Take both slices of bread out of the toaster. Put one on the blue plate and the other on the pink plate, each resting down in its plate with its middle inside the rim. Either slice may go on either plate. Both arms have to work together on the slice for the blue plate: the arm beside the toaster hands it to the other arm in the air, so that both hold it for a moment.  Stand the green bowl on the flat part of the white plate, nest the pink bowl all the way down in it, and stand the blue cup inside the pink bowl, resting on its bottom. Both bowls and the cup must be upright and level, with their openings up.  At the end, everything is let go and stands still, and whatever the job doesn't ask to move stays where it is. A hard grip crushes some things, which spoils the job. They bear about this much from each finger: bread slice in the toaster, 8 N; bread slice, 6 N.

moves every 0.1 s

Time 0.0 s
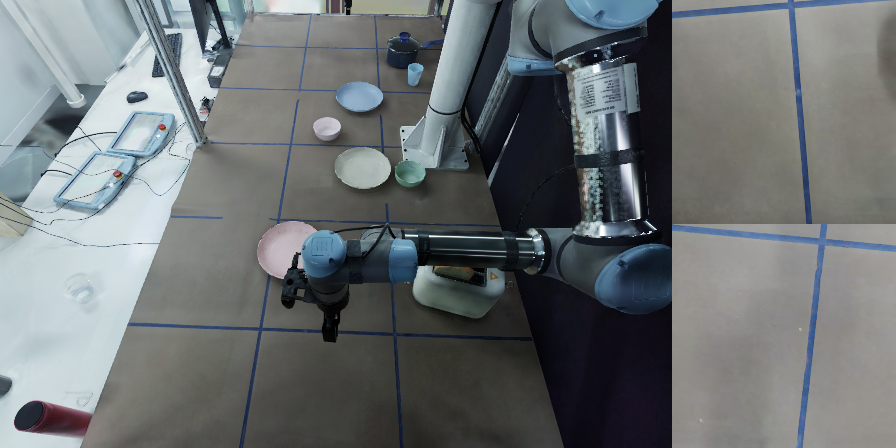C555 R517707727499600499493501600089 L502704324507600501514498599089

L504499503500500498460
L508499505500501497460
L520496513499502492460
L531494521499504487490
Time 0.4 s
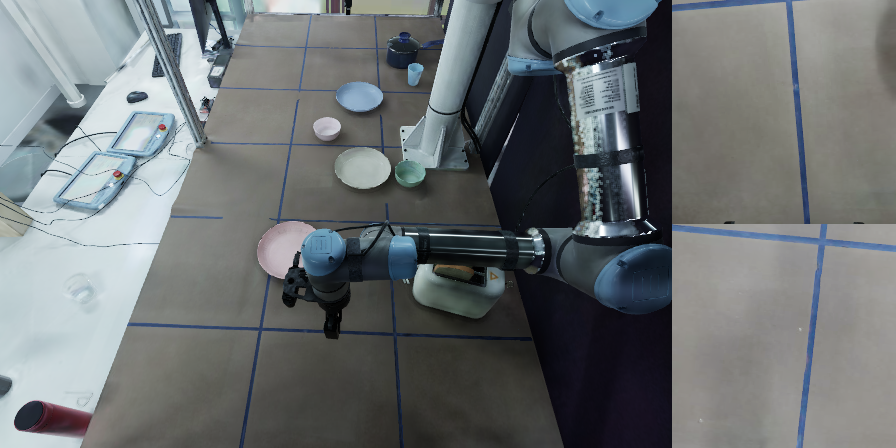C555 R517707727499600499493501600089 L504704326510600501514498599072

L549491531498506480460
L563488540498507474460
L576486548497509469474
L585483554497510466475
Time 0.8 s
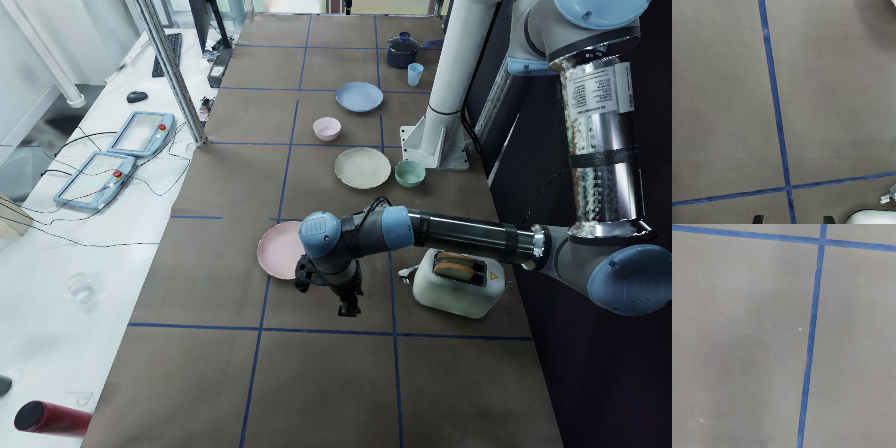C555 R517707727499600499493501600089 L518702334529596498519497598036

L591482558497510463482
L595480560497510462495
L594480559497510462500
L591480557497510463500
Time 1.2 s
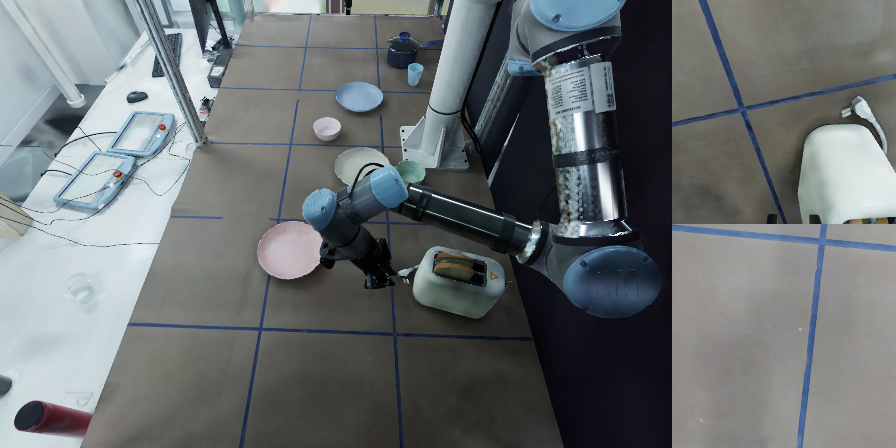C555 R517707727499600499493501600089 L540698349557582492525492596024

L580482550497509467500
L570484543497508471500
L553487533498506478500
L539490525498505484500
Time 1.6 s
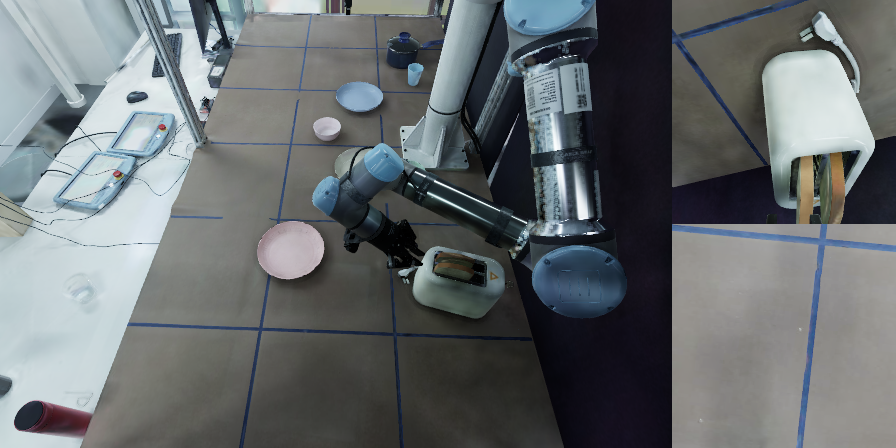C555 R517707727499600499493501600089 L558694359575565486529488595025

L525494516499503490500
L514496510500502494500
L507498506500501497500
L503499503
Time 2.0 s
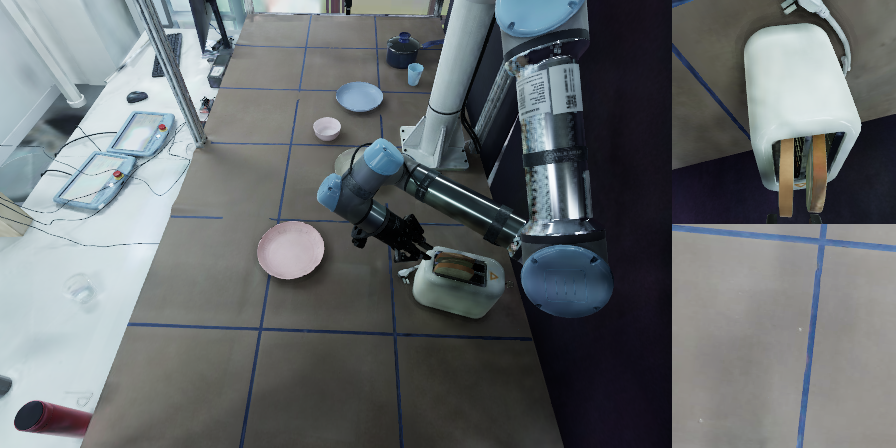C555 R517707727499600499493501600089 L562693362579560484530486594025

L501500502
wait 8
L503502498500500499500
L506505497500500497500
L514512493500500494500
L521518490500499492500
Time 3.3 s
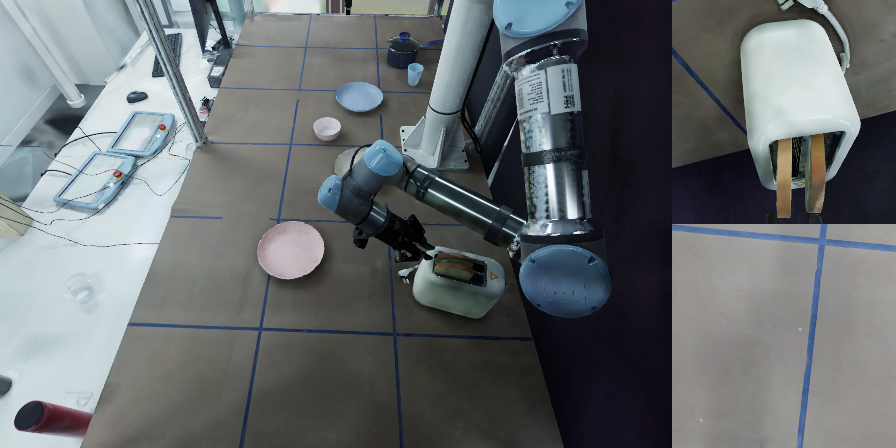C555 R517707727499600499493501600089 L564694362580558484530485594025

L526520489500499492500
L528521489500499493500
L529520490500499495500
L529519491500499497500
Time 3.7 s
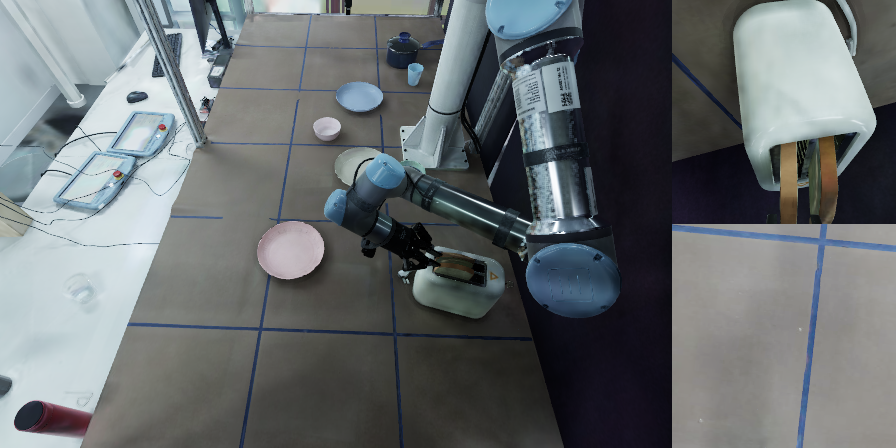C555 R517707727499600499493501600089 L570699360583553484528483594025

L529519492
L530518493
L527516494
L524514495
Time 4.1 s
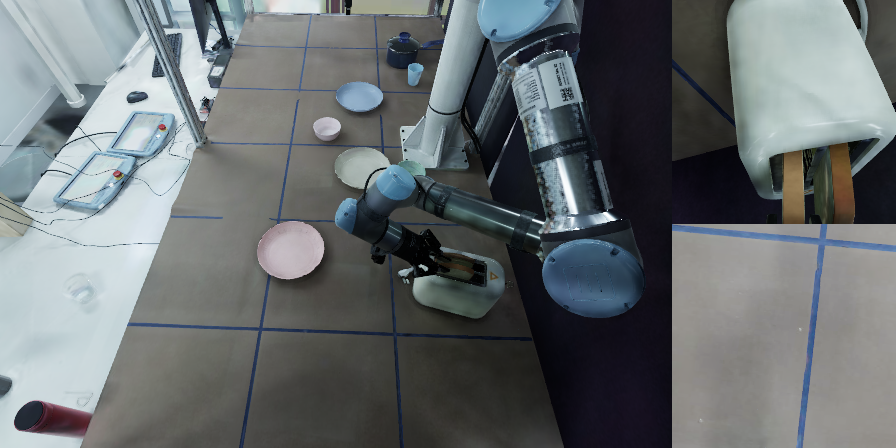C555 R517707727499600499493501600089 L577703358584552485528483595025

L517509497
L511506498
L506503498500500500483
L503501499500500500483
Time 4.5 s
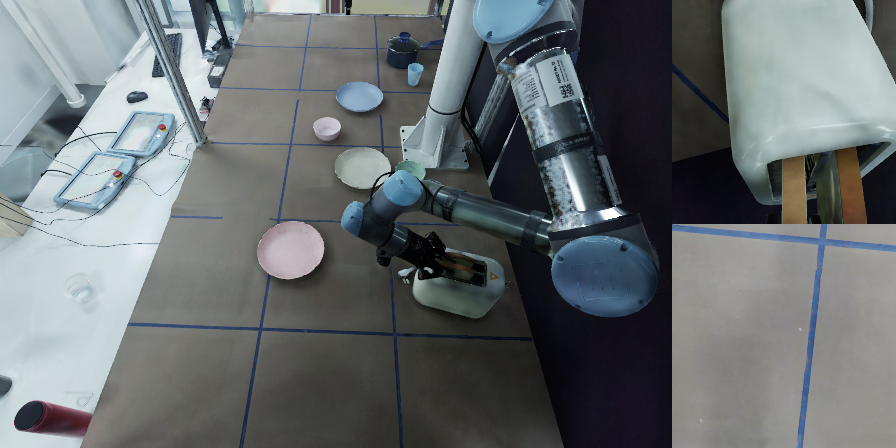C555 R517707727499600499493501600089 L580705358584552485528483595025

L502500499500500500483
hold
L501500499500500500493
hold
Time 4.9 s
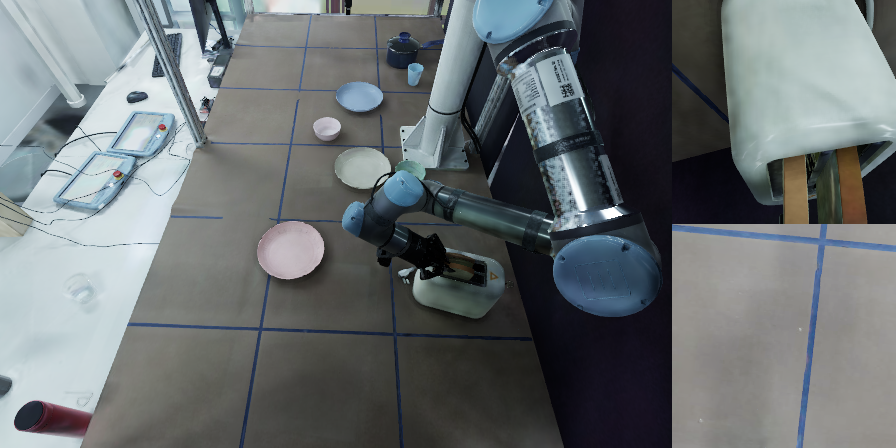C555 R517707727499600499493501600089 L580705357584552485528483595008

L500495499
L500490498
L499475496
L498462494
L497452492
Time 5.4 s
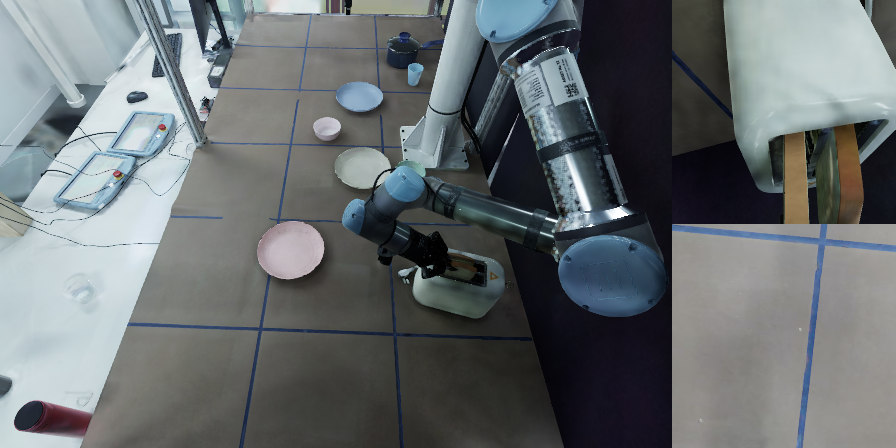C555 R517707727499600499493501600089 L580700357584552485528483595008

L496446492
L497452493
L497460494
L498473496
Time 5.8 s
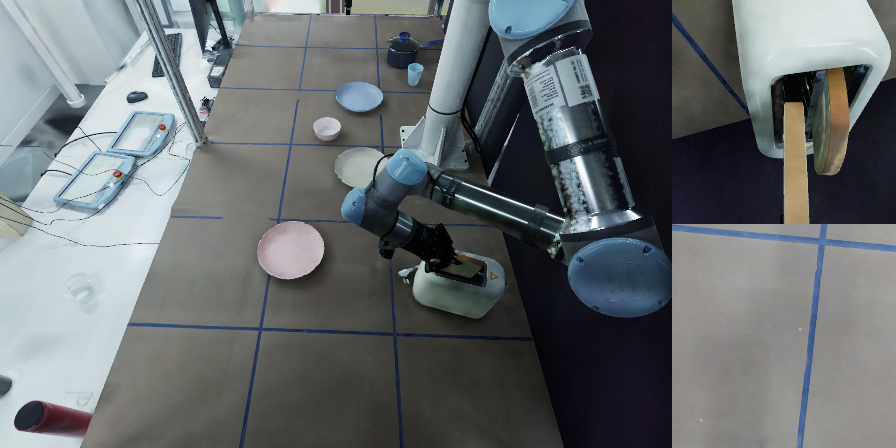C555 R517707727499600499493501600089 L580689355584552485528483595008

L499483498
L499491499
L499495500
L499498500
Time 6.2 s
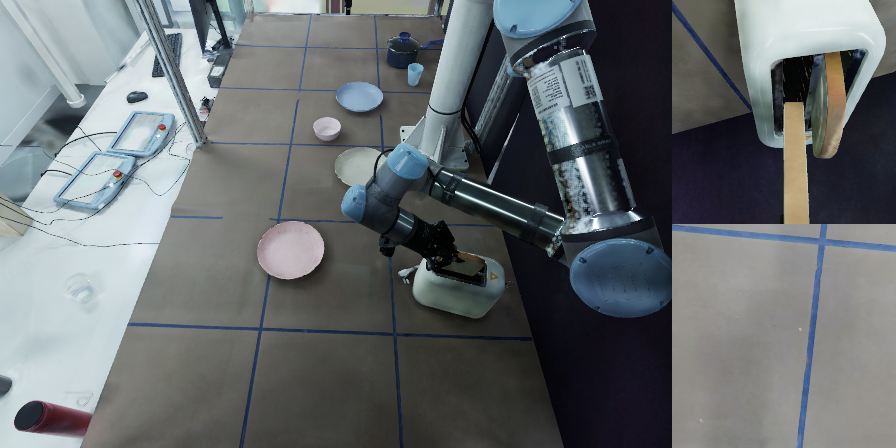C555 R517707727499600499493501600089 L580686354584552485528483595008

hold
hold
hold
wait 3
R499500495500499500460 L495500501
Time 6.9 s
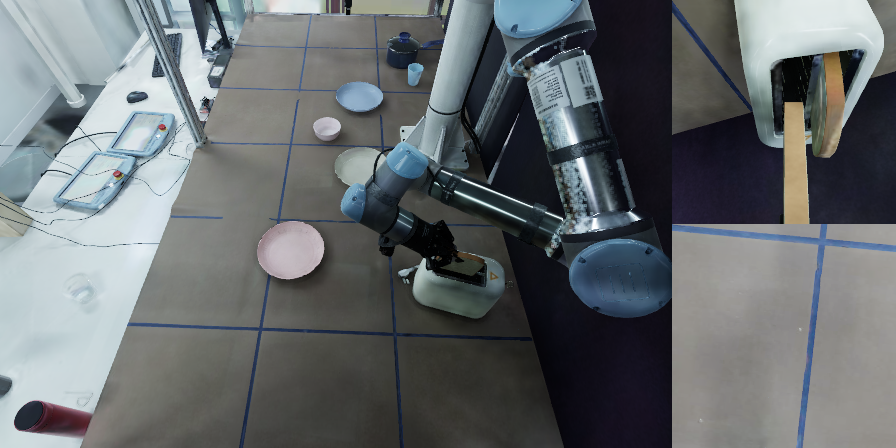C555 R517707727499600499493501600089 L579686354584553485528483594008

R498499490499498500460 L491500502500500502500
R495498475498495500460 L477499506501499504500
R493497461497493501490 L465499510502499507500
R489495440495489502460 L446499516503498511500
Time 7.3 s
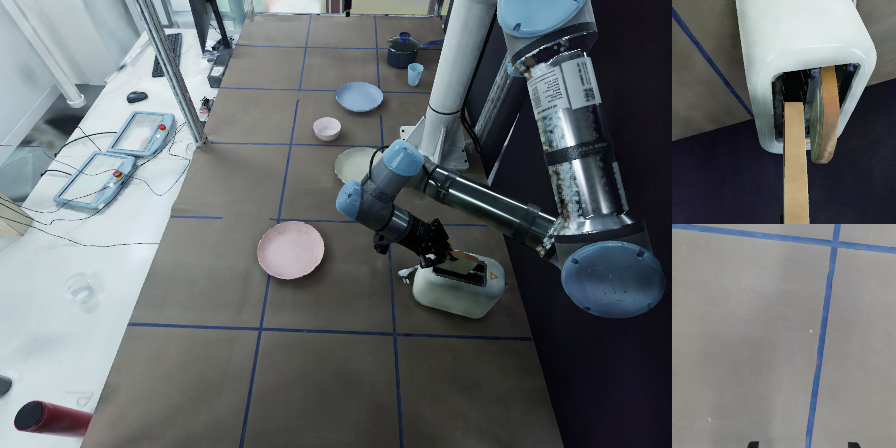C555 R516707722500600498489502599056 L574686356582555486528483594008

R486494423493486502471 L431498521504497514500
R484492408492483503485 L421498533503494516500
R483491398490482503485 L416498543503491517500
R483491392490481504491 L424498561500484515500
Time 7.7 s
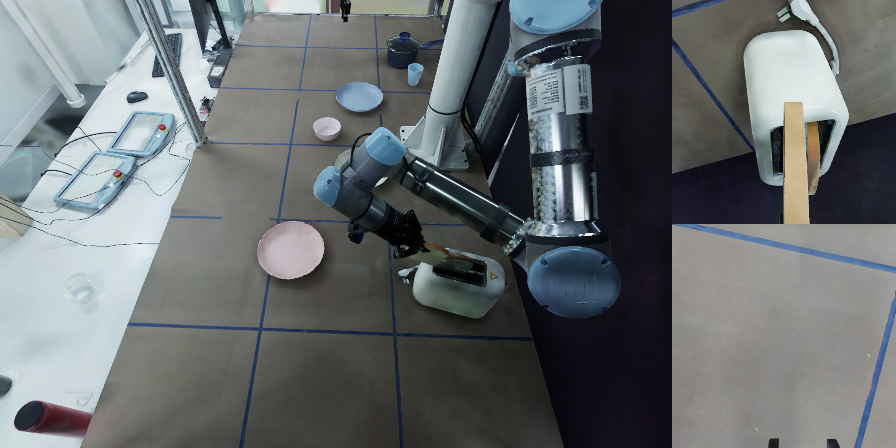C555 R512706702498600492477508597035 L557685363575566491526484595008

R483491389489480505500 L434499576498479513500
R485490387488480506500 L446500589496474510500
R486490386488480507500 L456501597494471508500
R487490385487480508500 L462501602494470506500
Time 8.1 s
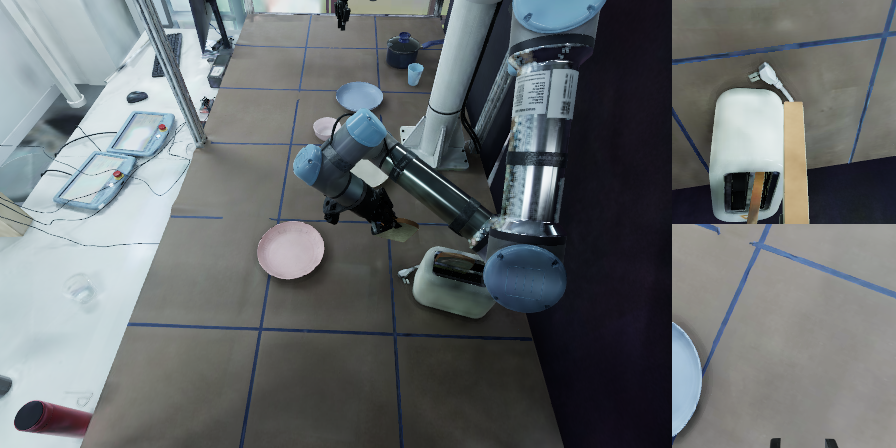C555 R509704678496599483463514592034 L543685380569572501511487599008

R488489385487481509500 L466502605493469505500
R489489385486481511500 L467502606493468505500
R491489385485481512500 L468501607493468505500
R493488384484481514500 L469501607494468505500
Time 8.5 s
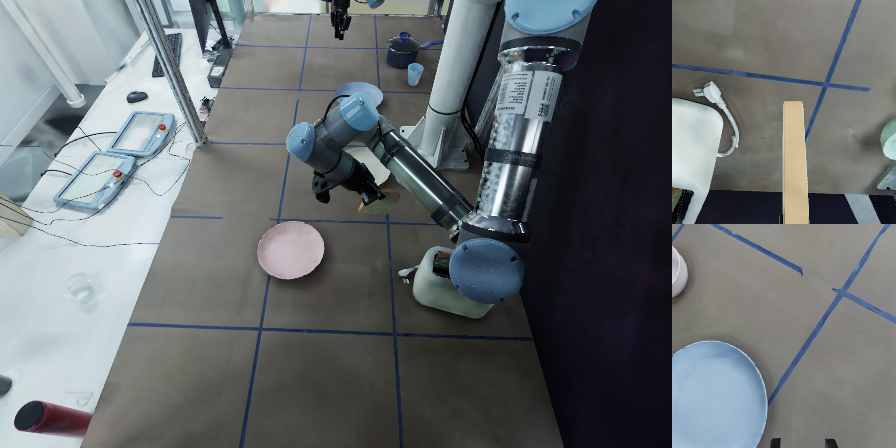C555 R506702651492596472447520582034 L534686405563576514486493599008

R494488384483482515500 L469501607494468504500
R496487384481482516500 L471501604494469504500
R498487384480483518500 L472500602494470503500
R501487385478484520500 L473500598495471503500
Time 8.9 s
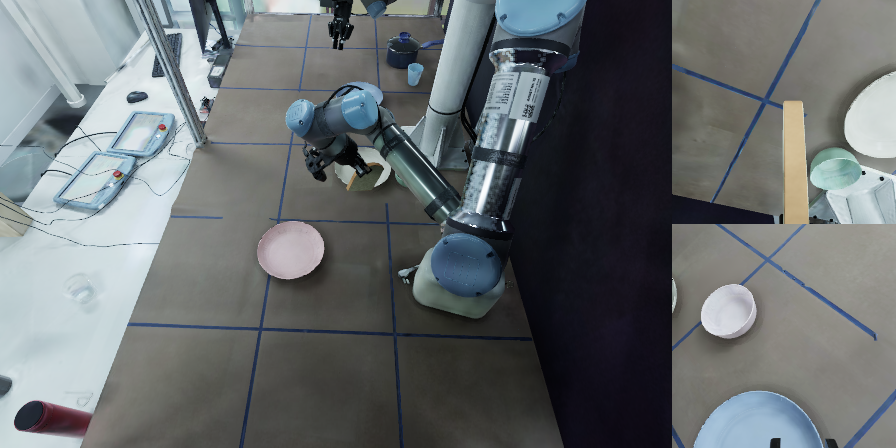C555 R504699623486589457432523570034 L526687430554580525461498592008

R503486385476484522500 L474500595495472503500
R507485385474485524500 L474501596495471503500
R509484385472486526500 L473501598494471504500
R511483385471487527500 L471501602494469504500
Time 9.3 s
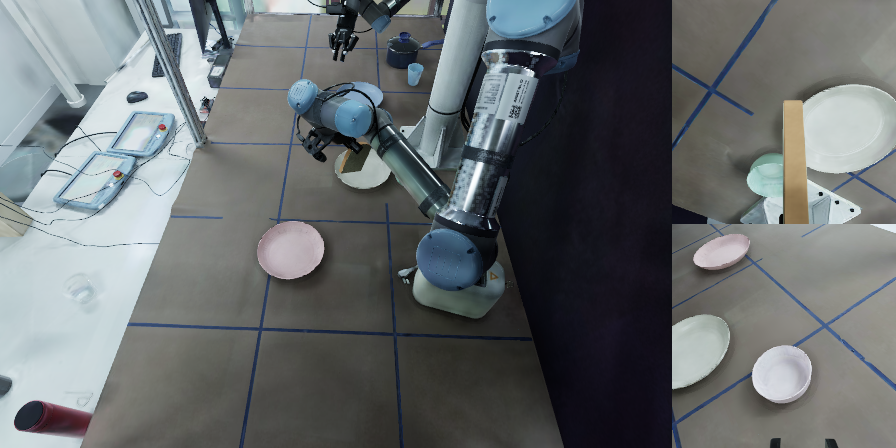C555 R505696592476572435418520553034 L519687455544583533439500579008

R513483385469487528500 L469502607494468504500
R513483386469488528500 L468502611494466505500
R513484386470488528500 L467502612494466505500
R510487390472489526500 L469501608494467505500
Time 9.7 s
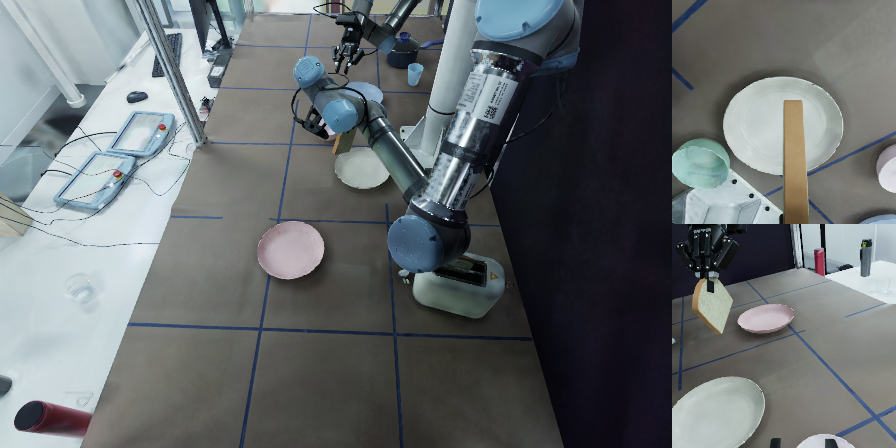C555 R508692564470547417409512540034 L511688480530587538420502560008

R507489393475490524500 L470501603495469504500
R503493405480493519500 L474501590496473503500
R499497415484494515500 L478501579496476503500
R497500435490497509500 L483501560497482502500
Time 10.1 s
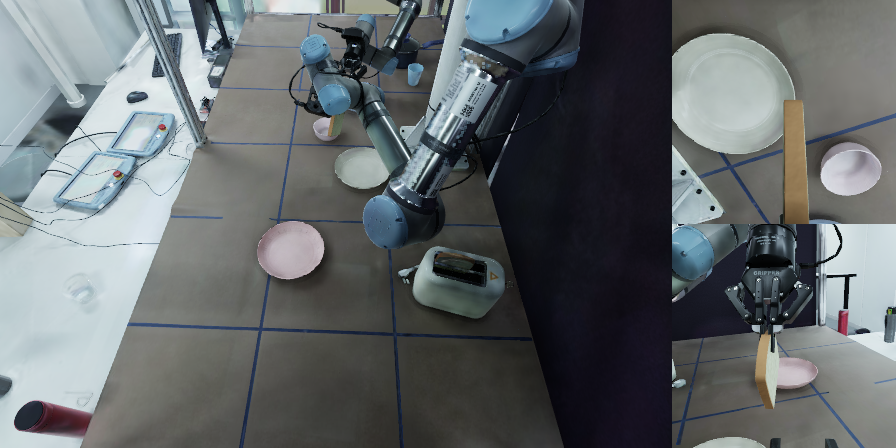C555 R509690541470526408405502532034 L504688502518590540408501539008

R495502451494498506500 L488501545498487502500
R496501469497499503500 L493501528498492501500
R497501481 L496501517499495501500
R499500490 L499501509
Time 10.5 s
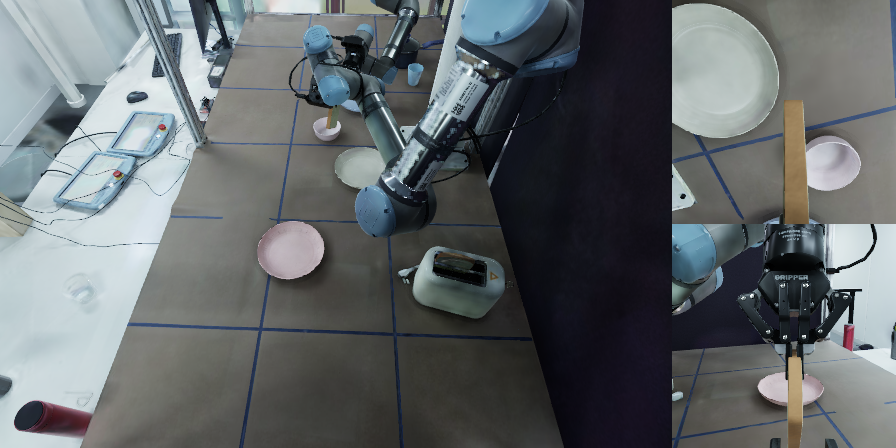C555 R508691532470521407405500531034 L501688511513591540405500532008

R500500495 L500501504
R500500497 L501501502
L501501501
hold
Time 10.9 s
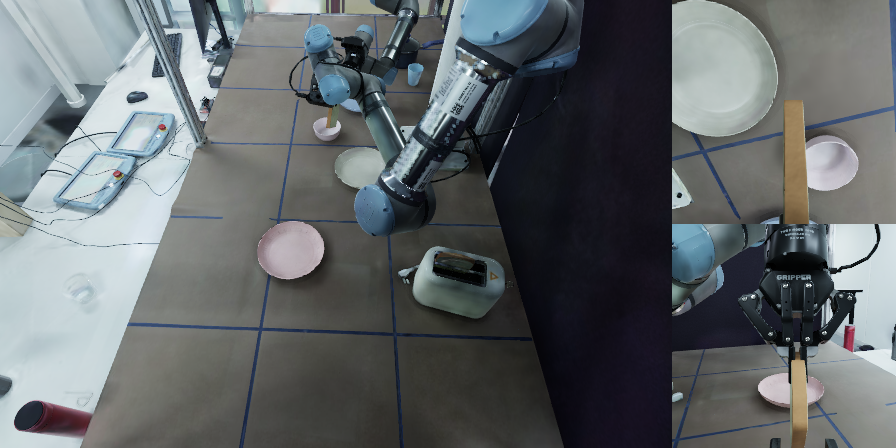C555 R508691531470521407405500530034 L501688511513591540405500530008

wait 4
R498501496
R497502491
R494504481
R491506473
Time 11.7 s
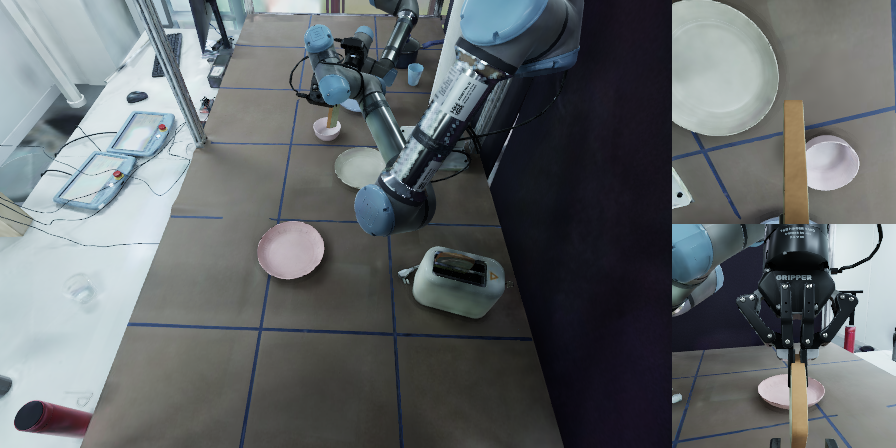C555 R507691529470521407405500530034 L501688511513591540405500530008

R489508466
R488509462
R489508465
R491507470
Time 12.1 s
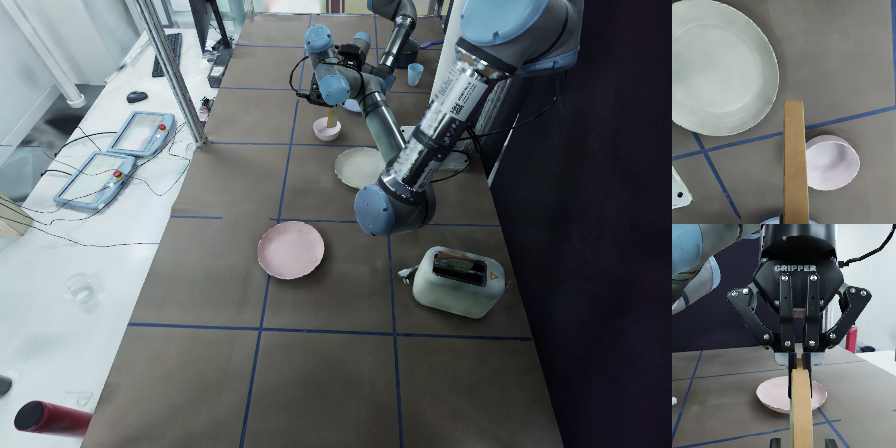C555 R504693520470521407405500530034 L502688511513591540405500531008

R493505479
R496503487
R498502493500500500474
R499501496500500500474
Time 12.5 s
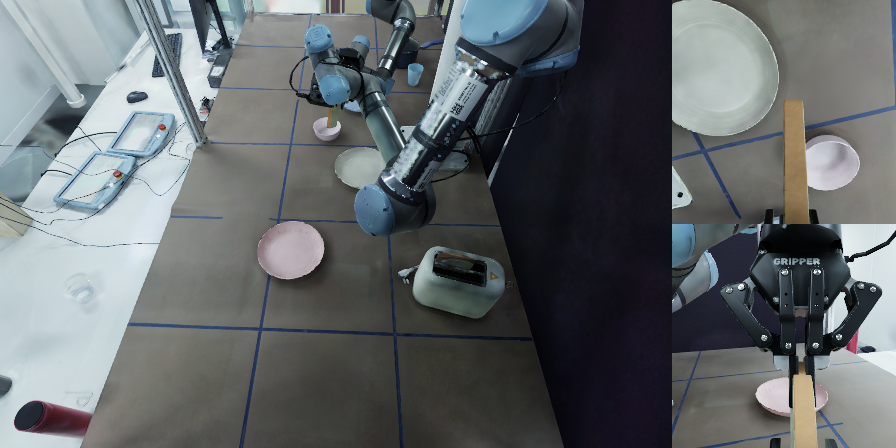C555 R503694516470521407405500530034 L502688511513591540405500531008

R499501498500500500474
hold
R500500500500500500484
hold
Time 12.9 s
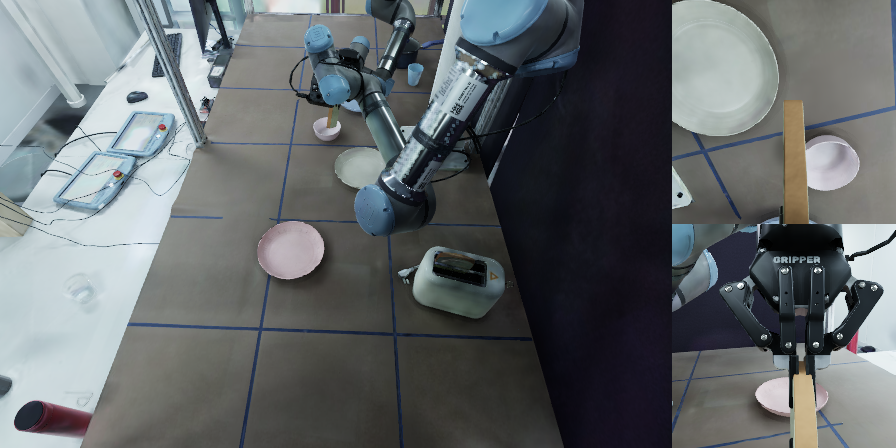C555 R503694516470521407405500530008 L501688511513591540405500531008

hold
hold
L500500500500500500525
L500500500500500500525
L500500500500500499525
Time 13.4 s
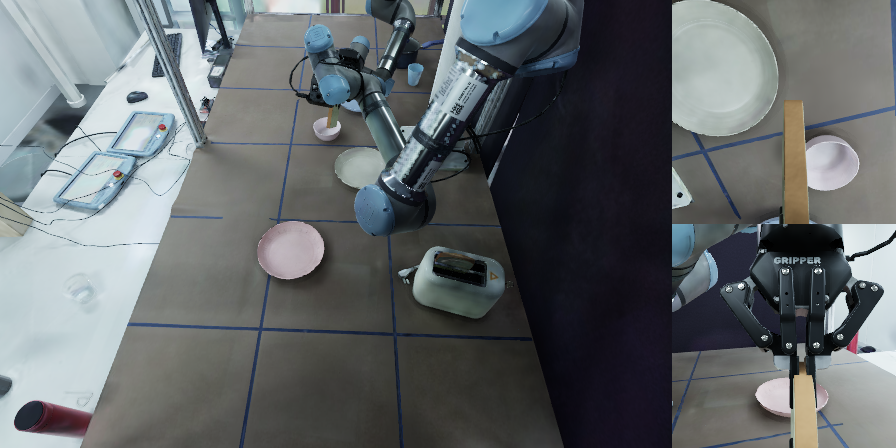C555 R503694516470521407405500530008 L501688511513591540405500531013

L500500500500500499525
R501501503 L499498496500500500514
R501501505 L497495491
R504502513 L494489478
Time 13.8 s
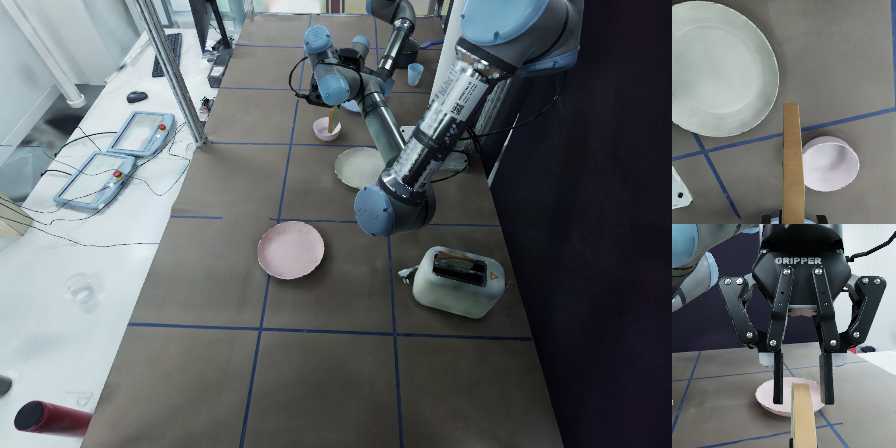C555 R503694517470521407405500530008 L501688510513591540405500530033

R506502520 L492484465500501500500
R510503532501500501500 L497481445502506498500
R513505541503501502500 L503481430503511497500
R517508552507503504500 L517487417505518495500
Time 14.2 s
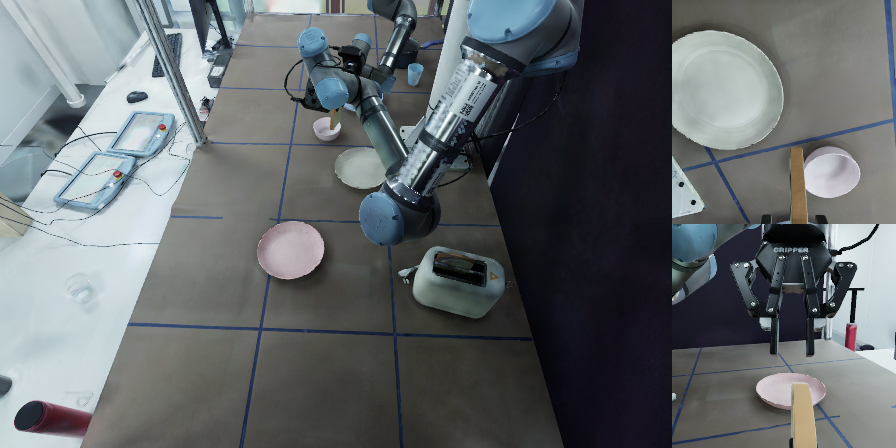C555 R505695523470522407405499531008 L500684499516590540406501534032

R520510560511504505500 L530493408507524494500
R523515566518507508500 L541499404509529493500
R524517570524509511500 L547503402510532492500
R525520571529510513500 L550505403510533492500
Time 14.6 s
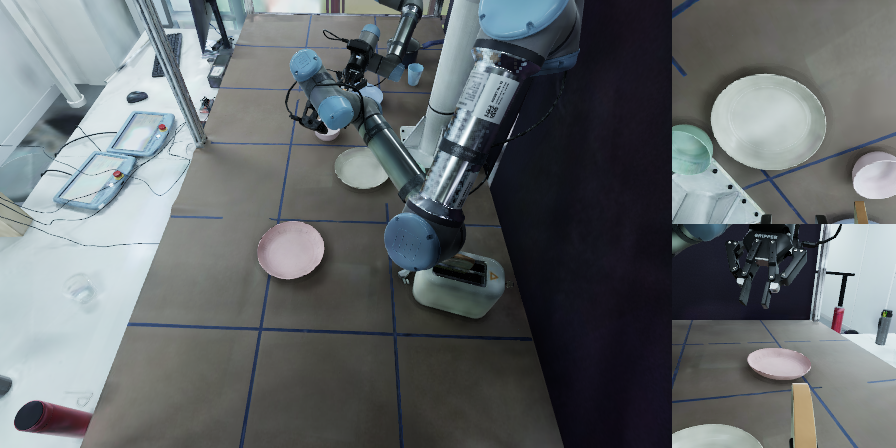C555 R511698539463532412407489535008 L508684476530586540416504555032

R525521571533511515500 L550506405510533492500
R524522571535512516500 L548505411510531493500
R524522571536512516500 L545505416510529493500
R524522571536513516500 L544505420510528493500
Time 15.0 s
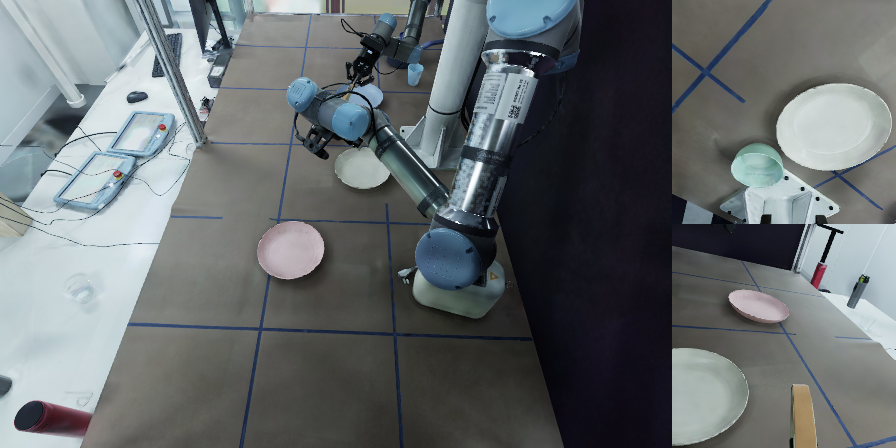C555 R516704556450549428414467538008 L519685454546581536434504575032

R524522571537513517500 L543505421509527493500
R524521572537513517500 L545505417509528493500
R524520572537512517500 L548505412510530492500
R525520572537512517500 L552506404510533491500
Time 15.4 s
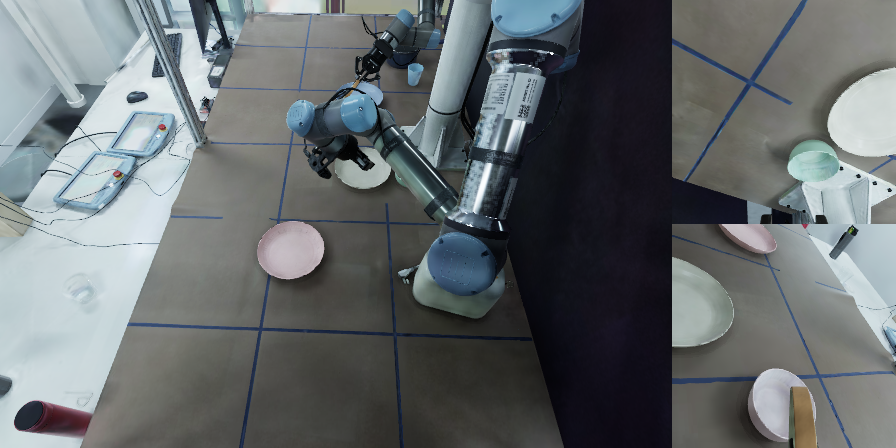C555 R522710573436560452424445533008 L528687436557576531451501587032

R525519571537512517500 L555506398511535491500
R524520569536512517500 L558506393511537490500
R524520568535512517500 L560506390512538490500
R522522562532511516500 L559506390511538489500
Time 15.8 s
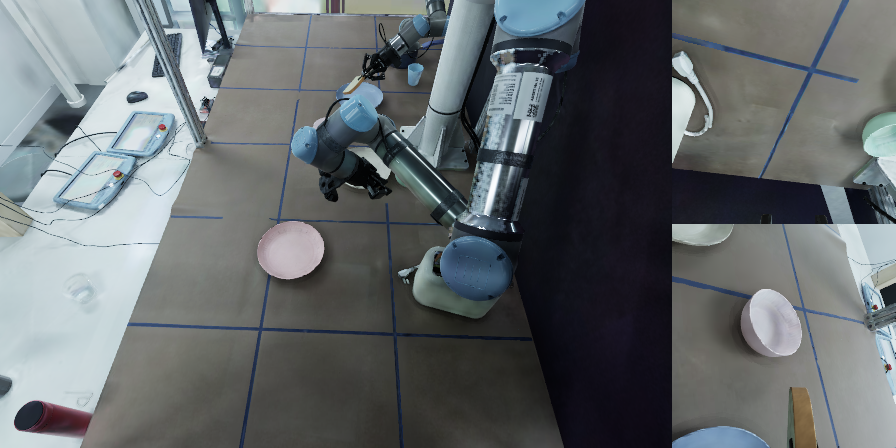C555 R527715588425561475434428523008 L539689415567571520475497597032

R520524557529509515500 L557506393511537489500
R517528549525508512500 L553506398510535490500
R515532542521506511500 L550506402510533491500
R511533531516505508500 L544506415509529492500
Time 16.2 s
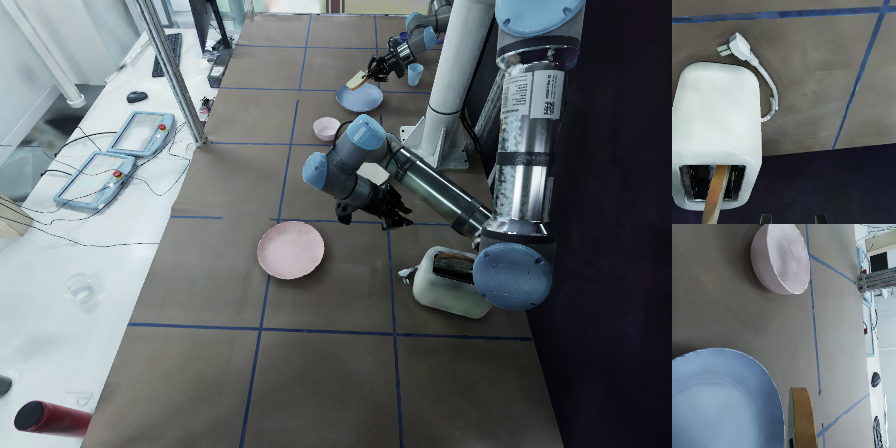C555 R532721602417556496444418509008 L553691389577564504504489599032

R508534522511503506500 L539505426508526493500
R505529513507502504500 L530504444506520495500
R503524507504501502500 L522503458504515496500
R502516503 L514501473502510497500
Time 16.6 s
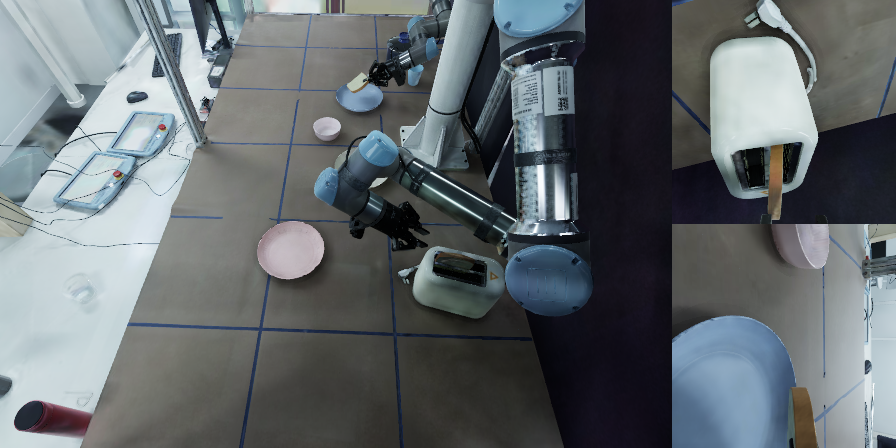C555 R534729607414552503448414503008 L562692371580560491524482595032

R501510501 L508501484501506498500
R500506500 L505500492501503499500
R500504500 L502500496
R500502499 L502500498
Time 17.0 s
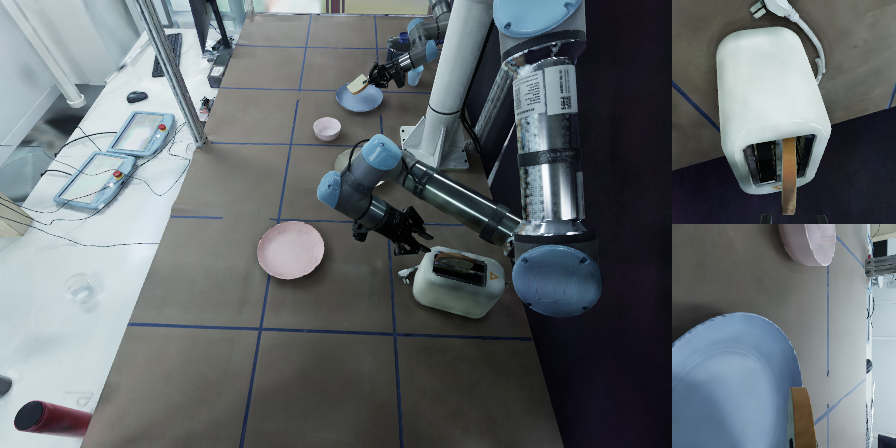C555 R534731607414552504449414502008 L563693368580559489527481594032

hold
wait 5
R500505503
R500509505
R499516508
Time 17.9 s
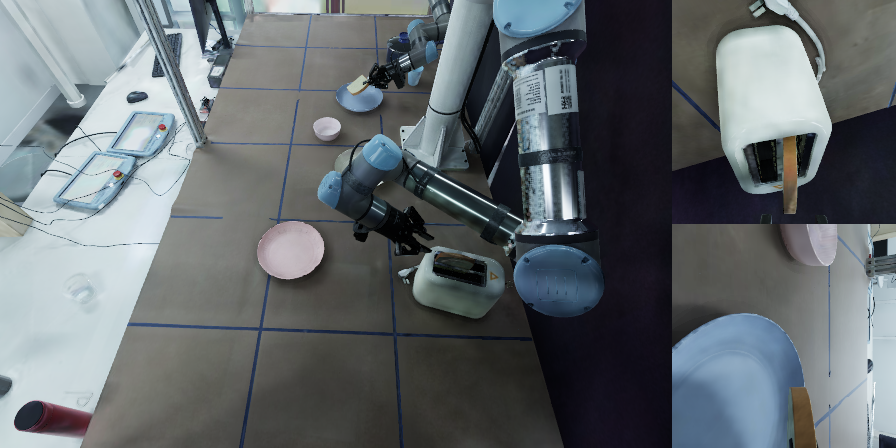C555 R534732607414552504449414502008 L564692368580559489527480594032

R499522511
R498523512
R499523512
R499517510500500500522
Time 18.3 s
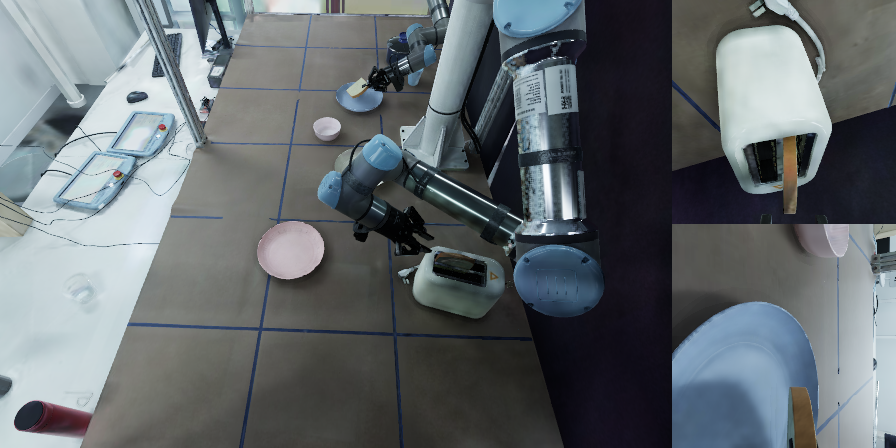C555 R534737610414552504449414503008 L564692368580559489527480594032

R499511507500500500522
R499506505500500500522
R500503503501500500522
R504501502501500500512
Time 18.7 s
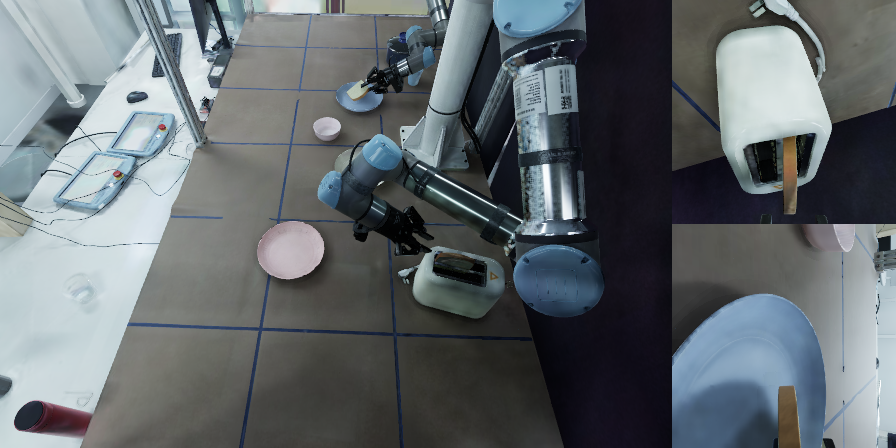C555 R534739611414552504449414503030 L563692368580559489527480594032

R509501501
R517500500
R524499499
R528499499
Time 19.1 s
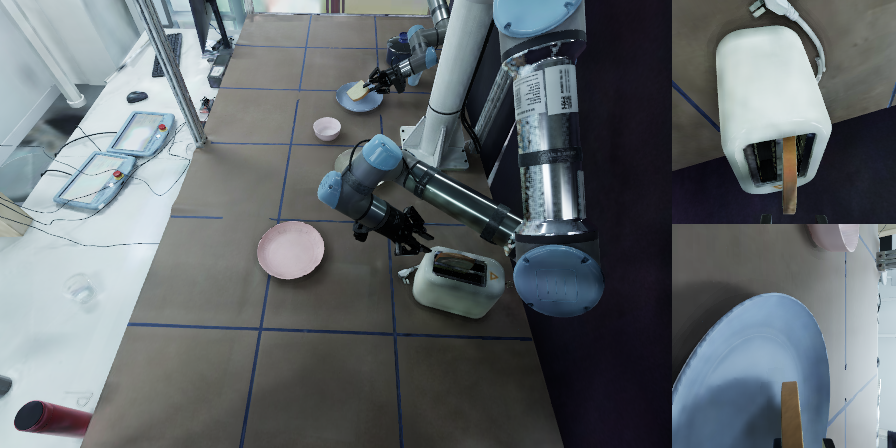C555 R537740611414552504448414502030 L563692368580559489527480594032

R531499499
R529499499
R526499498
R518499499
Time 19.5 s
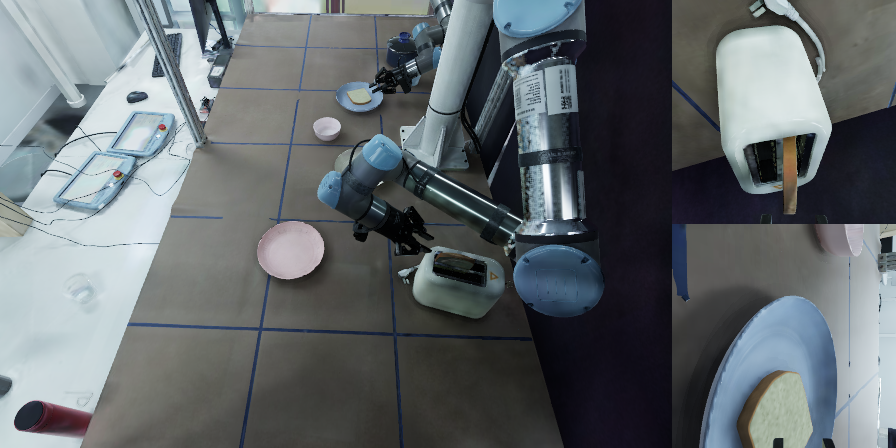C555 R543740611414552504448414502030 L563692368580559489527480594032

R512499498
R507499498
R504499498
R502499498
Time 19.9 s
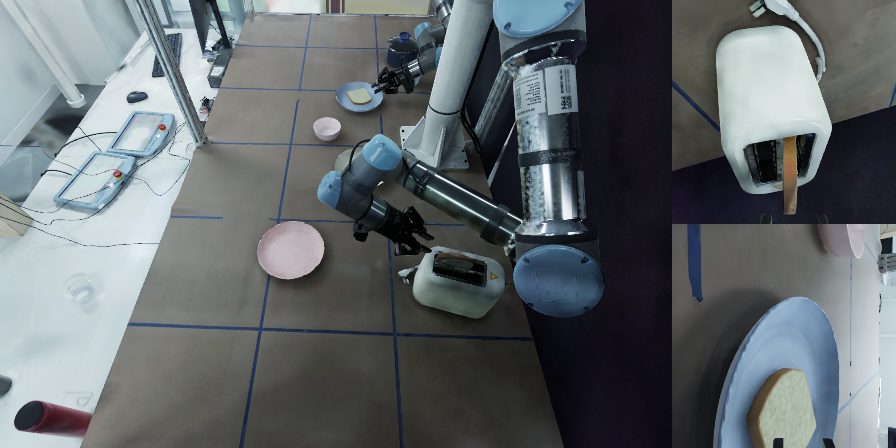C555 R546740611414551504449414502030 L563692368580559489527480594032

R501499498
R501499498
hold
hold
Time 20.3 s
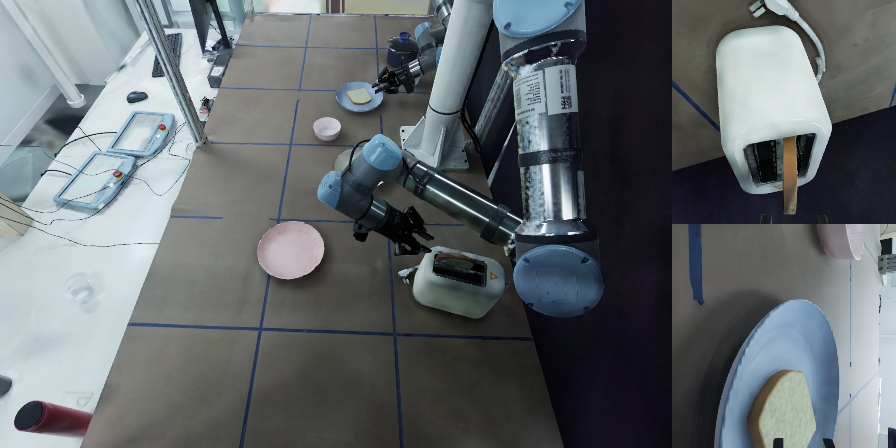C555 R546740611414552504449414502030 L563692368580559489527480594032

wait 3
L503503500500501499500
L506506500499501497500
L515513498499501495500
L523519497499501492500
L527521496499501493500
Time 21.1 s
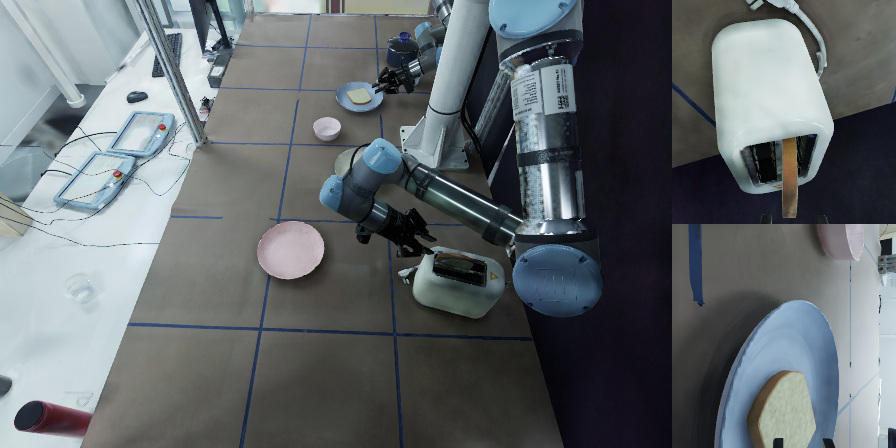C555 R546739610414552504449414502030 L566695368582556488527480594032

L530522496499501493500
L530521495499501496500
L530520495499501497500
L530519495
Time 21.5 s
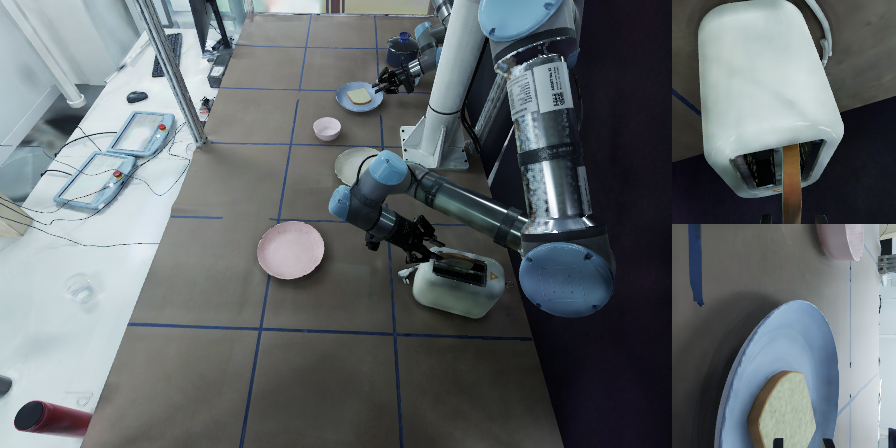C555 R546739610414552504449414502030 L573700367584552487527479594032

L530518495
L527516496
L524514497
L517509498
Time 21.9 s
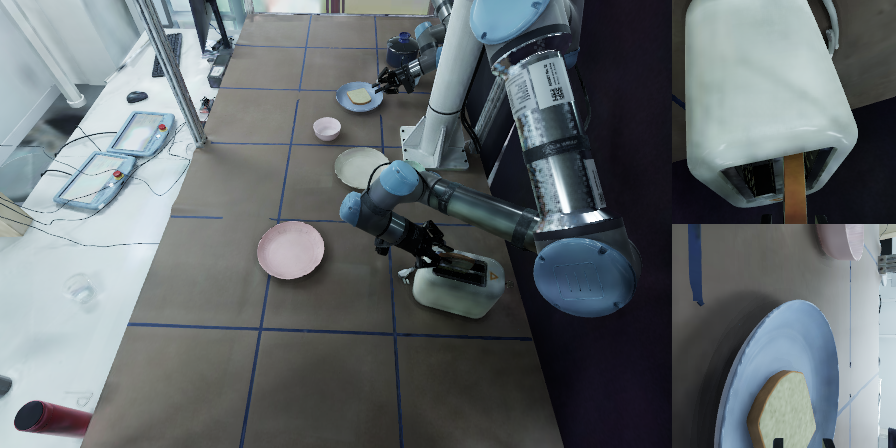C555 R546739610414552504449414502030 L579704366585552487527480594032

L511506499
L506503499500500500476
L503501500500500500476
L502500500500500500476
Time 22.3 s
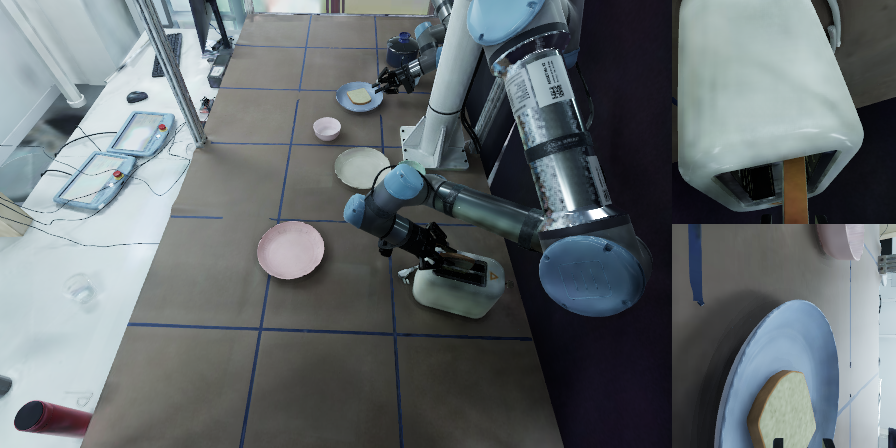C555 R546740610414552504449414502030 L582705365585552487527480594027

hold
L501500500500500500485
hold
L500495499
L499490498
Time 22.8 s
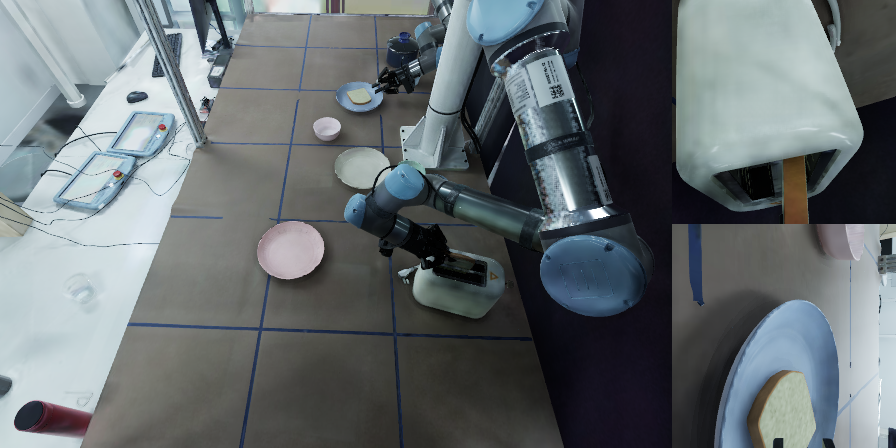C555 R546740610414552504449414502030 L582705365585552487527480594008

L498475495
L497463492
L496452490
L496446490
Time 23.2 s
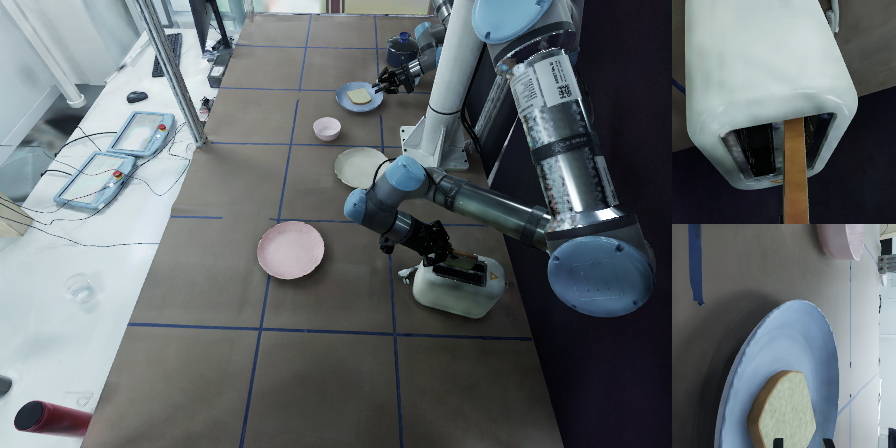C555 R546740610414552504449414502030 L582698364585552487527480594008

L496452491
L497460492
L498473495
L499483497
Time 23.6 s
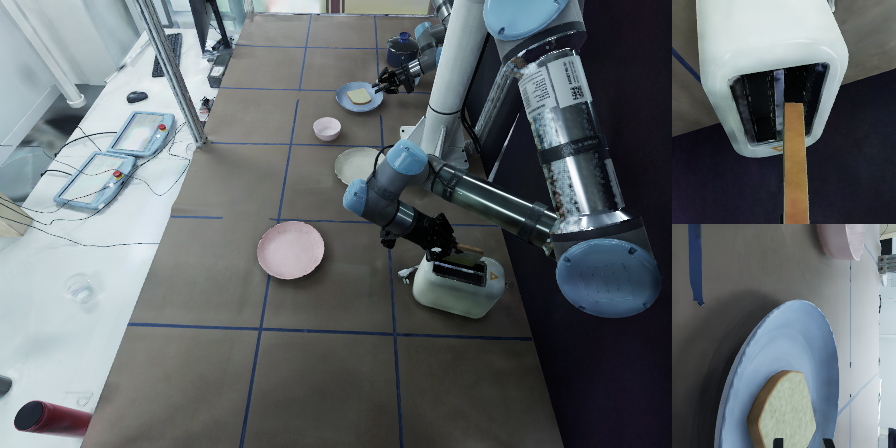C555 R546740610414552504449414502030 L581688362585552487527480594008

L499491498
L499496499
L499498500
hold
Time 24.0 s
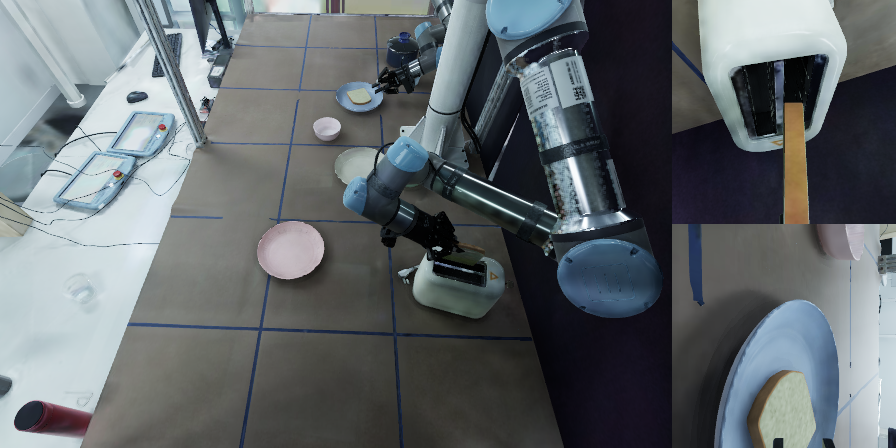C555 R546740610414552504449414502030 L581686361585552487527480594008

hold
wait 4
R502495500 L495500501501500501500
R505490500 L490500503501499502500
R513475500 L474500507501499506500
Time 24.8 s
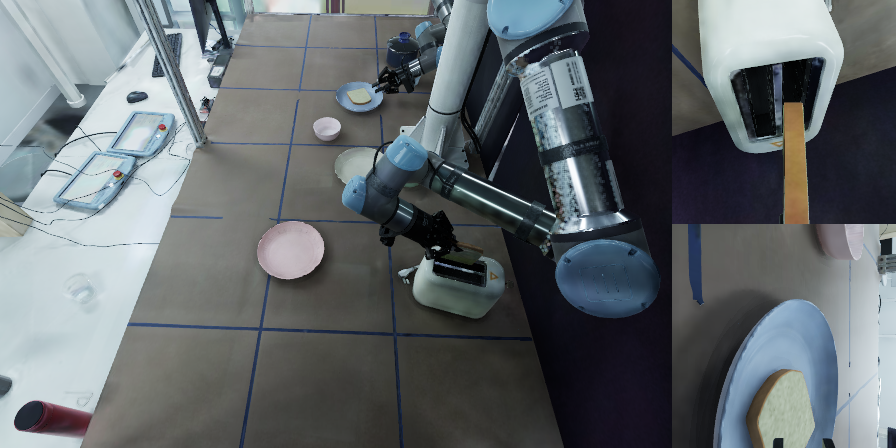C555 R547739611414551504449414502030 L580686362584553487527479594008

R520462500499500499500 L461500511502499509500
R531453508498502492500 L441503517500501516500
R540448516497503485500 L425507523498503521500
R546457532495505472500 L411516528493507528500
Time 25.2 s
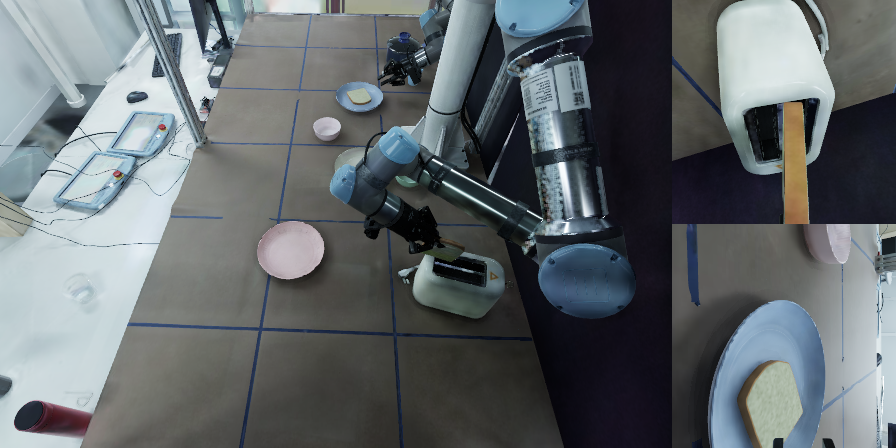C555 R552730611416554504446416503030 L570686365579560487529481594008

R550467544493507462500 L402524532488511533500
R553477554491509454500 L398531535484514536500
R555484558490510448500 L396535538481517539500
R557487559489510445500 L395537541480518540500
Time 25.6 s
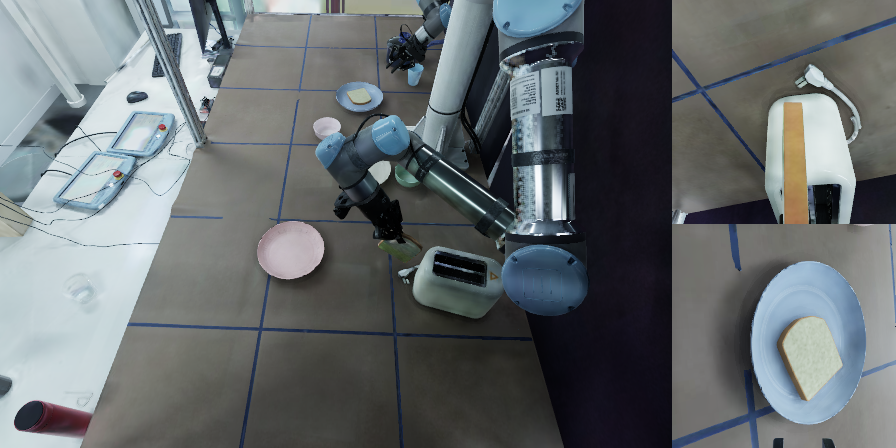C555 R565723626442581506420442513030 L543693373555578470543505590008

R558489559489510444500 L394538542479519541500
R559492559489510444500 L393539543479519542500
R560495560488510443500 L393539543479519542500
R555505553489508450500 L394539544479519542500
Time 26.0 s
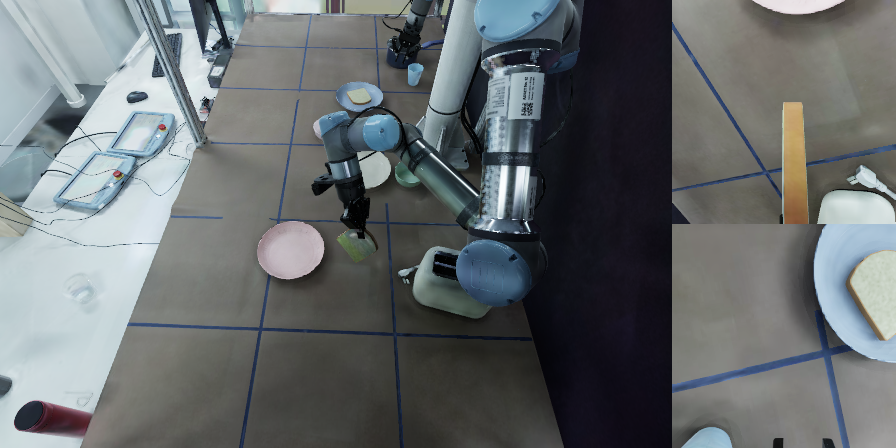C555 R577723639480598503405479524030 L521701381525583450550533580008

R549512544489507457500 L394539544479519542500
R536517529492504470500 L395539544479519542500
R524519517494502481500 L396540544479520541500
R514515507496501490500 L406542540481518537500
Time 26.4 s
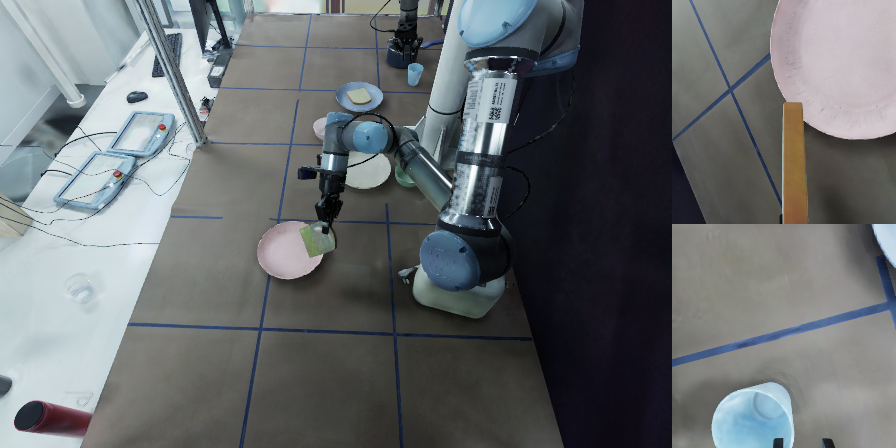C555 R588726650514599496406515530030 L492712391483572433543567561008

R507511502498501495500 L415544537483517534500
R504506500 L433548530486513527500
R502503499 L448551524489511521500
R501502499 L467545516493507514500
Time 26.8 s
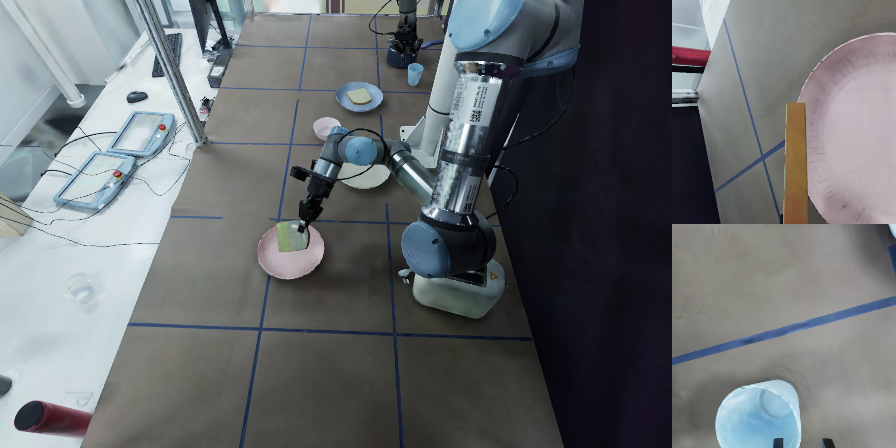C555 R590728650517598495406518530030 L474723399459556428531583546008

L480539510496504508500
L490527505498502505500
L496518502
L499510501
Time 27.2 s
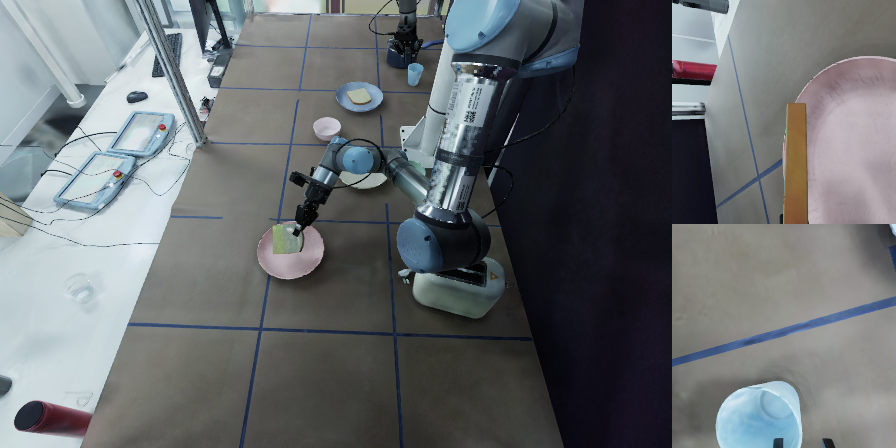C555 R590729650517598495406518530030 L470730400454552428528586543008

L500506501
L500504500
L500502500
hold
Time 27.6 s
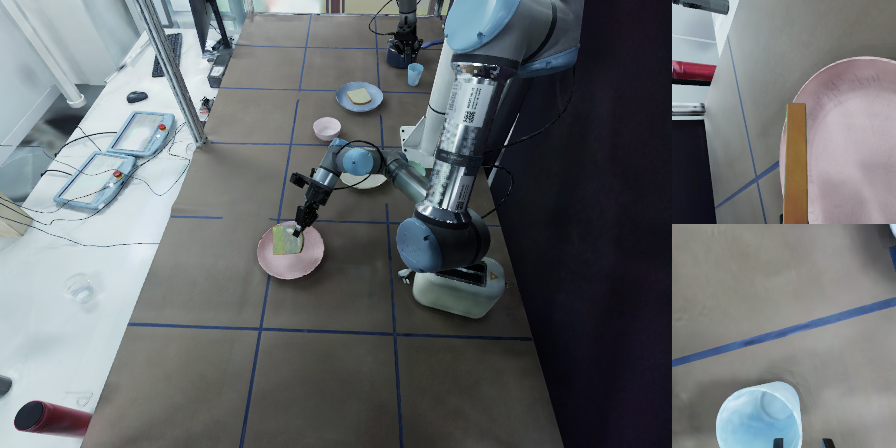C555 R590729650517598494406518530030 L470731401454551428527586543008

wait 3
L501504500
L501508500
L502515500
L503521500
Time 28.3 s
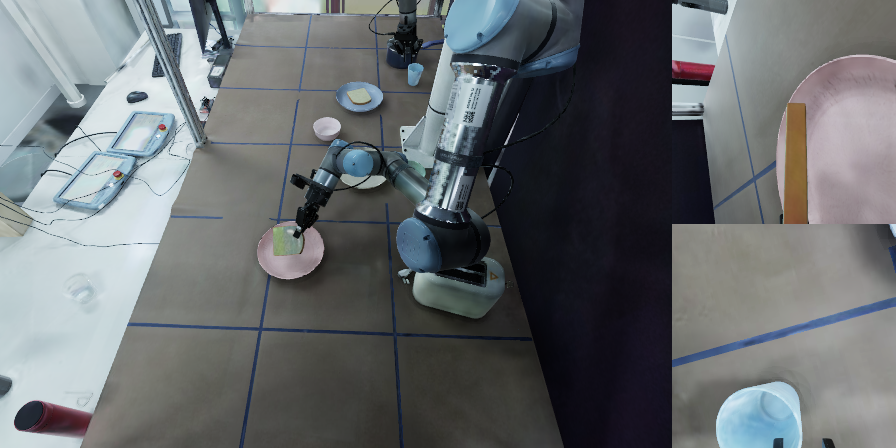C555 R590728650517598494406518530030 L470733400454551428528586543008

L503523500
L503522500
L502516500500500500523
L501510500500500500523
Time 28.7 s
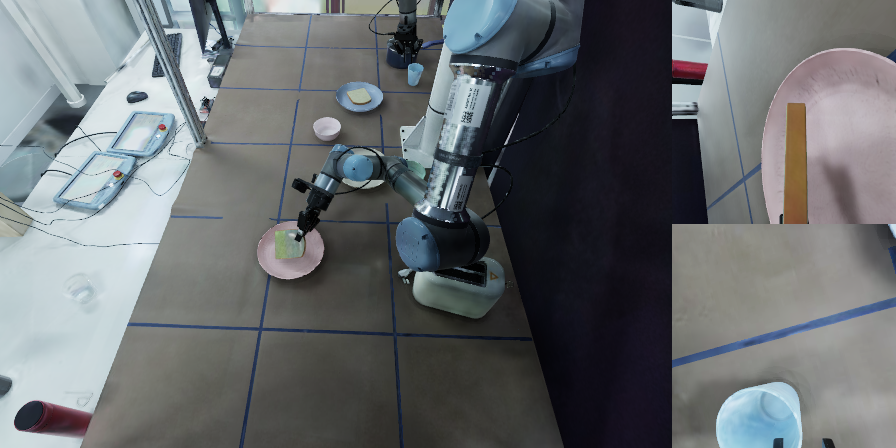C555 R590728650517598494406518530030 L471738400454551428528586543008

L500506500500500500523
L500503500500500500523
L502501504500500500513
L505500508
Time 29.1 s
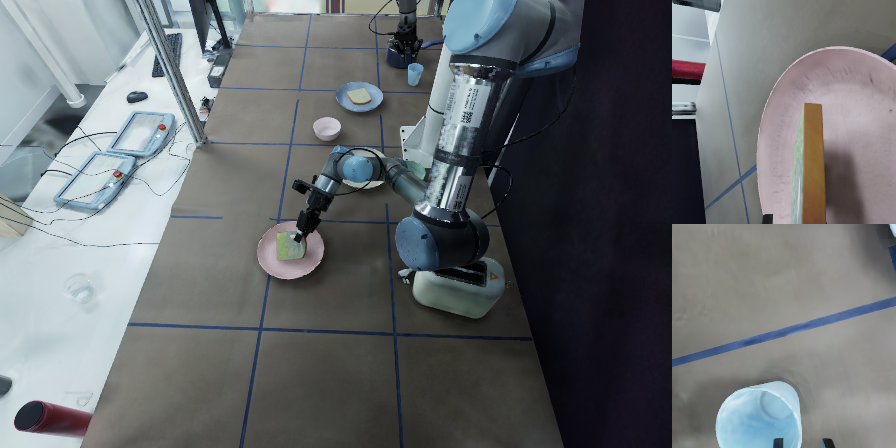C555 R590728650517598495406518530030 L471739401454551428528586543031

L509499514
L512499519
L515498524
L517498526
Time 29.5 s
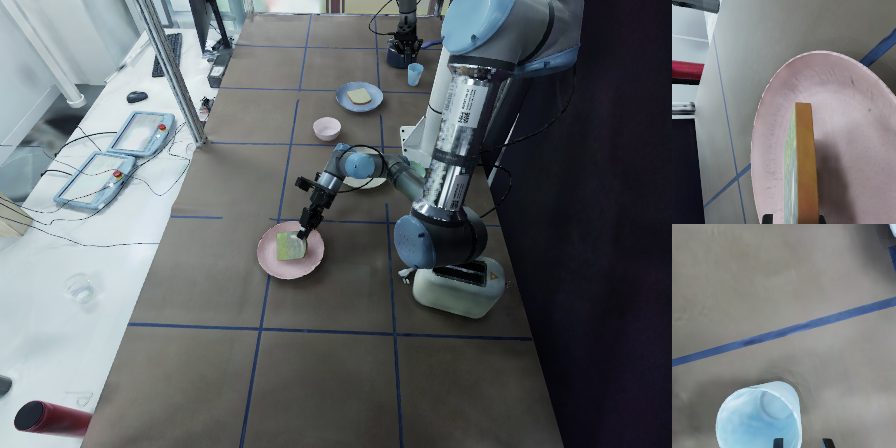C555 R590728650517598495406518530030 L474740405454551428528586543031

L516498525
L514498522
L510498516
L506498510
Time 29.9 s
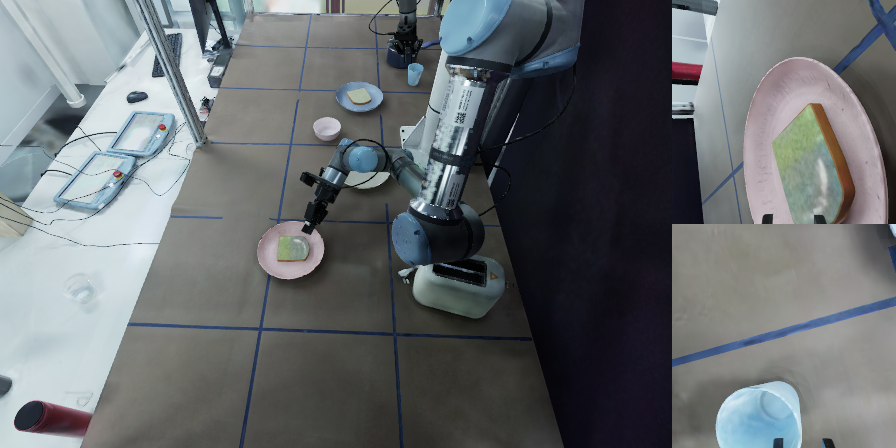C555 R590728650517598495406518530030 L477740410454551428528586543031

L503498506
L501498503
L501498502
L500498501
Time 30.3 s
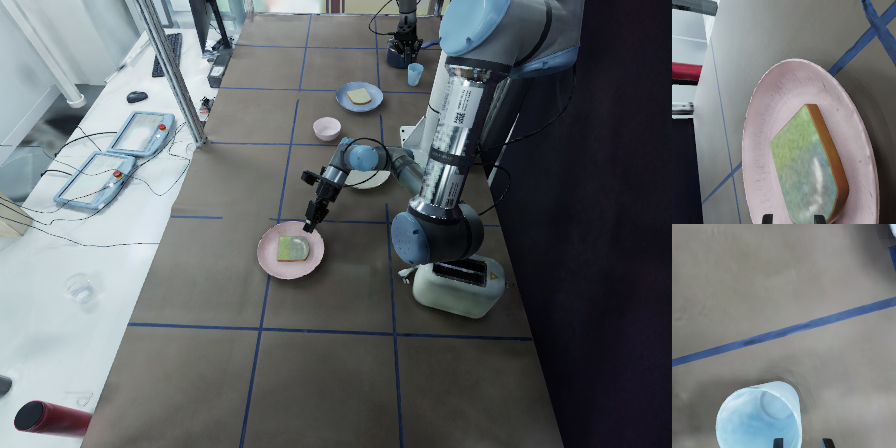C555 R590728650517598495406518530030 L478740411454551428528586543031

L500498501
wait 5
L501495501
L503491503
L508477511
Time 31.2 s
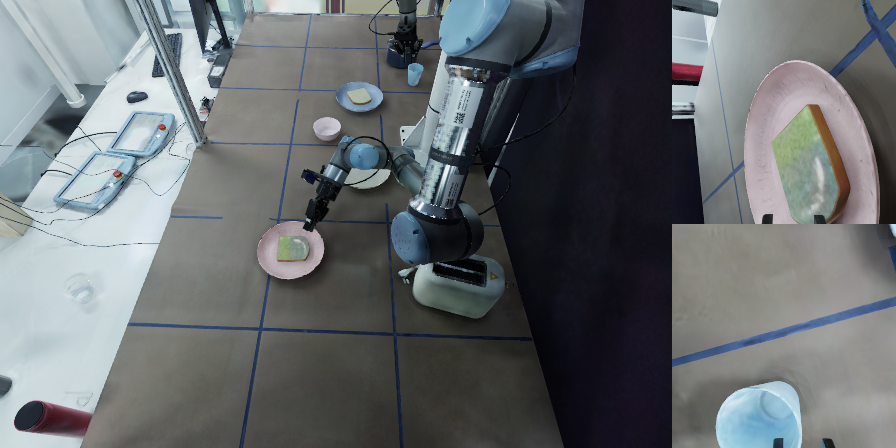C555 R590728650517598495406518530030 L478739411454551428528586543031

L513466517501500499500
L526459529504501496500
L539456538508502493500
L556467547515504487500
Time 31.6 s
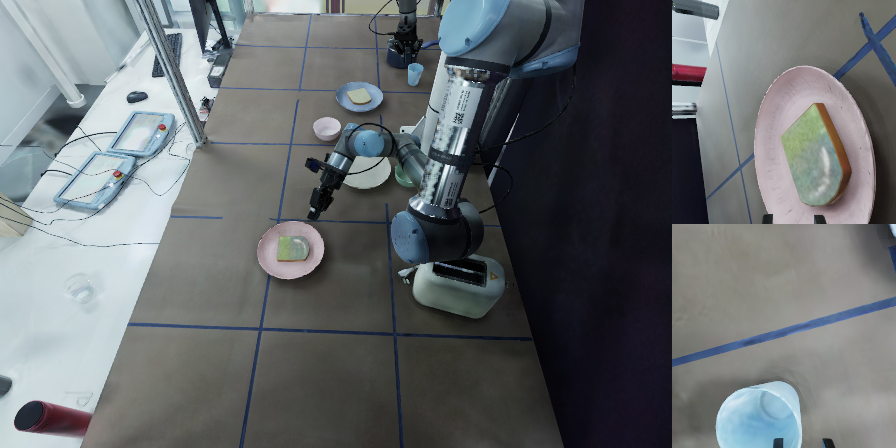C555 R590728650517598495406518530030 L483729418455555430530584546031

L570478553521506482500
L582489557526507477500
L590496561530508474500
L595500564532508472500
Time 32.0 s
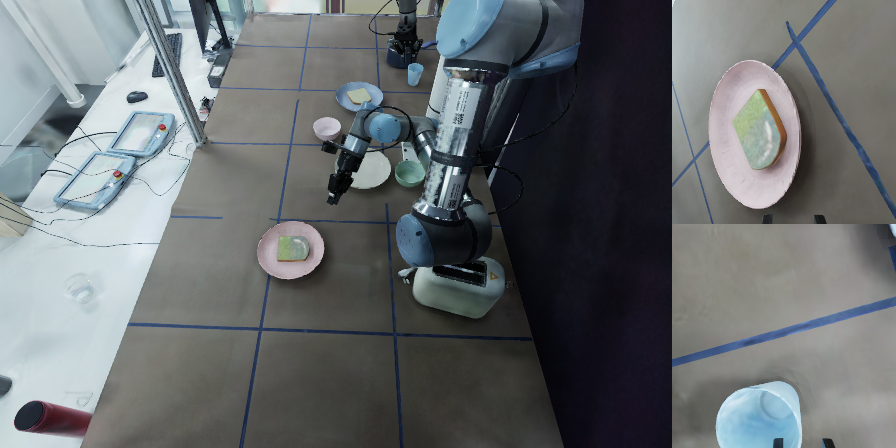C555 R590728650517598495406518530030 L501726431463575445546566559031

L598501565533508472500
L599502566533508471500
L600501566533508471500
L600502566533509471500
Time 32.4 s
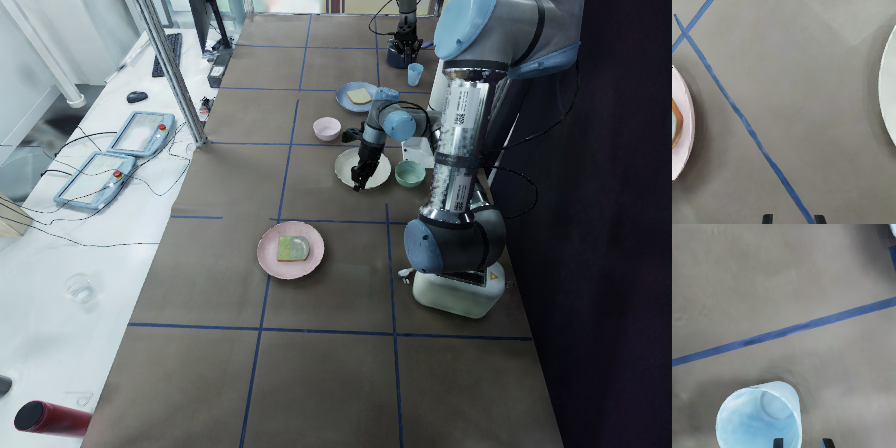C555 R590728650517598495406518530030 L524726447480594471562535570031

L600502566534509471500
L597506564532508473500
L593510562531508474500
L580518553526507478500
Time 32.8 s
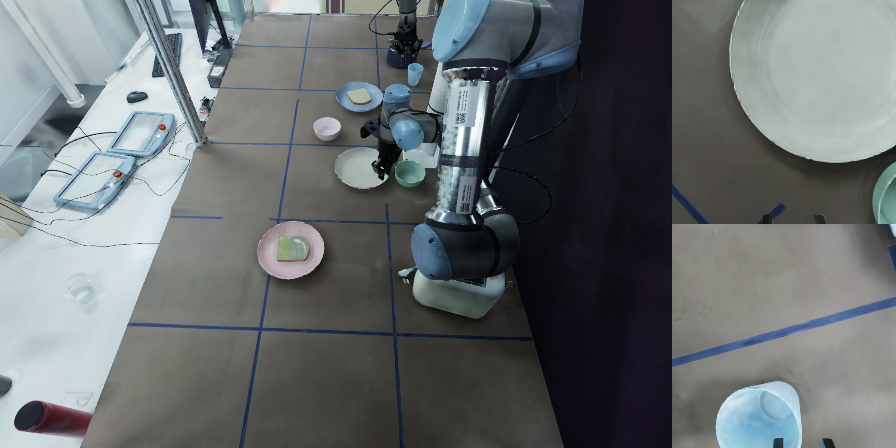C555 R590728650517598495406518530030 L545728462499600495571504571031

L568526544521505482500
L548528530514504487500
L532527519509502492500
L519520510504501495500
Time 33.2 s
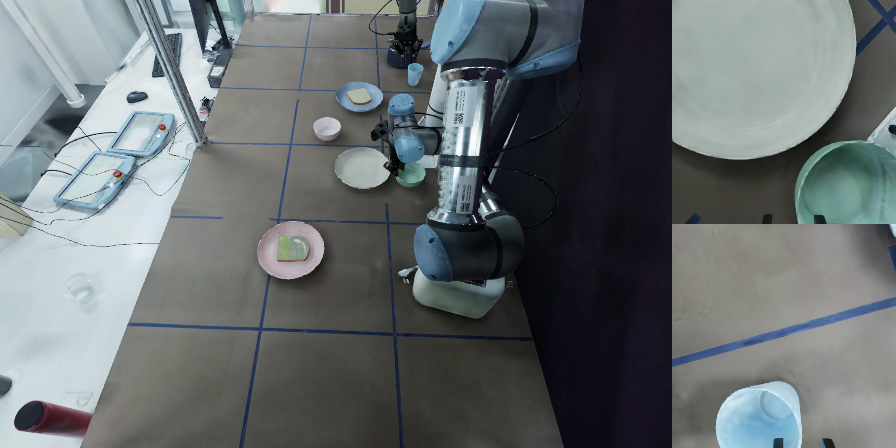C555 R590728650517598495406518530030 L560733472513598512573483566031

L511514505502501497500
L506508502
L503505501
L502503500
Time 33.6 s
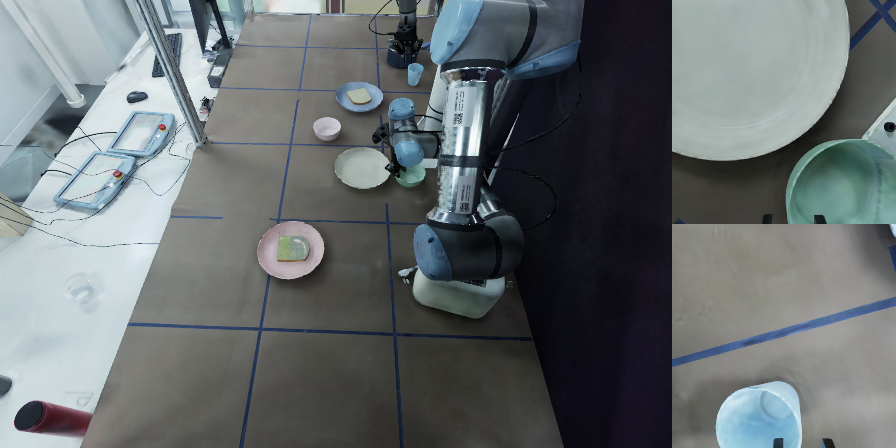C555 R590728650517598495406518530030 L562736473515598514573480566031

L501502500
hold
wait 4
L501505500
L501511500
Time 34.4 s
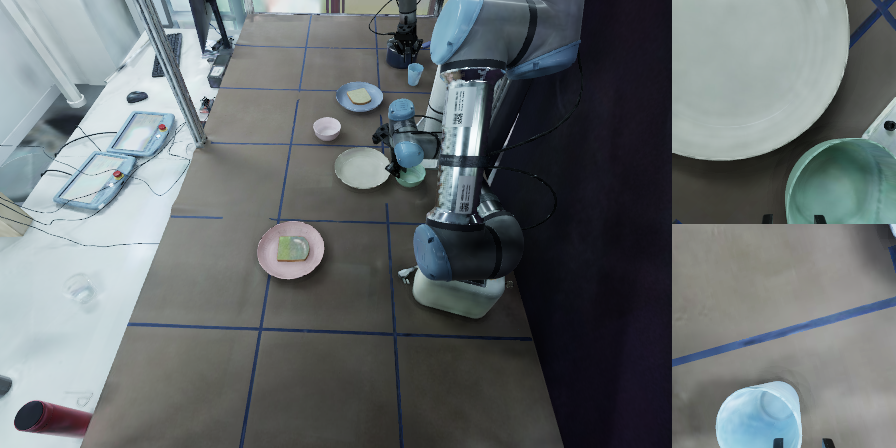C555 R590728650517598495406518530030 L562737473516598514573479565031

L502521501
L503529502
L503530502
L504529503
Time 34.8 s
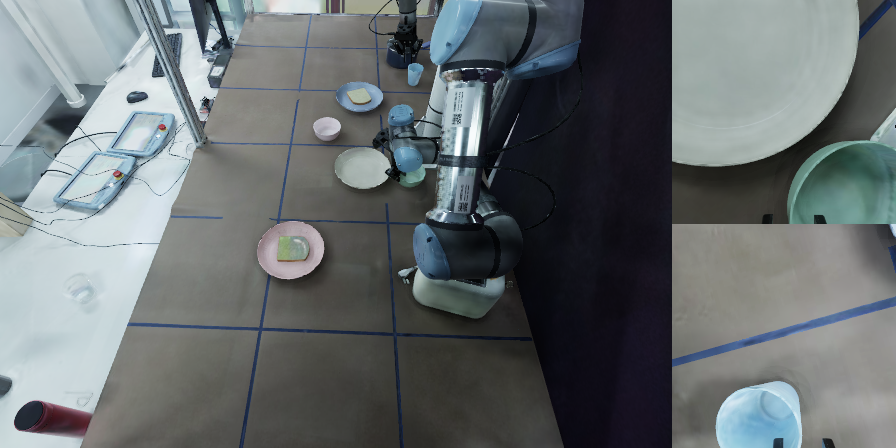C555 R590728650517598495406518530030 L563743473516598513573479565031

L503521502
L502513501
L501507501500499501470
L500503500500499501470
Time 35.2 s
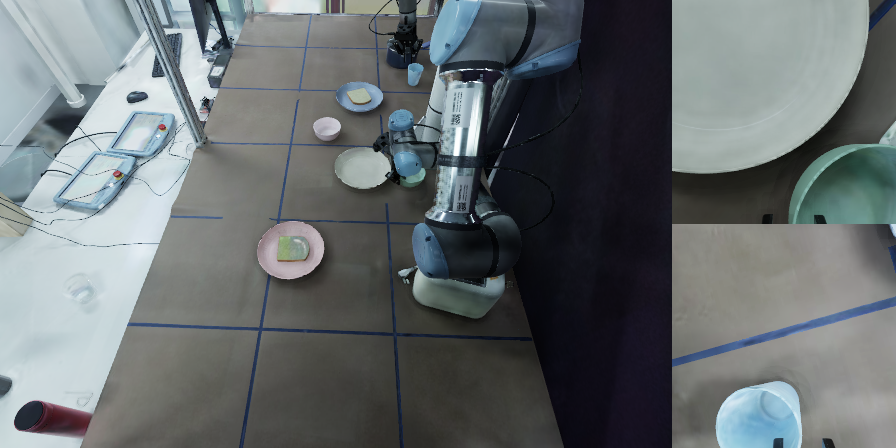C555 R590728650517598495406518530030 L564747474515598514573479565031

L500501500500499500470
hold
L500500500500500500480
L500500500500500500495
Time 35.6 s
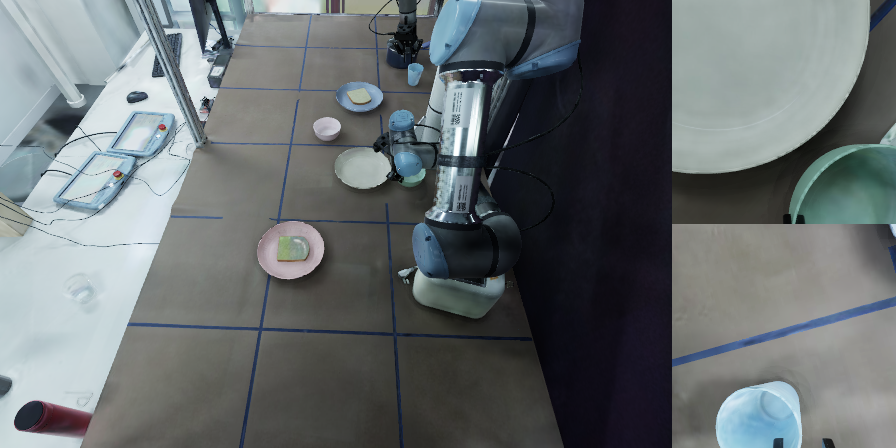C555 R590728650517598495406518530030 L564747474515598514572480566003

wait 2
L499495500
L499490500
L498474500
L497461500
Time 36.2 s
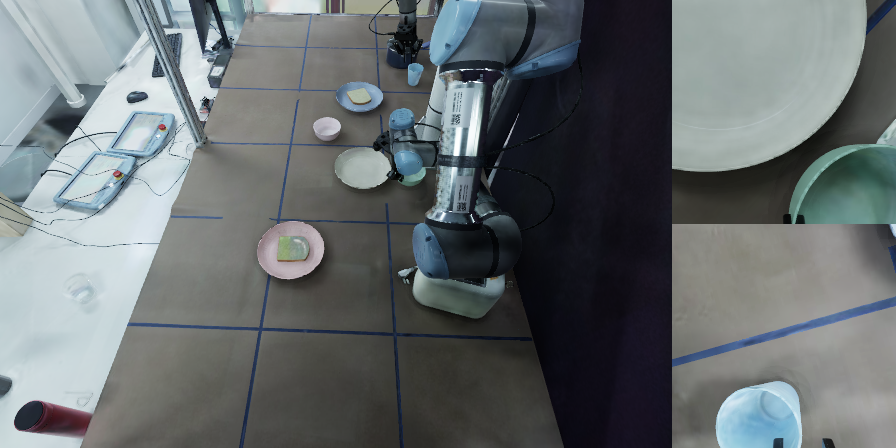C555 R590728650517598495406518530030 L564745474515598514572480566003

L487453502
L478450505
L458459509
L441469514
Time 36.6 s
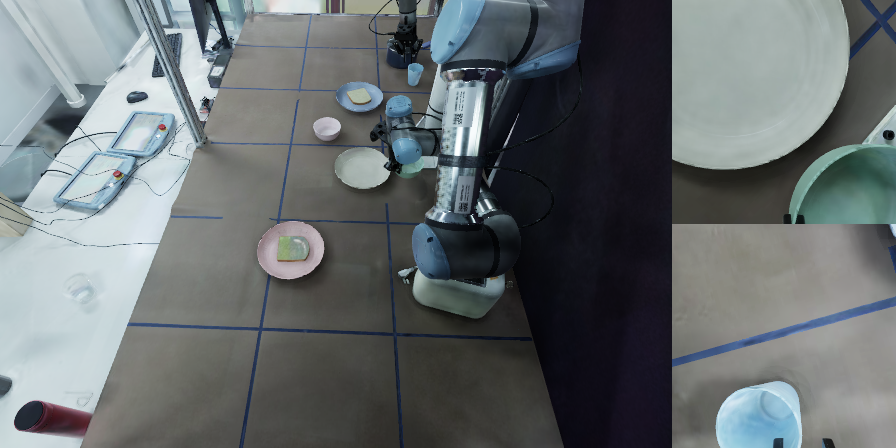C555 R590728650517598495406518530030 L560735474515598513572480566003

L423480518
L409488521
L406497521
L406501521
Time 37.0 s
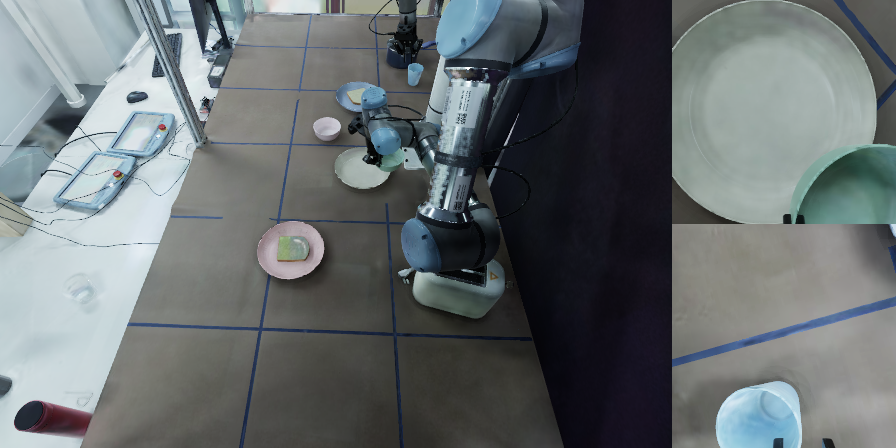C555 R590728650517598495406518530030 L542731479515598514572480566003

L419511518
L432518515
L453522510
L470523507
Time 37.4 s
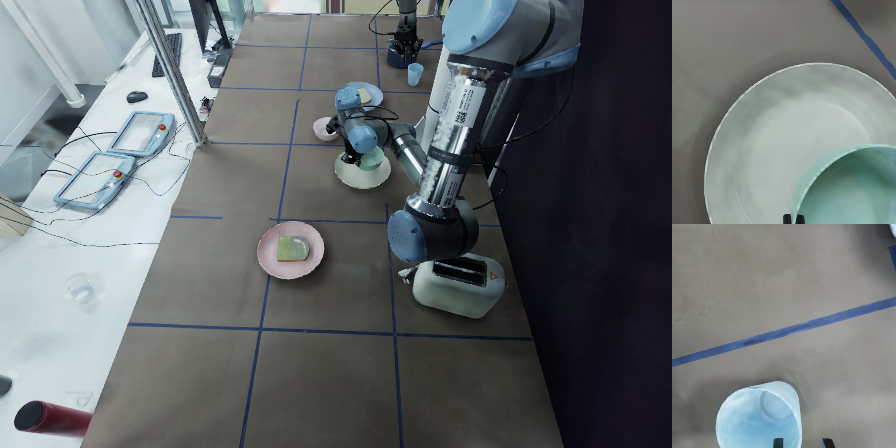C555 R590728650517598495406518530030 L522735483515598514572480566003

L483517504
L491511502
L496506501
L498502501
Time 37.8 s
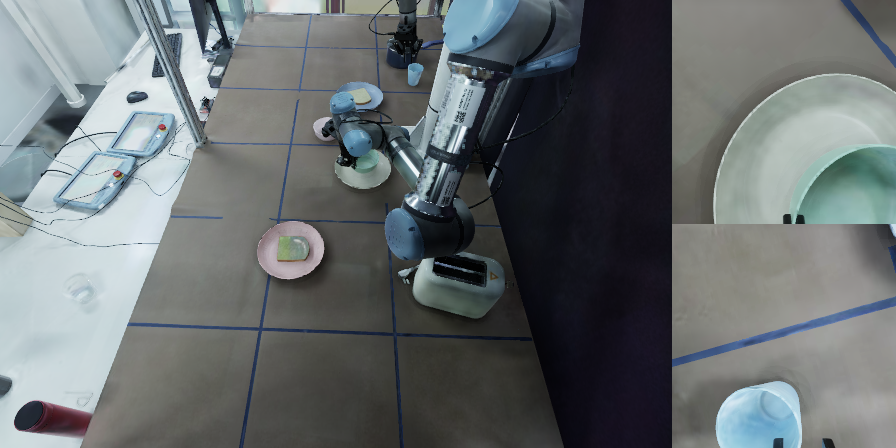C555 R590728650517598495406518530030 L519738484515598514572480566003

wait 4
L501502500
L501506501
L502512501
L502518501
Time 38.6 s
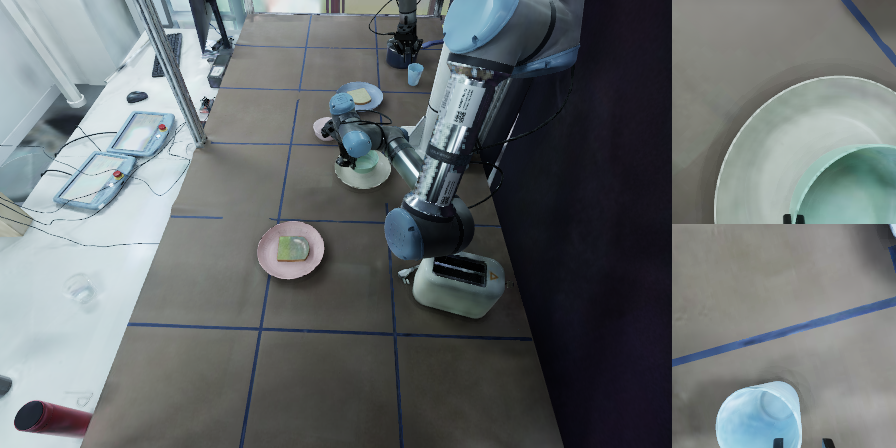C555 R590728650517598495406518530030 L519739484515598514573480566003

L503520501
L502519501
L502515501
L502510501
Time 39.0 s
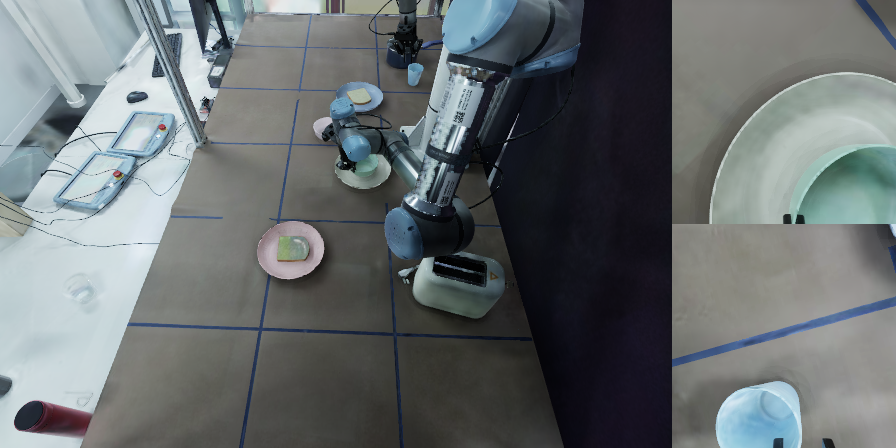C555 R590728650517598495406518530030 L519743484515598514573480566003

L502506501500500500528
L501503500500500500528
L501502500500500500528
L501502500500500500528
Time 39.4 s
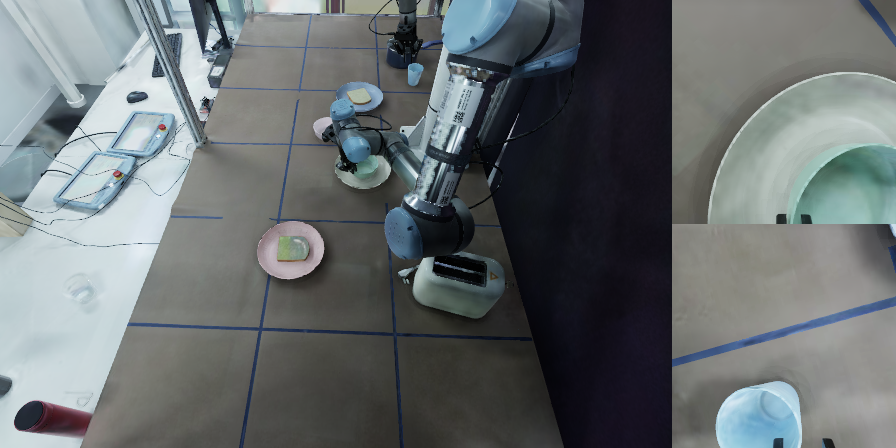C555 R590728650517598495406518530030 L519744484515598514573480566019

L501501500500500500518
hold
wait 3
L500495499
L499490499
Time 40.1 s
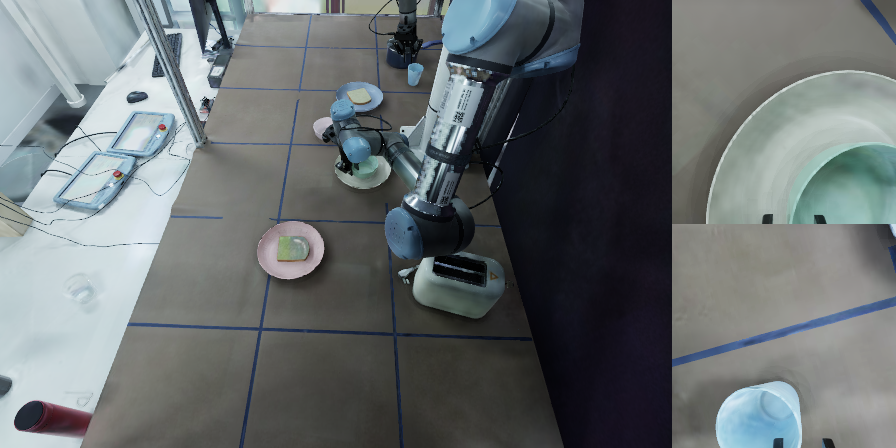C555 R590728650517598495406518530030 L519745484515598514573480566030

L498476499
L496462499
L489453507500497500500
L484448514500494500500
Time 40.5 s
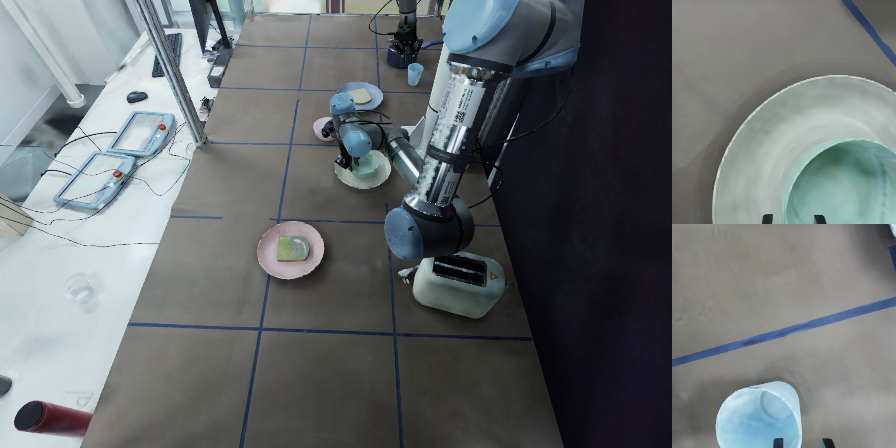C555 R590728650517598495406518530030 L518737484515598514572480566030

L475455531500489500500
L467463546500485500500
L458474563500481500500
L451483575500477500500
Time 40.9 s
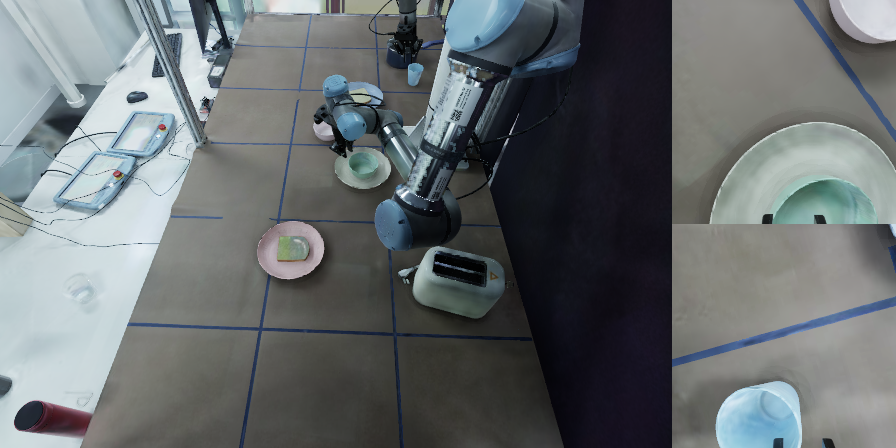C555 R590728650517598495406518530030 L511728494513598515564480574030

L446490583500474500500
L444494589500473500500
L445500588500473500500
L447505587500474500500
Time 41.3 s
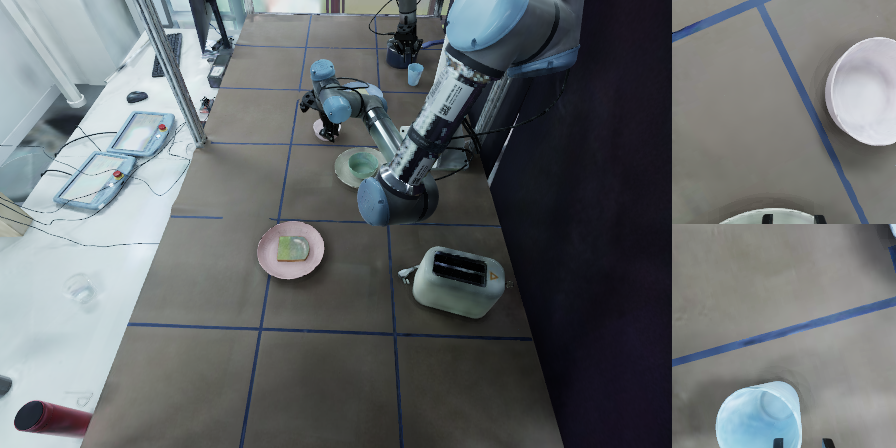C555 R590728650517598495406518530030 L500727512511598517549480585030

L455513575500478500500
L464520564500482500500
L475522546500488500500
L486522531500493500500
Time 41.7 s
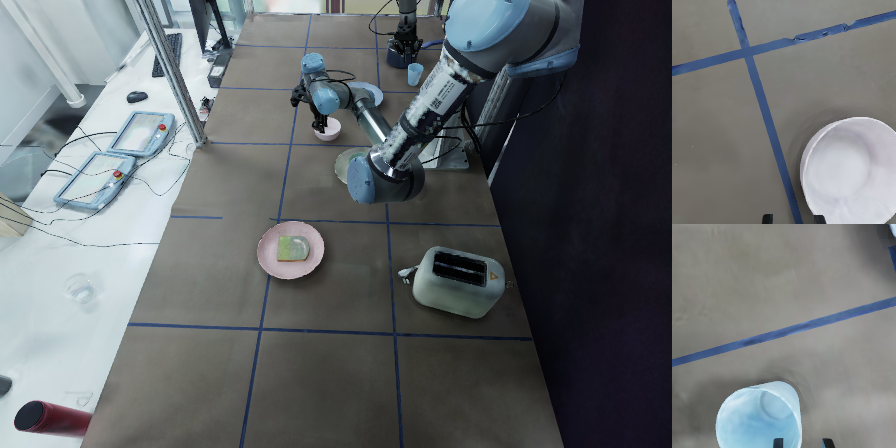C555 R590728650517598495406518530030 L490731529507598519533480592030

L493516519500496500500
L497510511
L498505506
L499502504
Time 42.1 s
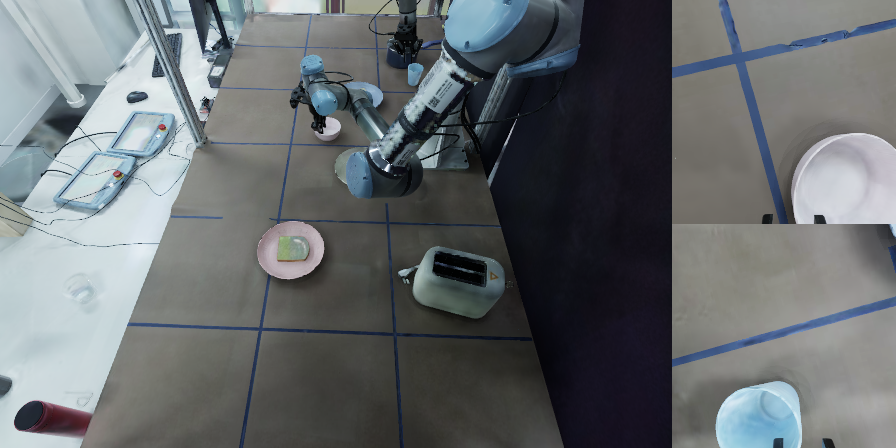C555 R590728650517598495406518530030 L488735533507598519530480593030

L499501502
L500500502
hold
hold
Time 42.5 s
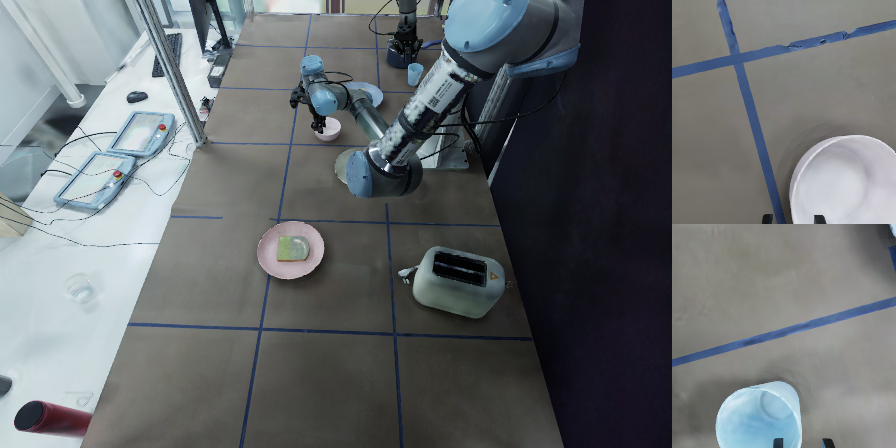C555 R590728650517598495406518530030 L488735534507598519530480593030

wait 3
L500505501
L500510502
L501520504
L501529506
L502531506
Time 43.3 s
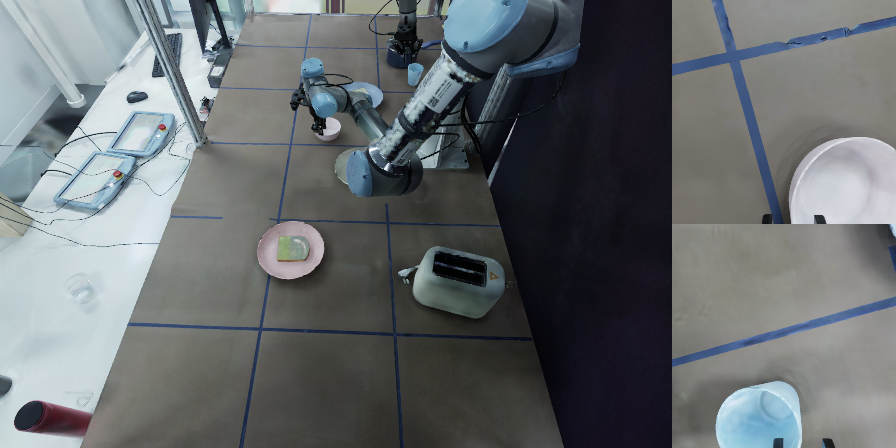C555 R590728650517598495406518530030 L488739535507598519530480593030

L502530506
L501522504
L501514503
L500508502500500500470
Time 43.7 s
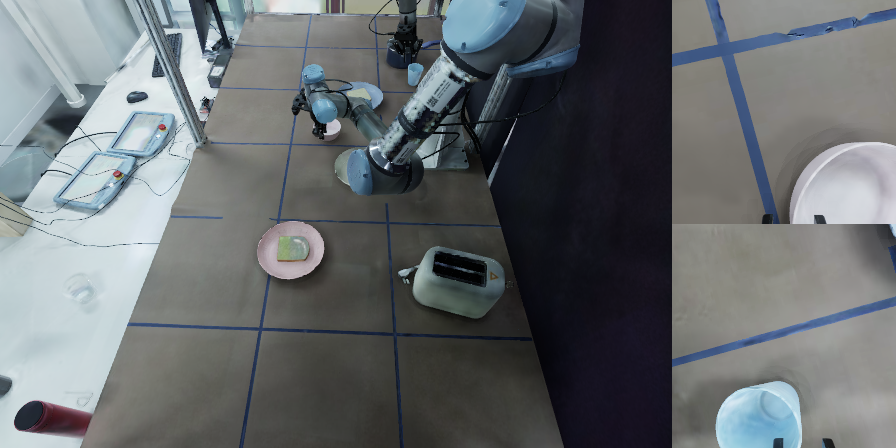C555 R590728650517598495406518530030 L489745536507598519530480593030

L500504501500500500470
L500502500500500500470
hold
L500501500500500500480
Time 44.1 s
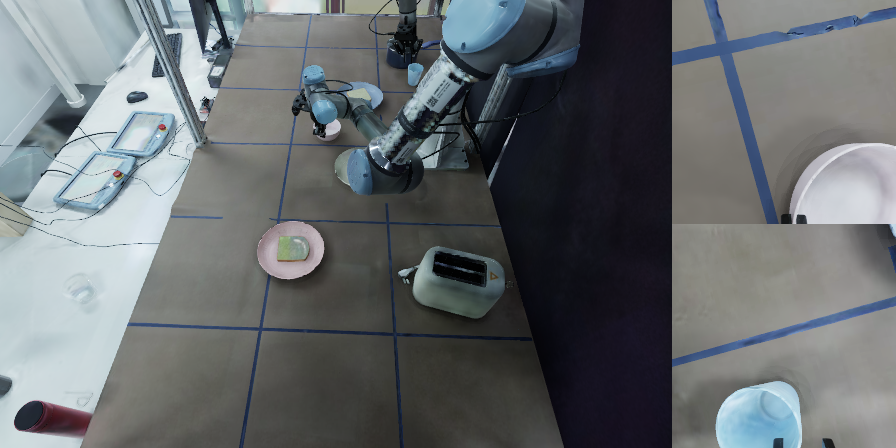C555 R590728650517598495406518530030 L489746536507598519530480593006

L500500500500500500495
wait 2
L500495500
L500490500
L500475500
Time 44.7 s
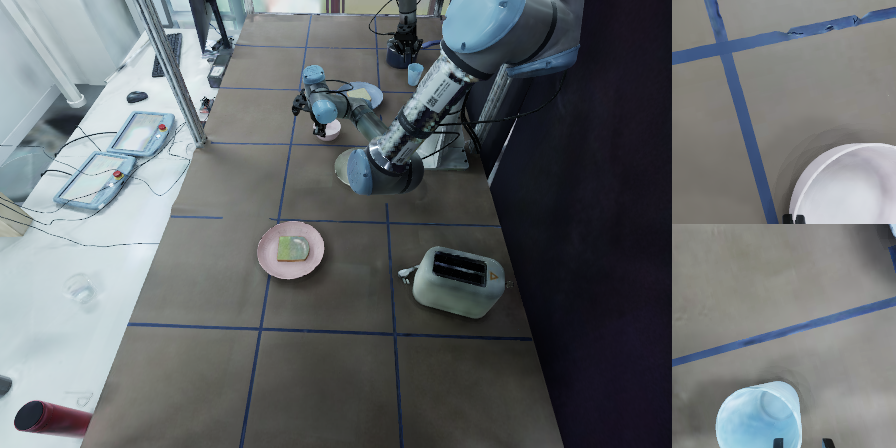C555 R590728650517598495406518530030 L489745536507598519530480593003

L500461500
L501447495
L503438490
L511444477
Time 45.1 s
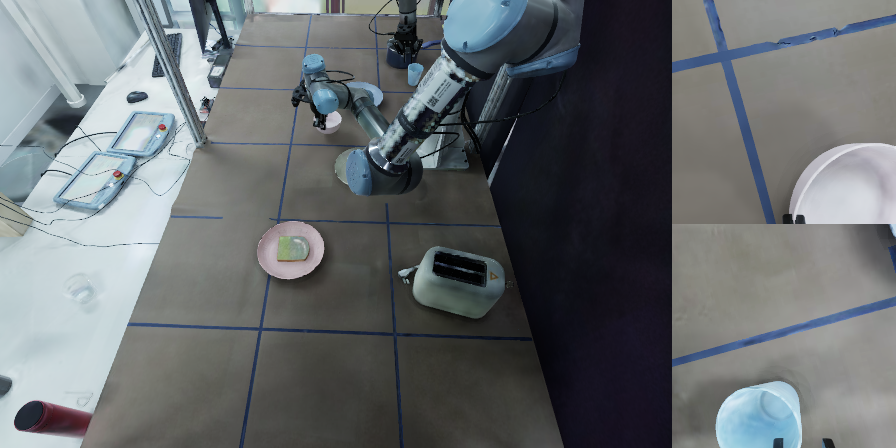C555 R590728650517598495406518530030 L490734536507598519530480593003

L519452466
L530466448
L540479433
L547488421
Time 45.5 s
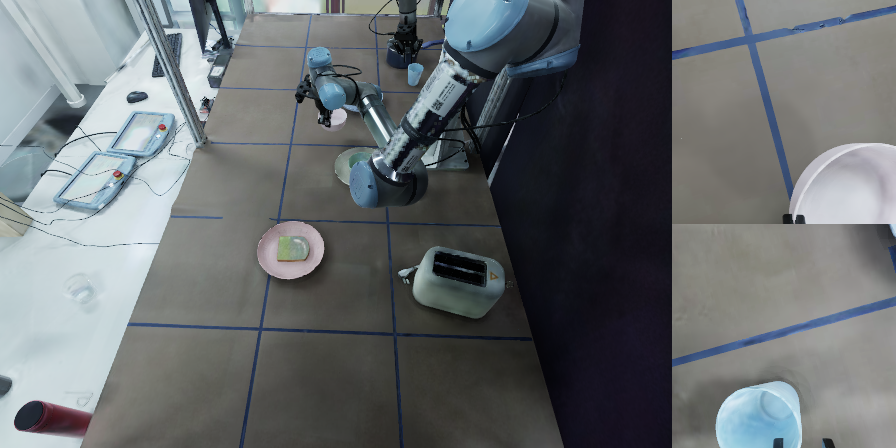C555 R590728650517598495406518530030 L496725525507598519530480593003

L553493413
L557496410
L559497407
L557499410
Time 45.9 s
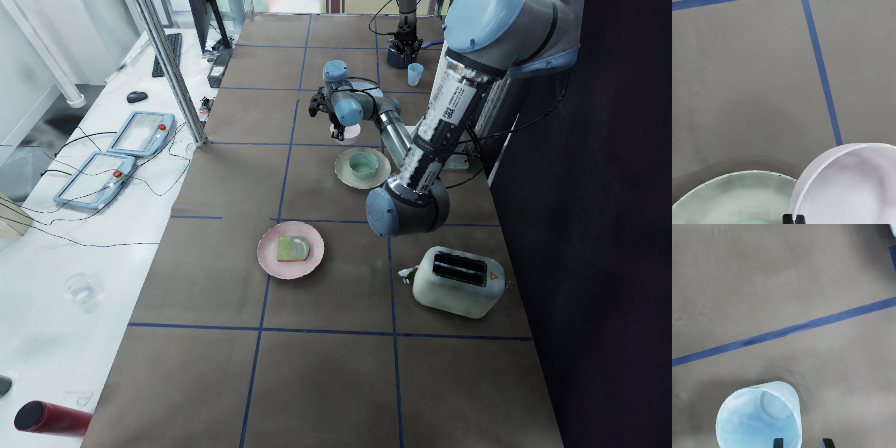C555 R590728650517598495406518530030 L509724504507598519530480593003

L555500414
L547506426
L540512438
L528516456
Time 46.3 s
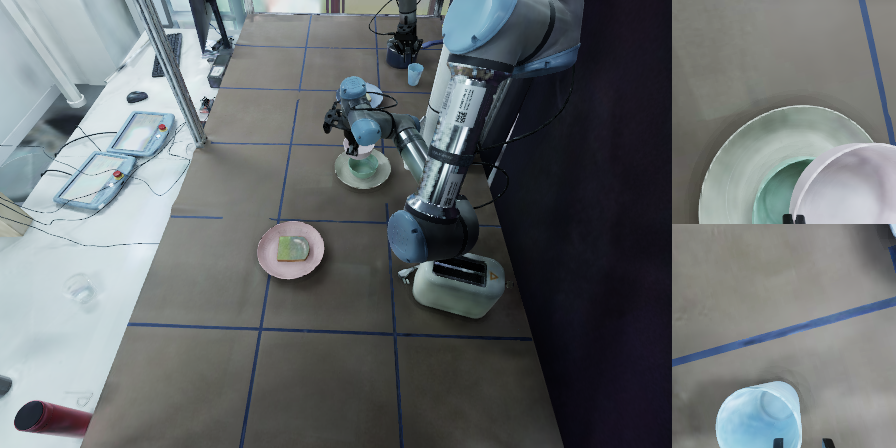C555 R590728650517598495406518530030 L521726486507598519530480593003

L518518471
L510513484
L506509491
L503505495
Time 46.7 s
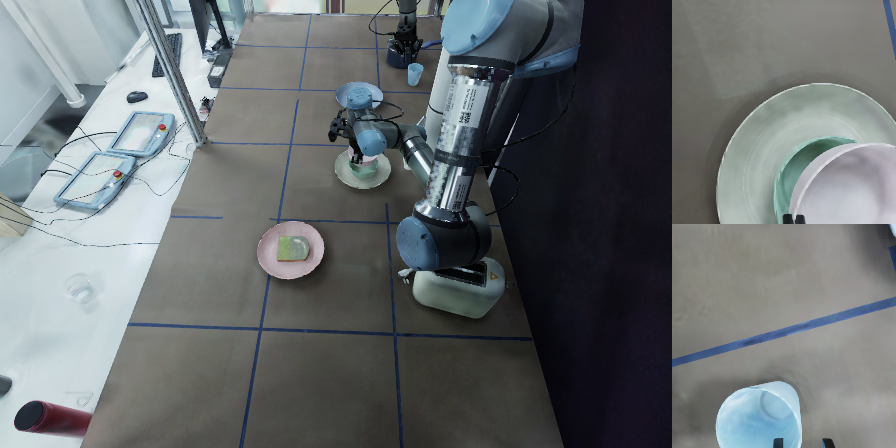C555 R590728650517598495406518530030 L524729481507598519530480593003

L501503497
L501501498
hold
hold
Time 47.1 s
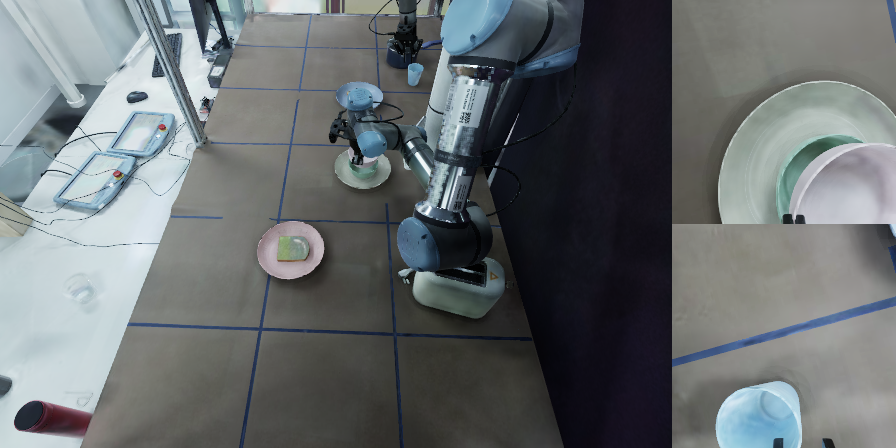C555 R590728650517598495406518530030 L525730480507598519530480593003

hold
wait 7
L500506501
L500512501
L500521501
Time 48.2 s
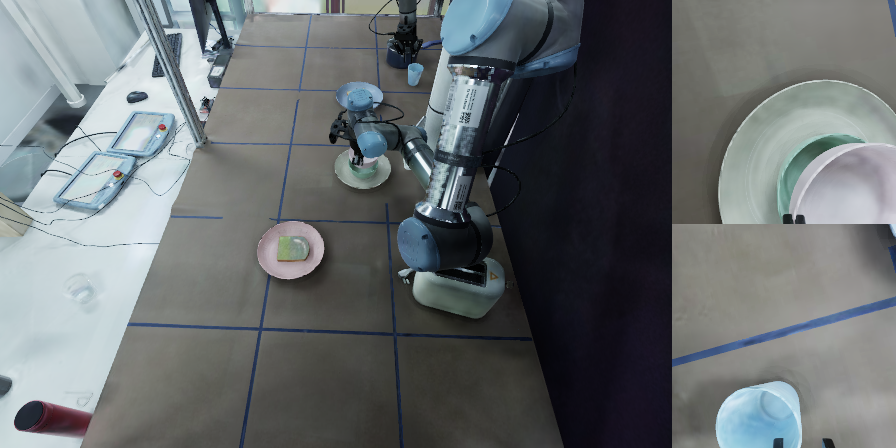C555 R590728650517598495406518530030 L525731480507598519530480593003

L500527501
L500529500
L500528500
L500521500
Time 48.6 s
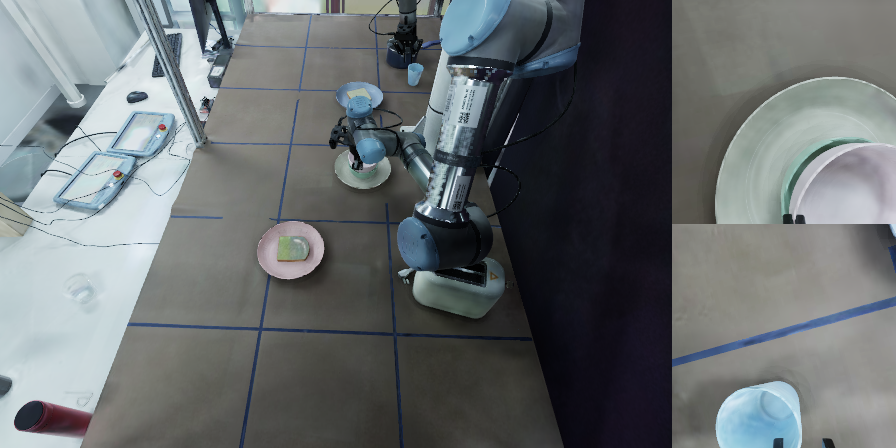C555 R590728650517598495406518530030 L525737480507598519530480593003

L500514500
L500508500500500500527
L500505500500500500527
L500502500500500500527
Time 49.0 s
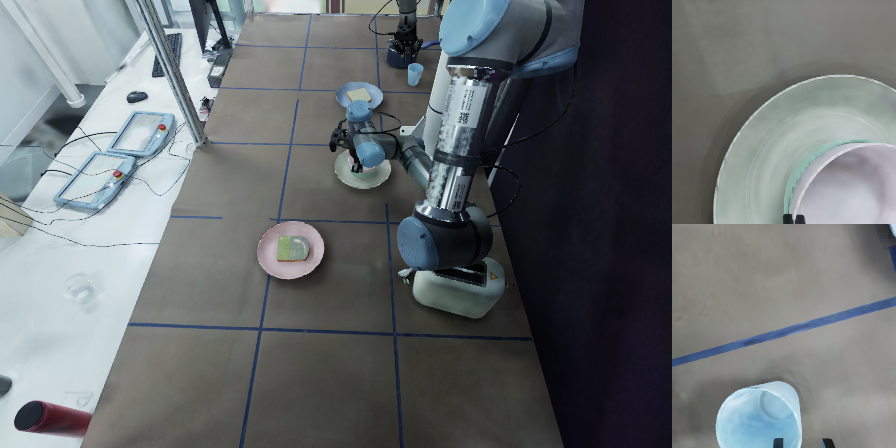C555 R590728650517598495406518530030 L525739480507598519530480593003

L500501500500500500527
L500499500500500500518
hold
hold
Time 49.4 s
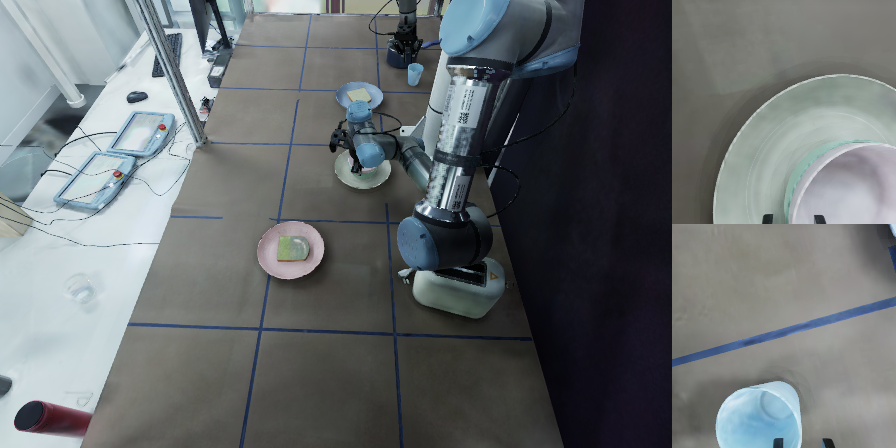C555 R590728650517598495406518530030 L525740480507598519530480593030

hold
R501505500 L500493500
R501511499 L499488499
R503521499 L498474496
R505530498 L496460493
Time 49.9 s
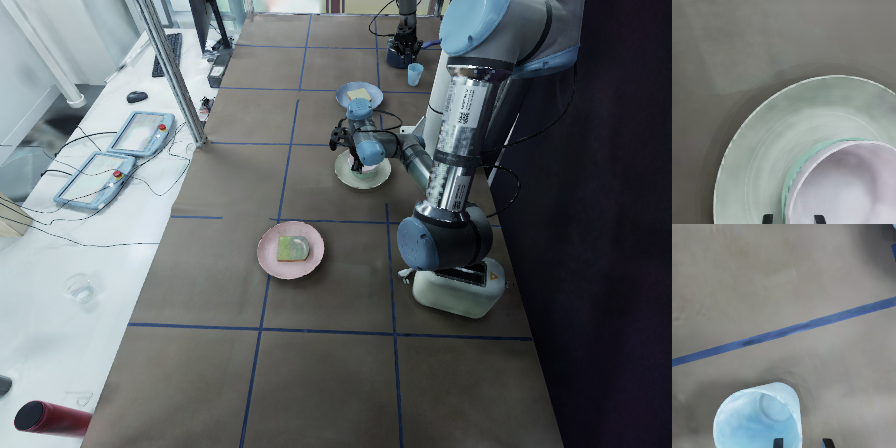C555 R590730650517598495406518530030 L525738480507598519530480593030

R505531498 L490451482
R505530498 L485445471
R504522498 L474452452
R502514499 L465461436
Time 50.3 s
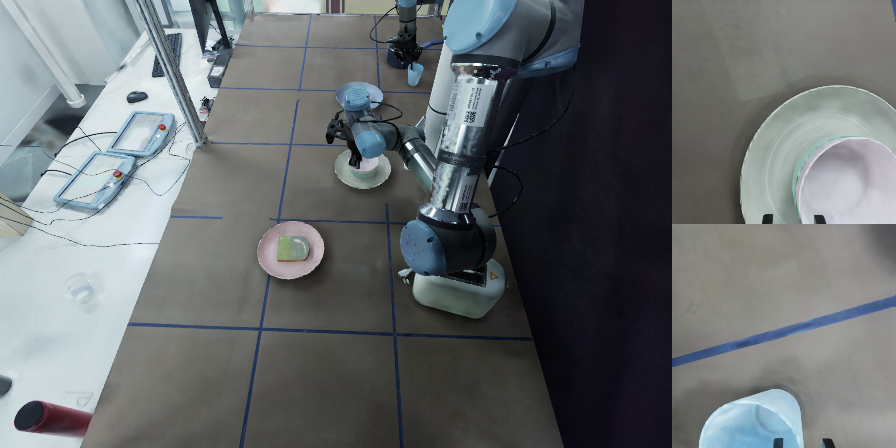C555 R591738650517598495406518530030 L521725474507598519530480593030

R501508499500500500470 L457470422
R501504499500500500470 L451477413
R501502500500500500470 L449480409
L448483407
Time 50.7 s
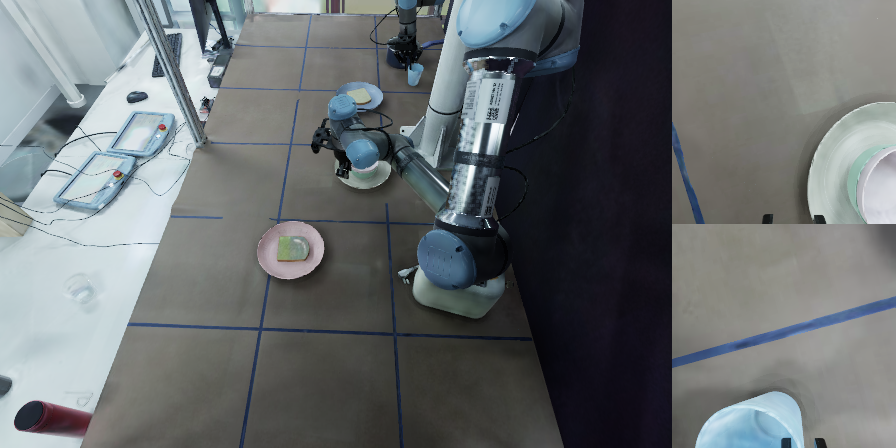C555 R591739649517598495406518530012 L510719454507598519530480593030

R500501500500500500481 L453486415
L458488423
L468491441
L476494455
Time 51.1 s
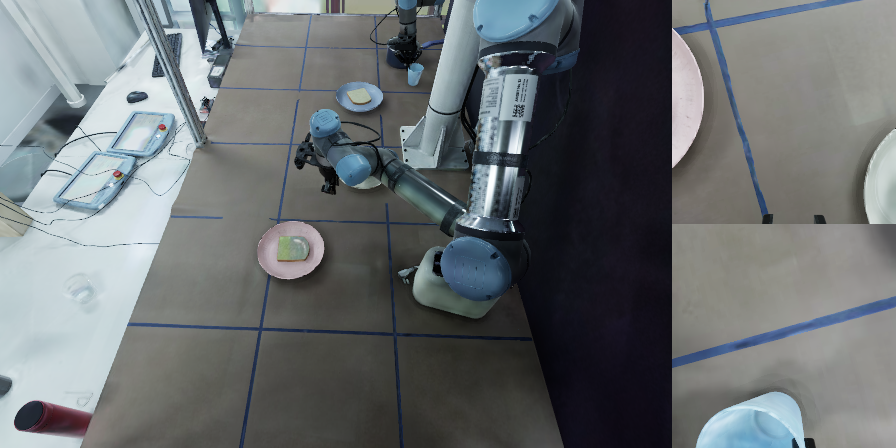C555 R591739649517598495406518530005 L500715436507598519530480593030

L484496471
L490498482
L495499490
L497500494
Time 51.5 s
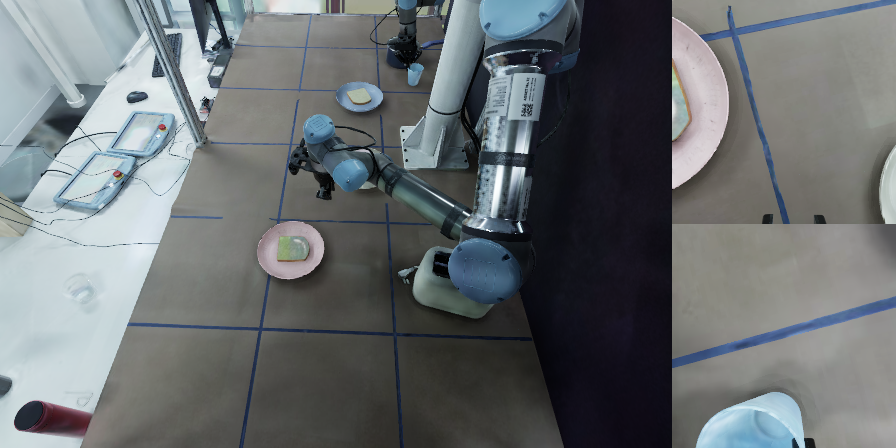C555 R591739649517598494406518530005 L497715430507598519530480593030

L498501497
L499501498
hold
hold
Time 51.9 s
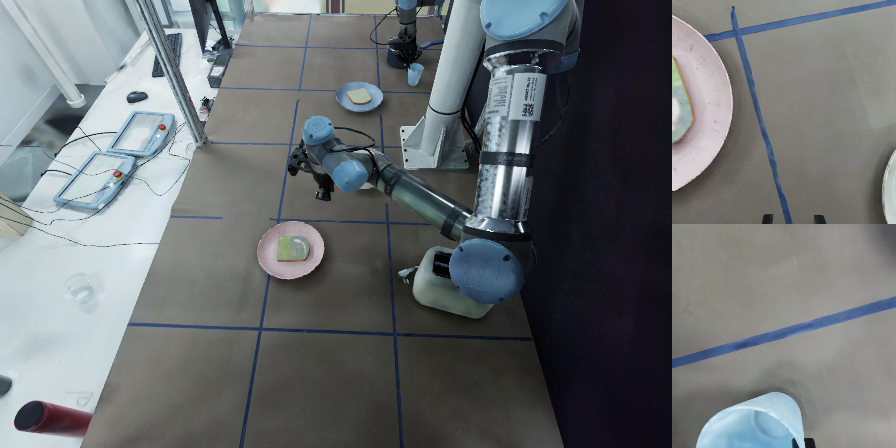C555 R591739649517598494406518530005 L497715430507598519530480593030

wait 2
R500494500
R500488500
R500472500
R500456501
R499441499
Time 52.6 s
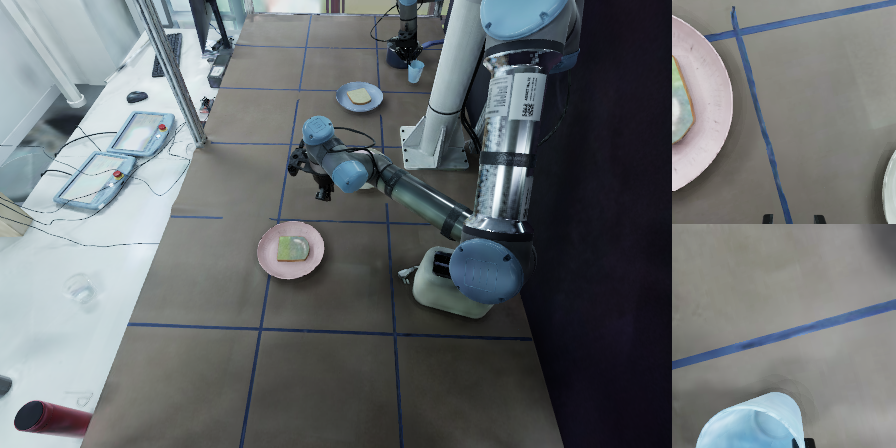C555 R591734649517598494406518530005 L497715430507598519530480593030

R497429496
R491434483
R486441471
R476458450
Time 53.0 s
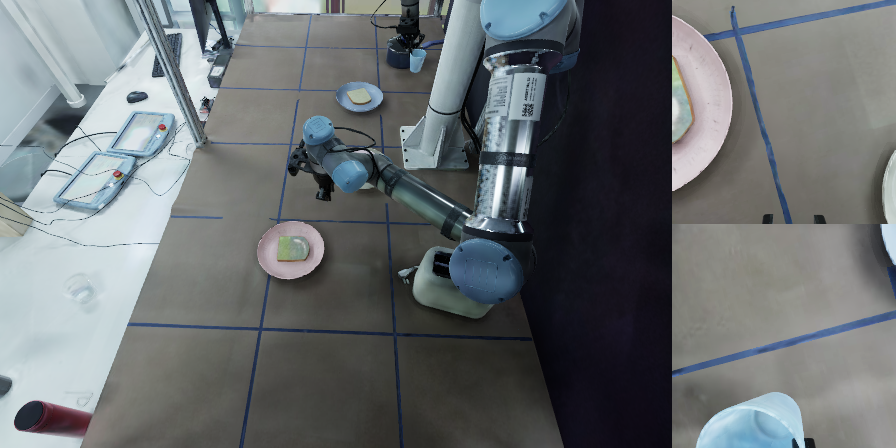C555 R590718646517598494406518530005 L497715430507598519530480593030

R468472433
R461484416
R455490406
R452493399
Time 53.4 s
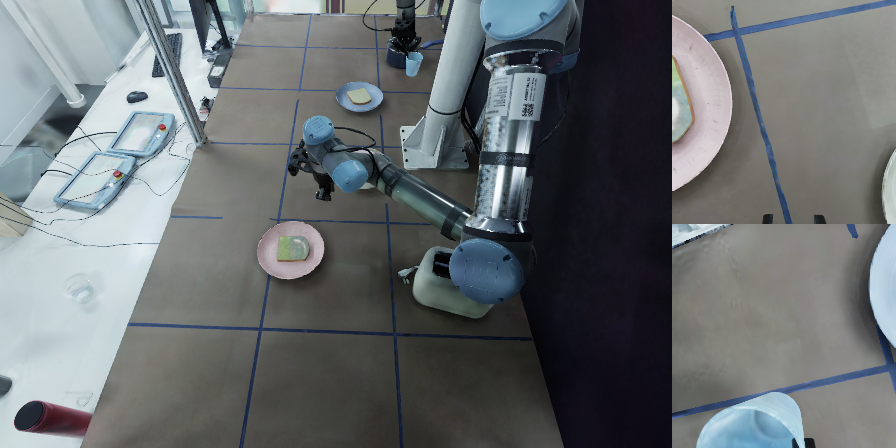C555 R582714627517598495406518530005 L497715430507598519530480593030

R450494396
R450494395
R449495395
R449495394
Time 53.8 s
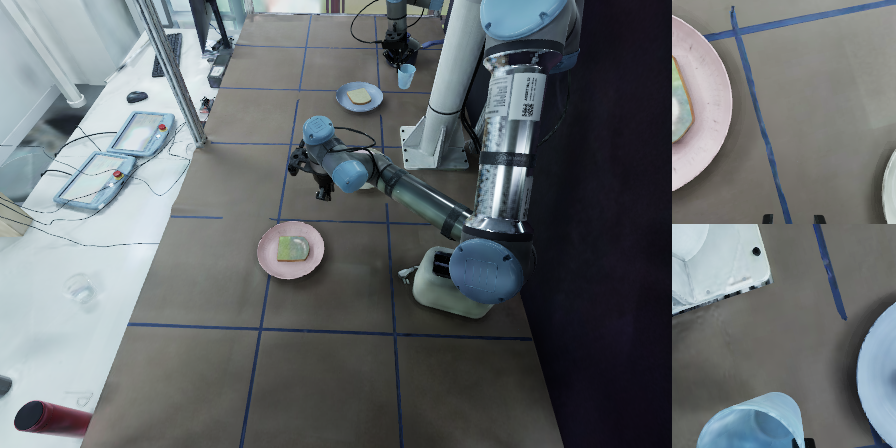C555 R571714605517598494406518530005 L497715430507598519530480593030

R450496394
R450496394
R450496394
R450496394
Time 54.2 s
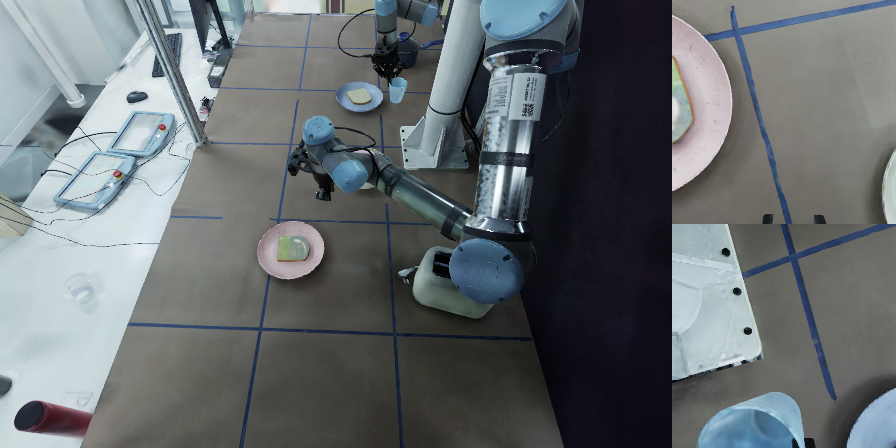C555 R558714576517598494406518530005 L497715430507598519530480593030

R450496394
R450497394
R450497394
R450497394
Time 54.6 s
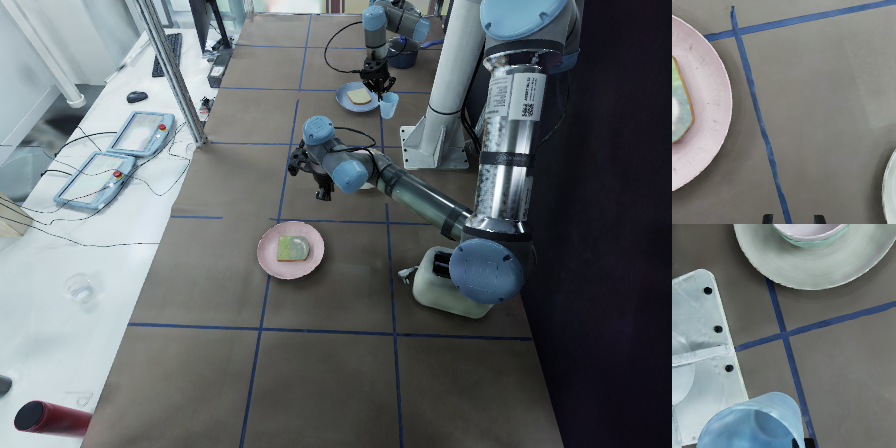C555 R548714553517598495406518530005 L497715430507598519530480593030

R450497394
R450497394
R450497394
R451499397
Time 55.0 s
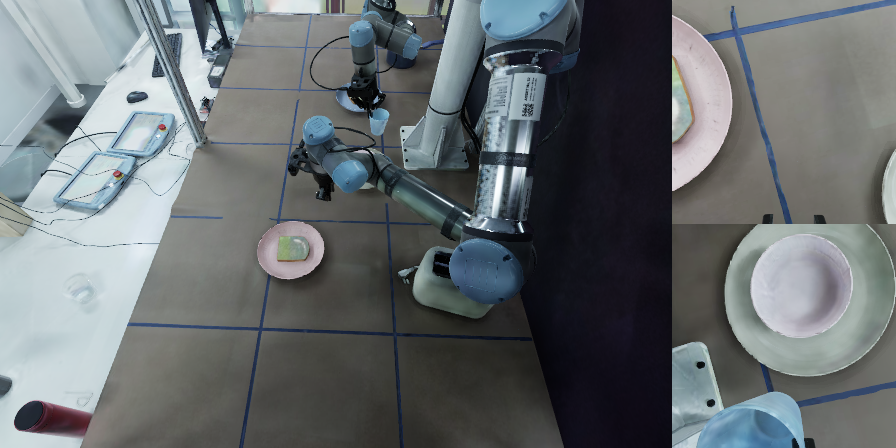C555 R535714524517598495406518530005 L497715430507598519530480593030

R453500400
R459506414
R465512427
R475517449
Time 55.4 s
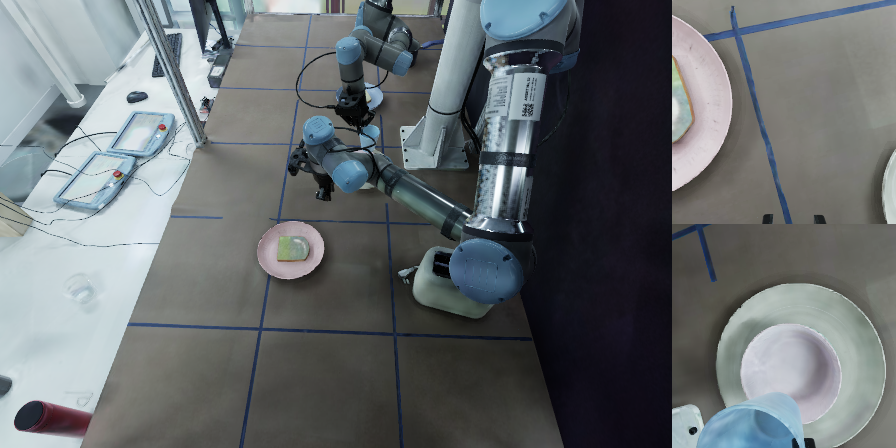C555 R526715504517598495406518530005 L497715430507598519530480593030

R483520467
R490515482
R494510491
R497506495
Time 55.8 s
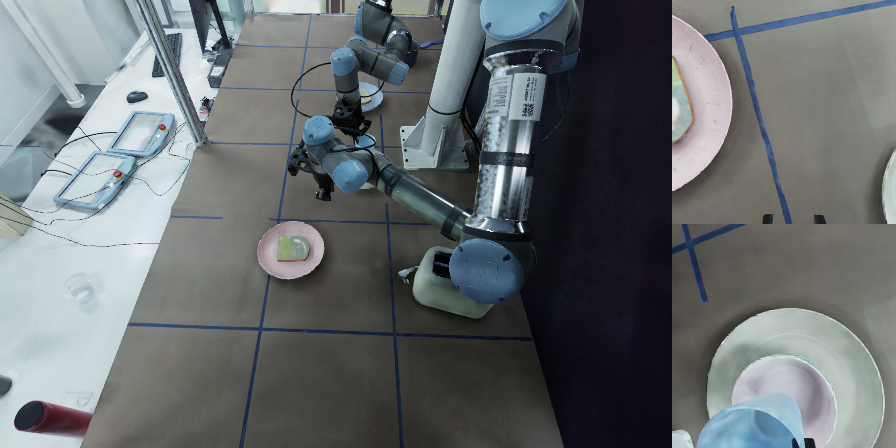C555 R522719496517598495406518530005 L497715430507598519530480593030

R498503498
hold
hold
hold
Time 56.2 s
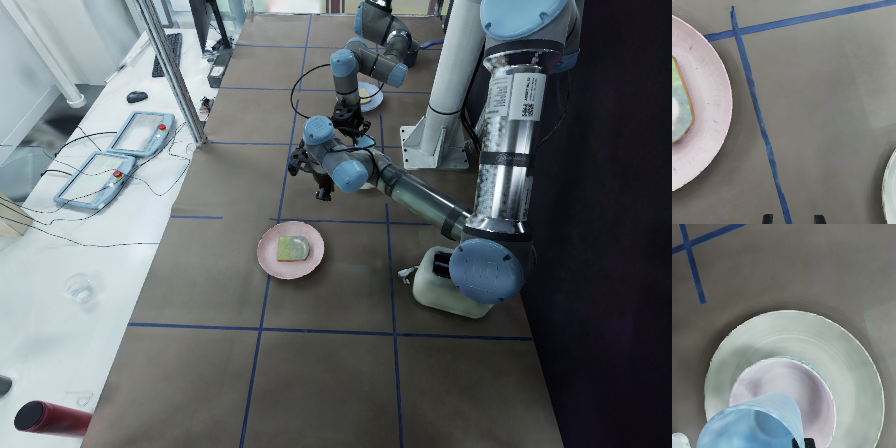C555 R521720496517598495406518530005 L497715430507598519530480593030

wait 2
R500504501
R501508501
R501516501
R501523502
R501529503
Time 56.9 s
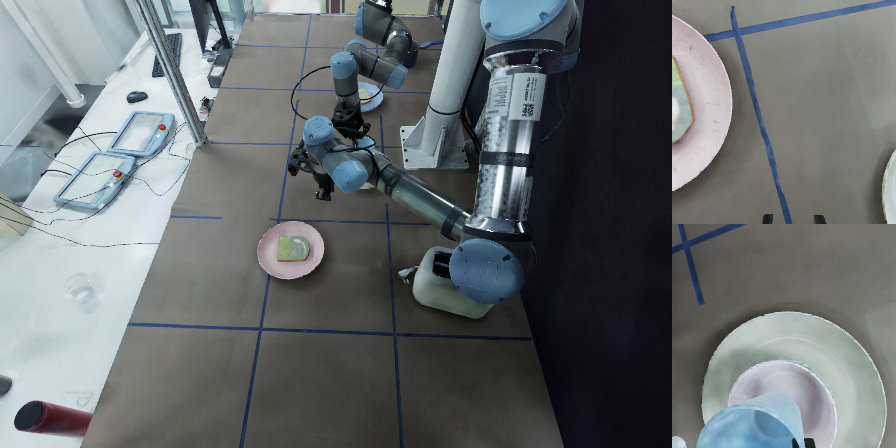C555 R521722496517598494406518530005 L497715430507598519530480593030

R501532503
R501530503
R501528503
R500521502
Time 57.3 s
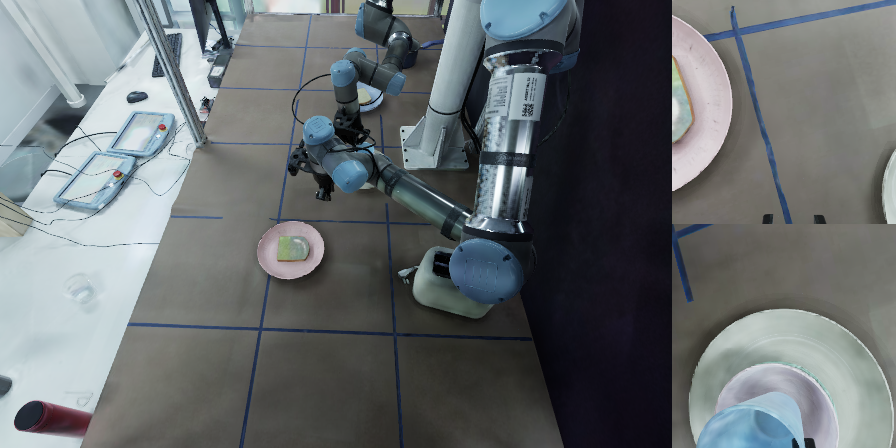C555 R521729496517598494406518530005 L497715430507598519530480593030

R500514502
R500509502500500500526
R501506502500500500526
R501504503500500500526
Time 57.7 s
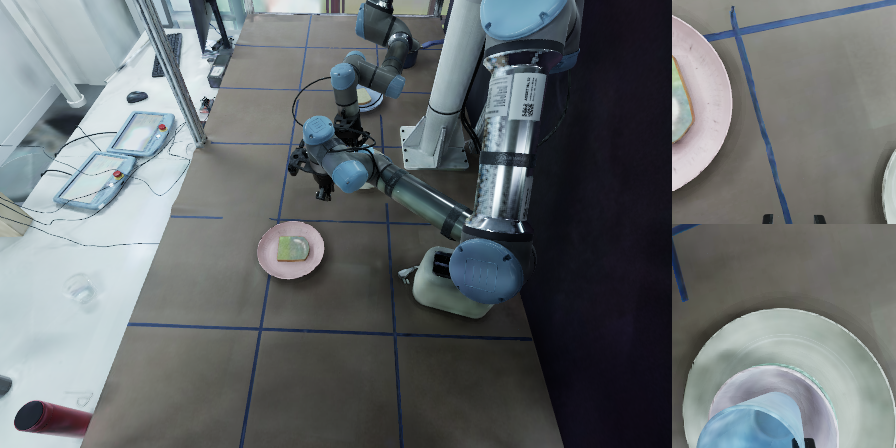C555 R521731496517598494406518530008 L497715430507598519530480593030

R501503503500500500526
R501503502501500500517
R500501502
R500500500
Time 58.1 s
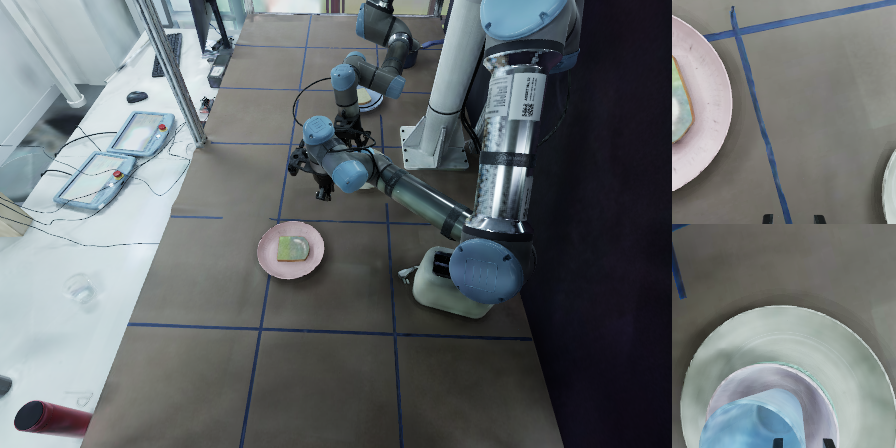C555 R521732496517598494406518530030 L497715430507598519530480593030

hold
hold
hold
R499494499
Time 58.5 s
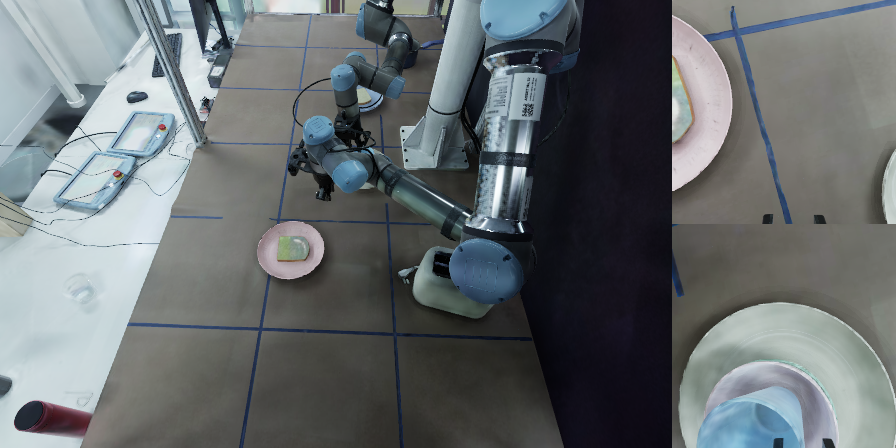C555 R521732497517598495406518530030 L497715430507598519530480593030

R498489499
R496475500
R493461501
R490447510
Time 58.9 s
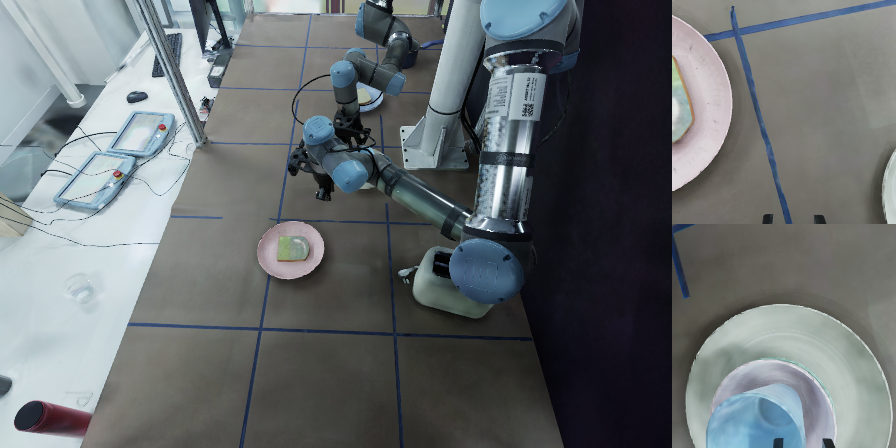C555 R521728497517598495406518530030 L497715430507598519530480593030

R490436519
R492437536
R494441551
R497454560
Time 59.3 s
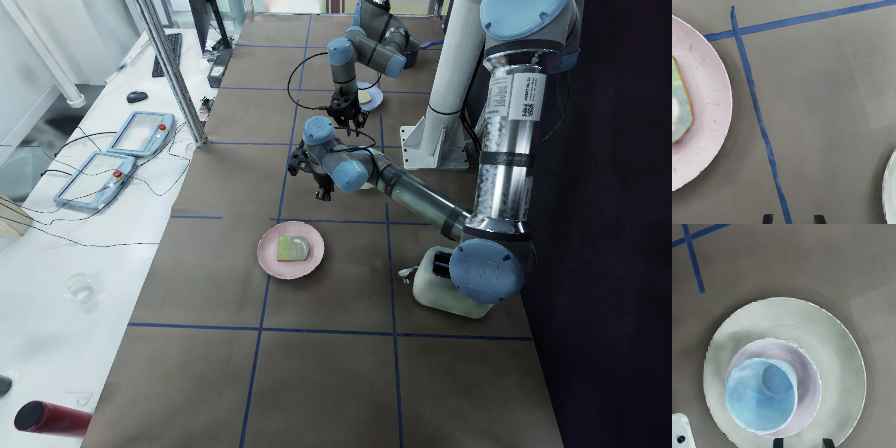C555 R519713504517598495406518530030 L497715430507598519530480593030

R499465563
R500475553
R501483543
R501490528
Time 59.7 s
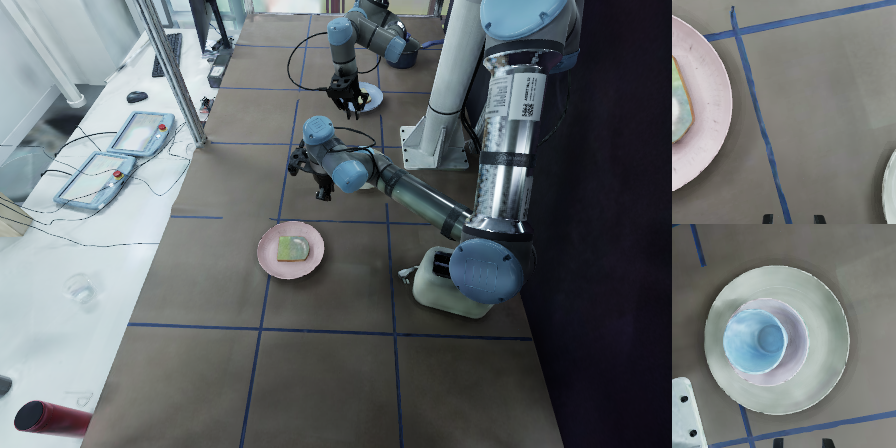C555 R519706516517598495406518530030 L497715430507598519530480593030

R500494518
R500497510
R499499506
R499499503
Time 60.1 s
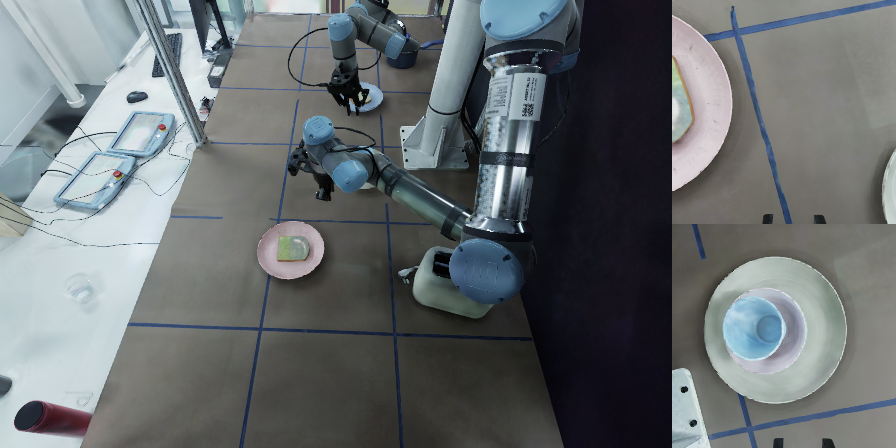C555 R519705519517598495406518530030 L497715430507598519530480593030

R499500502
hold
hold
hold
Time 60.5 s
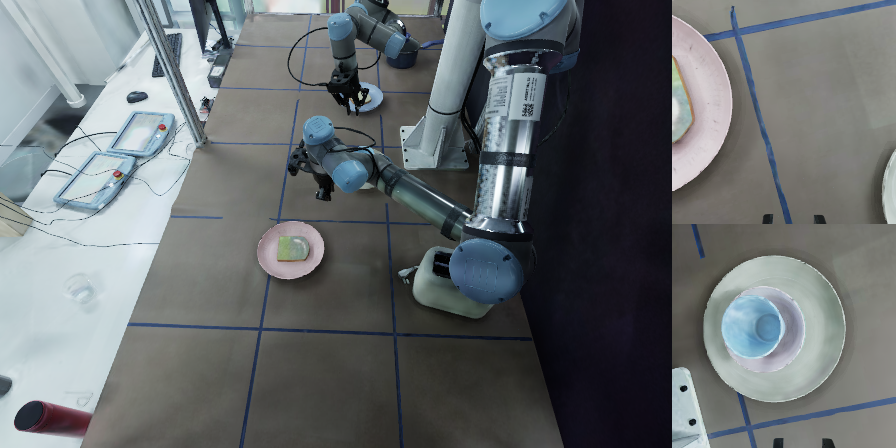C555 R519705520517598495406518530030 L497715430507598519530480593030

hold
hold
hold
hold
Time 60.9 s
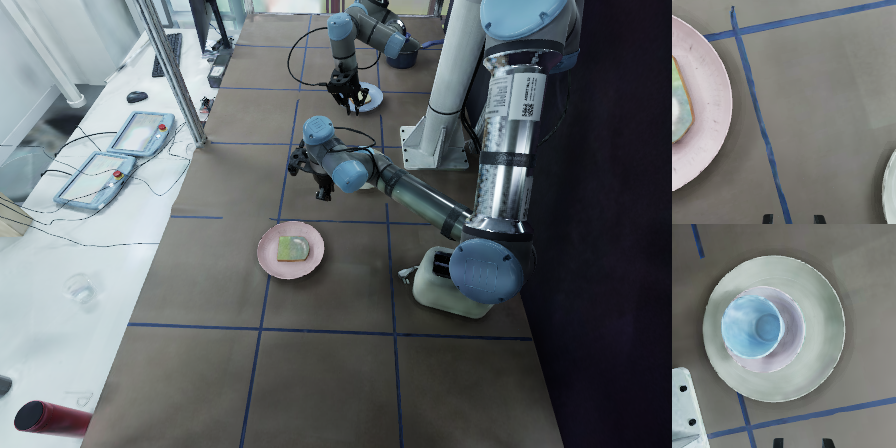C555 R519705520517598495406518530030 L497715430507598519530480593030

hold
hold
hold
hold
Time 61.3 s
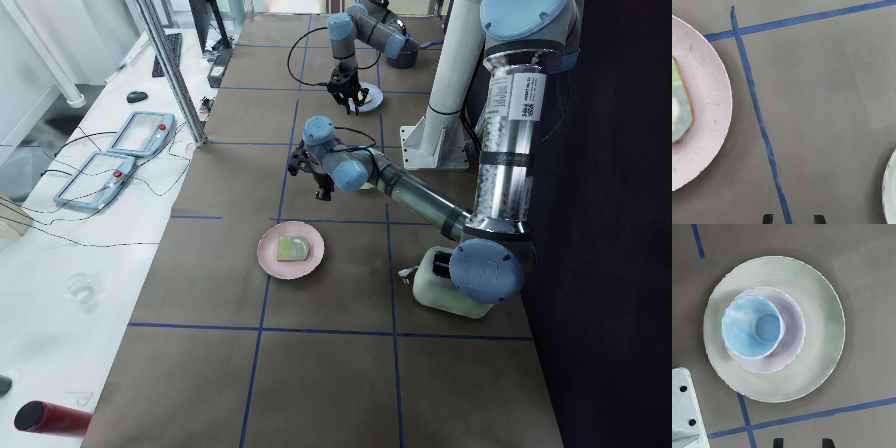C555 R519705520517598495406518530030 L497715430507598519530480593030

hold
hold
hold
hold
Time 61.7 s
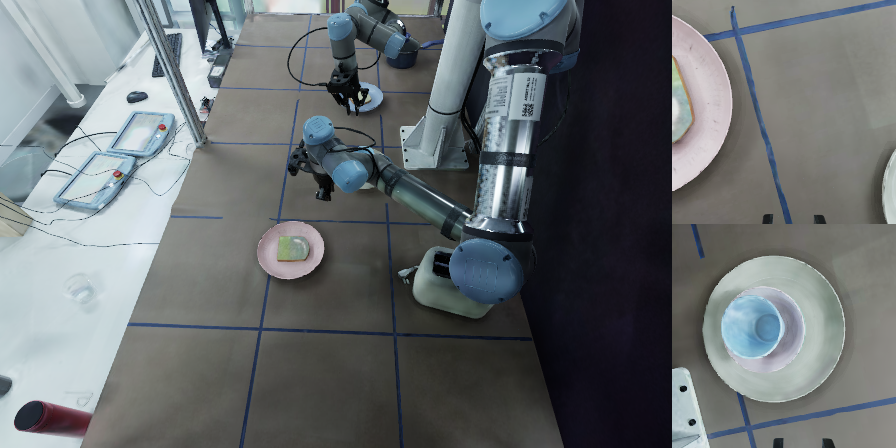C555 R519705520517598495406518530030 L497715430507598519530480593030

done
